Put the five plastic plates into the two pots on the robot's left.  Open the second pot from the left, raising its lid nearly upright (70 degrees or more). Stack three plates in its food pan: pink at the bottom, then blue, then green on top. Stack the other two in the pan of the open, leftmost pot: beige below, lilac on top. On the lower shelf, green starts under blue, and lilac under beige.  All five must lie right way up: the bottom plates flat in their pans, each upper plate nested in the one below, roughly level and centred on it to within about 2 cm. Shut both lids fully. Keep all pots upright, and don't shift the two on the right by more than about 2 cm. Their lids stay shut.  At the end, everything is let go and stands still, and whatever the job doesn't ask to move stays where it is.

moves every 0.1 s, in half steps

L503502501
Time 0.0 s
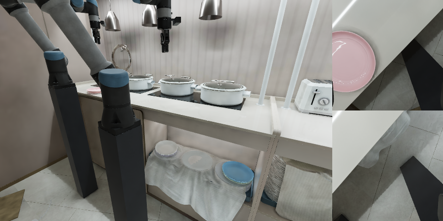C521 R498499470503600500517500401085 L355480591500600498519498402085

L507506505501502497500
L516512510
L524520515502506495500
L533528519502506495500
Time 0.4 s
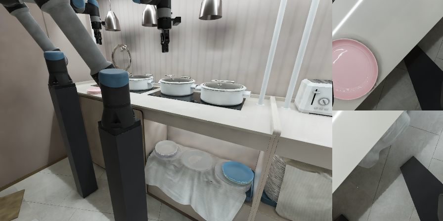C521 R498499470503600500517500401085 L359482593503600499516499401085

L537536523503510489500
L542542528503510489500
L545548530505512488500
L550552535505512488500
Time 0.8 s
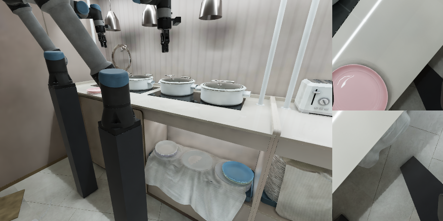C521 R498499470503600500517500401085 L367489598511599502510501400085

L551556537508514485500
L550560539508516485500
L548562540510518484500
L546566541512518485500
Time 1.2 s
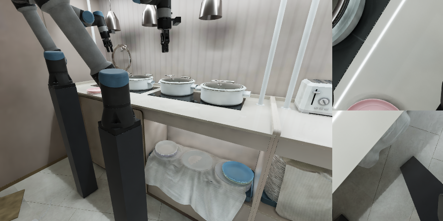C521 R498499470503600500517500401085 L377498606522597506500506400085

L542566541514518484500
L537566540514518484500
L531566538514520484500
L526566536516520483500
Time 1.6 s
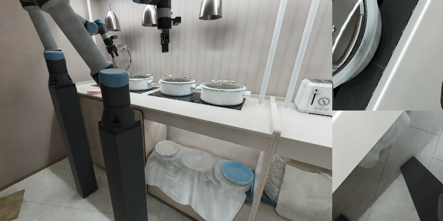C521 R498499470503600500517500401085 L385508613534593512489517402085

L521564532518520484500
L514560531520518483500
L507556526521520484500
L500552522523520483500
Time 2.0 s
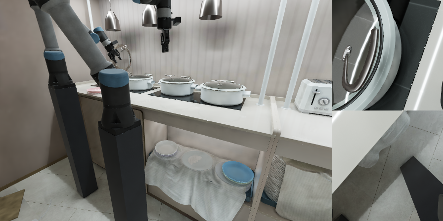C521 R498499470503600500517500401085 L388518619547586519480531407085

L496548518524520485500
L490544515524518485500
L483538511525516487500
L478532505525516487500
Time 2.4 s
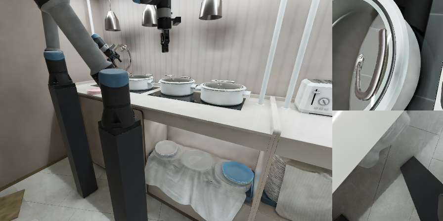C521 R498499470503600500517500401085 L387524621557577527474548416085

L474526502526516489500
L470522500524516490500
L469516496525514491500
L467512493523512492500
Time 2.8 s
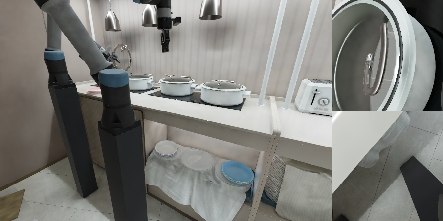C521 R498499470503600500517500401085 L383526622566568533471563428085

L466508491523510492500
L466506491521510493500
L468504490521510493500
L469500489520508494500
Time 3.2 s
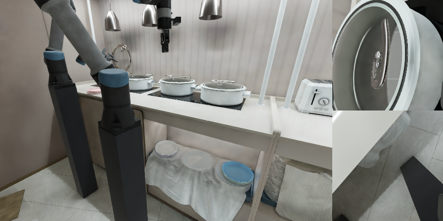C521 R498499470503600500517500401085 L378526620571559538470574440085

L471498488518506495500
L473498487514506497500
L476498488512506498500
L479500491511504499500
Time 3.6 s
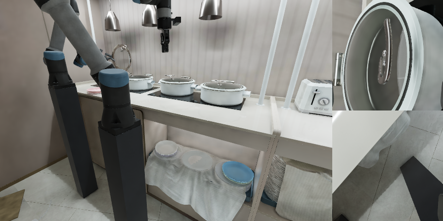C521 R498499470503600500517500401085 L374525619575553540470580449085

L485500492507502501500
L488502495
L494504497
L495504498
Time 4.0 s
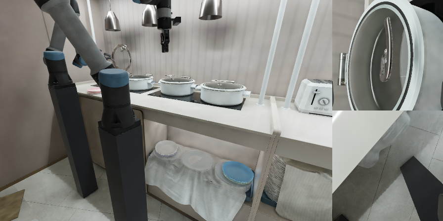C521 R498499470503600500517500401085 L373525618575552541470582451085

L496504497
L496502497
L496502497
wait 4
L533516519
L604558552
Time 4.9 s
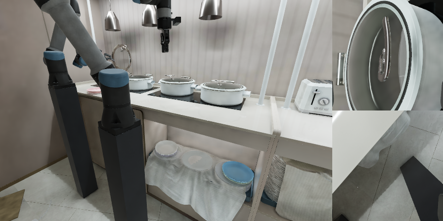C521 R498499470503600500517500401085 L373525618574553541470581450085

L670602573
L662604559502498499500
L592562529
L528520506
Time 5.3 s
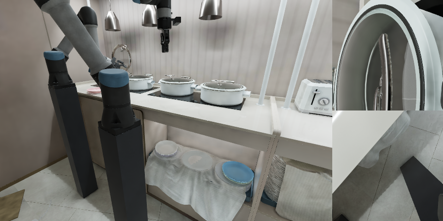C521 R498499470503600500517500401085 L398541629574552542470582451085

hold
hold
hold
L511506503500500500460
L518512509500500500460
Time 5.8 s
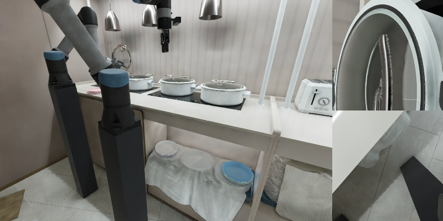C521 R498499470503600500517500401085 L399541629574552542470582451083

L524516512500500500460
L524518512498500501460
L524516512498500501470
L523516513498500501481
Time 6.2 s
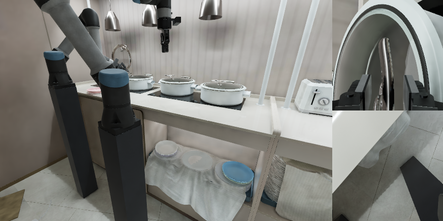C521 R498499470503600500517500401085 L403544631574552542470582450027

L519514510500500500495
L517514507
R500500500500500500460 L511510503500500500478
R500500500500500500460 L508508503500500500478
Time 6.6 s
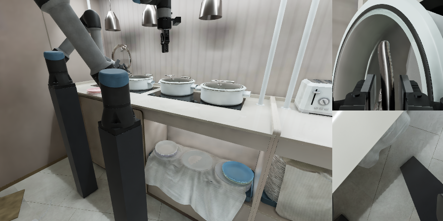C521 R498499470503600500517500401075 L405546633574552542470582451015

R500500500500500500460 L504504500500500500480
R500500500500500500460 L503504501500500500490
R500500500500500500463 L502504499500500500490
R500500500500500500472 L502504499500502500490
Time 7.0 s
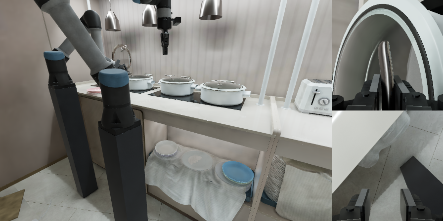C521 R498499470503600500517500401020 L406546633574552542471582451009

R500500500500500500488 L503492501498502501491
L503480501
L504468503496500502491
L504468503
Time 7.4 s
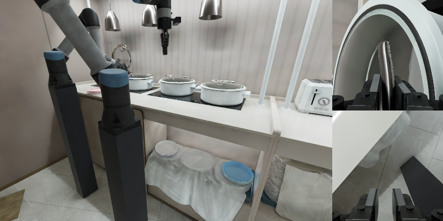C521 R498499470503600500517500401014 L406543633574554541469581450009

L505464504497500499491
L505464504
L505456506497500499491
L506456508
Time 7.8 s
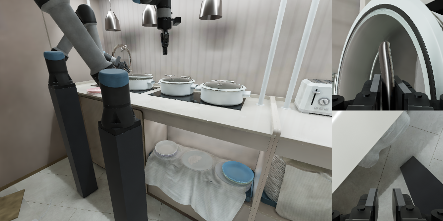C521 R498499470503600500517500401014 L407539634573556540468579448009

L507452510497500499491
L507454510
L507450510
L505462506
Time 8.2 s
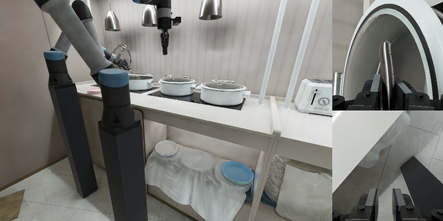C521 R498499470503600500517500401014 L407534635572557539468578446008

L506462508499500498492
L507462510
L509452513
L509452513501502497492
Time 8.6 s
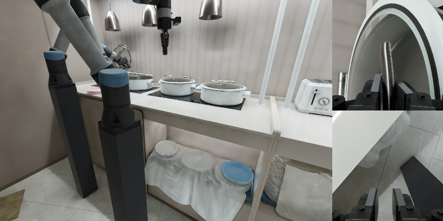C521 R498499470503600500517500401014 L408530636571558539467577445008

L510452515499502498492
L510450515
L510450515499500498492
L509450513
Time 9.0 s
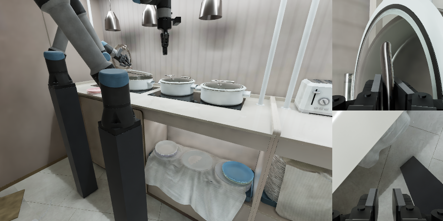C521 R498499470503600500517500401014 L409524638571560537465575444008

L510450515
L511450517501500497493
L512450519
L512450519499500498493
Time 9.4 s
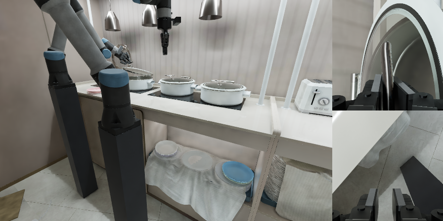C521 R498499470503600500517500401014 L411519640570562536464574443008

L512450519
L513450520498500496493
L513450520
L513448520
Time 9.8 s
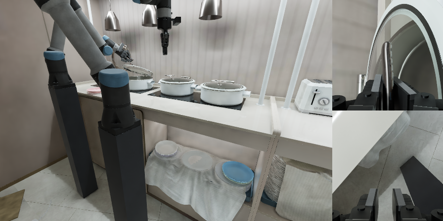C521 R498499470503600500517500401014 L412514643570563534464572441007

L511450521501500497493
L511450521
L512450523499500498493
L512450523
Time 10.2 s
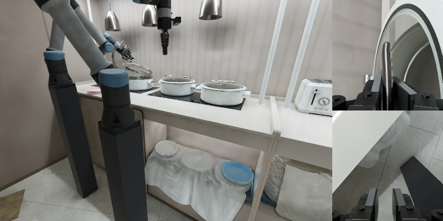C521 R498499470503600500517500401014 L414510646569564533463571440007

L513448525
L512450523501498497493
L513450525
L512450523501500497493
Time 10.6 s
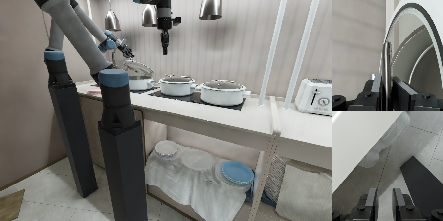C521 R498499470503600500517500401014 L416505649568566532463569438007

L509458518
L509458518501500497493
L511456521
L515450528
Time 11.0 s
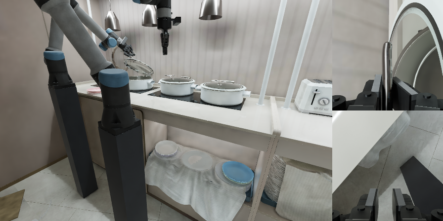C521 R498499470503600500517500401014 L418502652568567532462568438007

L514452527501500497493
L514452527
L514454527
L515452528501500497493
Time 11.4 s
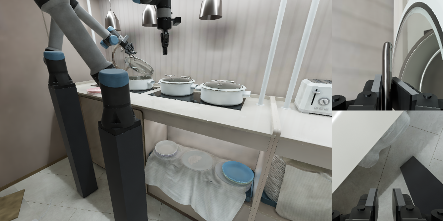C521 R498499470503600500517500401014 L420498655567568530461567437007

L515452528
L509460522
L509462522
L511460526501500497493
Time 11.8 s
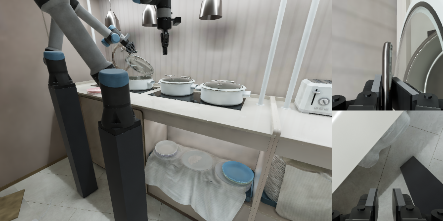C521 R498499470503600500517500401014 L422495658567568529461566436007

L516456530
L514456531
L514458531501498497493
L515458533
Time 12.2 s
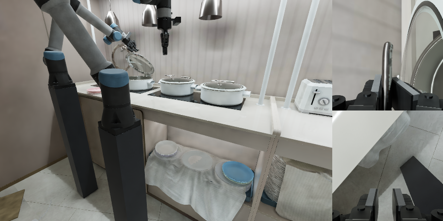C521 R498499470503600500517500401014 L424491662566570528460564435008

L515458533
L514458531501500497493
L510464524
L510464524
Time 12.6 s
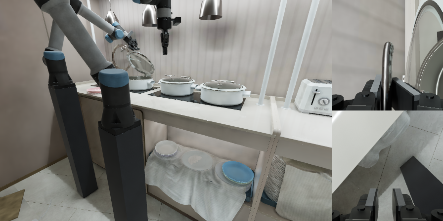C521 R498499470503600500517500401014 L426489666565571527459563433008

L512462527
L515460533501500497493
L516460535
L513460534
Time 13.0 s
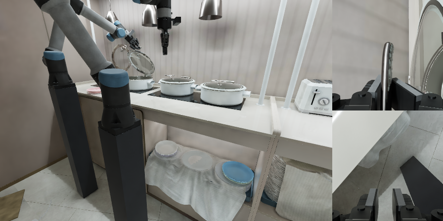C521 R498499470503600500517500401014 L429486670565572526459561433007

L514460535501498497493
L513458534
L514458535
L508462528
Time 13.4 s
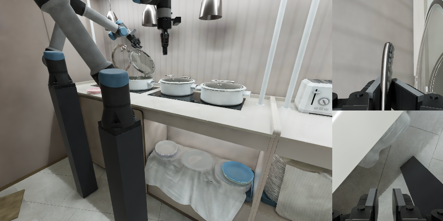C521 R498499470503600500517500401014 L432484674564573525459560431006

L508462528503500496494
L509462529
L512460536502500499494
L513460538
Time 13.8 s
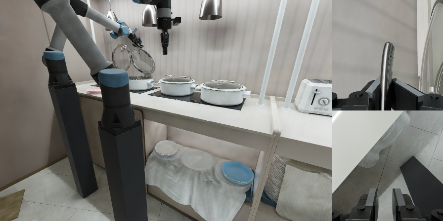C521 R498499470503600500517500401014 L434482678563574524458559431006

L513462538501498497494
L513462538
L513462538501498497494
L512464536
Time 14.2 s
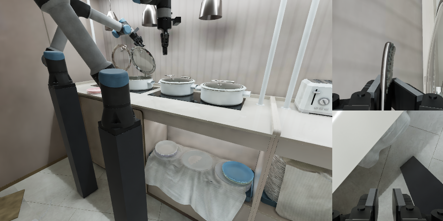C521 R498499470503600500517500401014 L437480683563575523457557430007

L508466528
L509468527503500496493
L511468530
L515468537501500497493
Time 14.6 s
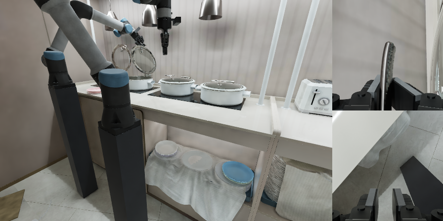C521 R498499470503600500517500401014 L439479687562575522457556429008

L514470535
L512472532
L510474528502500499491
L509476527
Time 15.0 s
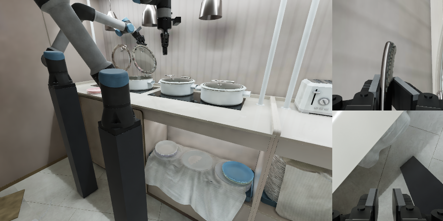C521 R498499470503600500517500401014 L442477691562576521456555429010

L509476525
L508476523
L507476521
L507478521501498497490
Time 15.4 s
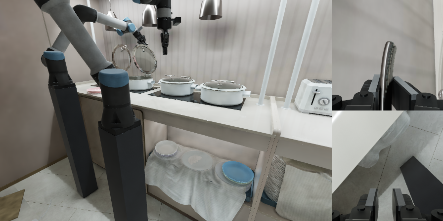C521 R498499470503600500517500401014 L443477694561576520456554428010

L508478519
L503480514
L504478512
L502480512
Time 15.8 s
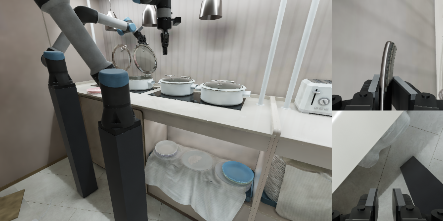C521 R498499470503600500517500401014 L444476696561577520456553428010

L504480516
L505480513
L505480513501500497490
L504480512
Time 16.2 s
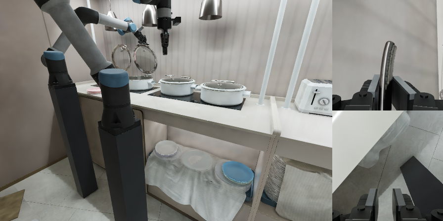C521 R498499470503600500517500401014 L445476697561577520456553427011

L502480512
L501480511
L501480511
L503480510
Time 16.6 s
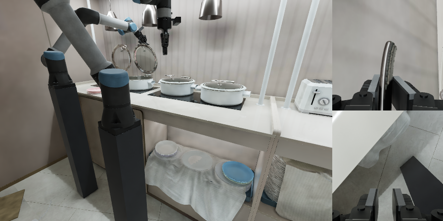C521 R498499470503600500517500401014 L446476698561577519456553427011

L504480512
L504480512502500499490
L502482512
L501482511
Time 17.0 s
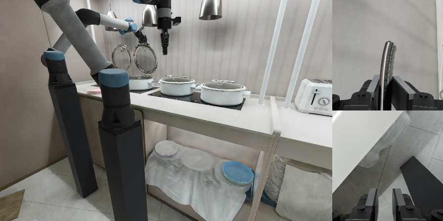C521 R498499470503600500517500401014 L446476699560578518456552427011

L503480510
L501480511
L500480509503500496514
L499482507503500496512
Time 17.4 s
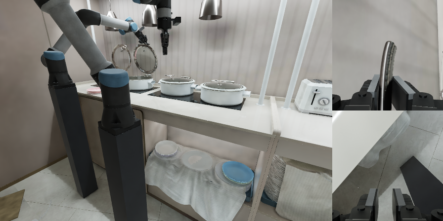C521 R498499470503600500517500401014 L447476699560578518456552427013

L499482507503500496511
L499482507504500498507
L498486505
L499494503
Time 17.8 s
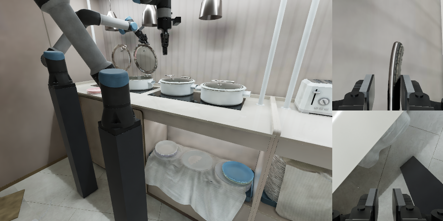C521 R498499470503600500517500401014 L447474700561577519456553427022

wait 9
R502500508
R508498528501498497500
R514496561503498496500
R516494600505496493500
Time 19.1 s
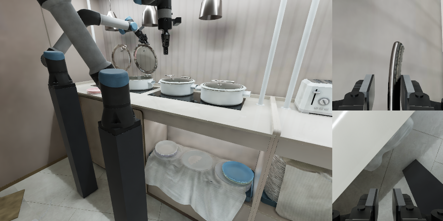C521 R499499474504600501518500402014 L447474700561577519456553427022

R514496637507496492500
R500502676511494490500
R479512710513494491500
R446524741517492493500
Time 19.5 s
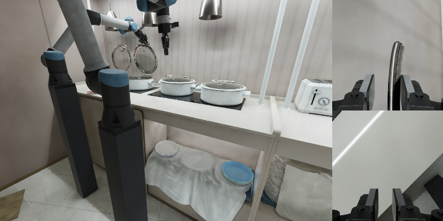C521 R498500509510599508521506403014 L447474700561577519456553427022

R405538762520492494500
R355556775521492498500
R391542679513494500500
R359552674514494501500
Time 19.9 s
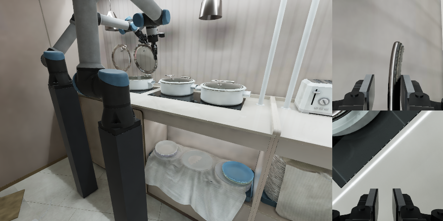C521 R478508550510597520526516405014 L447474700561577519456553427022

R309568682518492504500
R323562661515494503500
R295574639514494509500
R253586628515494510500
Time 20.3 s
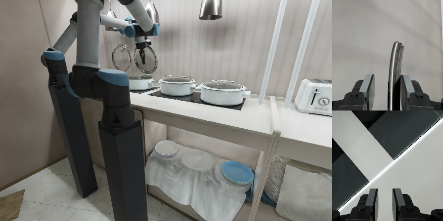C521 R444520578506595529529526408014 L447474700561577519456553427022

R275580614514492509500
R266584580512492510500
R239596558513492511500
R264586550511494512500
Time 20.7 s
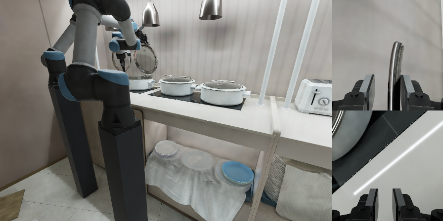C521 R398537594498593538531536412014 L447474700561577519456553427022

R276584521509494513500
R272586500507494514500
R295580497506494511500
R328570482505494509500
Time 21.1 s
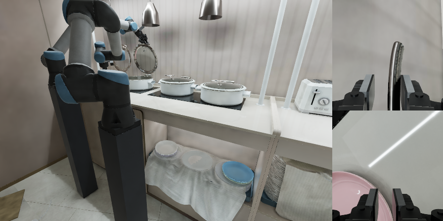C521 R362550595490591541531542415014 L447474700561577519456553427022

R347564475505496509500
R321574465504494512500
R389546475502498508500
R451522488
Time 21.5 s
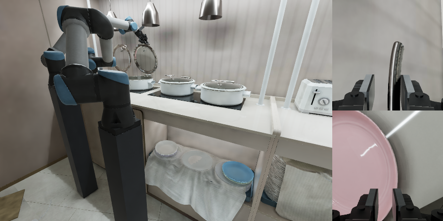C521 R337560590484589543531546417014 L447474700561577519456553427022

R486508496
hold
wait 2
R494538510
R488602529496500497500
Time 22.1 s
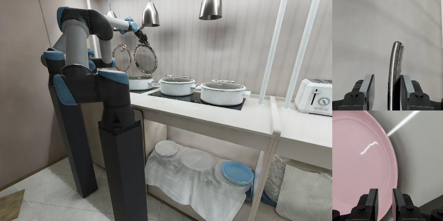C521 R336564591484589543531546417014 L447474700561577519456553427022

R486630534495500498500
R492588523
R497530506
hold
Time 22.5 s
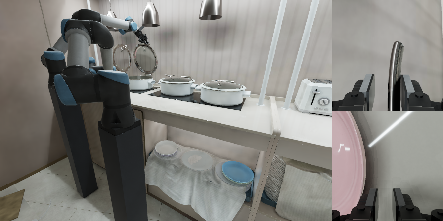C521 R335578594484590541531544416014 L447474700561577519456553427022

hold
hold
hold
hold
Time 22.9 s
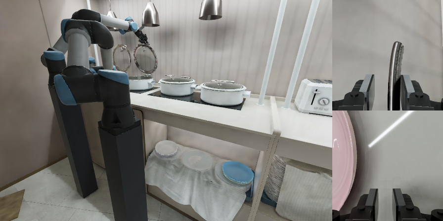C521 R335578594484590541531544416014 L447474700561577519456553427022

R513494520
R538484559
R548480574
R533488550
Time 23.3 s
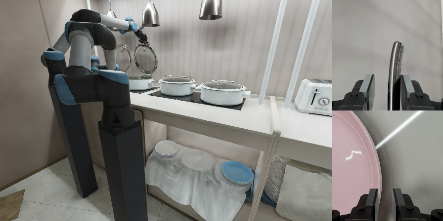C521 R340575603484590541531544416014 L447474700561577519456553427022

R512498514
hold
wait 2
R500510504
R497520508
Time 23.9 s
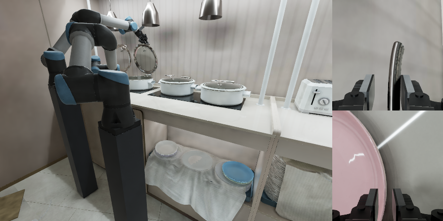C521 R341576604484590541531544416014 L447474700561577519456553427022

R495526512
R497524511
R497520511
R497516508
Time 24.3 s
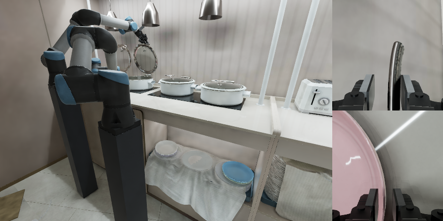C521 R340580606485590541531544416014 L447474700561577519456553427022

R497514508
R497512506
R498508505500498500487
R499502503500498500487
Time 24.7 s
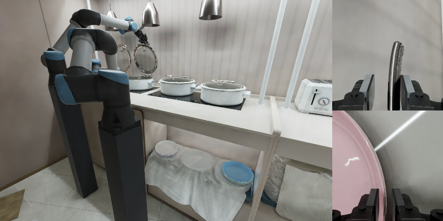C521 R340582607484590541531544416013 L447474700561577519456553427022

R498500501500500500488
hold
hold
hold
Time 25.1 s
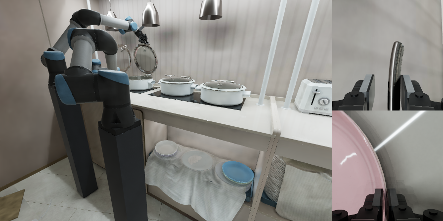C521 R340582607484590541531544416005 L447474700561577519456553427022

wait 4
R500488500
R500476500
R500464500
R500460500
R498466501
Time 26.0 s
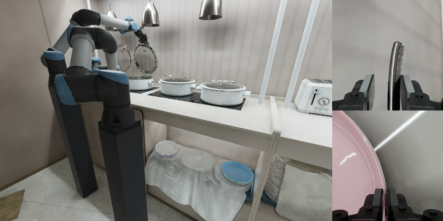C521 R340578607485590540531543415005 L447474700561577519456553427022

R499478503
R499488503
R501490502
R500490500
R500490500
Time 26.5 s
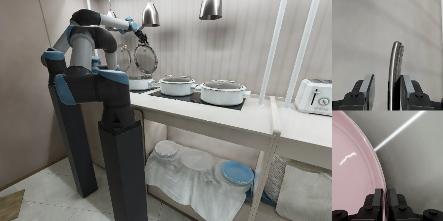C521 R340576607485590541531543416005 L447474700561577519456553427022

R501492502
hold
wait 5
R553438531502514499496
R656318581506538499496
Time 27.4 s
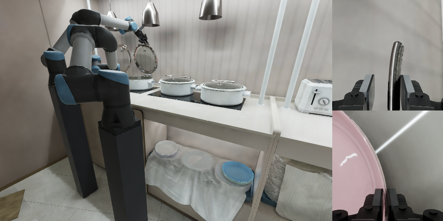C521 R341574608485590541530544415005 L447474700561577519456553427022

R646330575506536499496
R639340558506534499496
R558436519502514499496
R545448517503512501496
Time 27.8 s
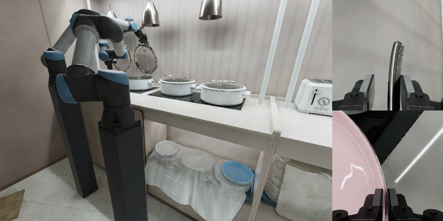C521 R366545620495588546512547412005 L447474700561577519456553427022

hold
hold
hold
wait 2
R524502515497500499496
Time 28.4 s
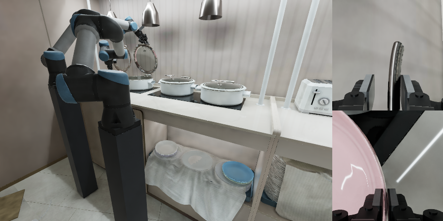C521 R366545620495588547511547412005 L447474700561577519456553428022

R582500549495504498496
R663496591487508498496
R726496612484512499496
R753496602482512500496
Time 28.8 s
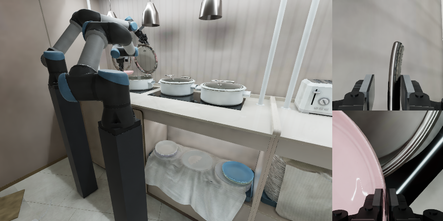C521 R396543635498591540507541409005 L447474700561577520456553428022

R731498575485512501496
R663502543489508501496
R577506518494504501496
R520508503
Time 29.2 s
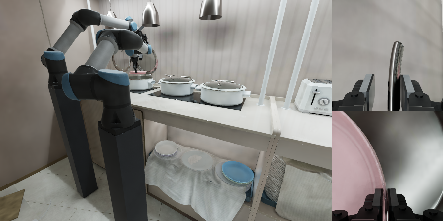C521 R422542643499594535503535407005 L447474700561577520456553428022

R500508500
R500508500
R500508500
R500508500
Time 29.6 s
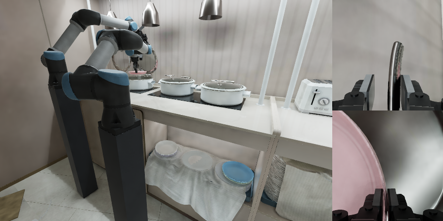C521 R422542643499594535503535406005 L447474700561577520456553428022

R500506500
hold
hold
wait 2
R499546512
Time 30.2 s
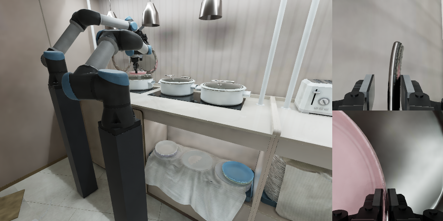C521 R422543643499594535503535406005 L447474700561577520456553428022

R499634532500504500496
R499672537
R499618523
R498536505
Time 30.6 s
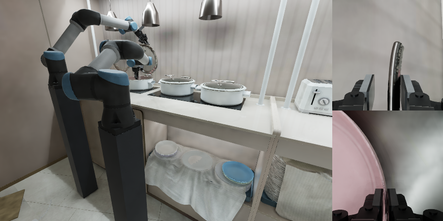C521 R422566648500594534501535406005 L447474700561577520456553428022

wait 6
R498506501
R498512501
R500518500
R499518498
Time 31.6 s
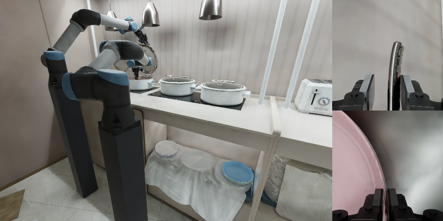C521 R422567648500594535501535406005 L447474700561577520456553428022

R499518498
R499514498
R501512497
R501508497500500500514
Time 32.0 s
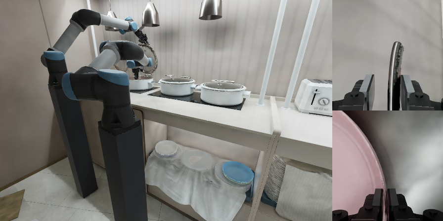C521 R422568648500594535501535406005 L447474700561577520456553428022

R501508497500500500506
R500504500500500500506
R500500500500500500494
hold
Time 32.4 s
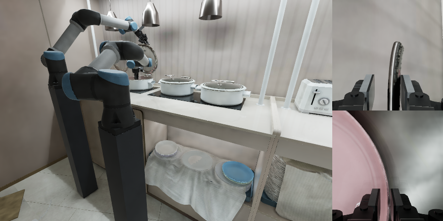C521 R422569648500594535501535406010 L447474700561577520456553428022

hold
hold
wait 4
R501488497
R501478493
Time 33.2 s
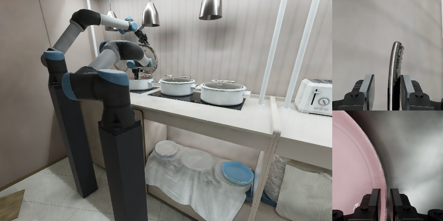C521 R422568647500594535501535406010 L447474700561577520456553428022

R501468493
R500466496
R500470500
R500482500
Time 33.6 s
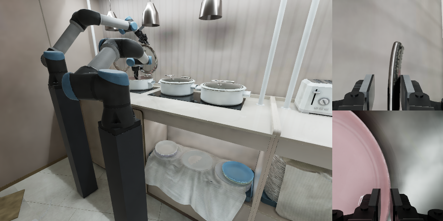C521 R422564647500594535501535406010 L447474700561577520456553428022

R501490502
R500496500
R501496502
hold
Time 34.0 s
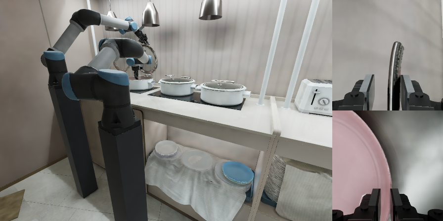C521 R422563647500594535501535406010 L447474700561577520456553428022

hold
hold
hold
R512494496
R543474491
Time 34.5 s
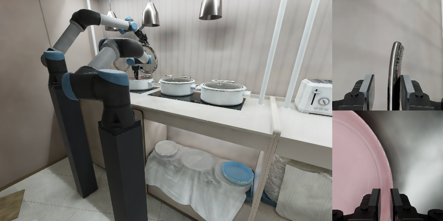C521 R423562647500594535501535406010 L447474700561577520456553428022

R592442481
R643408468
R685380448499500498500
R714358421
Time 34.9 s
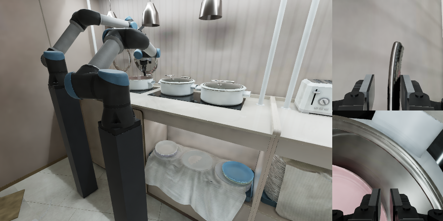C521 R449546640500594535501535406010 L447474700561577520456553428022

R734342391
R654394419
R655390396
R669382361502502499500
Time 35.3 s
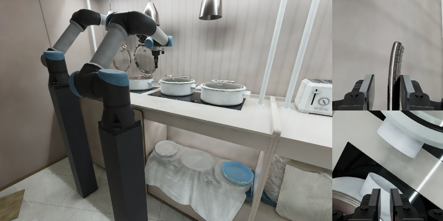C521 R475528626500594535502535406010 L447474700561577520456553428022

R652394373
R638398355504502498500
R635398323504500498500
R621408339
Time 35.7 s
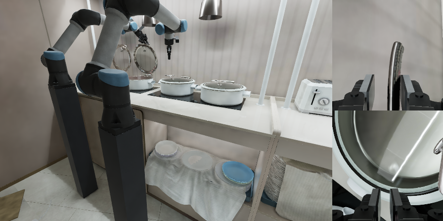C521 R508505593502593536501536407010 L447474700561577520456553428022

R598416333503500496500
R586424310503502496500
R599408238504502495500
R565428249506502495500
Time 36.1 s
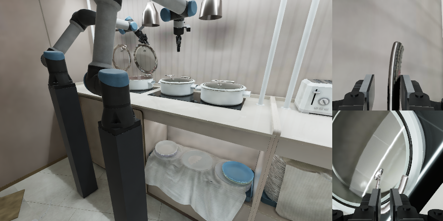C521 R524491556504592538501538407010 L447474700561577520456553428022

R535448269506502495500
R511468293506502495500
R495484322506502495500
R485496352504500495500
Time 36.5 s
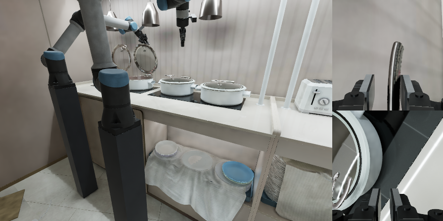C521 R526485520508591541501541409010 L447474700561577520456553428022

R481502386504502495500
R482504419
R488504452
R496504480
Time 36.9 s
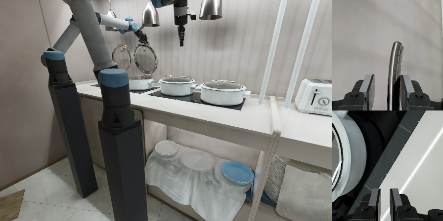C521 R524486506510590543501543410010 L447474700561577520456553428022

R500502496
hold
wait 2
R513514495
R551552477496504502500
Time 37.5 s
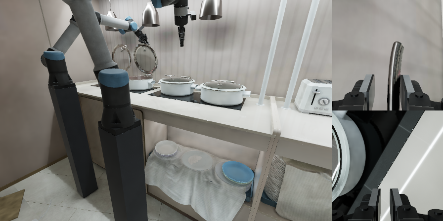C521 R525487505510590542501543410010 L447474700561577520456553428022

R604608448493508504500
R650666407489512508500
R670716363489514513500
R613654397492510511500
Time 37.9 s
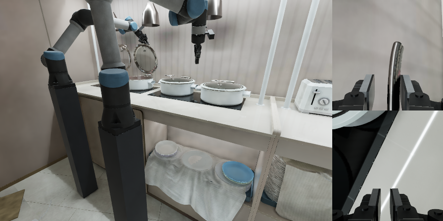C521 R550516488508593536493537407010 L447474700561577520456553428022

R601676370495512512500
R590708331494516514500
R575688345496514514500
R541688334499514514500
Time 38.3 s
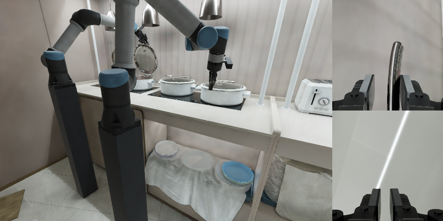C521 R564548463504594533482533407010 L447474700561577520456553428022

R508704317501514515500
R504684335501514515500
R469668351503514514500
R441666353506514515500
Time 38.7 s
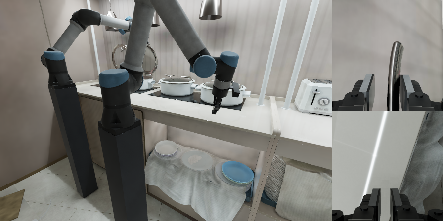C521 R563580434498594534472533410010 L447474700561577520456553428022

R441648371507512512500
R429622399507512510500
R419608418509512509500
R393630407513516511500
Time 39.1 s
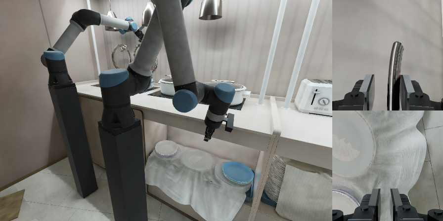C521 R549604414495592540462535414010 L447474700561577520456553428022

R414588439511510508500
R445552468507506505500
R475522486
R492508497
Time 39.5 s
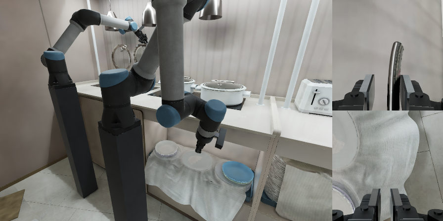C521 R540613408494590544458537417010 L447474700561577520456553428022

hold
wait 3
R512508498499502498500
R548526493495506496500
R600556488493512490500
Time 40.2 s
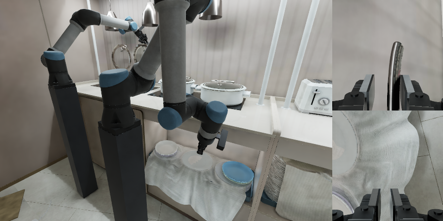C521 R544616407496590542457537418010 L447474700561577520456553428022

R647586493491518487500
R676612504493524483500
R688630527496526480500
R683642551500526478500
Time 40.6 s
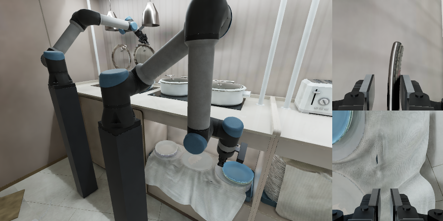C521 R575636408512592538449539423010 L447474700561577520456553428022

R663644573501524477500
R633638586505522479500
R598620588509518482500
R566596578510512485500
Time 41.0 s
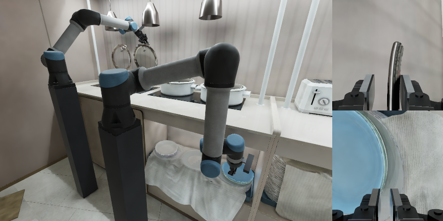C521 R597658420527589538445546430010 L447474700561577520456553428022

R535560554506508490500
R515528528503504496500
R505506509
hold
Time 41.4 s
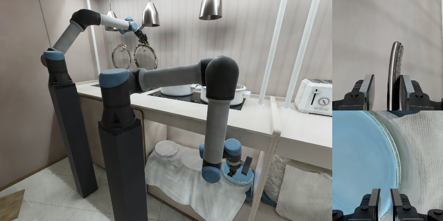C521 R601665427532586539445550434010 L447474700561577520456553428022

hold
hold
R511534512
R523600531496498502500
R523628540
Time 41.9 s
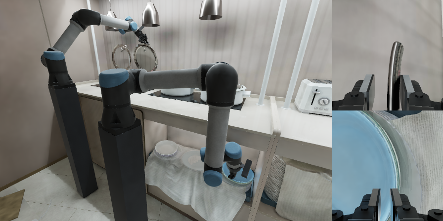C521 R604675430532587538445550433010 L447474700561577520456553428022

R512588527
R501528511
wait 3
R501508502
R503514505
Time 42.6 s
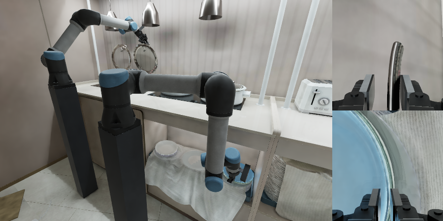C521 R605683432531587538445549432010 L447474700561577520456553428022

R503518505
R503516505
R502514504
R502510504499500503490
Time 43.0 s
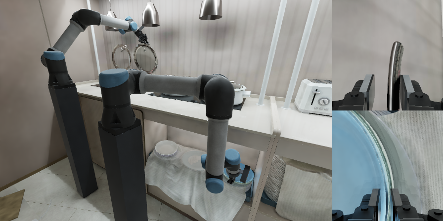C521 R606685433531587538445549432010 L447474700561577520456553428022

R499506503499500503490
R498502501500500500491
hold
hold
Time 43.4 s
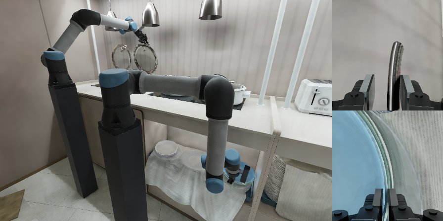C521 R606685433531587538445549432004 L447474700561577520456553428022

hold
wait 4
R496490502
R495478503
R493468504
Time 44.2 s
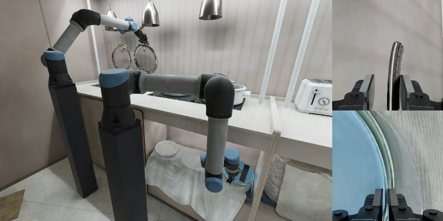C521 R605684433531587538445549432004 L447474700561577520456553428022

R497464504
R499470503
R503480501
R504490500
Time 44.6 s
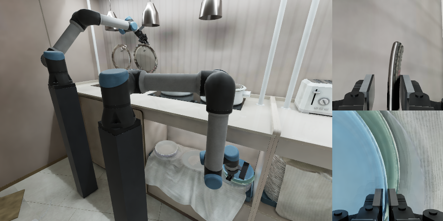C521 R603680434530587538445549432004 L447474700561577520456553428022

R506494499
R506494499
R504496500
R503496501
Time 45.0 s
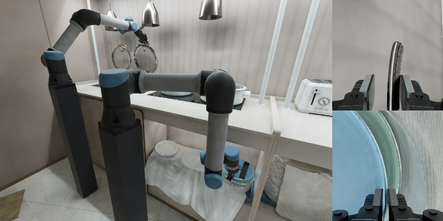C521 R604680434531587538445549432004 L447474700561577520456553428022

hold
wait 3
R499498498
R497492490496498502496
R494480480495492503496
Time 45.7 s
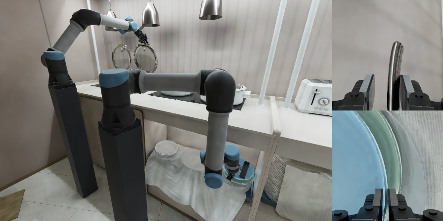C521 R604679433530588537445548431004 L447474700561577520456553428022

R489468467492486506496
R483458455490482507496
R474448446489478508496
R466440439489474508496
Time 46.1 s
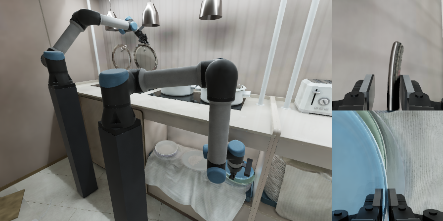C521 R600671426522591535452541423004 L447474700561577520456553428022

R453430437489468510496
R441422434489466513496
R427412434491462514496
R415406436494460514496
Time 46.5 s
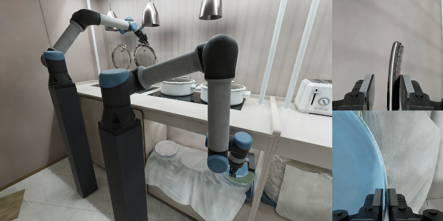C521 R591659416510594532465534413004 L447474700561577520456553428022

R401402441497456515496
R387398449499454516496
R377396456504452516496
R367394466508452516496
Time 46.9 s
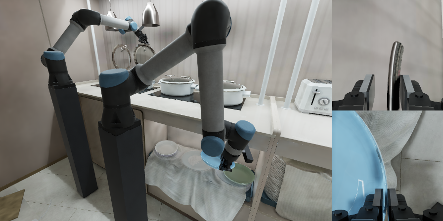C521 R572640407491594532488531406004 L447474700561577520456553428022

R362396473512452514496
R356396483516454514496
R356400492520456512496
R358406500522458511496
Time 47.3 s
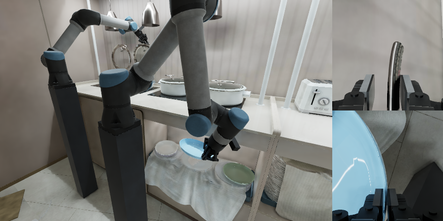C521 R544619404471589536515542410004 L447474700561577520456553428022

R364412508522460511496
R371420513523462510496
R380426518523466508496
R393438520523472506496
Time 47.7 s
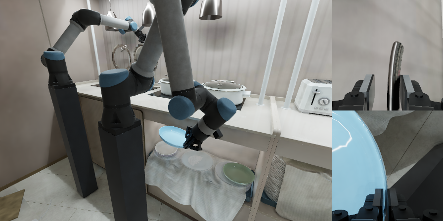C521 R524607406459582540530553421004 L447474700561577520456553428022

R408446519521476505496
R426458519518482504496
R444468514513486502496
R464482510507492501496
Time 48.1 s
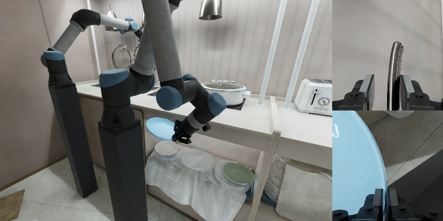C521 R509598409452576543539563432004 L447474700561577520456553428022

R483492502
R494500501
hold
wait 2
R505494504
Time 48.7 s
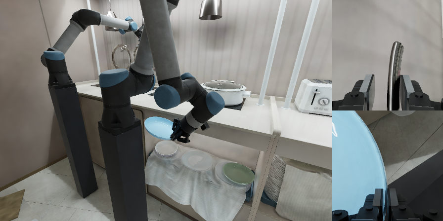C521 R508597409451576543539563433004 L447474700561577520456553428022

R524478515496500500496
R553450533490502498496
R578418558486502496496
R592384589486504494496
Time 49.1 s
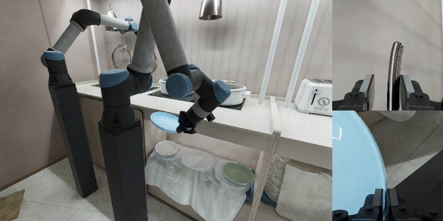C521 R517587417453579539539559429004 L447474700561577520456553428022

R590352624485504492496
R573320660485506492496
R539290690488506490496
R493270709491506491496
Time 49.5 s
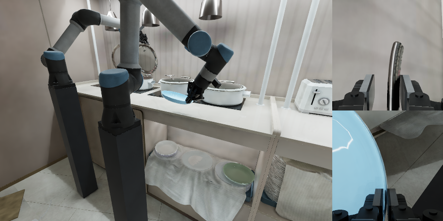C521 R528554446458584534539551423004 L447474700561577520456553428022

R480346637497504495496
R449344635498502496496
R412328639501502497496
R420346623
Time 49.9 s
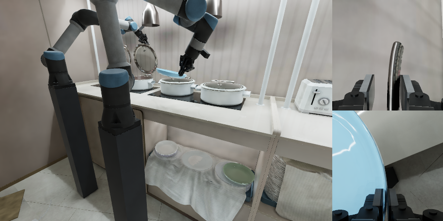C521 R517523472460586533539549422004 L447474700561577520456553428022

R400358602
R382362589503502501496
R342328603
R367370565505502502496
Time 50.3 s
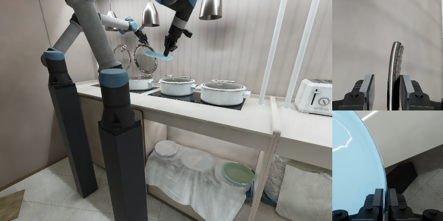C521 R495498488460585535538550422004 L447474700561577520456553428022

R412420535
R460464514
R491490505
hold
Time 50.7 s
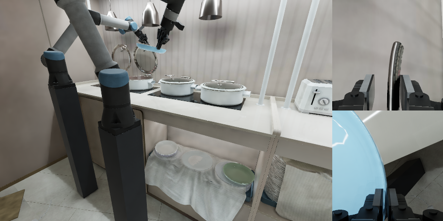C521 R487491491460584536538551423004 L447474700561577520456553428022

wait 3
R502498504
R508496511497500499496
R518494525493502499496
R530492541489502497496
R538494559486504496496
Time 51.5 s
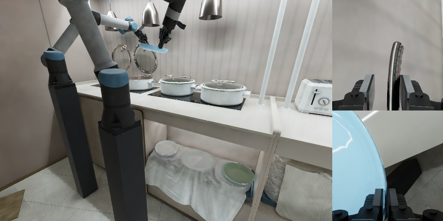C521 R490490495461586533538548421004 L447474700561577520456553428022

R544494576486504494496
R547496597485506492496
R546500618484508490496
R542508640485510488496
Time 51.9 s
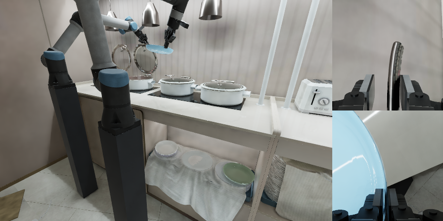C521 R499489515467591526536537415004 L447474700561577520456553428022

R533516661486512487496
R519524682487512484496
R499534700490514485496
R478544715492516484496
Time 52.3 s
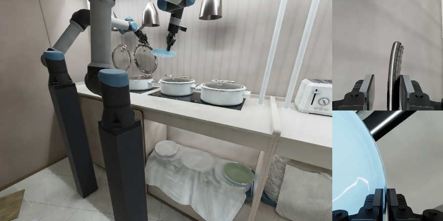C521 R502493548478595521532528409004 L447474700561577520456553428022

R453554724497518486496
R426564729499520485496
R399574725504520486496
R376580719507520487496
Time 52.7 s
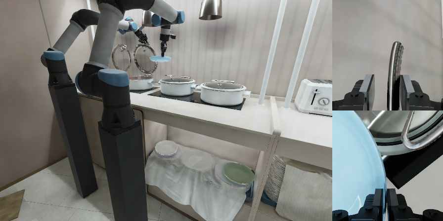C521 R491502583488597523524525406004 L447474700561577520456553428022

R357586704509520491496
R341588688511520494496
R329590665513518495496
R324588642514516497496
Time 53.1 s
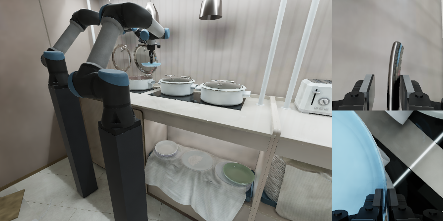C521 R460519621496595532513532406004 L447474700561577520456553428022

R328584620513516500496
R338578596512514501496
R357568575510512502496
R379556554510510502496
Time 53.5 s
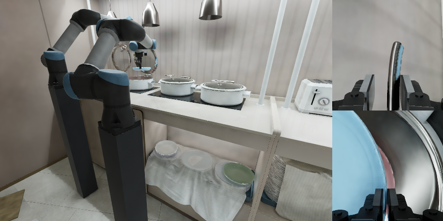C521 R431532638499592539505539408004 L447474700561577520456553428022

R411542538508508503496
R443528521505504502496
R475514509
R492506502
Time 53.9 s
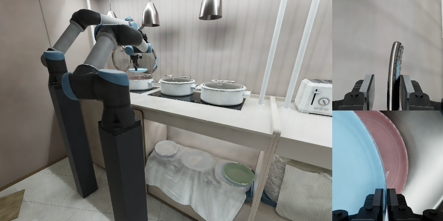C521 R422536642498591542503542409004 L447474700561577520456553428022

R500504500
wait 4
R499560516500498500496
R496670540500494500496
R496716548500492500496
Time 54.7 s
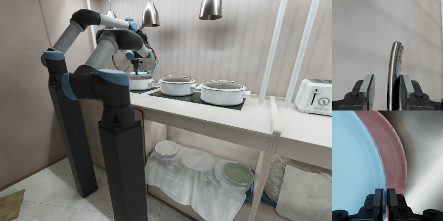C521 R422553646498591542504542409004 L447474700561577520456553428022

R497646529500494500496
R499544507
hold
R500496500
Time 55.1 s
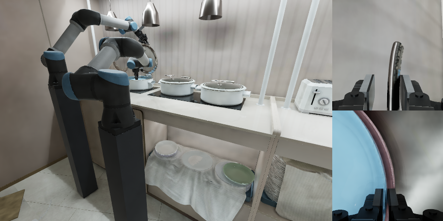C521 R421566648497591541506542409004 L447474700561577520456553428022

R501494502
R501494502
R500494500
R500496500
R500496500
hold
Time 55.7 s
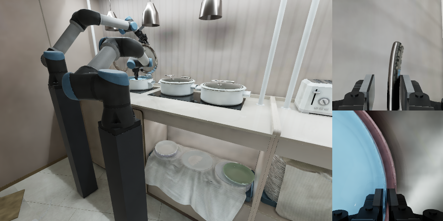C521 R421565648497591542506542409004 L447474700561577520456553428022

hold
R500506500
R500514500
R500518500
R500520500
R502520499
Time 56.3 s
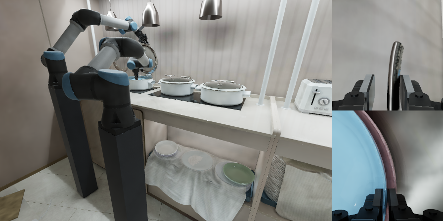C521 R421566648497591542506542410004 L447474700561577520456553428022

R501518497
R501514497
R499514498497500499514
R500510500497500499506
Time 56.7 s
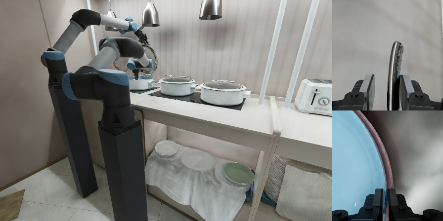C521 R421567648497591542506542409010 L447474700561577520456553428022

R500510500497500499506
R499508498500500500495
R499506498
R499504498
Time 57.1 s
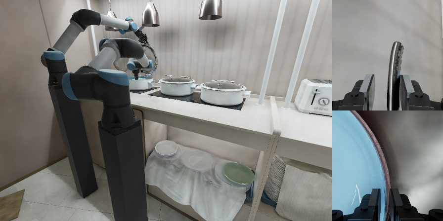C521 R421569648497591542506542409010 L447474700561577520456553428022

hold
hold
hold
hold
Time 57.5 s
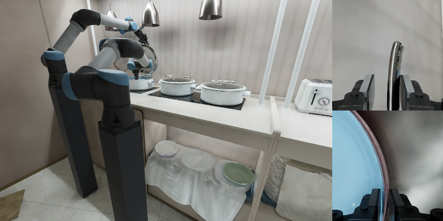C521 R421568648497591542506542409010 L447474700561577520456553428022

hold
R500490496
R502480490
R501468493
R501462497
R501466502
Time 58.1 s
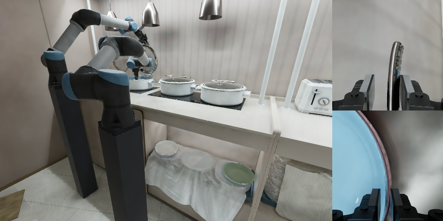C521 R421565647497591541506541409010 L447474700561577520456553428022

R501476502
R501484502
R501486502
R501488502
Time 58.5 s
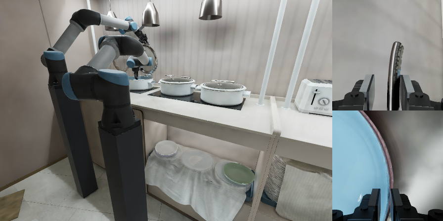C521 R421564647497591541506541409010 L447474700561577520456553428022

R501488502
R501488502
R501492502
R501496502
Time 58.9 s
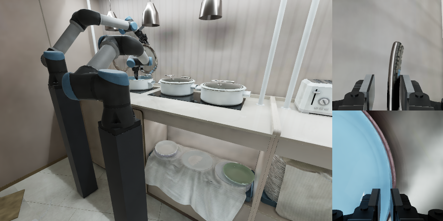C521 R421563647497591542506542409010 L447474700561577520456553428022

hold
hold
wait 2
R517492498
R561468488497502499500
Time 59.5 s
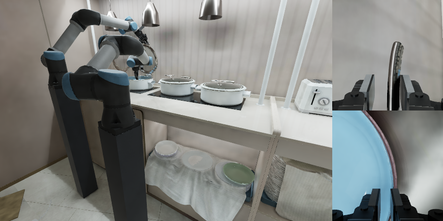C521 R423561647497591542506542409010 L447474700561577520456553428022

R626432472
R691396447496506500500
R740370415497508499500
R669410434497508499500
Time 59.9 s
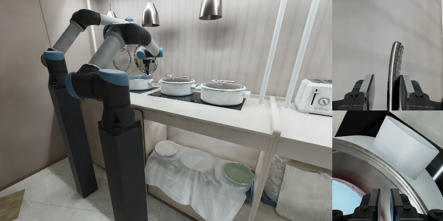C521 R451546639499592540503540408010 L447474700561577520456553428022

R681402407497506499500
R708388368496508500500
R686398377497506499500
R676398353497508499500
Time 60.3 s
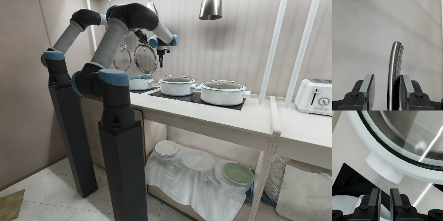C521 R487526618502592538499538408010 L447474700561577520456553428022

R677396312498508501500
R657410330498508501500
R632416317498508501500
R618424291498510501500
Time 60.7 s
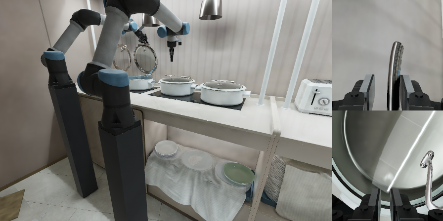C521 R511512592503593537496537407010 L447474700561577520456553428022

R603434310498508501500
R573446317501508502500
R553458309501508502500
R557450248501512502500
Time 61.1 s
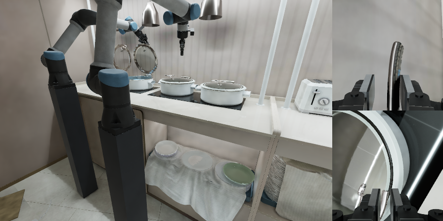C521 R530498547505593537489537408010 L447474700561577520456553428022

R528468287502510499500
R507484329502508499500
R496494376503506501500
R495500426
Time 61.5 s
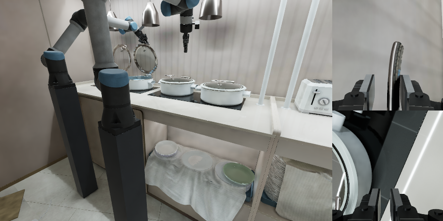C521 R532494518507592538484538409010 L447474700561577520456553428022

R497502468
R500506491
R499506498
R500506500
R500504500
R500504500
R500504500
hold
R511512494498502501500
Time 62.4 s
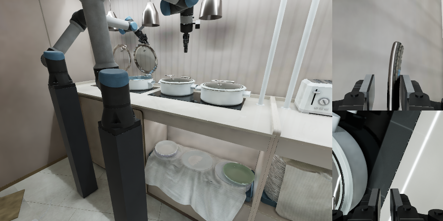C521 R532495515506592538484538409010 L447474700561577520456553428022

R542538476497504499500
R585578446494506501500
R626620409492510502500
R651656371490512503500
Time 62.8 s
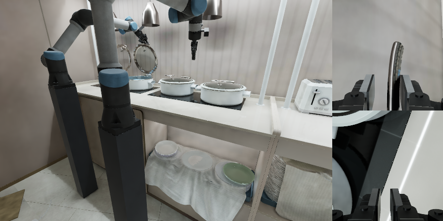C521 R548510505507594534479535408010 L447474700561577520456553428022

R658686329489514506500
R600628377493510504500
R588640354492510506500
R580664318494512505500
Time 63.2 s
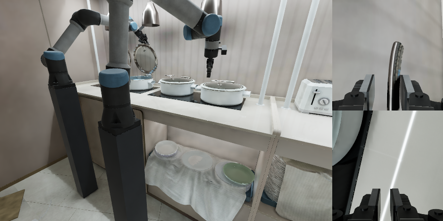C521 R568536479507595529472530409010 L447474700561577520456553428022

R571648334494510505500
R544646326495512507500
R519660305496512509500
R515644323497512508500
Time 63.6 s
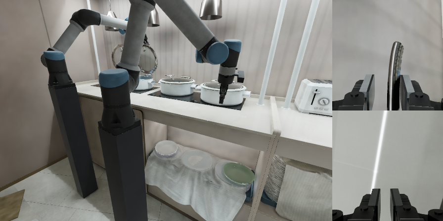C521 R576562449504597526465526410010 L447474700561577520456553428022

R489634332499512507500
R464638329500512509500
R432680280501516511500
R414654315503514510500
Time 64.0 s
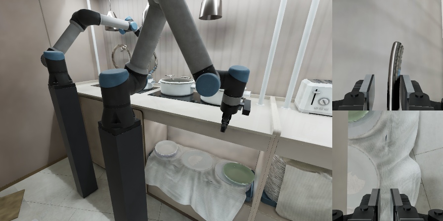C521 R569592412501597526455524414010 L447474700561577520456553428022

R407626353504512507500
R415598389504510507500
R429570425503508505500
R455542458502506504500
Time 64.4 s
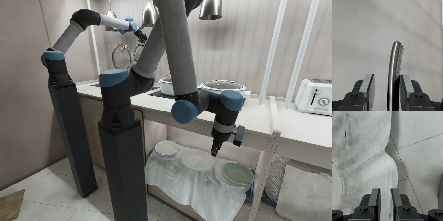C521 R554609393499596528449524417010 L447474700561577520456553428022

R479520482
R495506496
hold
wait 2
R511508499
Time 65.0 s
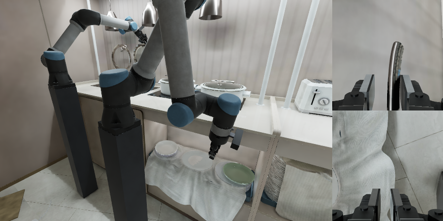C521 R553610392499596528448524418010 L447474700561577520456553428022

R544528502500504496500
R587558511501508488500
R627590526502512483500
R649618546503514480500
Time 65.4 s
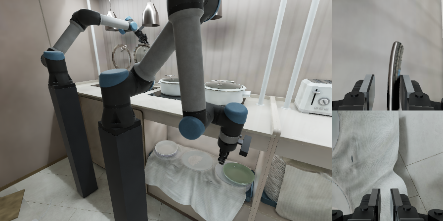C521 R569622394507595529446528421010 L447474700561577520456553428022

R654640570507514478500
R642654595508514477500
R619658611513514477500
R590652620515512481500
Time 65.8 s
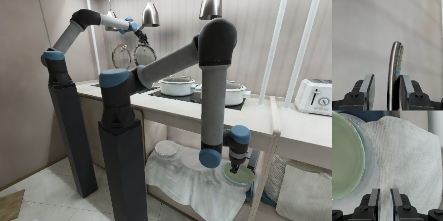C521 R593648410523592533444540427010 L447474700561577520456553428022

R560634613514510484500
R535606597512506489500
R516568564508504494500
R505530531
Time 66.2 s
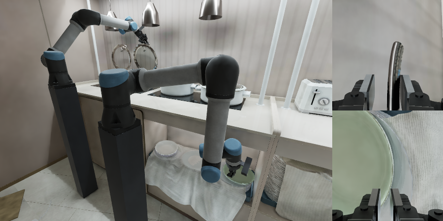C521 R600666426531587538444549433010 L447474700561577520456553428022

R500508509
hold
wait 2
R510522506
R526574520498504501500
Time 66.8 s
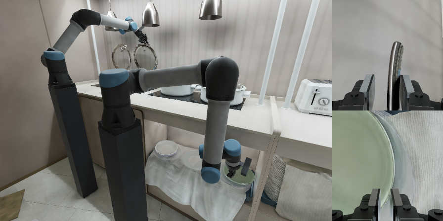C521 R601668427531587538444549433010 L447474700561577520456553428022

R536620535496506502500
R528616535496506502500
R513564520
R501518506
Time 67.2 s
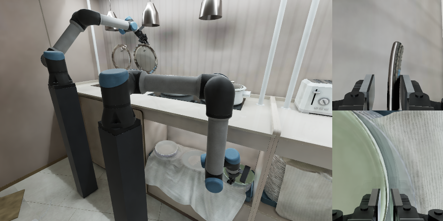C521 R605685431531588536442547434010 L447474700561577520456553428022

hold
hold
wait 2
R504506503
R506514503
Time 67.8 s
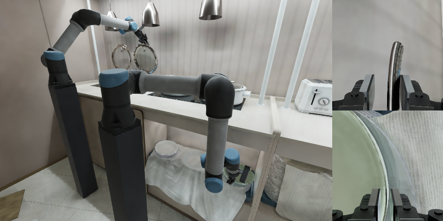C521 R605685432531588536442547434010 L447474700561577520456553428022

R507520505
R503518505
R501516506
R499512503499500503490
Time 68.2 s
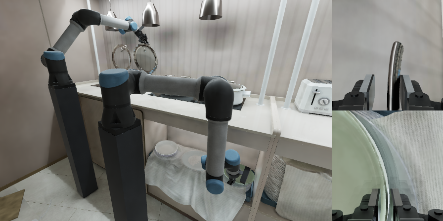C521 R607688432532588535442547434010 L447474700561577520456553428022

R498508501499500503490
R498504501501500502491
hold
hold
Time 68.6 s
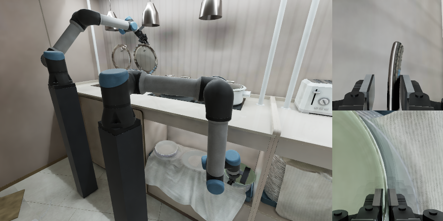C521 R607688433531588536442547434004 L447474700561577520456553428022

hold
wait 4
R496490500
R493478504
R491466505
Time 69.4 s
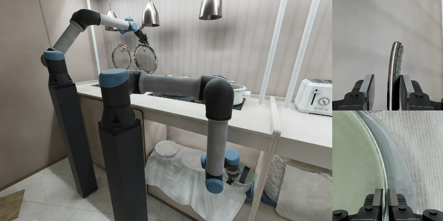C521 R605687433530588536442547434004 L447474700561577520456553428022

R496464505
R497470504
R504480503
R505488502
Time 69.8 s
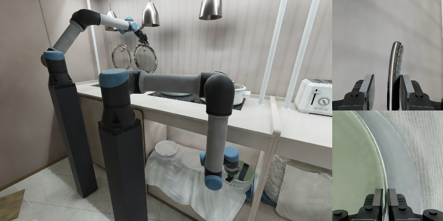C521 R604683434530588536441547434004 L447474700561577520456553428022

R507492501
R504492500
R506492499
R506492499
R504496500
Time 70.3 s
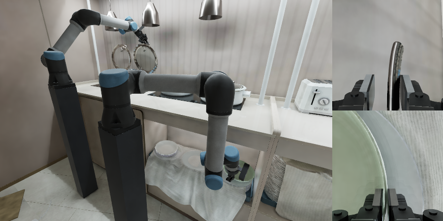C521 R604682434531588536442547434004 L447474700561577520456553428022

R503498501
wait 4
R499498498
R498490492496498502496
R494480480495492503496
R490470469491486505496
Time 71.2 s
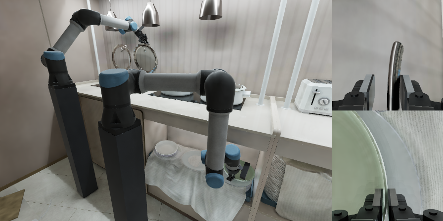C521 R604681433529589535442545432004 L447474700561577520456553428022

R483460459491482505496
R478450453490478507496
R468440447489474510496
R458432441490470512496
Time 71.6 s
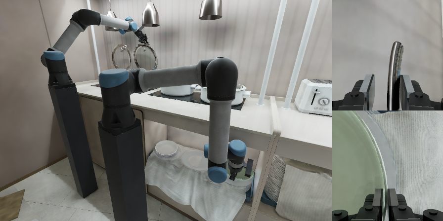C521 R599671424519593532452538421004 L447474700561577520456553428022

R445424438490466512496
R433416438493464513496
R420410443494460514496
R408404445497458515496
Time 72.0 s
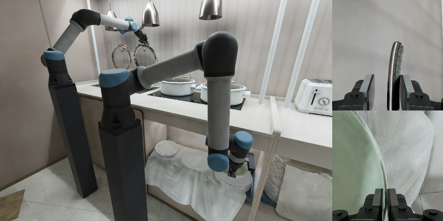C521 R587656413504595531469531410004 L447474700561577520456553428022

R395400451499454516496
R385396457504454516496
R375394464508454516496
R366394473512454514496
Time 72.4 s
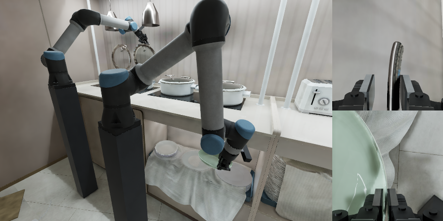C521 R566637406485594532493531405004 L447474700561577520456553428022

R362396482514454513496
R359400490518454513496
R360404499520456512496
R361408507523460510496
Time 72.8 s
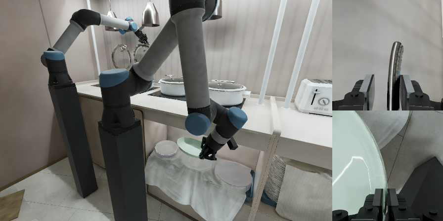C521 R541619405468588536517542411004 L447474700561577520456553428022

R367414513523462510496
R375422516525466509496
R386430519524470508496
R398440522522474504496
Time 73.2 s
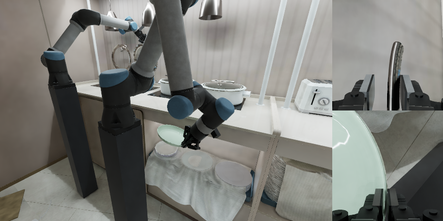C521 R521606407457581540531555422004 L447474700561577520456553428022

R414450521520478503496
R431460518517482502496
R448470514513488502496
R469482510508492503496
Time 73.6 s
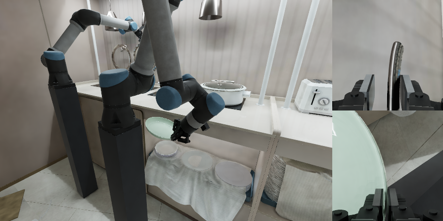C521 R508598411451576543539563433004 L447474700561577520456553428022

R484494504
R495500503
hold
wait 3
R505494504
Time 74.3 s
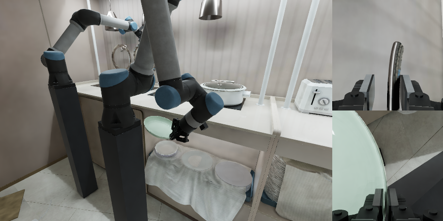C521 R507597411450575543540564434004 L447474700561577520456553428022

R524478512496502500496
R554452530490502498496
R581420555485502497496
R595384586481500494496
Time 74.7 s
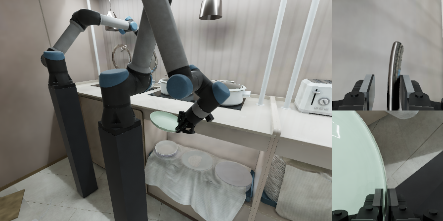C521 R516588418451578539539560430004 L447474700561577520456553428022

R592348619480502492496
R575316655482502491496
R543286685485504490496
R497266705488504490496
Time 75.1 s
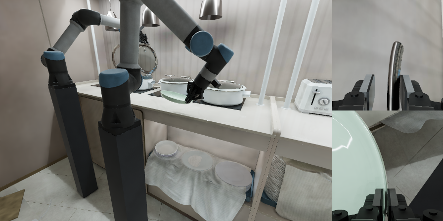C521 R528554446455584531541550424004 L447474700561577520456553428022

R483342635494502492496
R447340632497502495496
R412324634498502496496
R419342622
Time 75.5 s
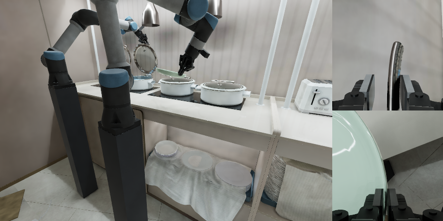C521 R517523472458586529541547422004 L447474700561577520456553428022

R399354600
R380356586501500497496
R340322595
R365366562
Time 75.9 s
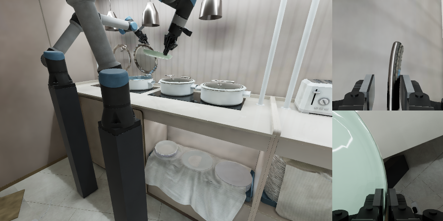C521 R495496488459586529542546422004 L447474700561577520456553428022

R411418533
R460462514
R490490503
hold
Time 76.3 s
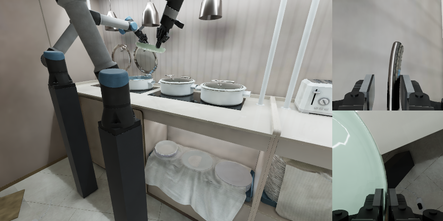C521 R487489490459587529542546422004 L447474700561577520456553428022

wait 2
R502498504
R509496513500502500496
R521492527496504497496
R532490544491504496496
R540490563488504495496
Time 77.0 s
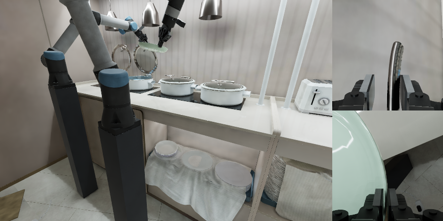C521 R490488496461588527541543419004 L447474700561577520456553428022

R546494582487506493496
R550496603486508491496
R549500623487510489496
R543506647486510487496
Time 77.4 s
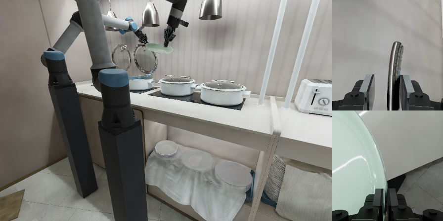C521 R499487515468592522539534414004 L447474700561577520456553428022

R532516668488512486496
R518524689490514485496
R500534706494516485496
R478544720496518484496
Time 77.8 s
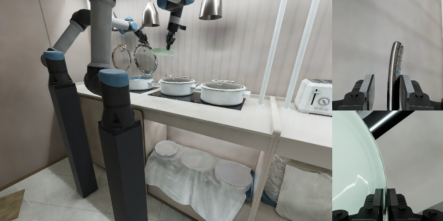C521 R501491549478596519534526409004 L447474700561577520456553428022

R453554728499520485496
R427564731501520486496
R401572728505520488496
R376580719509520491496
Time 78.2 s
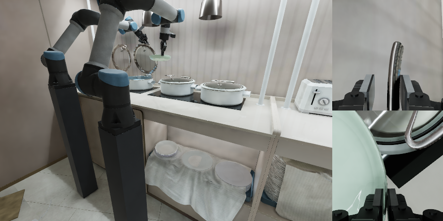C521 R488502590489597523524525406004 L447474700561577520456553428022

R356586707510520493496
R339590688512520493496
R328590667513518495496
R324588642513518500496
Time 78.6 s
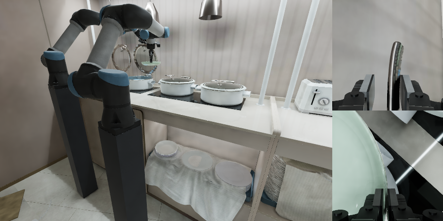C521 R459517623496595531514532406004 L447474700561577520456553428022

R330584619513516502496
R341578597513514502496
R357570575513512502496
R380558556510510502496
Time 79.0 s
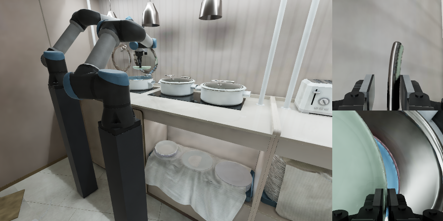C521 R431530639497592539505539408004 L447474700561577520456553428022

R410546539506508503496
R444528523
R475516509
R492506502
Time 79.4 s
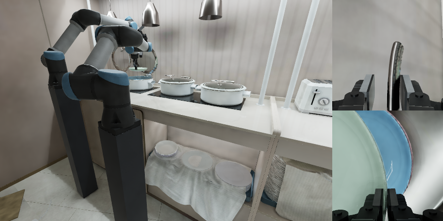C521 R422534643497591541502541409004 L447474700561577520456553428022

R500506500
hold
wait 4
R499560514500498500496
R498670535500492500496
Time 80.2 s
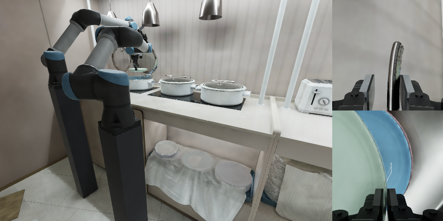C521 R422536644497591541503541409004 L447474700561577520456553428022

R497716538500488500496
R498646522500492500496
R500544504
hold
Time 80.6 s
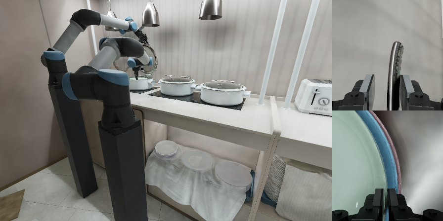C521 R421563648495591541507541409004 L447474700561577520456553428022

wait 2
R500506500
R500514500
R500518500
R502516499
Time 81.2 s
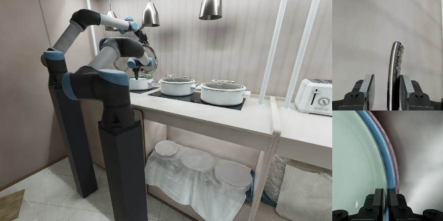C521 R421565648495591541507541409004 L447474700561577520456553428022

R502516499
R502512499
R500508500
R500506500500500500514
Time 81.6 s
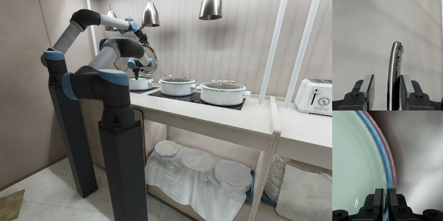C521 R421566649495591541507542409004 L447474700561577520456553428022

R500506500500500500506
R502506499500500500506
R501506497498500501495
R499504498
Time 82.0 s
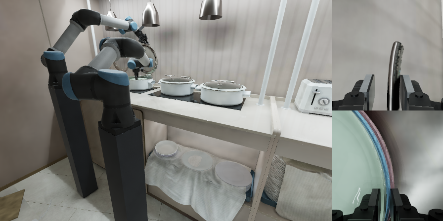C521 R421566648495591541507542409010 L447474700561577520456553428022

hold
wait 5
R502492495
R502482490
R503468492
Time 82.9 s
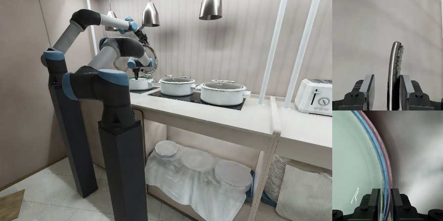C521 R421566647495591541507541409010 L447474700561577520456553428022

R502460499
R501462502
R501472502
R501478502
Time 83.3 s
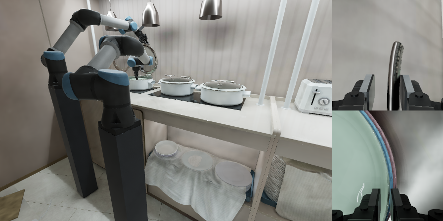C521 R421562647495591540507540409010 L447474700561577520456553428022

R501482502
R501482502
R501488502
R501494502
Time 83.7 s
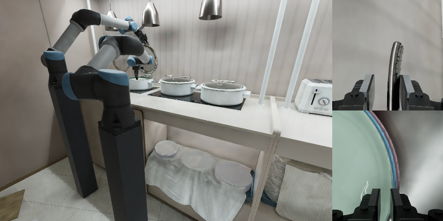C521 R421561647495591541507541409010 L447474700561577520456553428022

hold
hold
hold
hold
R512494498
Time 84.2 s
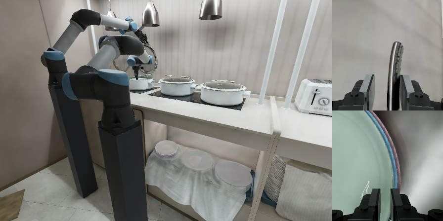C521 R422560647495591541507541409010 L447474700561577520456553428022

R548476488497500499500
R601452469495500498500
R655428446492500497500
R697410419490500498500
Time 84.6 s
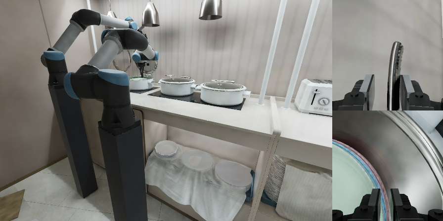C521 R441551641496592538507538408010 L447474700561577520456553428022

R725394386488500499500
R741384348488500502500
R657424390492500502500
R653424365490498503500
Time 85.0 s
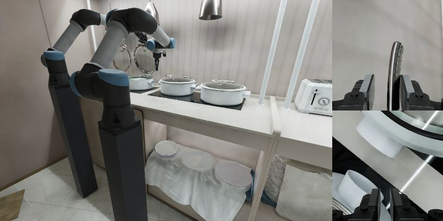C521 R477533619495595532507532406010 L447474700561577520456553428022

R660420328491498505500
R644426343491500505500
R622430328494500505500
R610434297493500508500
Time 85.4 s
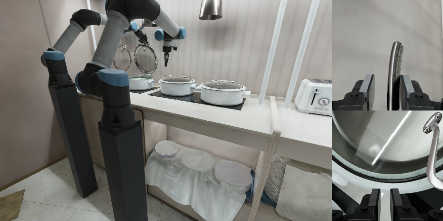C521 R498522596493596528507528404010 L447474700561577520456553428022

R597444316495500507500
R570450316497502508500
R553460296497502508500
R552452224499502512500
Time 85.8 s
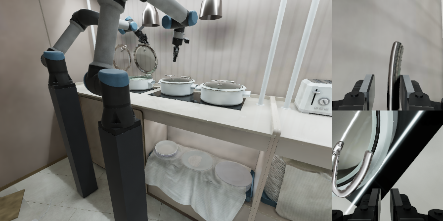C521 R515511557488596525505526404010 L447474700561577520456553428022

R516468247502502512500
R488484276504502512500
R470498310506502511500
R462508346505502509500
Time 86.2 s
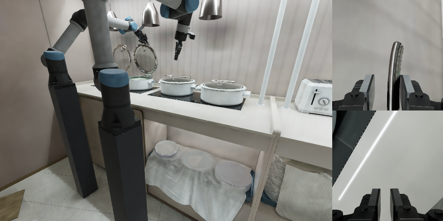C521 R514507511481594528501529404010 L447474700561577520456553428022

R461514383505502509500
R467514416504502507500
R477512451
R489508479
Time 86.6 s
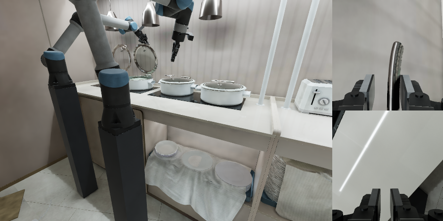C521 R509508497478593530499531405010 L447474700561577520456553428022

R495504496
R499504498
R500504500
R500504500
R500504500
hold
R511512494
R541540483498502501500
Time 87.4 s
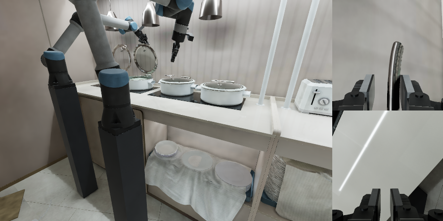C521 R510510496478593530499531405010 L447474700561577520456553428022

R584582458496504502500
R623626429494506505500
R645666392492508506500
R649700358492508511500
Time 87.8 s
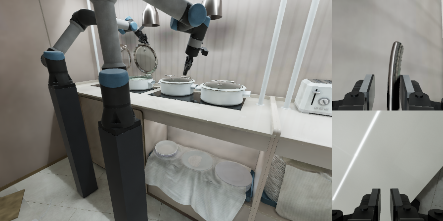C521 R528528486476593528496528404010 L447474700561577520456553428022

R633726324495508512500
R577652376497506508500
R553660359498506510500
R532682337499506512500
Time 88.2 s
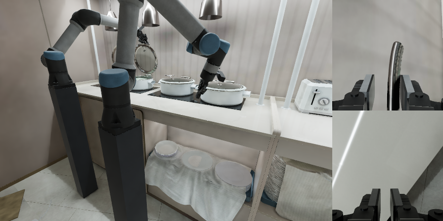C521 R546559462473592527490525404010 L447474700561577520456553428022

R524664352502506512500
R492658355504506512500
R462666350507506512500
R462650368506506511500
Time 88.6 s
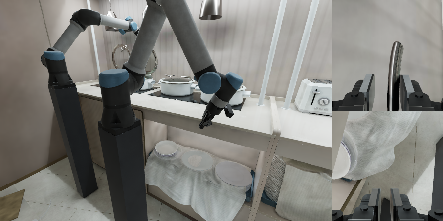C521 R545596428466589531483526405010 L447474700561577520456553428022

R441634388507506510500
R422630399510506511500
R382664379515508515500
R382632413515508512500
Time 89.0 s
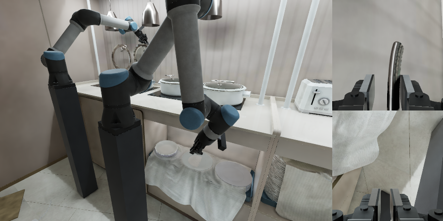C521 R530620409461584538477531408010 L447474700561577520456553428022

R393600443515506508500
R417570467512504505500
R447542485508502503500
R477520494
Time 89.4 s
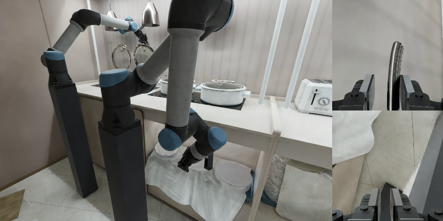C521 R517632403460580545474537411010 L447474700561577520456553428022

R493506499
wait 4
R502504504
R509514513498500496500
R519528528496500493500
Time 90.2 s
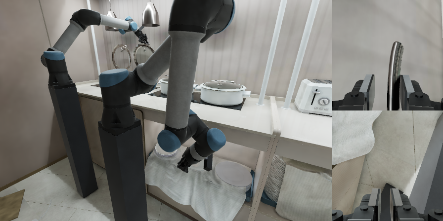C521 R517634404461581544474537411010 L447474700561577520456553428022

R530542545493500490500
R538554564493498488500
R540564581493498483500
R538570598494498480500
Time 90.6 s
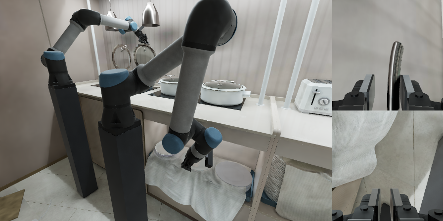C521 R524644416468586541478535409010 L447474700561577520456553428022

R533570614495498478500
R526570627497496477500
R514566637500496475500
R498562643505496475500
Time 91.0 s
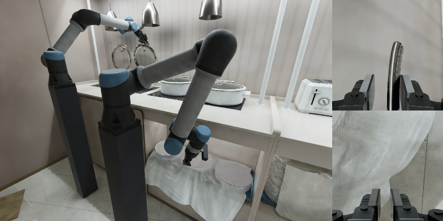C521 R528656438480590539486536408010 L447474700561577520456553428022

R481554648510494477500
R465546647513492477500
R448538642514492479500
R436530631515492481500
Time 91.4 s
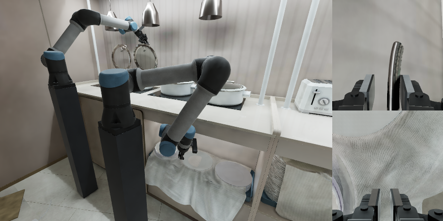C521 R521664464491589545496545411010 L447474700561577520456553428022

R427522620515492485500
R425514603517490489500
R426508587516492492500
R433504567514492493500
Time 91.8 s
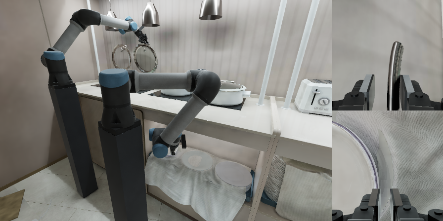C521 R508667482495585553504553415010 L447474700561577520456553428022

R447502550509494495500
R468502530505496497500
R485502515
R496500505
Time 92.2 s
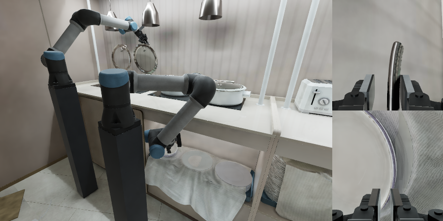C521 R503667487495583555507556417010 L447474700561577520456553428022

hold
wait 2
L493502490
L485504481501500497500
L481504472503500496500
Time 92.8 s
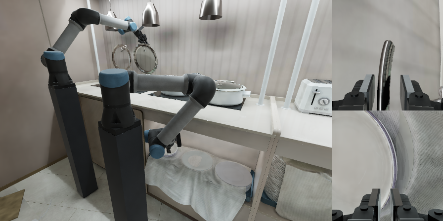C521 R503667487495583556506556417010 L445474699561577520456553428022

L482502471505500497500
L482502471
L482502471504500498500
L482504471
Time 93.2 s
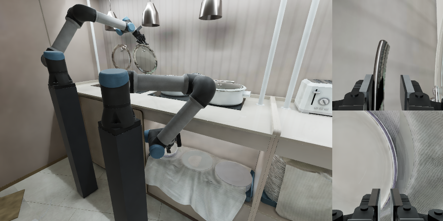C521 R503667487495583556506556417010 L442475694562575522457556429022

L487502480
L487504480502500499500
L486506478
L481508469504500498500
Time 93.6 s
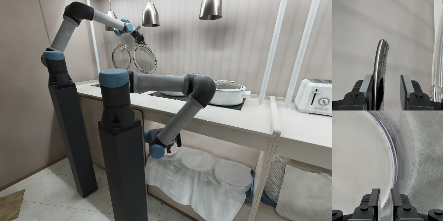C521 R503667487495583556507556417010 L440476690563574523458558430022

L481510469
L481510469504500498500
L482510471
L482510471
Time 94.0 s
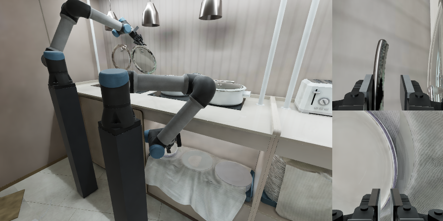C521 R503667487495583556507556417010 L437477685564573524459560431022

L486510473502498499500
L486510473
L486512473
L482514471502500499500
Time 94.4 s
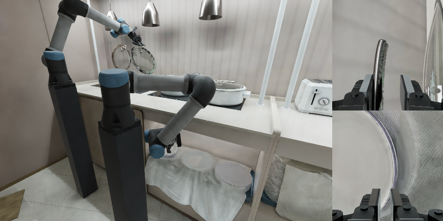C521 R503667487495583556507556417010 L434478681565572526460561432022

L484516470
L484516470
L485516472502500499500
L484516470
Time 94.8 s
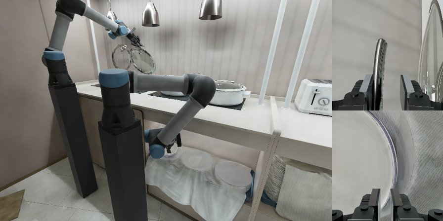C521 R503667487495583556507556417010 L431481676566571527460562433022

L486514473
L487514475503500501500
L487516475
L485518472504500498500
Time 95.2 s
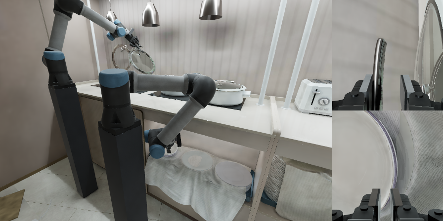C521 R503667487495583556507556417010 L428483672566570528461564434022

L485520472
L485520472
L485520472502500499500
L484518470
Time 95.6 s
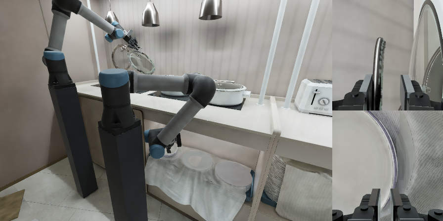C521 R503667487495583556507556417010 L426486667567568529462565435022

L487516475
L490516476502502499500
L490518476
L486522473504500498500
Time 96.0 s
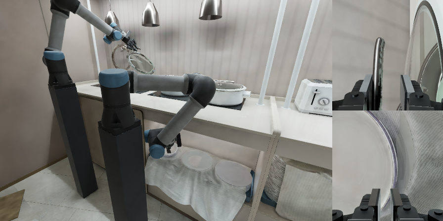C521 R503667487495583556507556417010 L424489664568567530462567436022

L486522473
L486522473502500499500
L488520473502500499500
L488522473
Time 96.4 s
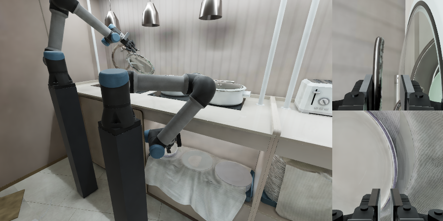C521 R503667487495583556507556417010 L421492660568566531463568437022

L490518476502500499500
L489518479502502499500
L489520479504502498500
L488524477
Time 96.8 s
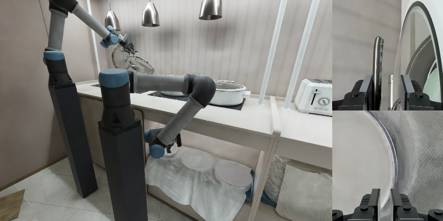C521 R503667487495583556507556417010 L419495657569565532463569438022

L489524474504500498500
L489524474
L489524474
L488522477502500499500
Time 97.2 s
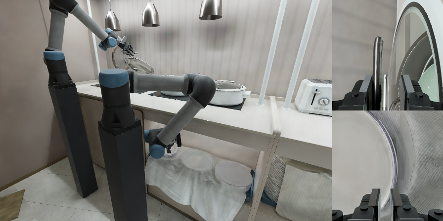C521 R503667487495583556507556417010 L417500652569564533464571439022

L492518480
L492520480504500498500
L492522481
L489528479504500498500
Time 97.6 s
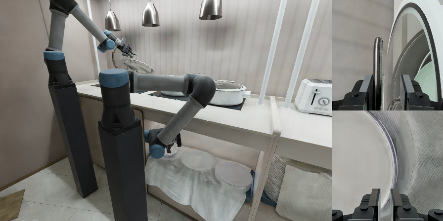C521 R503667487495583556507556417010 L415503649570563535465572440022

L490528481
L489532479
L492530480502502499500
L491532478
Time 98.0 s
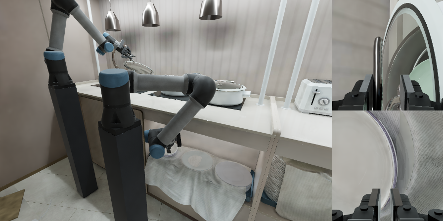C521 R503667487495583556507556417010 L413508646571561535466574442022

L492528481
L493530483502500499500
L492530484
L491536482
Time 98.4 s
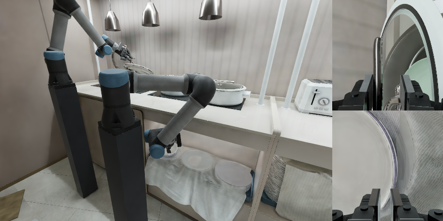C521 R503667487495583556507556417010 L411512643571560536466575443022

L491534482503500501500
L493536483
L492534481502500499500
L492534481502500499500
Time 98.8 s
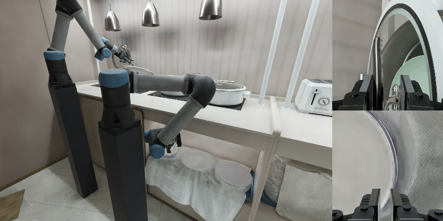C521 R503667487495583556507556417010 L410517641572559537467576444022

L492530484
L493530488
L493532488502500499500
L494536485
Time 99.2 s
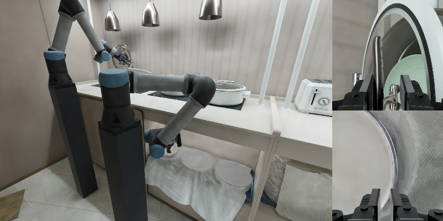C521 R503667487495583556507556417010 L409521639572558538468577445022

L494538485
L494536485502502499500
L493536486
L493536486504500498500
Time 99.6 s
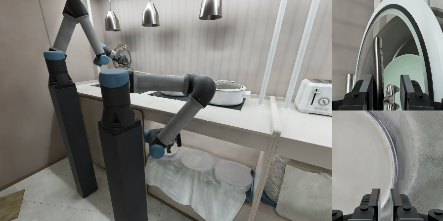C521 R503667487495583556507556417010 L408527637573556539468578447022

L495530487
L496532488
L496532488502502499500
L494538489
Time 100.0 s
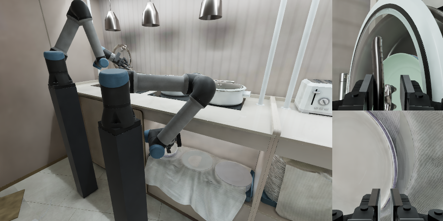C521 R503667487495583556507556417010 L407532635574555540469580448022

L494536489
L497534490500500500500
L497530490
L497528490502500499500
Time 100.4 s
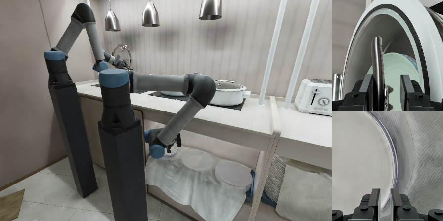C521 R503667487495583556507556417010 L406537634574554541470580449022

L495524491
L498524492
L499520494501500502500
L499520494
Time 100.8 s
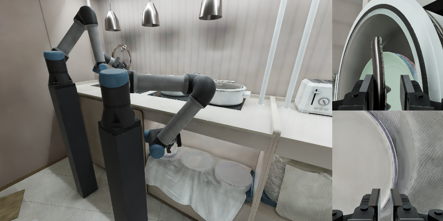C521 R503667487495583556507556417010 L405540633574553541470581449022

L497518495
L497518495
L500516496502500499500
L500514496
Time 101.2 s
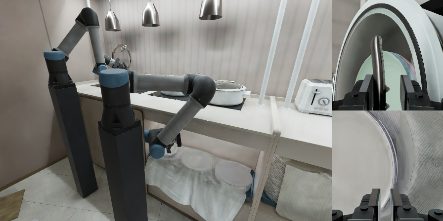C521 R503667487495583556507556417010 L405543633574552542471582450022

L500514496
L498512496
L500512496
L501510497
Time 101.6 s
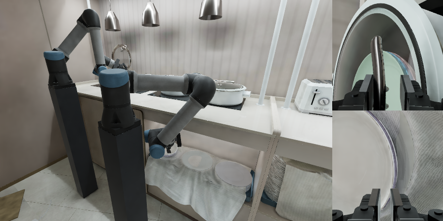C521 R503667487495583556507556417010 L405545632574552542471582450022

L501510497
L499508498
L499508498
L499508498
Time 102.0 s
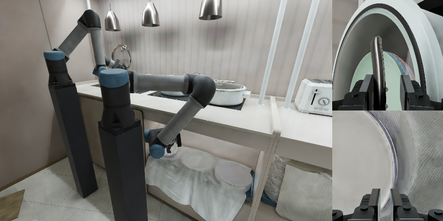C521 R503667487495583556507556417010 L405545632574552542471582450022

L499510498
L501508497
L501510497
L498510496
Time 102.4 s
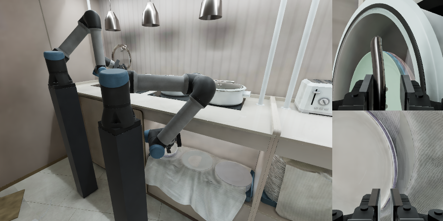C521 R503667487495583556507556417010 L405546632574552542471582451022

L498512496
L498512496
L500512496
L498512496
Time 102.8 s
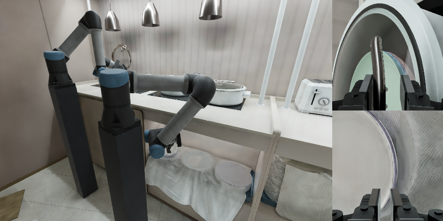C521 R503667487495583556507556417010 L405546632575551543472582451022

L498510496
L498510496
L500510496
L498510496
L498510496
L498510496
L498510496
L498510496
L498510496
L498510496
L498510496
L500502500
L502494504
L494488497
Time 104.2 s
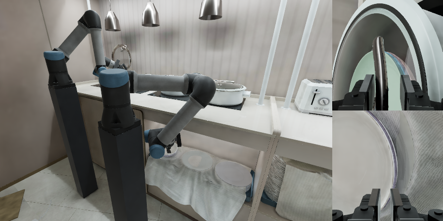C521 R503667487495583556507556417010 L405546632574552542471582450022

L485484492
L475482486
L476480488
L484486490
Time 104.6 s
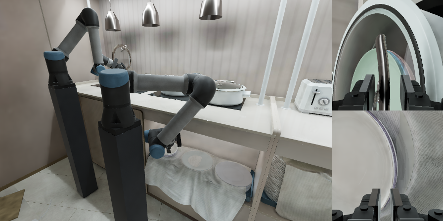C521 R503667487495583556507556417010 L402543630574553542470581450022

L486482494
L485478497
L487480498
L493490499
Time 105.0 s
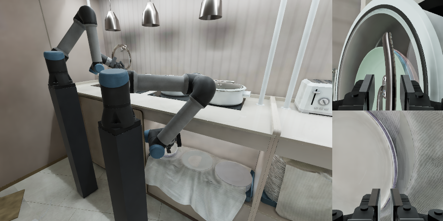C521 R503667487495583556507556417010 L399540630574552542471582450022

hold
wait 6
L517498489501506502500
L561496457504524507500
L618490406507546514500
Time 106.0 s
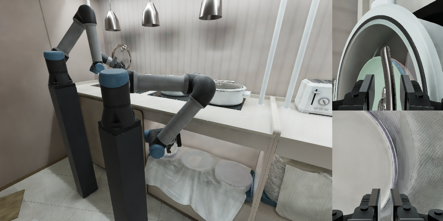C521 R503667487495583556507556417010 L405540625576554536464581454022

L665482350510568519500
L683472302513580520500
L677464269515588519500
L653458254516588517500
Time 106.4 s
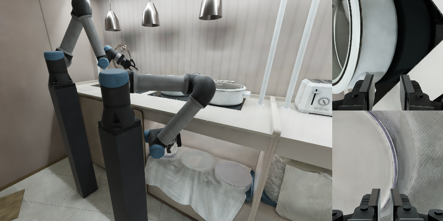C521 R503667487495583556507556417010 L432536596578562507441578479022

L618454264515582512500
L579458302512566510500
L544470368507542505500
L521486437504520503500
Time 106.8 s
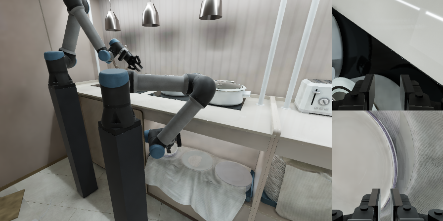C521 R503667487495583556507556417010 L448529559571568479434573514022

L508496480
L504498495
L503498496
L503498496
hold
L509500495
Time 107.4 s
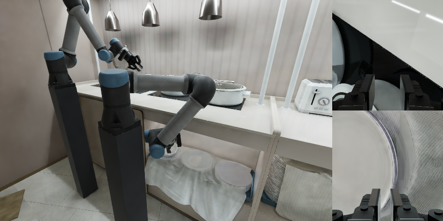C521 R503667487495583556507556417010 L449528558570568478434574515022

L527504486501506502500
L552508475505512504500
L578514459509520509500
L599518443513526511500
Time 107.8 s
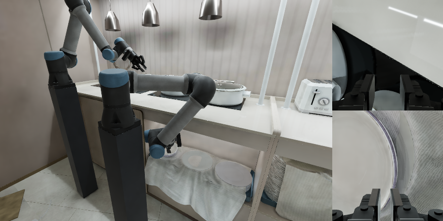C521 R503667487495583556507556417010 L456529554567570475434572521022

L613520427514532513500
L622518413515536515500
L626514400515540515500
L624512387516544517500
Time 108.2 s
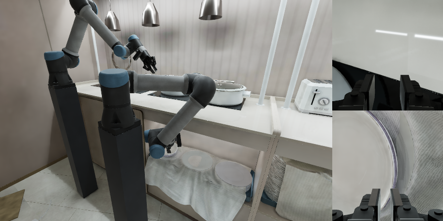C521 R503667487495583556507556417010 L481531537553578468435562544022

L616508376515546515500
L603504369515546515500
L590500367514546513500
L575498368512546514500
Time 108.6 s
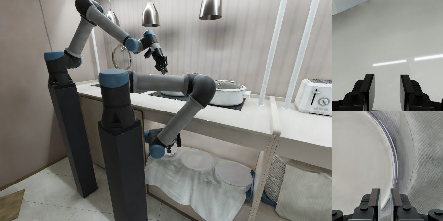C521 R503667487495583556507556417010 L499530514536585462447552567022

L560496374512544514500
L545494384511540512500
L532494397509534509500
L521496415506528508500
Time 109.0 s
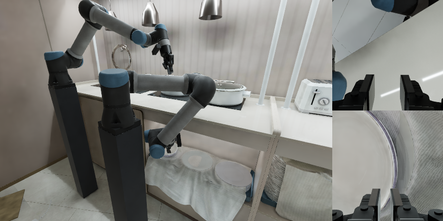C521 R503667487495583556507556417010 L507528493521590461461544581022

L514498436504520507500
L508502460503514505500
L502506483501506502500
L500508496
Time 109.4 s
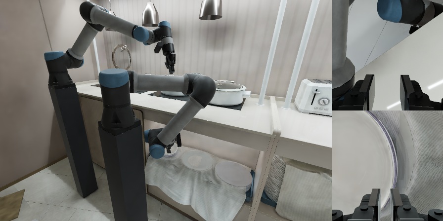C521 R503667487495583556507556417010 L509527487516591461467542584022

L500508500
L500506500
L498508501
L498508501
L500506500
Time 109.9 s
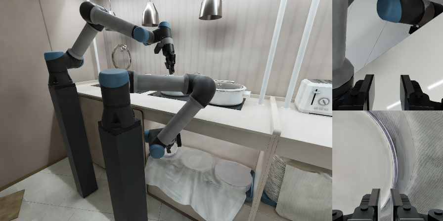C521 R503667487495583556507556417010 L509527487516591461467542584022

L500504500
hold
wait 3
R498512505
R496540518496506500500
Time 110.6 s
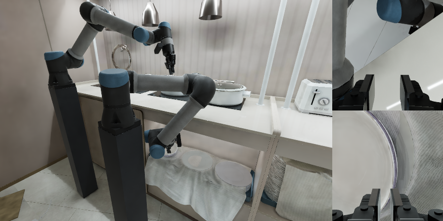C521 R503668487496583555506556417010 L509528487516591461467542584022

R491572534493512499500
R484592547491516500500
R479588547494514501500
R482562534496510500500
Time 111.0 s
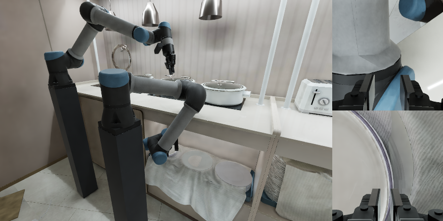C521 R501682495500586552499552414010 L509528487516591461467542584022

R489530517498506501500
R496508505
hold
hold
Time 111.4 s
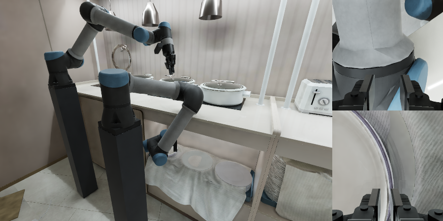C521 R500685496501586551498551414010 L509528487516591461467542584022

hold
R499508503
R498516505
R499518507
R498516505
R498512505
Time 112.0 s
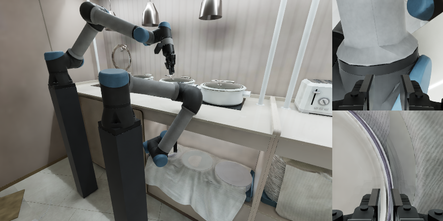C521 R500687498501586552498552414010 L509528487516591461467542584022

R497510504500500500490
R496506502500500500490
R497502499500500500491
hold
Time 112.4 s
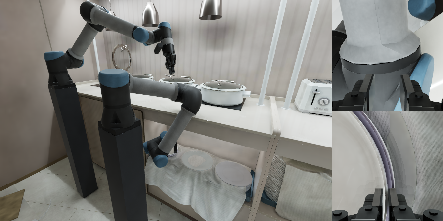C521 R500688498501586552498552414005 L509528487516591461467542584022

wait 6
R501490497
R504478495
R510468493
R513466495
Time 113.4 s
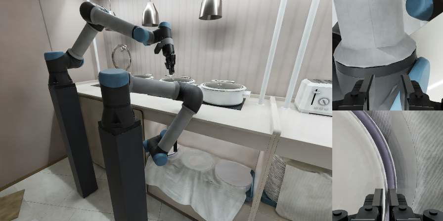C521 R500685497501586551498551414005 L509528487516591461467542584022

R512474496
R506484499
R504494500
R504496503
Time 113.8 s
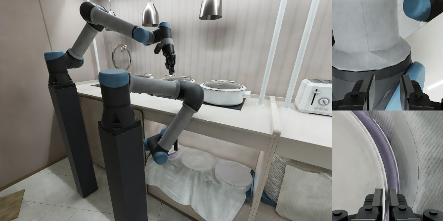C521 R501682496501586551498551414005 L509528487516591461467542584022

R505496502
R505496502
R505496502
hold
hold
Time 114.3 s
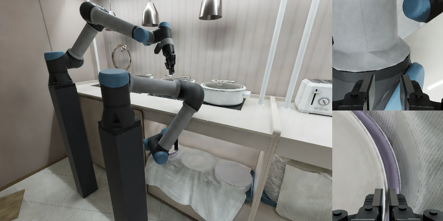C521 R501682497501586552498552414005 L509528487516591461467542584022

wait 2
R505500497
R518498486497500499496
R539494471497502499496
R561488452495502498496
R578484434493504499496
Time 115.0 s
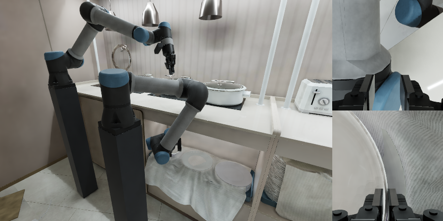C521 R509681491502587550497550413005 L509528487516591461467542584022

R588480413491504500496
R594476392491504500496
R596470373492504502496
R590464358493504504496
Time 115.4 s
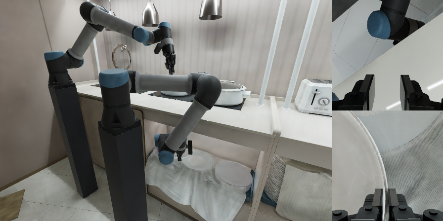C521 R523677475502589546495546411005 L509528487516591461467542584022

R577458342494504505496
R562452330497504506496
R544448321500502504496
R525442320503504505496
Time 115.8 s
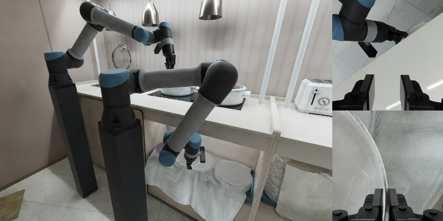C521 R536667441500590544491544411005 L509528487516591461467542584022

R504438322506502503496
R483434330509504504496
R466432341514502501496
R452430358515504499496
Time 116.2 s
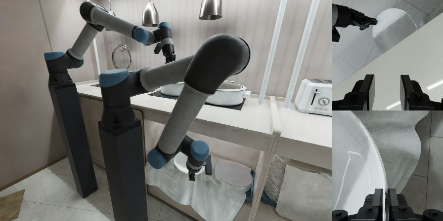C521 R534657415499587549488548413005 L509528487516591461467542584022

R442428372518504495496
R436428391517504493496
R433430407518504491496
R434434426517506489496
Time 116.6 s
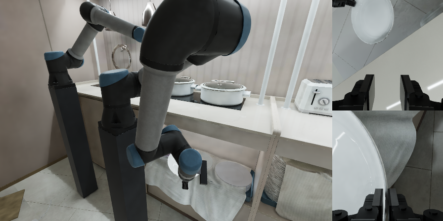C521 R521642392504580559488559420005 L509528487516591461467542584022

R437438440516506487496
R445444455514506488496
R452452464511504487496
R460462476509504491496
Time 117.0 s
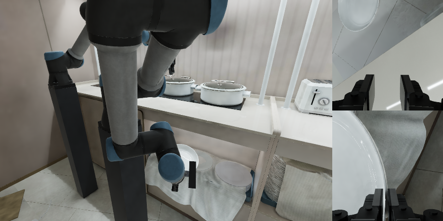C521 R512633384513574566490567426005 L509528487516591461467542584022

R471472484507502492496
R482482491504502495496
R491492496
R496498500
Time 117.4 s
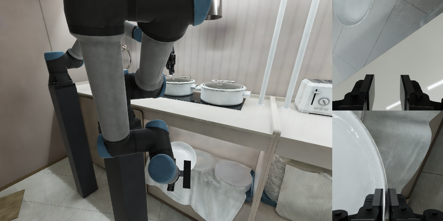C521 R509630383516572567491569428005 L509528487516591461467542584022

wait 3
R502496499
R510484497496496502496
R523466497494492505496
R538446500490486507496
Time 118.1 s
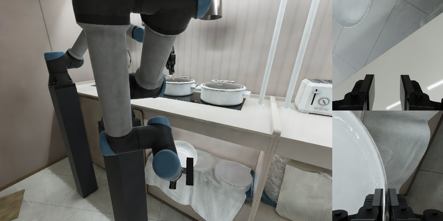C521 R511626382512574566492567426005 L509528487516591461467542584022

R551426507489484508496
R561406518486482507496
R567390533484480508496
R570376551483478507496
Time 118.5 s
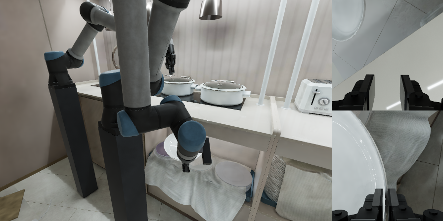C521 R522609387501580560498560420005 L509528487516591461467542584022

R567366571482478505496
R557360592480480501496
R545358607480480501496
R528360618481480499496
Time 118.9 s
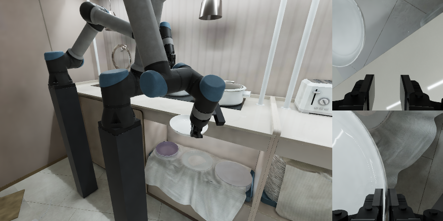C521 R531584403492586550508551414005 L509528487516591461467542584022

R510368621486480499496
R493380619486482496496
R482396607489486497496
R478414591491488496496
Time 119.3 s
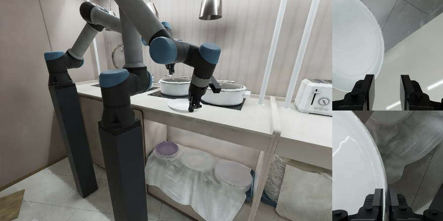C521 R530565422489590543517544412005 L509528487516591461467542584022

R477438568494492497496
R484462542496494497496
R494482519
R500494504
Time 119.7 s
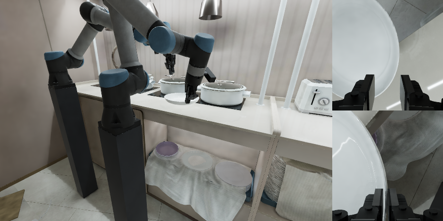C521 R527557431489591540521542412005 L509528487516591461467542584022

hold
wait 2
L512562480
L529682444
L530732432499500503500
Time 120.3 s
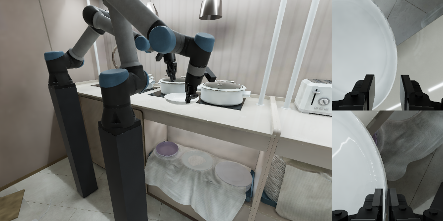C521 R527556431489591540521541412005 L511546481515591461467542584022

L517658455
L504548486
L503496496
L504494498
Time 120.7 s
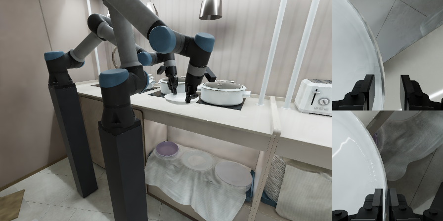C521 R527556431489591540521542412005 L512559478514591461466542584022

L502494499
hold
L500498500499500498478
L502496499499500498478
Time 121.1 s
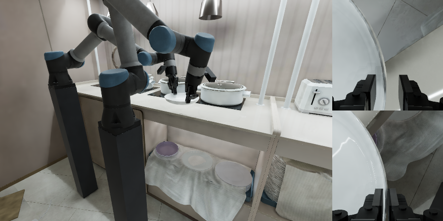C521 R527556431489591540521542412005 L513559477515591460466542584012

L500496500500500500480
L501496502500500500495
hold
hold
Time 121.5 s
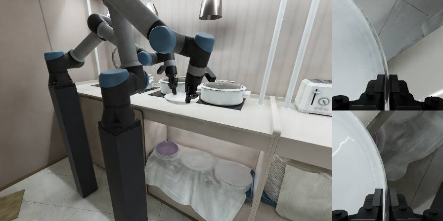C521 R527556431488591540521542412005 L513559477515591460466543584004

hold
hold
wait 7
R500500500500500500514
R500500500500500500510
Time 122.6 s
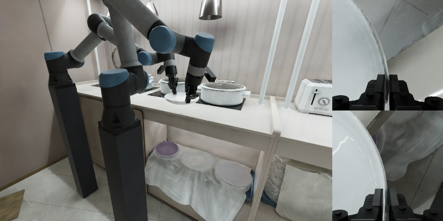C521 R527556431489591540521542412011 L513558477515590460467543584004

R500500500500500500510
hold
hold
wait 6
R500490496
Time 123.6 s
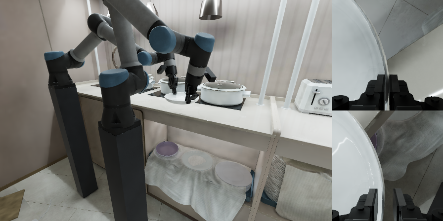C521 R527556431488591540521542412015 L513558478515590460466543584004

R502478490
R503476489
R503476489
R503476489
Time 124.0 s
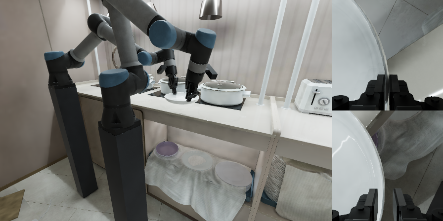C521 R527552429488591540521542412015 L513558478515590460466543584004

R504470486
R503480492
R502490495
hold
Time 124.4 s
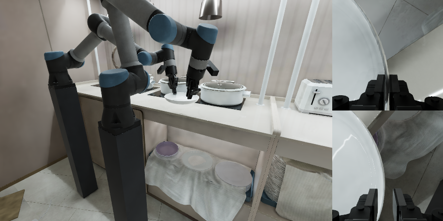C521 R528549428488591540521542412015 L513558478515590460466543584004

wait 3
L499494519500496500496
L500472577498488501496
L495440663498476501496
L480410750496464502496
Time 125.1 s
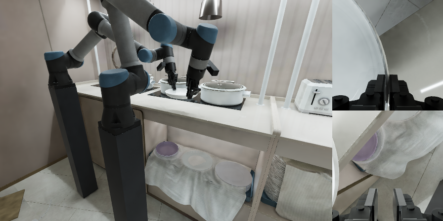C521 R528549428489591540521542412015 L512552495518590461459543580004

L449388816496452502496
L456422722496466502496
L427416739496460502496
L387406772496454500496
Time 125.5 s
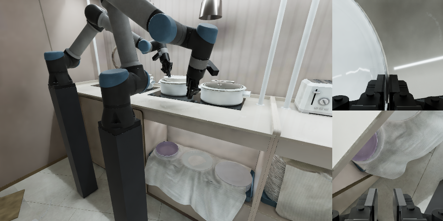C521 R528549428489591540521542412015 L502537540526590465440544567004

L396416745496458500496
L367418733497458499496
L329418737496452500496
L342426712496458500497
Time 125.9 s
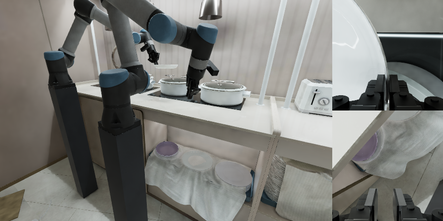C521 R528549428489591540521542412015 L475521586535589472423545546004

L332436679495458498496
L310442663496458500496
L329448644497462499496
L345458609497468499496
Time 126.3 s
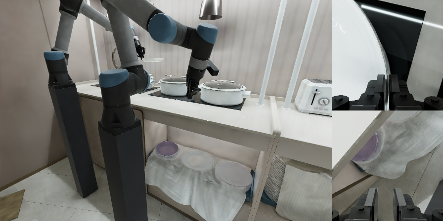C521 R528549428489591540521542412015 L445511612541589479415546526004

L353468586497468499496
L325464597497464499496
L391478555499476498496
L450490524499490498496
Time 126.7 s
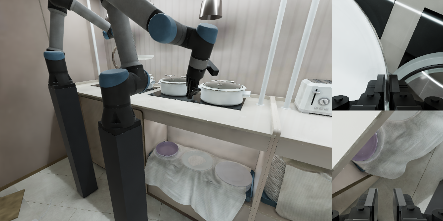C521 R528549428489591540521542412015 L422507624545588485412547511004

L488498507
hold
L500500504
L500500504
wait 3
L490506519500496500496
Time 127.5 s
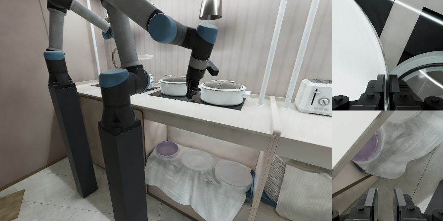C521 R528549428489591540521542412015 L421506625545588485412547510004

L462520565501484502496
L419542630503466505496
L370564691503448510496
L317580727504434512496
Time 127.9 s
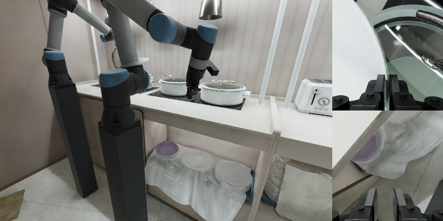C521 R528549428489591540521542412015 L404514649544590496411544491004

L364556655502454508496
L334562653502452508496
L292574659502446508496
L311566640502450508496
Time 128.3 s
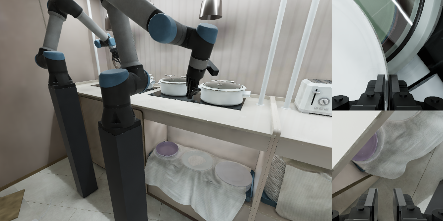C521 R528549428489591540521542412015 L377525676539592510415540466004

L301566616502450508496
L286566601502450508496
L308560590501456506496
L333550561501464506496
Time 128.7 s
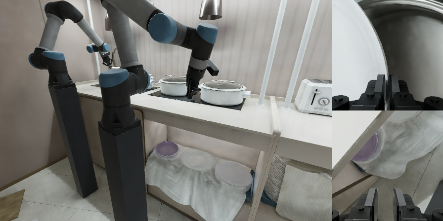C521 R528549428489591540521542412015 L338537696530593522428537441004

L358542543500468504496
L352544541500468504496
L432520517499486503496
L482506505
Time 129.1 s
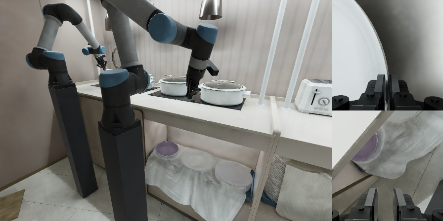C521 R528549428489591540521542412015 L318543702524594526437535431004

hold
hold
hold
L503548505
L507636510
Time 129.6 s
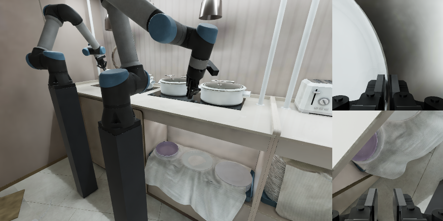C521 R528549428489591540521542412015 L318547703524594526437535431004

L508674507
L506618499
L504538495
L503502496
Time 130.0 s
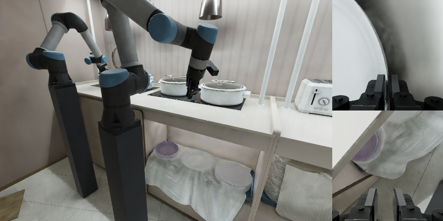C521 R528549428489591540521542412015 L319565703524594526437535431004

L503502496
L503502496
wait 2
L500508500
L500514500
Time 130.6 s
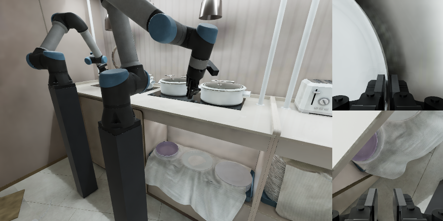C521 R528549428489591540521542412015 L319566703524594526437535431004

L500518500
L500514500
L500514500
L500510500
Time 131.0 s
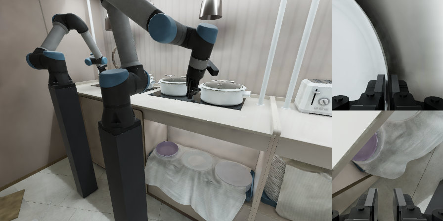C521 R528549428489591540521542412015 L319569703524594526437535431004

L500506500
L500502500500498500514
L500502500500498500506
L500502500500500500506
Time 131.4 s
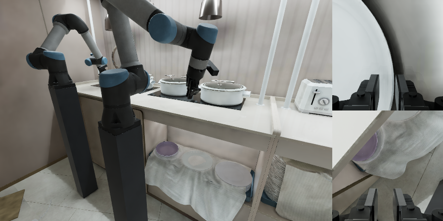C521 R528549428489591540521542412015 L319569703523594526437535430012

L500502500500500500495
hold
hold
hold
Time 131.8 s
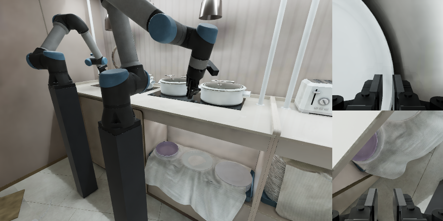C521 R528549428489591540521542412015 L319569703524594526437535430010

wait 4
L498490496
L495478494
L495468494500500500510
L496464497500500500510
L498466501500500500509
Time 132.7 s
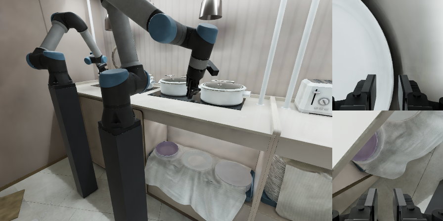C521 R528549428489591540521542412015 L319565702523594525437534430020

L498476501
L499486503
L499490503
L499492503
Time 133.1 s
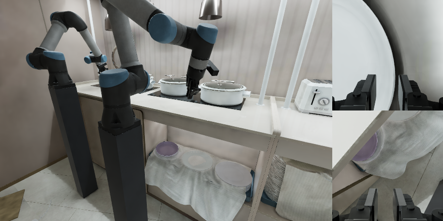C521 R528549428489591540521542412015 L319564702523594525437534430020

L499492503
L499494503
L499496503
hold
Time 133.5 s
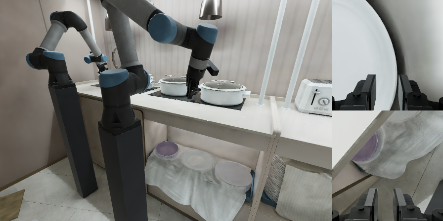C521 R528549428489591540521542412015 L319563702523594525437535430020

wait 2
L519492497500504500500
L574472486499516498500
L651446466499532498500
L728420435496548497500
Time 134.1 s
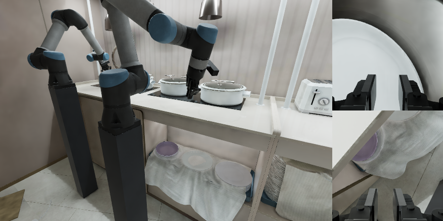C521 R528549428489591540521542412015 L335557699527594522430535438020

L778400397496560497500
L692430419496542497500
L700424390496546497500
L717414350495554498500
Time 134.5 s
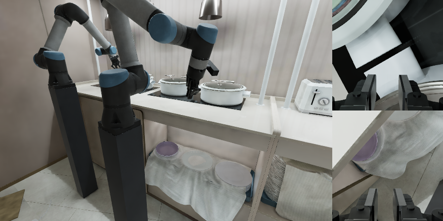C521 R528549428489591540521542412015 L374542682533594511415535461020

L695422364495550498500
L676424344495550498500
L667420319495552498500
L650428338497546499500
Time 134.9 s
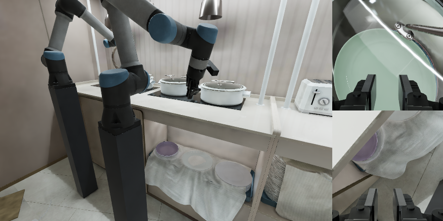C521 R528549428489591540521542412015 L408526652536593496407536490020

L615436345497540499500
L595444346496538500500
L605432318496546500500
L561460380496530500500
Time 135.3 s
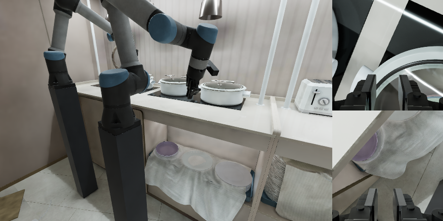C521 R528549428489591540521542412015 L424516627535593487407536510020

L525484444498514501500
L507498483
L502502495
L503502496
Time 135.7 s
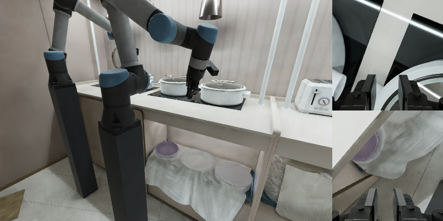C521 R528549428489591540521542412015 L427514621533593484408536515020

L503502496
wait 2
L517502489500504500500
L565502461501514497500
L632506415503530496500
L695512359503546496500
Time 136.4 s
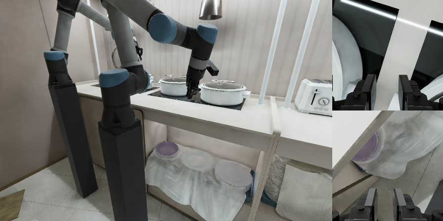C521 R528549428489591540521542412015 L442514611533593481411537526020

L734518300503558496500
L660516353501540497500
L662520313502544495500
L670528259502552495500
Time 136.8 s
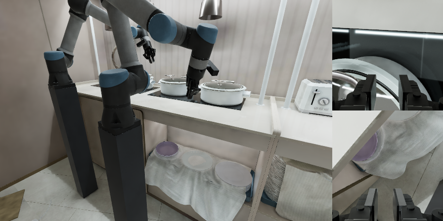C521 R528549428489591540521542412015 L475516579529592473423539551020

L652524282502546495500
L626532262500546496500
L611536229500548496500
L598534256500544496500
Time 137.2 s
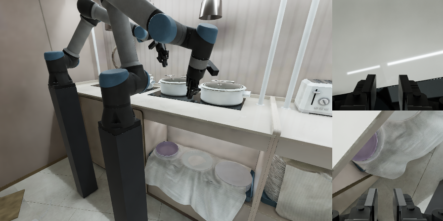C521 R528549428489591540521542412015 L500521532523591466444541572020

L565534271501540497500
L544534278500538496500
L538530302500532496500
L516526354499522498500
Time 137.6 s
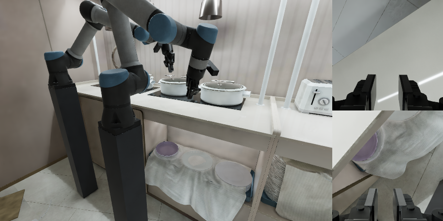C521 R528549428489591540521542412015 L508526497517591462462542582020

L507518410500514500500
L506516422500512500500
L500510479
L501506497
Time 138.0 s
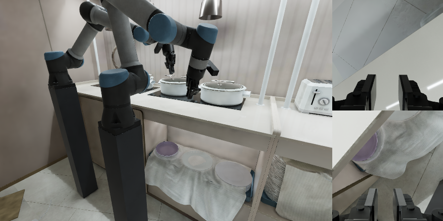C521 R528549428489591540521542412015 L509527487516591461466542584020

L500506500
L500506500
L500506500
hold
hold
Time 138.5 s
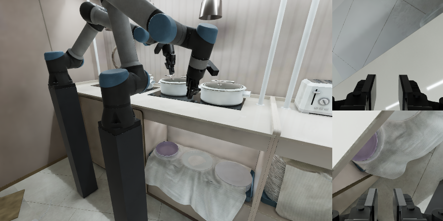C521 R528549428489591540521542412015 L509528487515591461466542584020

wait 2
R503504501
R510514497
R520530496501502502500
R530550493499504503500
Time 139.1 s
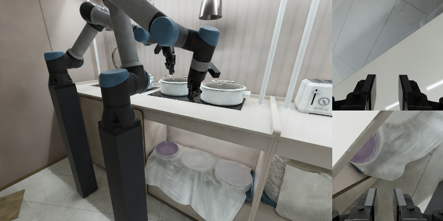C521 R530552427489591540521542411015 L509528487515591461466542584020

R537568494500506504500
R544586493498506505500
R546602496501506506500
R543618500499508507500
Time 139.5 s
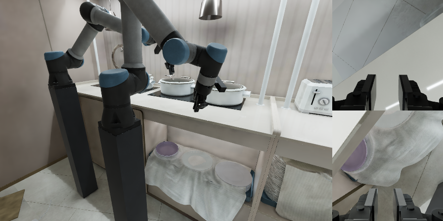C521 R538568426487591540516542411015 L509528487515591461466542584020

R538632503499508507500
R529644507500508509500
R516654514500508509500
R504660520500510509500
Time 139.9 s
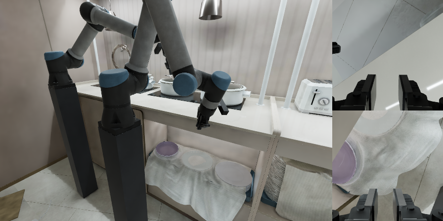C521 R543594427485590540509542410015 L509528487515591461466542584020

R489664526497510508500
R474664532498508510500
R460658537498508510500
R448650539500508509500
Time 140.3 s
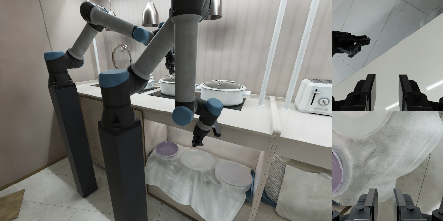C521 R538623432483590540502541409015 L509528487515591461466542584020

R437640540499508507500
R430628539499508507500
R427612538497508508500
R428594535499506507500
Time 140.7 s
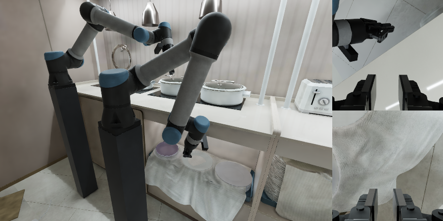C521 R526645439481590540495540408015 L509528487515591461466542584020

R433578531499504507500
R441562526500504504500
R456546519
R473528512
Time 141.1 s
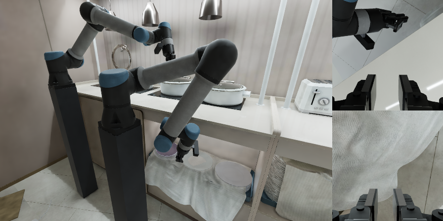C521 R517655443480589540492540408015 L509528487515591461466542584020

R486512507
R496504505
hold
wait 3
R499506512
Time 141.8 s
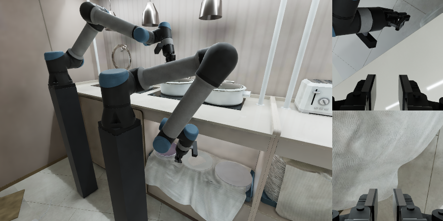C521 R516656443480589540492540409015 L509528487515591461466542584020

R503516537500502496500
R506530571501502488500
R500542608503502480500
R485546635508500477500
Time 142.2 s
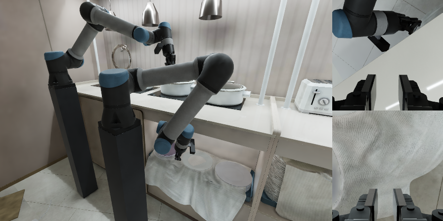C521 R516661457487590542495541409015 L509528487515591461466542584020

R463542648516498478500
R443532645519496481500
R430524629519496485500
R431516602517496489500
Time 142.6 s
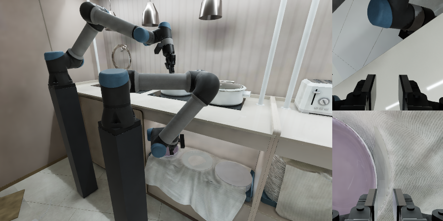C521 R508667480496587550501550413015 L509528487515591461466542584020

R448510564512496493500
R474504527505498497500
R494500505
hold
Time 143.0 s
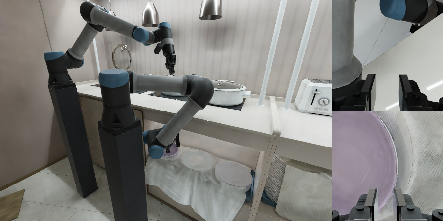C521 R502668488498584554504554416015 L509528487515591461466542584020

hold
hold
R501524511498502501500
R499580532494506501500
R495628555491512500500
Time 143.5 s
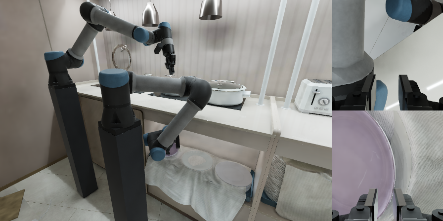C521 R502672490498585553502553415015 L509528487515591461466542584020

R491620552491512500500
R493564529496508500500
R495518507
hold
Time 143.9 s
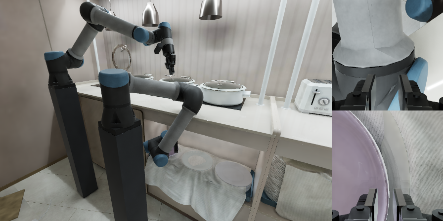C521 R501687496501586550498550414015 L509528487515591461466542584020

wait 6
R499508503
R501514506
R500520509
R501514506
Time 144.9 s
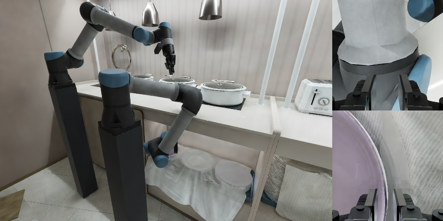C521 R501690497501586550498550414015 L509528487515591461466542584020

R498512505
R500510504
R500508504500500500485
R501504502500500500485
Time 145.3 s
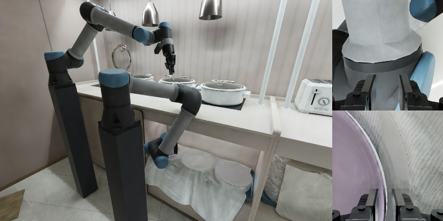C521 R501691498501586550498550414009 L509528487515591461466542584020

R498502501500500500487
hold
R500500500500500500495
R502500499500500500495
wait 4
R502488499
R504476498
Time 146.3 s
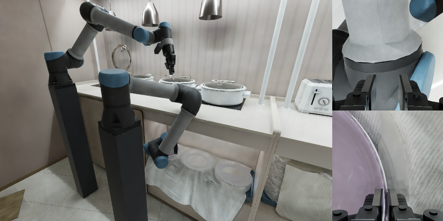C521 R501690498501587550498550413005 L509528487515591461466542584020

R506466499
R508464498
R506474499
R504484500
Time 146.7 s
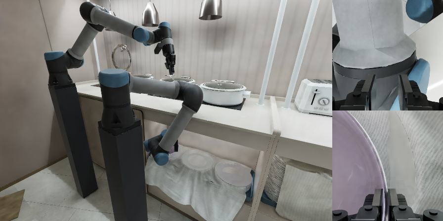C521 R501686497501587550498550413005 L509528487515591461466542584020

R504494503
R504496503
R503498501
R503498501
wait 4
R505498497
R519496488497500499496
R539492471
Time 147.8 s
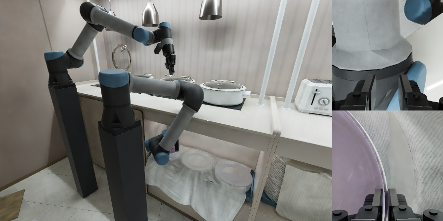C521 R504685496501587550498550413005 L509528487515591461466542584020

R561488452493502499496
R579484431494504501496
R589480412491504500496
R594476392492504502496
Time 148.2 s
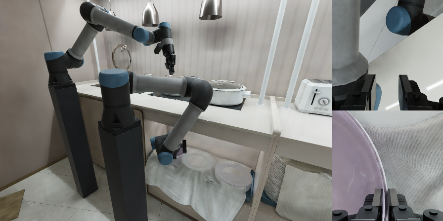C521 R518682483502589546496546411005 L509528487515591461466542584020

R594472374492504502496
R589466356495504503496
R579460341496502505496
R564454329498502505496
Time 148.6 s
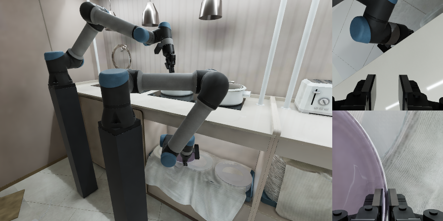C521 R532676461502590543494543410005 L509528487515591461466542584020

R546450320501502506496
R524444318505504504496
R505440321509504504496
R487436329512504501496
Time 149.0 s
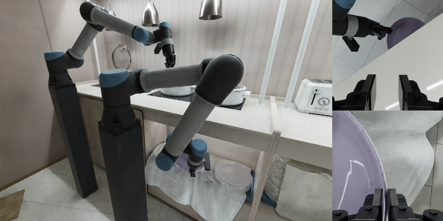C521 R537665425500589546490546412005 L509528487515591461466542584020

R471434337513504500496
R454430352514504497496
R444430367518504495496
R437430384518504491496
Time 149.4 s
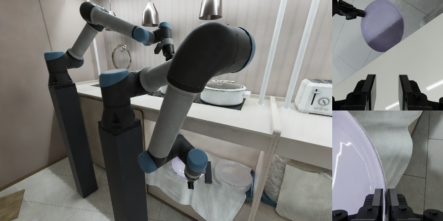C521 R529653399503584555489555417005 L509528487515591461466542584020

R434432401517506489496
R435436419516506487496
R437440436516506487496
R443446448513506486496
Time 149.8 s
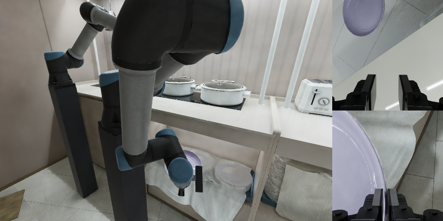C521 R518641385512577562491563423005 L509528487515591461466542584020

R451452463511506487496
R461462473508504489496
R470472482507502492496
R481482490504502495496
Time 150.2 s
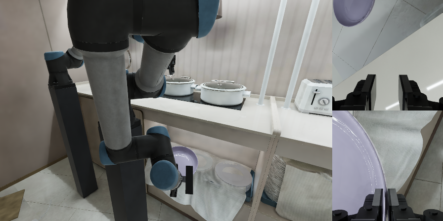C521 R511635380518573566493568427005 L509528487515591461466542584020

R491492496
R496498502
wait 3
R503496501
R511482499497496504496
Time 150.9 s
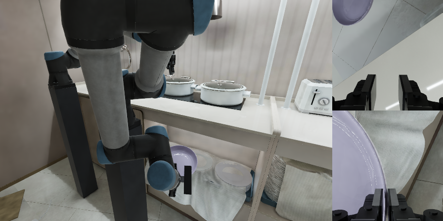C521 R511634380519572566493568427005 L509528487515591461466542584020

R524462499496492505496
R538440500490486507496
R550418510489484508496
R560398520488480511496
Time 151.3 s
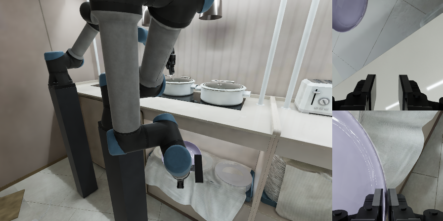C521 R518622380510577563496564423005 L509528487515591461466542584020

R568380539485480510496
R569368559482478509496
R565358581481478508496
R553352601483478507496
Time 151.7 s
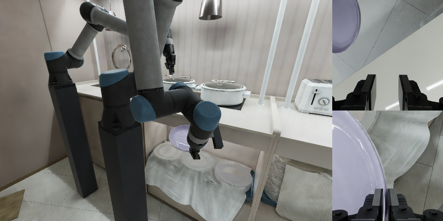C521 R530598392497583556504556417005 L509528487515591461466542584020

R538350616481478503496
R520354625482480500496
R502364628484482499496
R484378624486484499496
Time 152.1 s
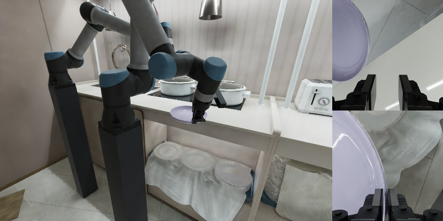C521 R533575411491588547512548413005 L509528487515591461466542584020

R473396611487486498496
R468416594490488498496
R469438570495490498496
R479462542495494498496
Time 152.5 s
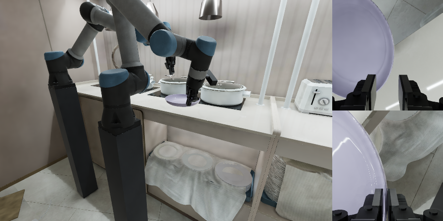C521 R528559429488591541520542412005 L509528487515591461466542584020

R491482518
R498496505
hold
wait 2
L507538487
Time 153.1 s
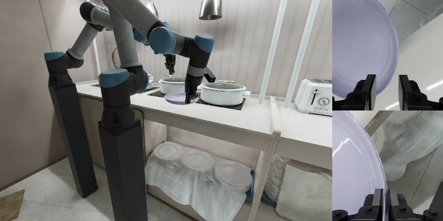C521 R527557431489591539521541411005 L509528486515591461466542584020

L522622459499500498500
L527702436
L519692438498502496500
L506606465
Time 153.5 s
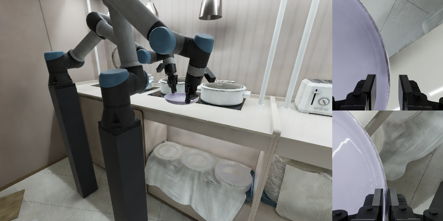C521 R527557431489591539521541411005 L512557478516590460467543584020

L502528487
hold
hold
hold
L501500497498500501481
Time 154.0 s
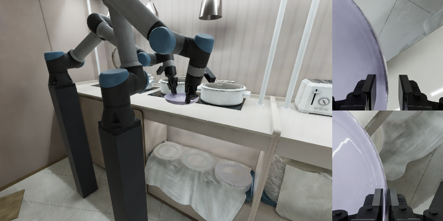C521 R527557431489591539521541411005 L512559477517590460467543584019

L499500498498500501481
L499500498500500500482
hold
hold
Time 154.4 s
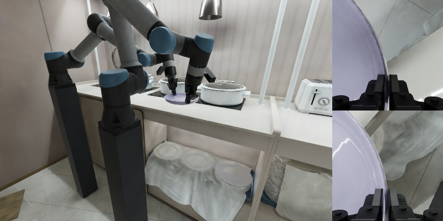C521 R527557431489591539521541411005 L512559477516590460467543584004

hold
hold
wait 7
R500500500502500499514
R500500500502500499510
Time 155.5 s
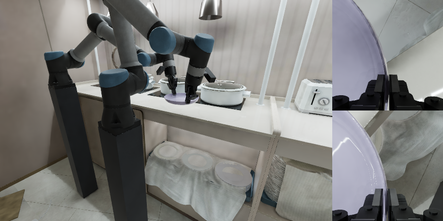C521 R527557431489591539521541411005 L512559477516590460467543584004

R500500500500500500510
hold
hold
hold
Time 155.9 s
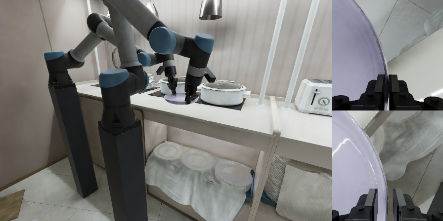C521 R527557431489591540521541411015 L512559477516590460467543584004

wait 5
R502490495
R502478490
R503476489
R503476489500500500540
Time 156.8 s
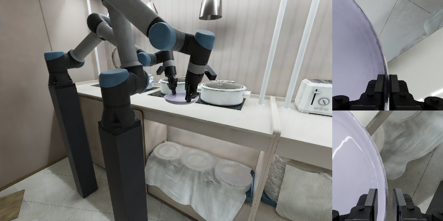C521 R527554430488591540521541411015 L512559477517590460467543584004

R505474488500500500540
R506468486500500500540
R504478491500500500540
R502490495500500500540
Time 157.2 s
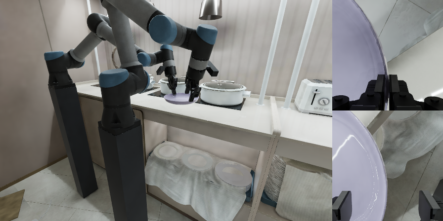C521 R528550428488591540521541411055 L512559477517590460467543584004

R502498499500500500530
R502498499500500500517
hold
hold
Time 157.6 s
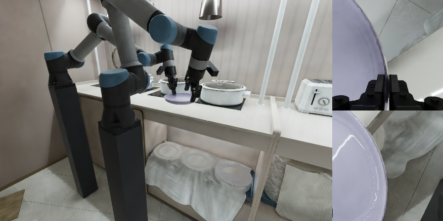C521 R528550428488591540521541411085 L512559477517590460467543584004

hold
L502492521500496500497
L502472580498488501497
L495440667498476501497
L479410753496462502497
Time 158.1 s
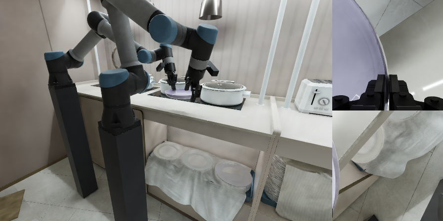C521 R528550428488591540521541411085 L512553495520590461460544580004

L481432688498472501497
L457422724496464502497
L421410772496456502497
L426418747496460502497
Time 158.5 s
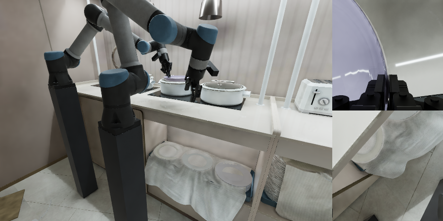C521 R528550428488591540521541411085 L502537539528589465441545568003

L398416748496458502497
L352410765495452503497
L364422736495458503497
L341426713496458500497
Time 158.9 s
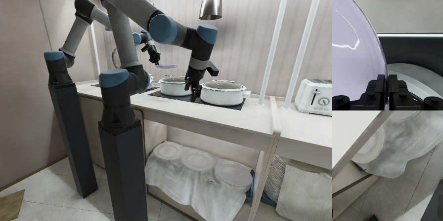C521 R528550428488591540521541411085 L480523579535589471426545550003

L310432706496454500497
L328438683496458500497
L330446646496462500497
L321456624496462500497
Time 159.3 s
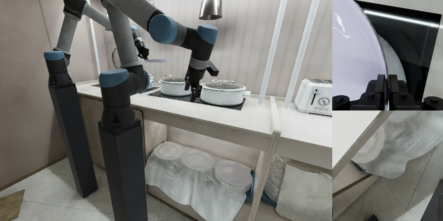C521 R528550428488591540521541411085 L450513609541588478416546529003

L273448644496452500497
L323464598496464500497
L388478554497478499497
L449492523498490501497
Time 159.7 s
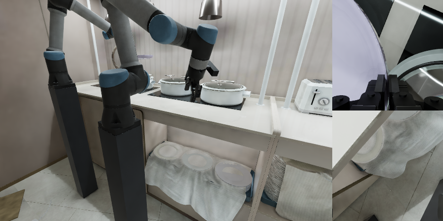C521 R528550428488591540521541411085 L421506626545588486412547510003

L486498507
L497502504
hold
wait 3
L490506519500494500497
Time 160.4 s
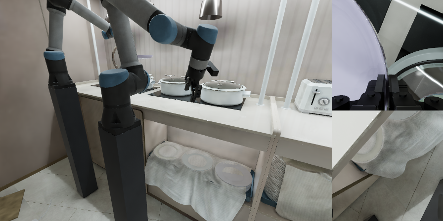C521 R528550428488591540521541411085 L419506626545588486412546509003

L464518564500482500497
L419536629503466501497
L368558687505450504497
L316572721505438506497
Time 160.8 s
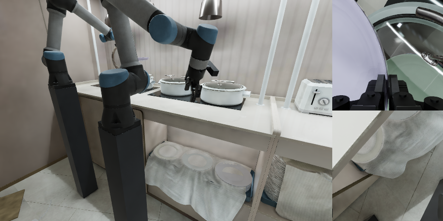C521 R528550428488591540521541411085 L403513650546589498411545490003

L364550650503456505497
L335554650503452505497
L295562655503444505497
L313556639502450504497
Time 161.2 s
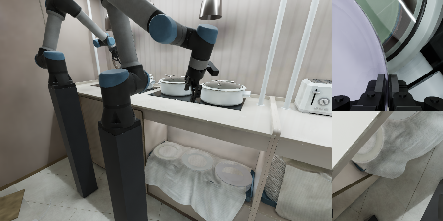C521 R528550428488591540521541411085 L370524679541590514418543462003

L304556617502452504497
L289556602503450505497
L309552589503456505497
L333542561502462504497
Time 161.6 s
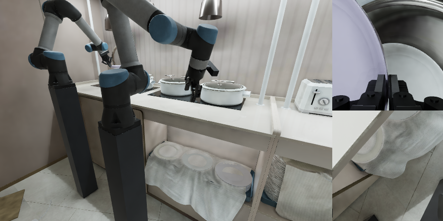C521 R528550428488591540521541411085 L337533696533591525430542442003

L359536545501470502497
L353538543502468504497
L433518519501486502497
L482506505
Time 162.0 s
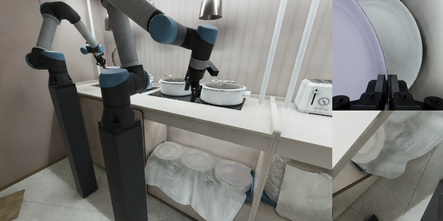C521 R528550428488591540521541411085 L318537701528591530439541433003

hold
hold
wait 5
L501536506
L505614513
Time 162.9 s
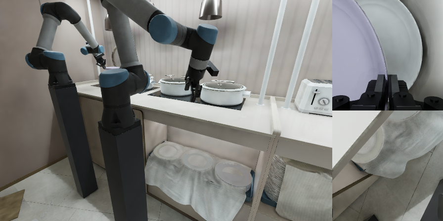C521 R528550428488591540521541411085 L318541702528591530439541433003

L507684512
L506676503
L505596497
L505528497
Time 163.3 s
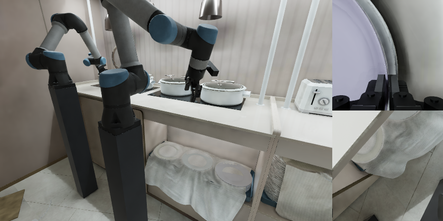C521 R528550428488591540521541411085 L318566703528591530439541432003

L504500498
L504500500
L504498500
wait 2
L502506499
L500514500
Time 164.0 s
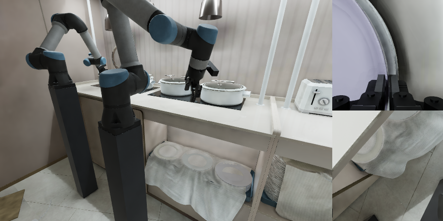C521 R528550428488591540521541411085 L319566703528591530439541433003

L500518500
L500516500
L501512502
L501508502
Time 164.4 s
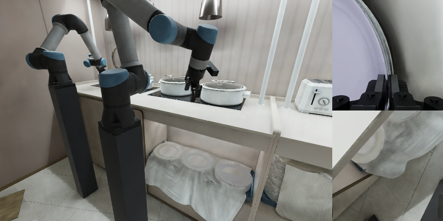C521 R528550428488591540521541411085 L319569703528591530439541433003

L501504502
L500502500500498500514
L500502500500498500507
L500502500500500500507
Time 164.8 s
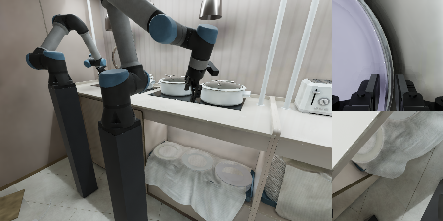C521 R528550428488591540521541411085 L319569703528591531439541432012

hold
hold
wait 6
L496490497
L495480494
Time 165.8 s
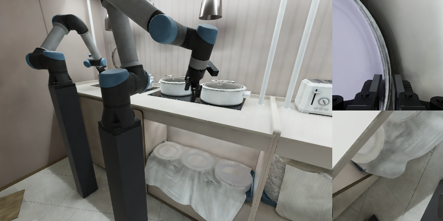C521 R528550428488591540521541411085 L319569703528591530439541432010

L495468494500500500535
L496464497500500500535
L497468499502500499533
L497480499502500499521
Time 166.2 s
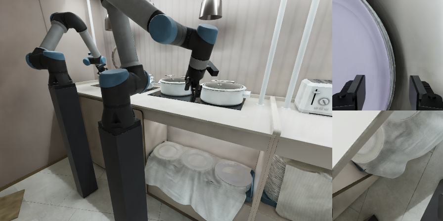C521 R528550428488591540521541411085 L318564702528591530439541432036

L498488501502500499509
L498492501
L498492501
L498492501
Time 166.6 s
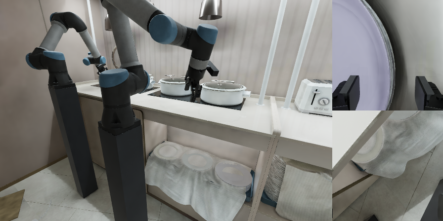C521 R528550428488591540521541411085 L318564702528591530439541432045

L497492504
L498494501
L498496501
hold
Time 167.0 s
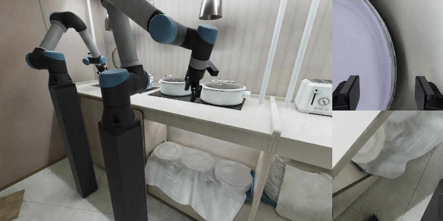C521 R528550428488591540521541411085 L318563702528591530439542433045

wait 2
L525470521505500504500
L586390565515500515500
L672274608529500525500
L641314584524500519500
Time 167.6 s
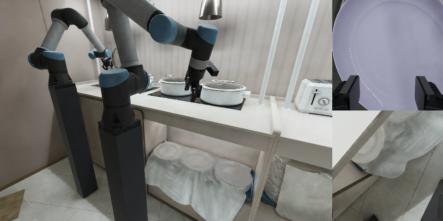C521 R528550428488591540521541411085 L335540714520590540435542437045

L677258565532498517500
L695214535536496513500
L678240529533498512500
L638278495528498506500
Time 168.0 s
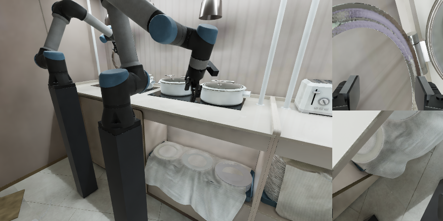C521 R528550428488591540521541411085 L364497721512581557432548445045

L591348484518498504500
L580370485516498501500
L521466493
L504500498
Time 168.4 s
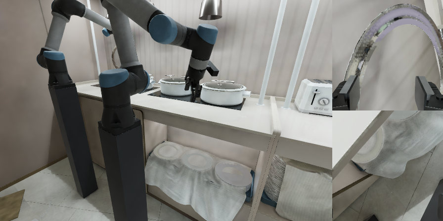C521 R528550428488591540521541411085 L374479719511577563432552448045

hold
L504502498
L504502498
hold
L503500514503498505500
L508494545508492516500
L515486585515484528500
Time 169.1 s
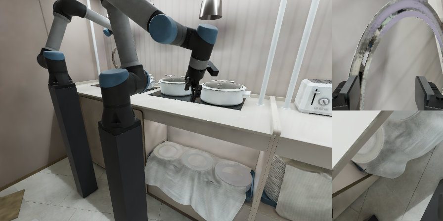C521 R528550428488591540521541411085 L375478724504575566431550447045

L520482602520480534500
L520482594520480534500
L516488564515486524500
L511496530507492512500
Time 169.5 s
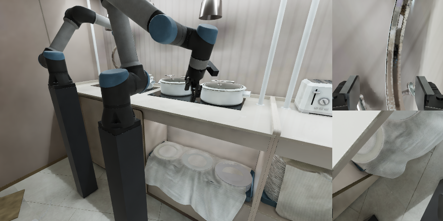C521 R528550428488591540521541411085 L378474738484566573429543445045

L505504509
L504506500
L503506501
L503506501
L503506501
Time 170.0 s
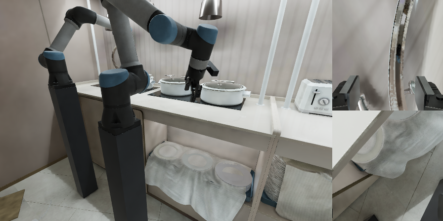C521 R528550428488591540521541411085 L378474739483566573429543444045

L503504501
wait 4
L497508508
L492518515
L489524522
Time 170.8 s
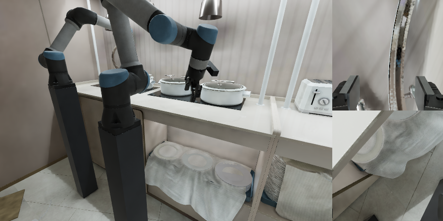C521 R528550428488591540521541411085 L378476740483566573429543444045

L487524523502500499500
L489522522
L489520522
L489520522
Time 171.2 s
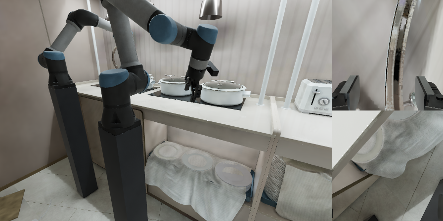C521 R528550428488591540521541411085 L377480744483566574429544445045

L490512516502500499460
L493506508502500499460
L494500501500500500460
L494500501500498500472
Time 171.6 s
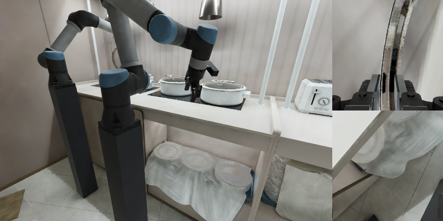C521 R528550428488591540521541411085 L376481745483565574429544445012

L494500501500498500487
L494498501500500500489
L494500501500500500489
L494500501500500500489
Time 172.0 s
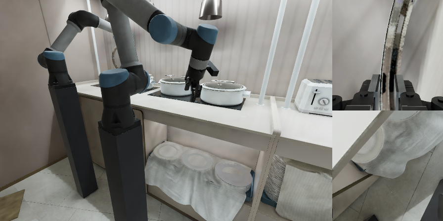C521 R528550428488591540521541411085 L376481745484565574429544445011

L494498501
L494500501
L494500501
L494500501
L494500501
L494500501
L494500501
L494500501
L494500501
L494500501
L488500490502498499490
L483500480504496498490
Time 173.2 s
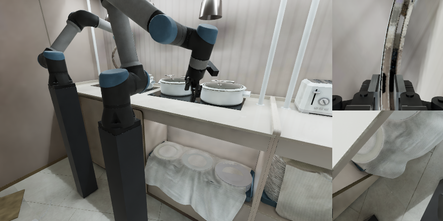C521 R528550428488591540521541411085 L376481744483565574429545445011

L479500473505494497490
L482500475505496497490
L482502475505496497490
L482504474504496495490
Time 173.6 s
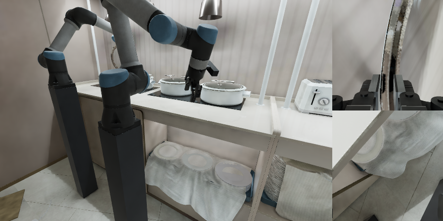C521 R528550428488591540521541411085 L373481741483563576431548445011

L480506470504494495490
L481506469505494497490
L481506469505496497490
L481508469505496497490
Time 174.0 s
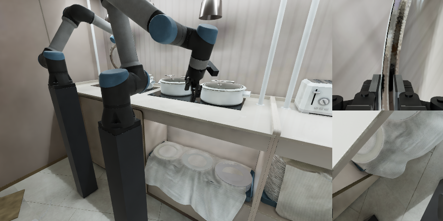C521 R528550428488591540521541411085 L370482735483560578434552445010

L481508469505496497490
L486506478504496498490
L486508478504496498490
L485510476503496496490
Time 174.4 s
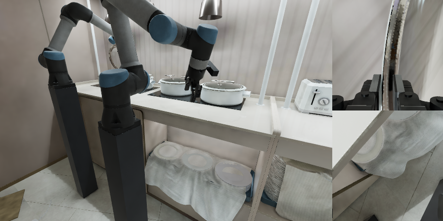C521 R528550428488591540521541411085 L368483731482559579436554445010

L481512469504494495490
L482512471504496495490
L482512471505496497491
L482512471505496497491
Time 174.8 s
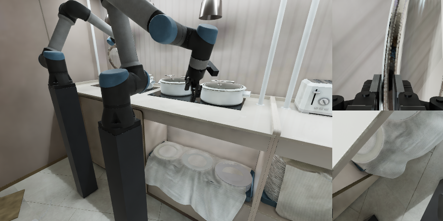C521 R528550428488591540521541411085 L365484725482556581439558446009

L482514471505494497491
L486510478
L487512480503496496491
L486514478503496496491
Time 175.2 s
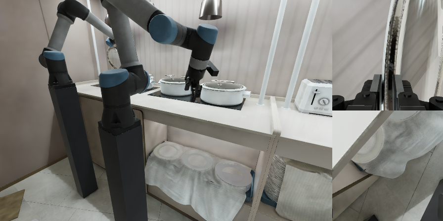C521 R528550428488591540521541411085 L363486722481555582442560446009

L483516473504496495491
L482518471505496497491
L483518473504496495491
L483518473504496495491
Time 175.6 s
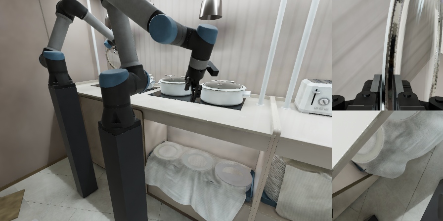C521 R528550428488591540521541411085 L360488717481552583445565447009

L483518473504496495491
L486514478
L489514479503496496492
L489516479503496496492
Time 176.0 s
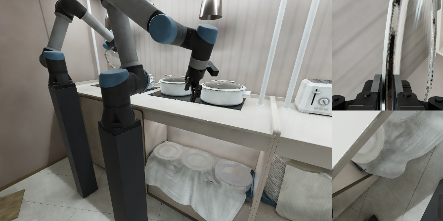C521 R528550428488591540521541411085 L358490713481551584447567447008

L486520473504496495492
L484520474504496495492
L484520474504496495492
L486520473504496495493
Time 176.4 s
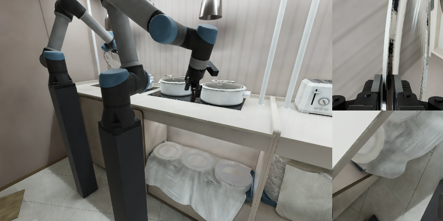C521 R528550428488591540521541411085 L355494709480549585452570448008

L486520473504496495493
L490514481
L491514482503498496493
L490516481503498496493
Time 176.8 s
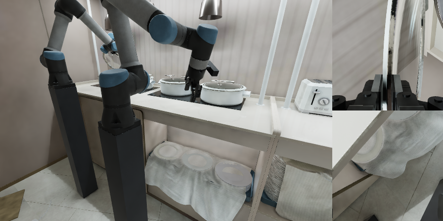C521 R528550428488591540521541411085 L353496706480548586454572449007

L487522475504496495493
L487522475504496495493
L488522477506496495493
L486522478506496495493
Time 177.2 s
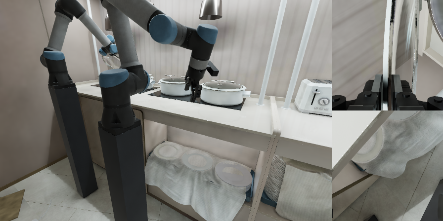C521 R528550428488591540521541411085 L351500701480546587458576450007

L486522478504496495493
L489516483
L492518484503498496493
L491520482504498495493
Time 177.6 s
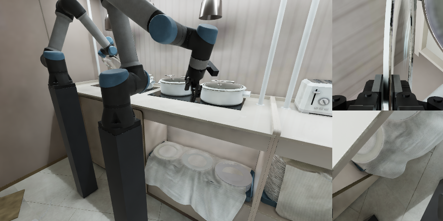C521 R528550428488591540521541411085 L349503698480544587461578451007

L487524480505496493493
L487524480504496495493
L488524481504496495493
L489526479504496495493
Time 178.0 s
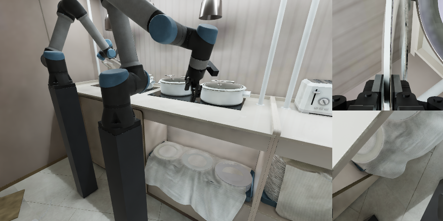C521 R528550428488591540521541411085 L347508694480543588464581453007

L489526479505496493493
L492520484504498495493
L491520487504498495493
L491522487503498496493
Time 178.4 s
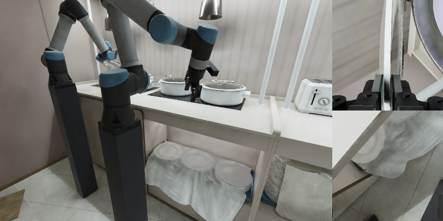C521 R528550428488591540521541411085 L345511691480541589468583454007

L489528483504496495493
L491530482504496495493
L491530482504496495493
L491532482503498494493
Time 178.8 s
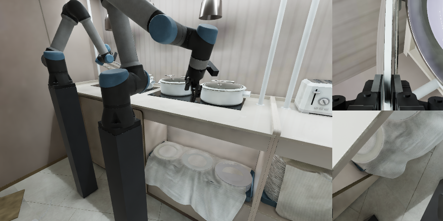C521 R528550428488591540521541411085 L344516689480539590473586456008

L489530483504498495493
L493524486
L493524488501498497492
L493526488502498495492
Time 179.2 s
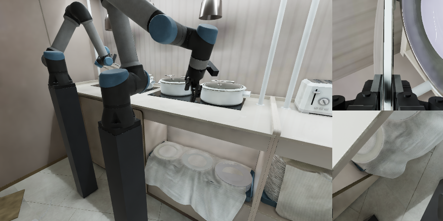C521 R528550428488591540521541411085 L342520686480538590476587458008

L493532486503498494492
L493534486504498495492
L493534486504498495492
L493534486503498494491
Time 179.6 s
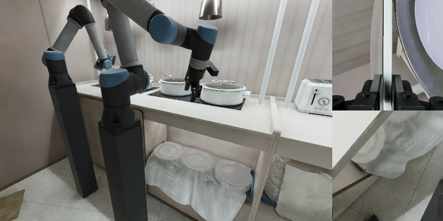C521 R528550428488591540521541411085 L341525684481536591480589460009

L493534486503498494491
L494526489
L495526491503498496491
L495526491
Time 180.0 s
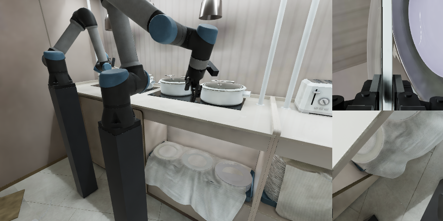C521 R528550428488591540521541411085 L340529682481536592483591461009

L494534489503498494491
L494534489503498494491
L494536489503498494490
L494534489503498496490
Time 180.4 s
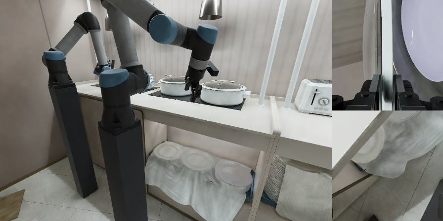C521 R528550428488591540521541411085 L339535681482534592488592464010

L496534488504498495490
L498526492
L497526495502500495490
L497526495502500495490
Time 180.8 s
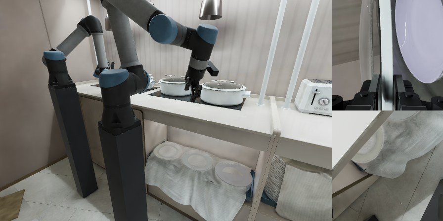C521 R528550428488591540521541411085 L338540679482533593491593465011

L499534494503500494490
L499536494503498494490
L499534494503500494490
L500534496503500494490
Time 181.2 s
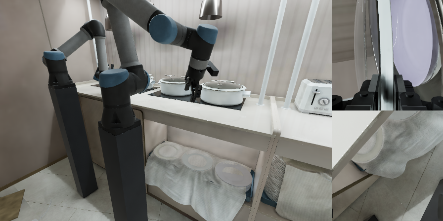C521 R528550428488591540521541411085 L338545678483532593495594467011

L500534496505500493490
L501526497
L501526497504500495490
L501526497503500496490
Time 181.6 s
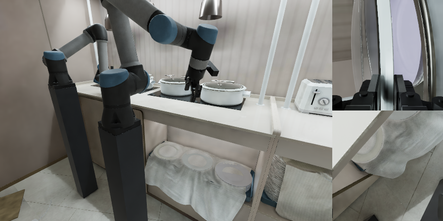C521 R528550428488591540521541411085 L337551678484530594498595470012

L501526497
L502520499503500496490
L502518499503500496490
L502514499
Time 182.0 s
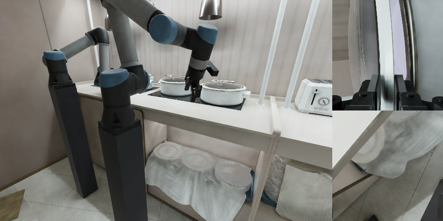C521 R528550428488591540521541411085 L337554677484529595501596471012

L502506499
L502502499500500500514
L502502499500500500508
L502500499500500500508
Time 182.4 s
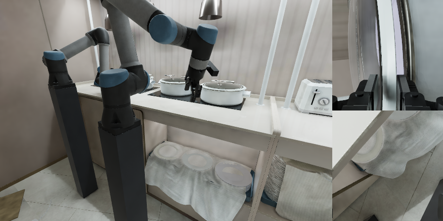C521 R528550428488591540521541411085 L337555677484529595501596471016

L502500499
L504500500
hold
hold
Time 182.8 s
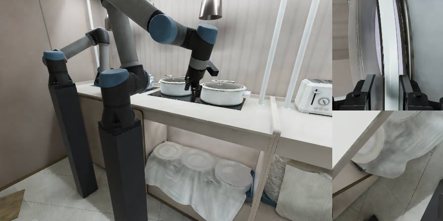C521 R528550428488591540521541411085 L337555677484529594501596471020

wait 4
L503496492
L504494482
L504492478
L503492485
L501492486
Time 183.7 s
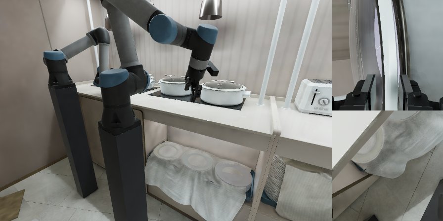C521 R528550428488591540521541411085 L338555674485529594501596471020

L501492486
L501490484
L500490487
L500492487
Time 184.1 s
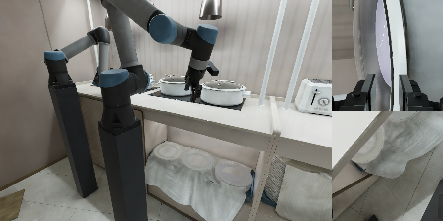C521 R528550428488591540521541411085 L339554672485529595501596471020

L500494487
L501494488
L498494492
L499486489500500500540
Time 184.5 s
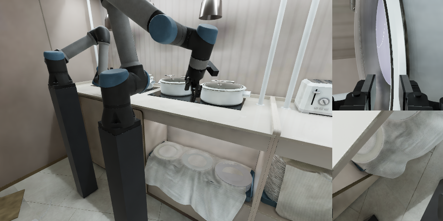C521 R528550428488591540521541411085 L339553670485529595501596471020

L499478485500500500540
L500474482500500500540
L499484489500500500540
L498492496500500500539
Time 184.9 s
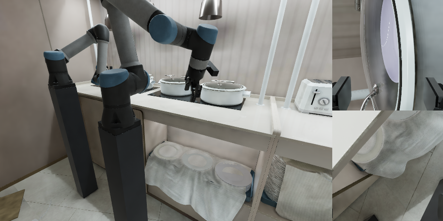C521 R528550428488591540521541411085 L339550667485529595501596471064

L497498499500500500527
L497498499498500501515
hold
hold
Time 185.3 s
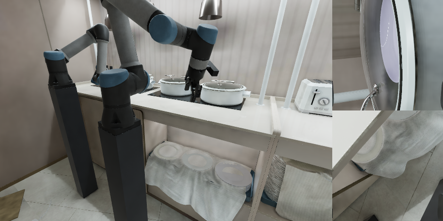C521 R528550428488591540521541411085 L339549667485529594501596471085

hold
L503480489
L509436461
L513398434
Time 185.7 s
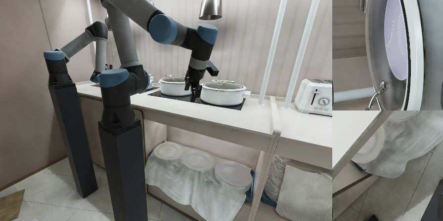C521 R528550428488591540521541411085 L340546665485529594501596470085

L507404435
L504448464
L500484491
hold
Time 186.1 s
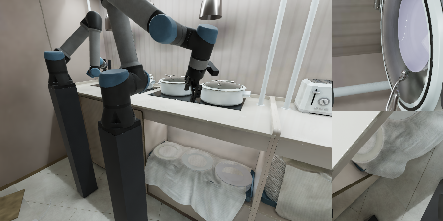C521 R528550428488591540521541411085 L341534657485529594501596471085

hold
hold
hold
hold
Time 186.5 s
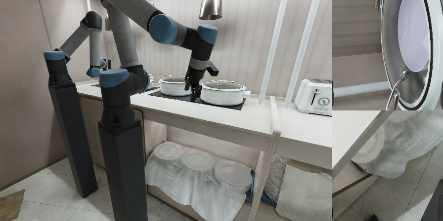C521 R528550428488591540521541411085 L341534657485529594501596471085

hold
hold
hold
hold
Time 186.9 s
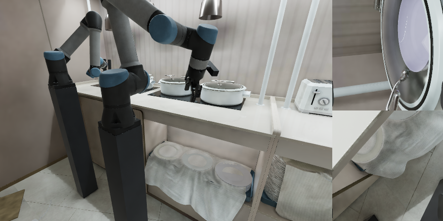C521 R528550428488591540521541411085 L341534657485529594501596470085

hold
hold
hold
hold
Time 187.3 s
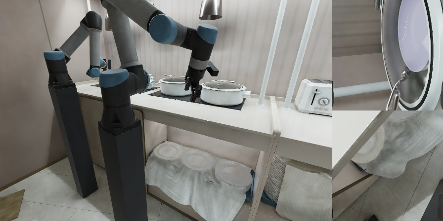C521 R528550428488591540521541411085 L341534657485529594501596471085

done
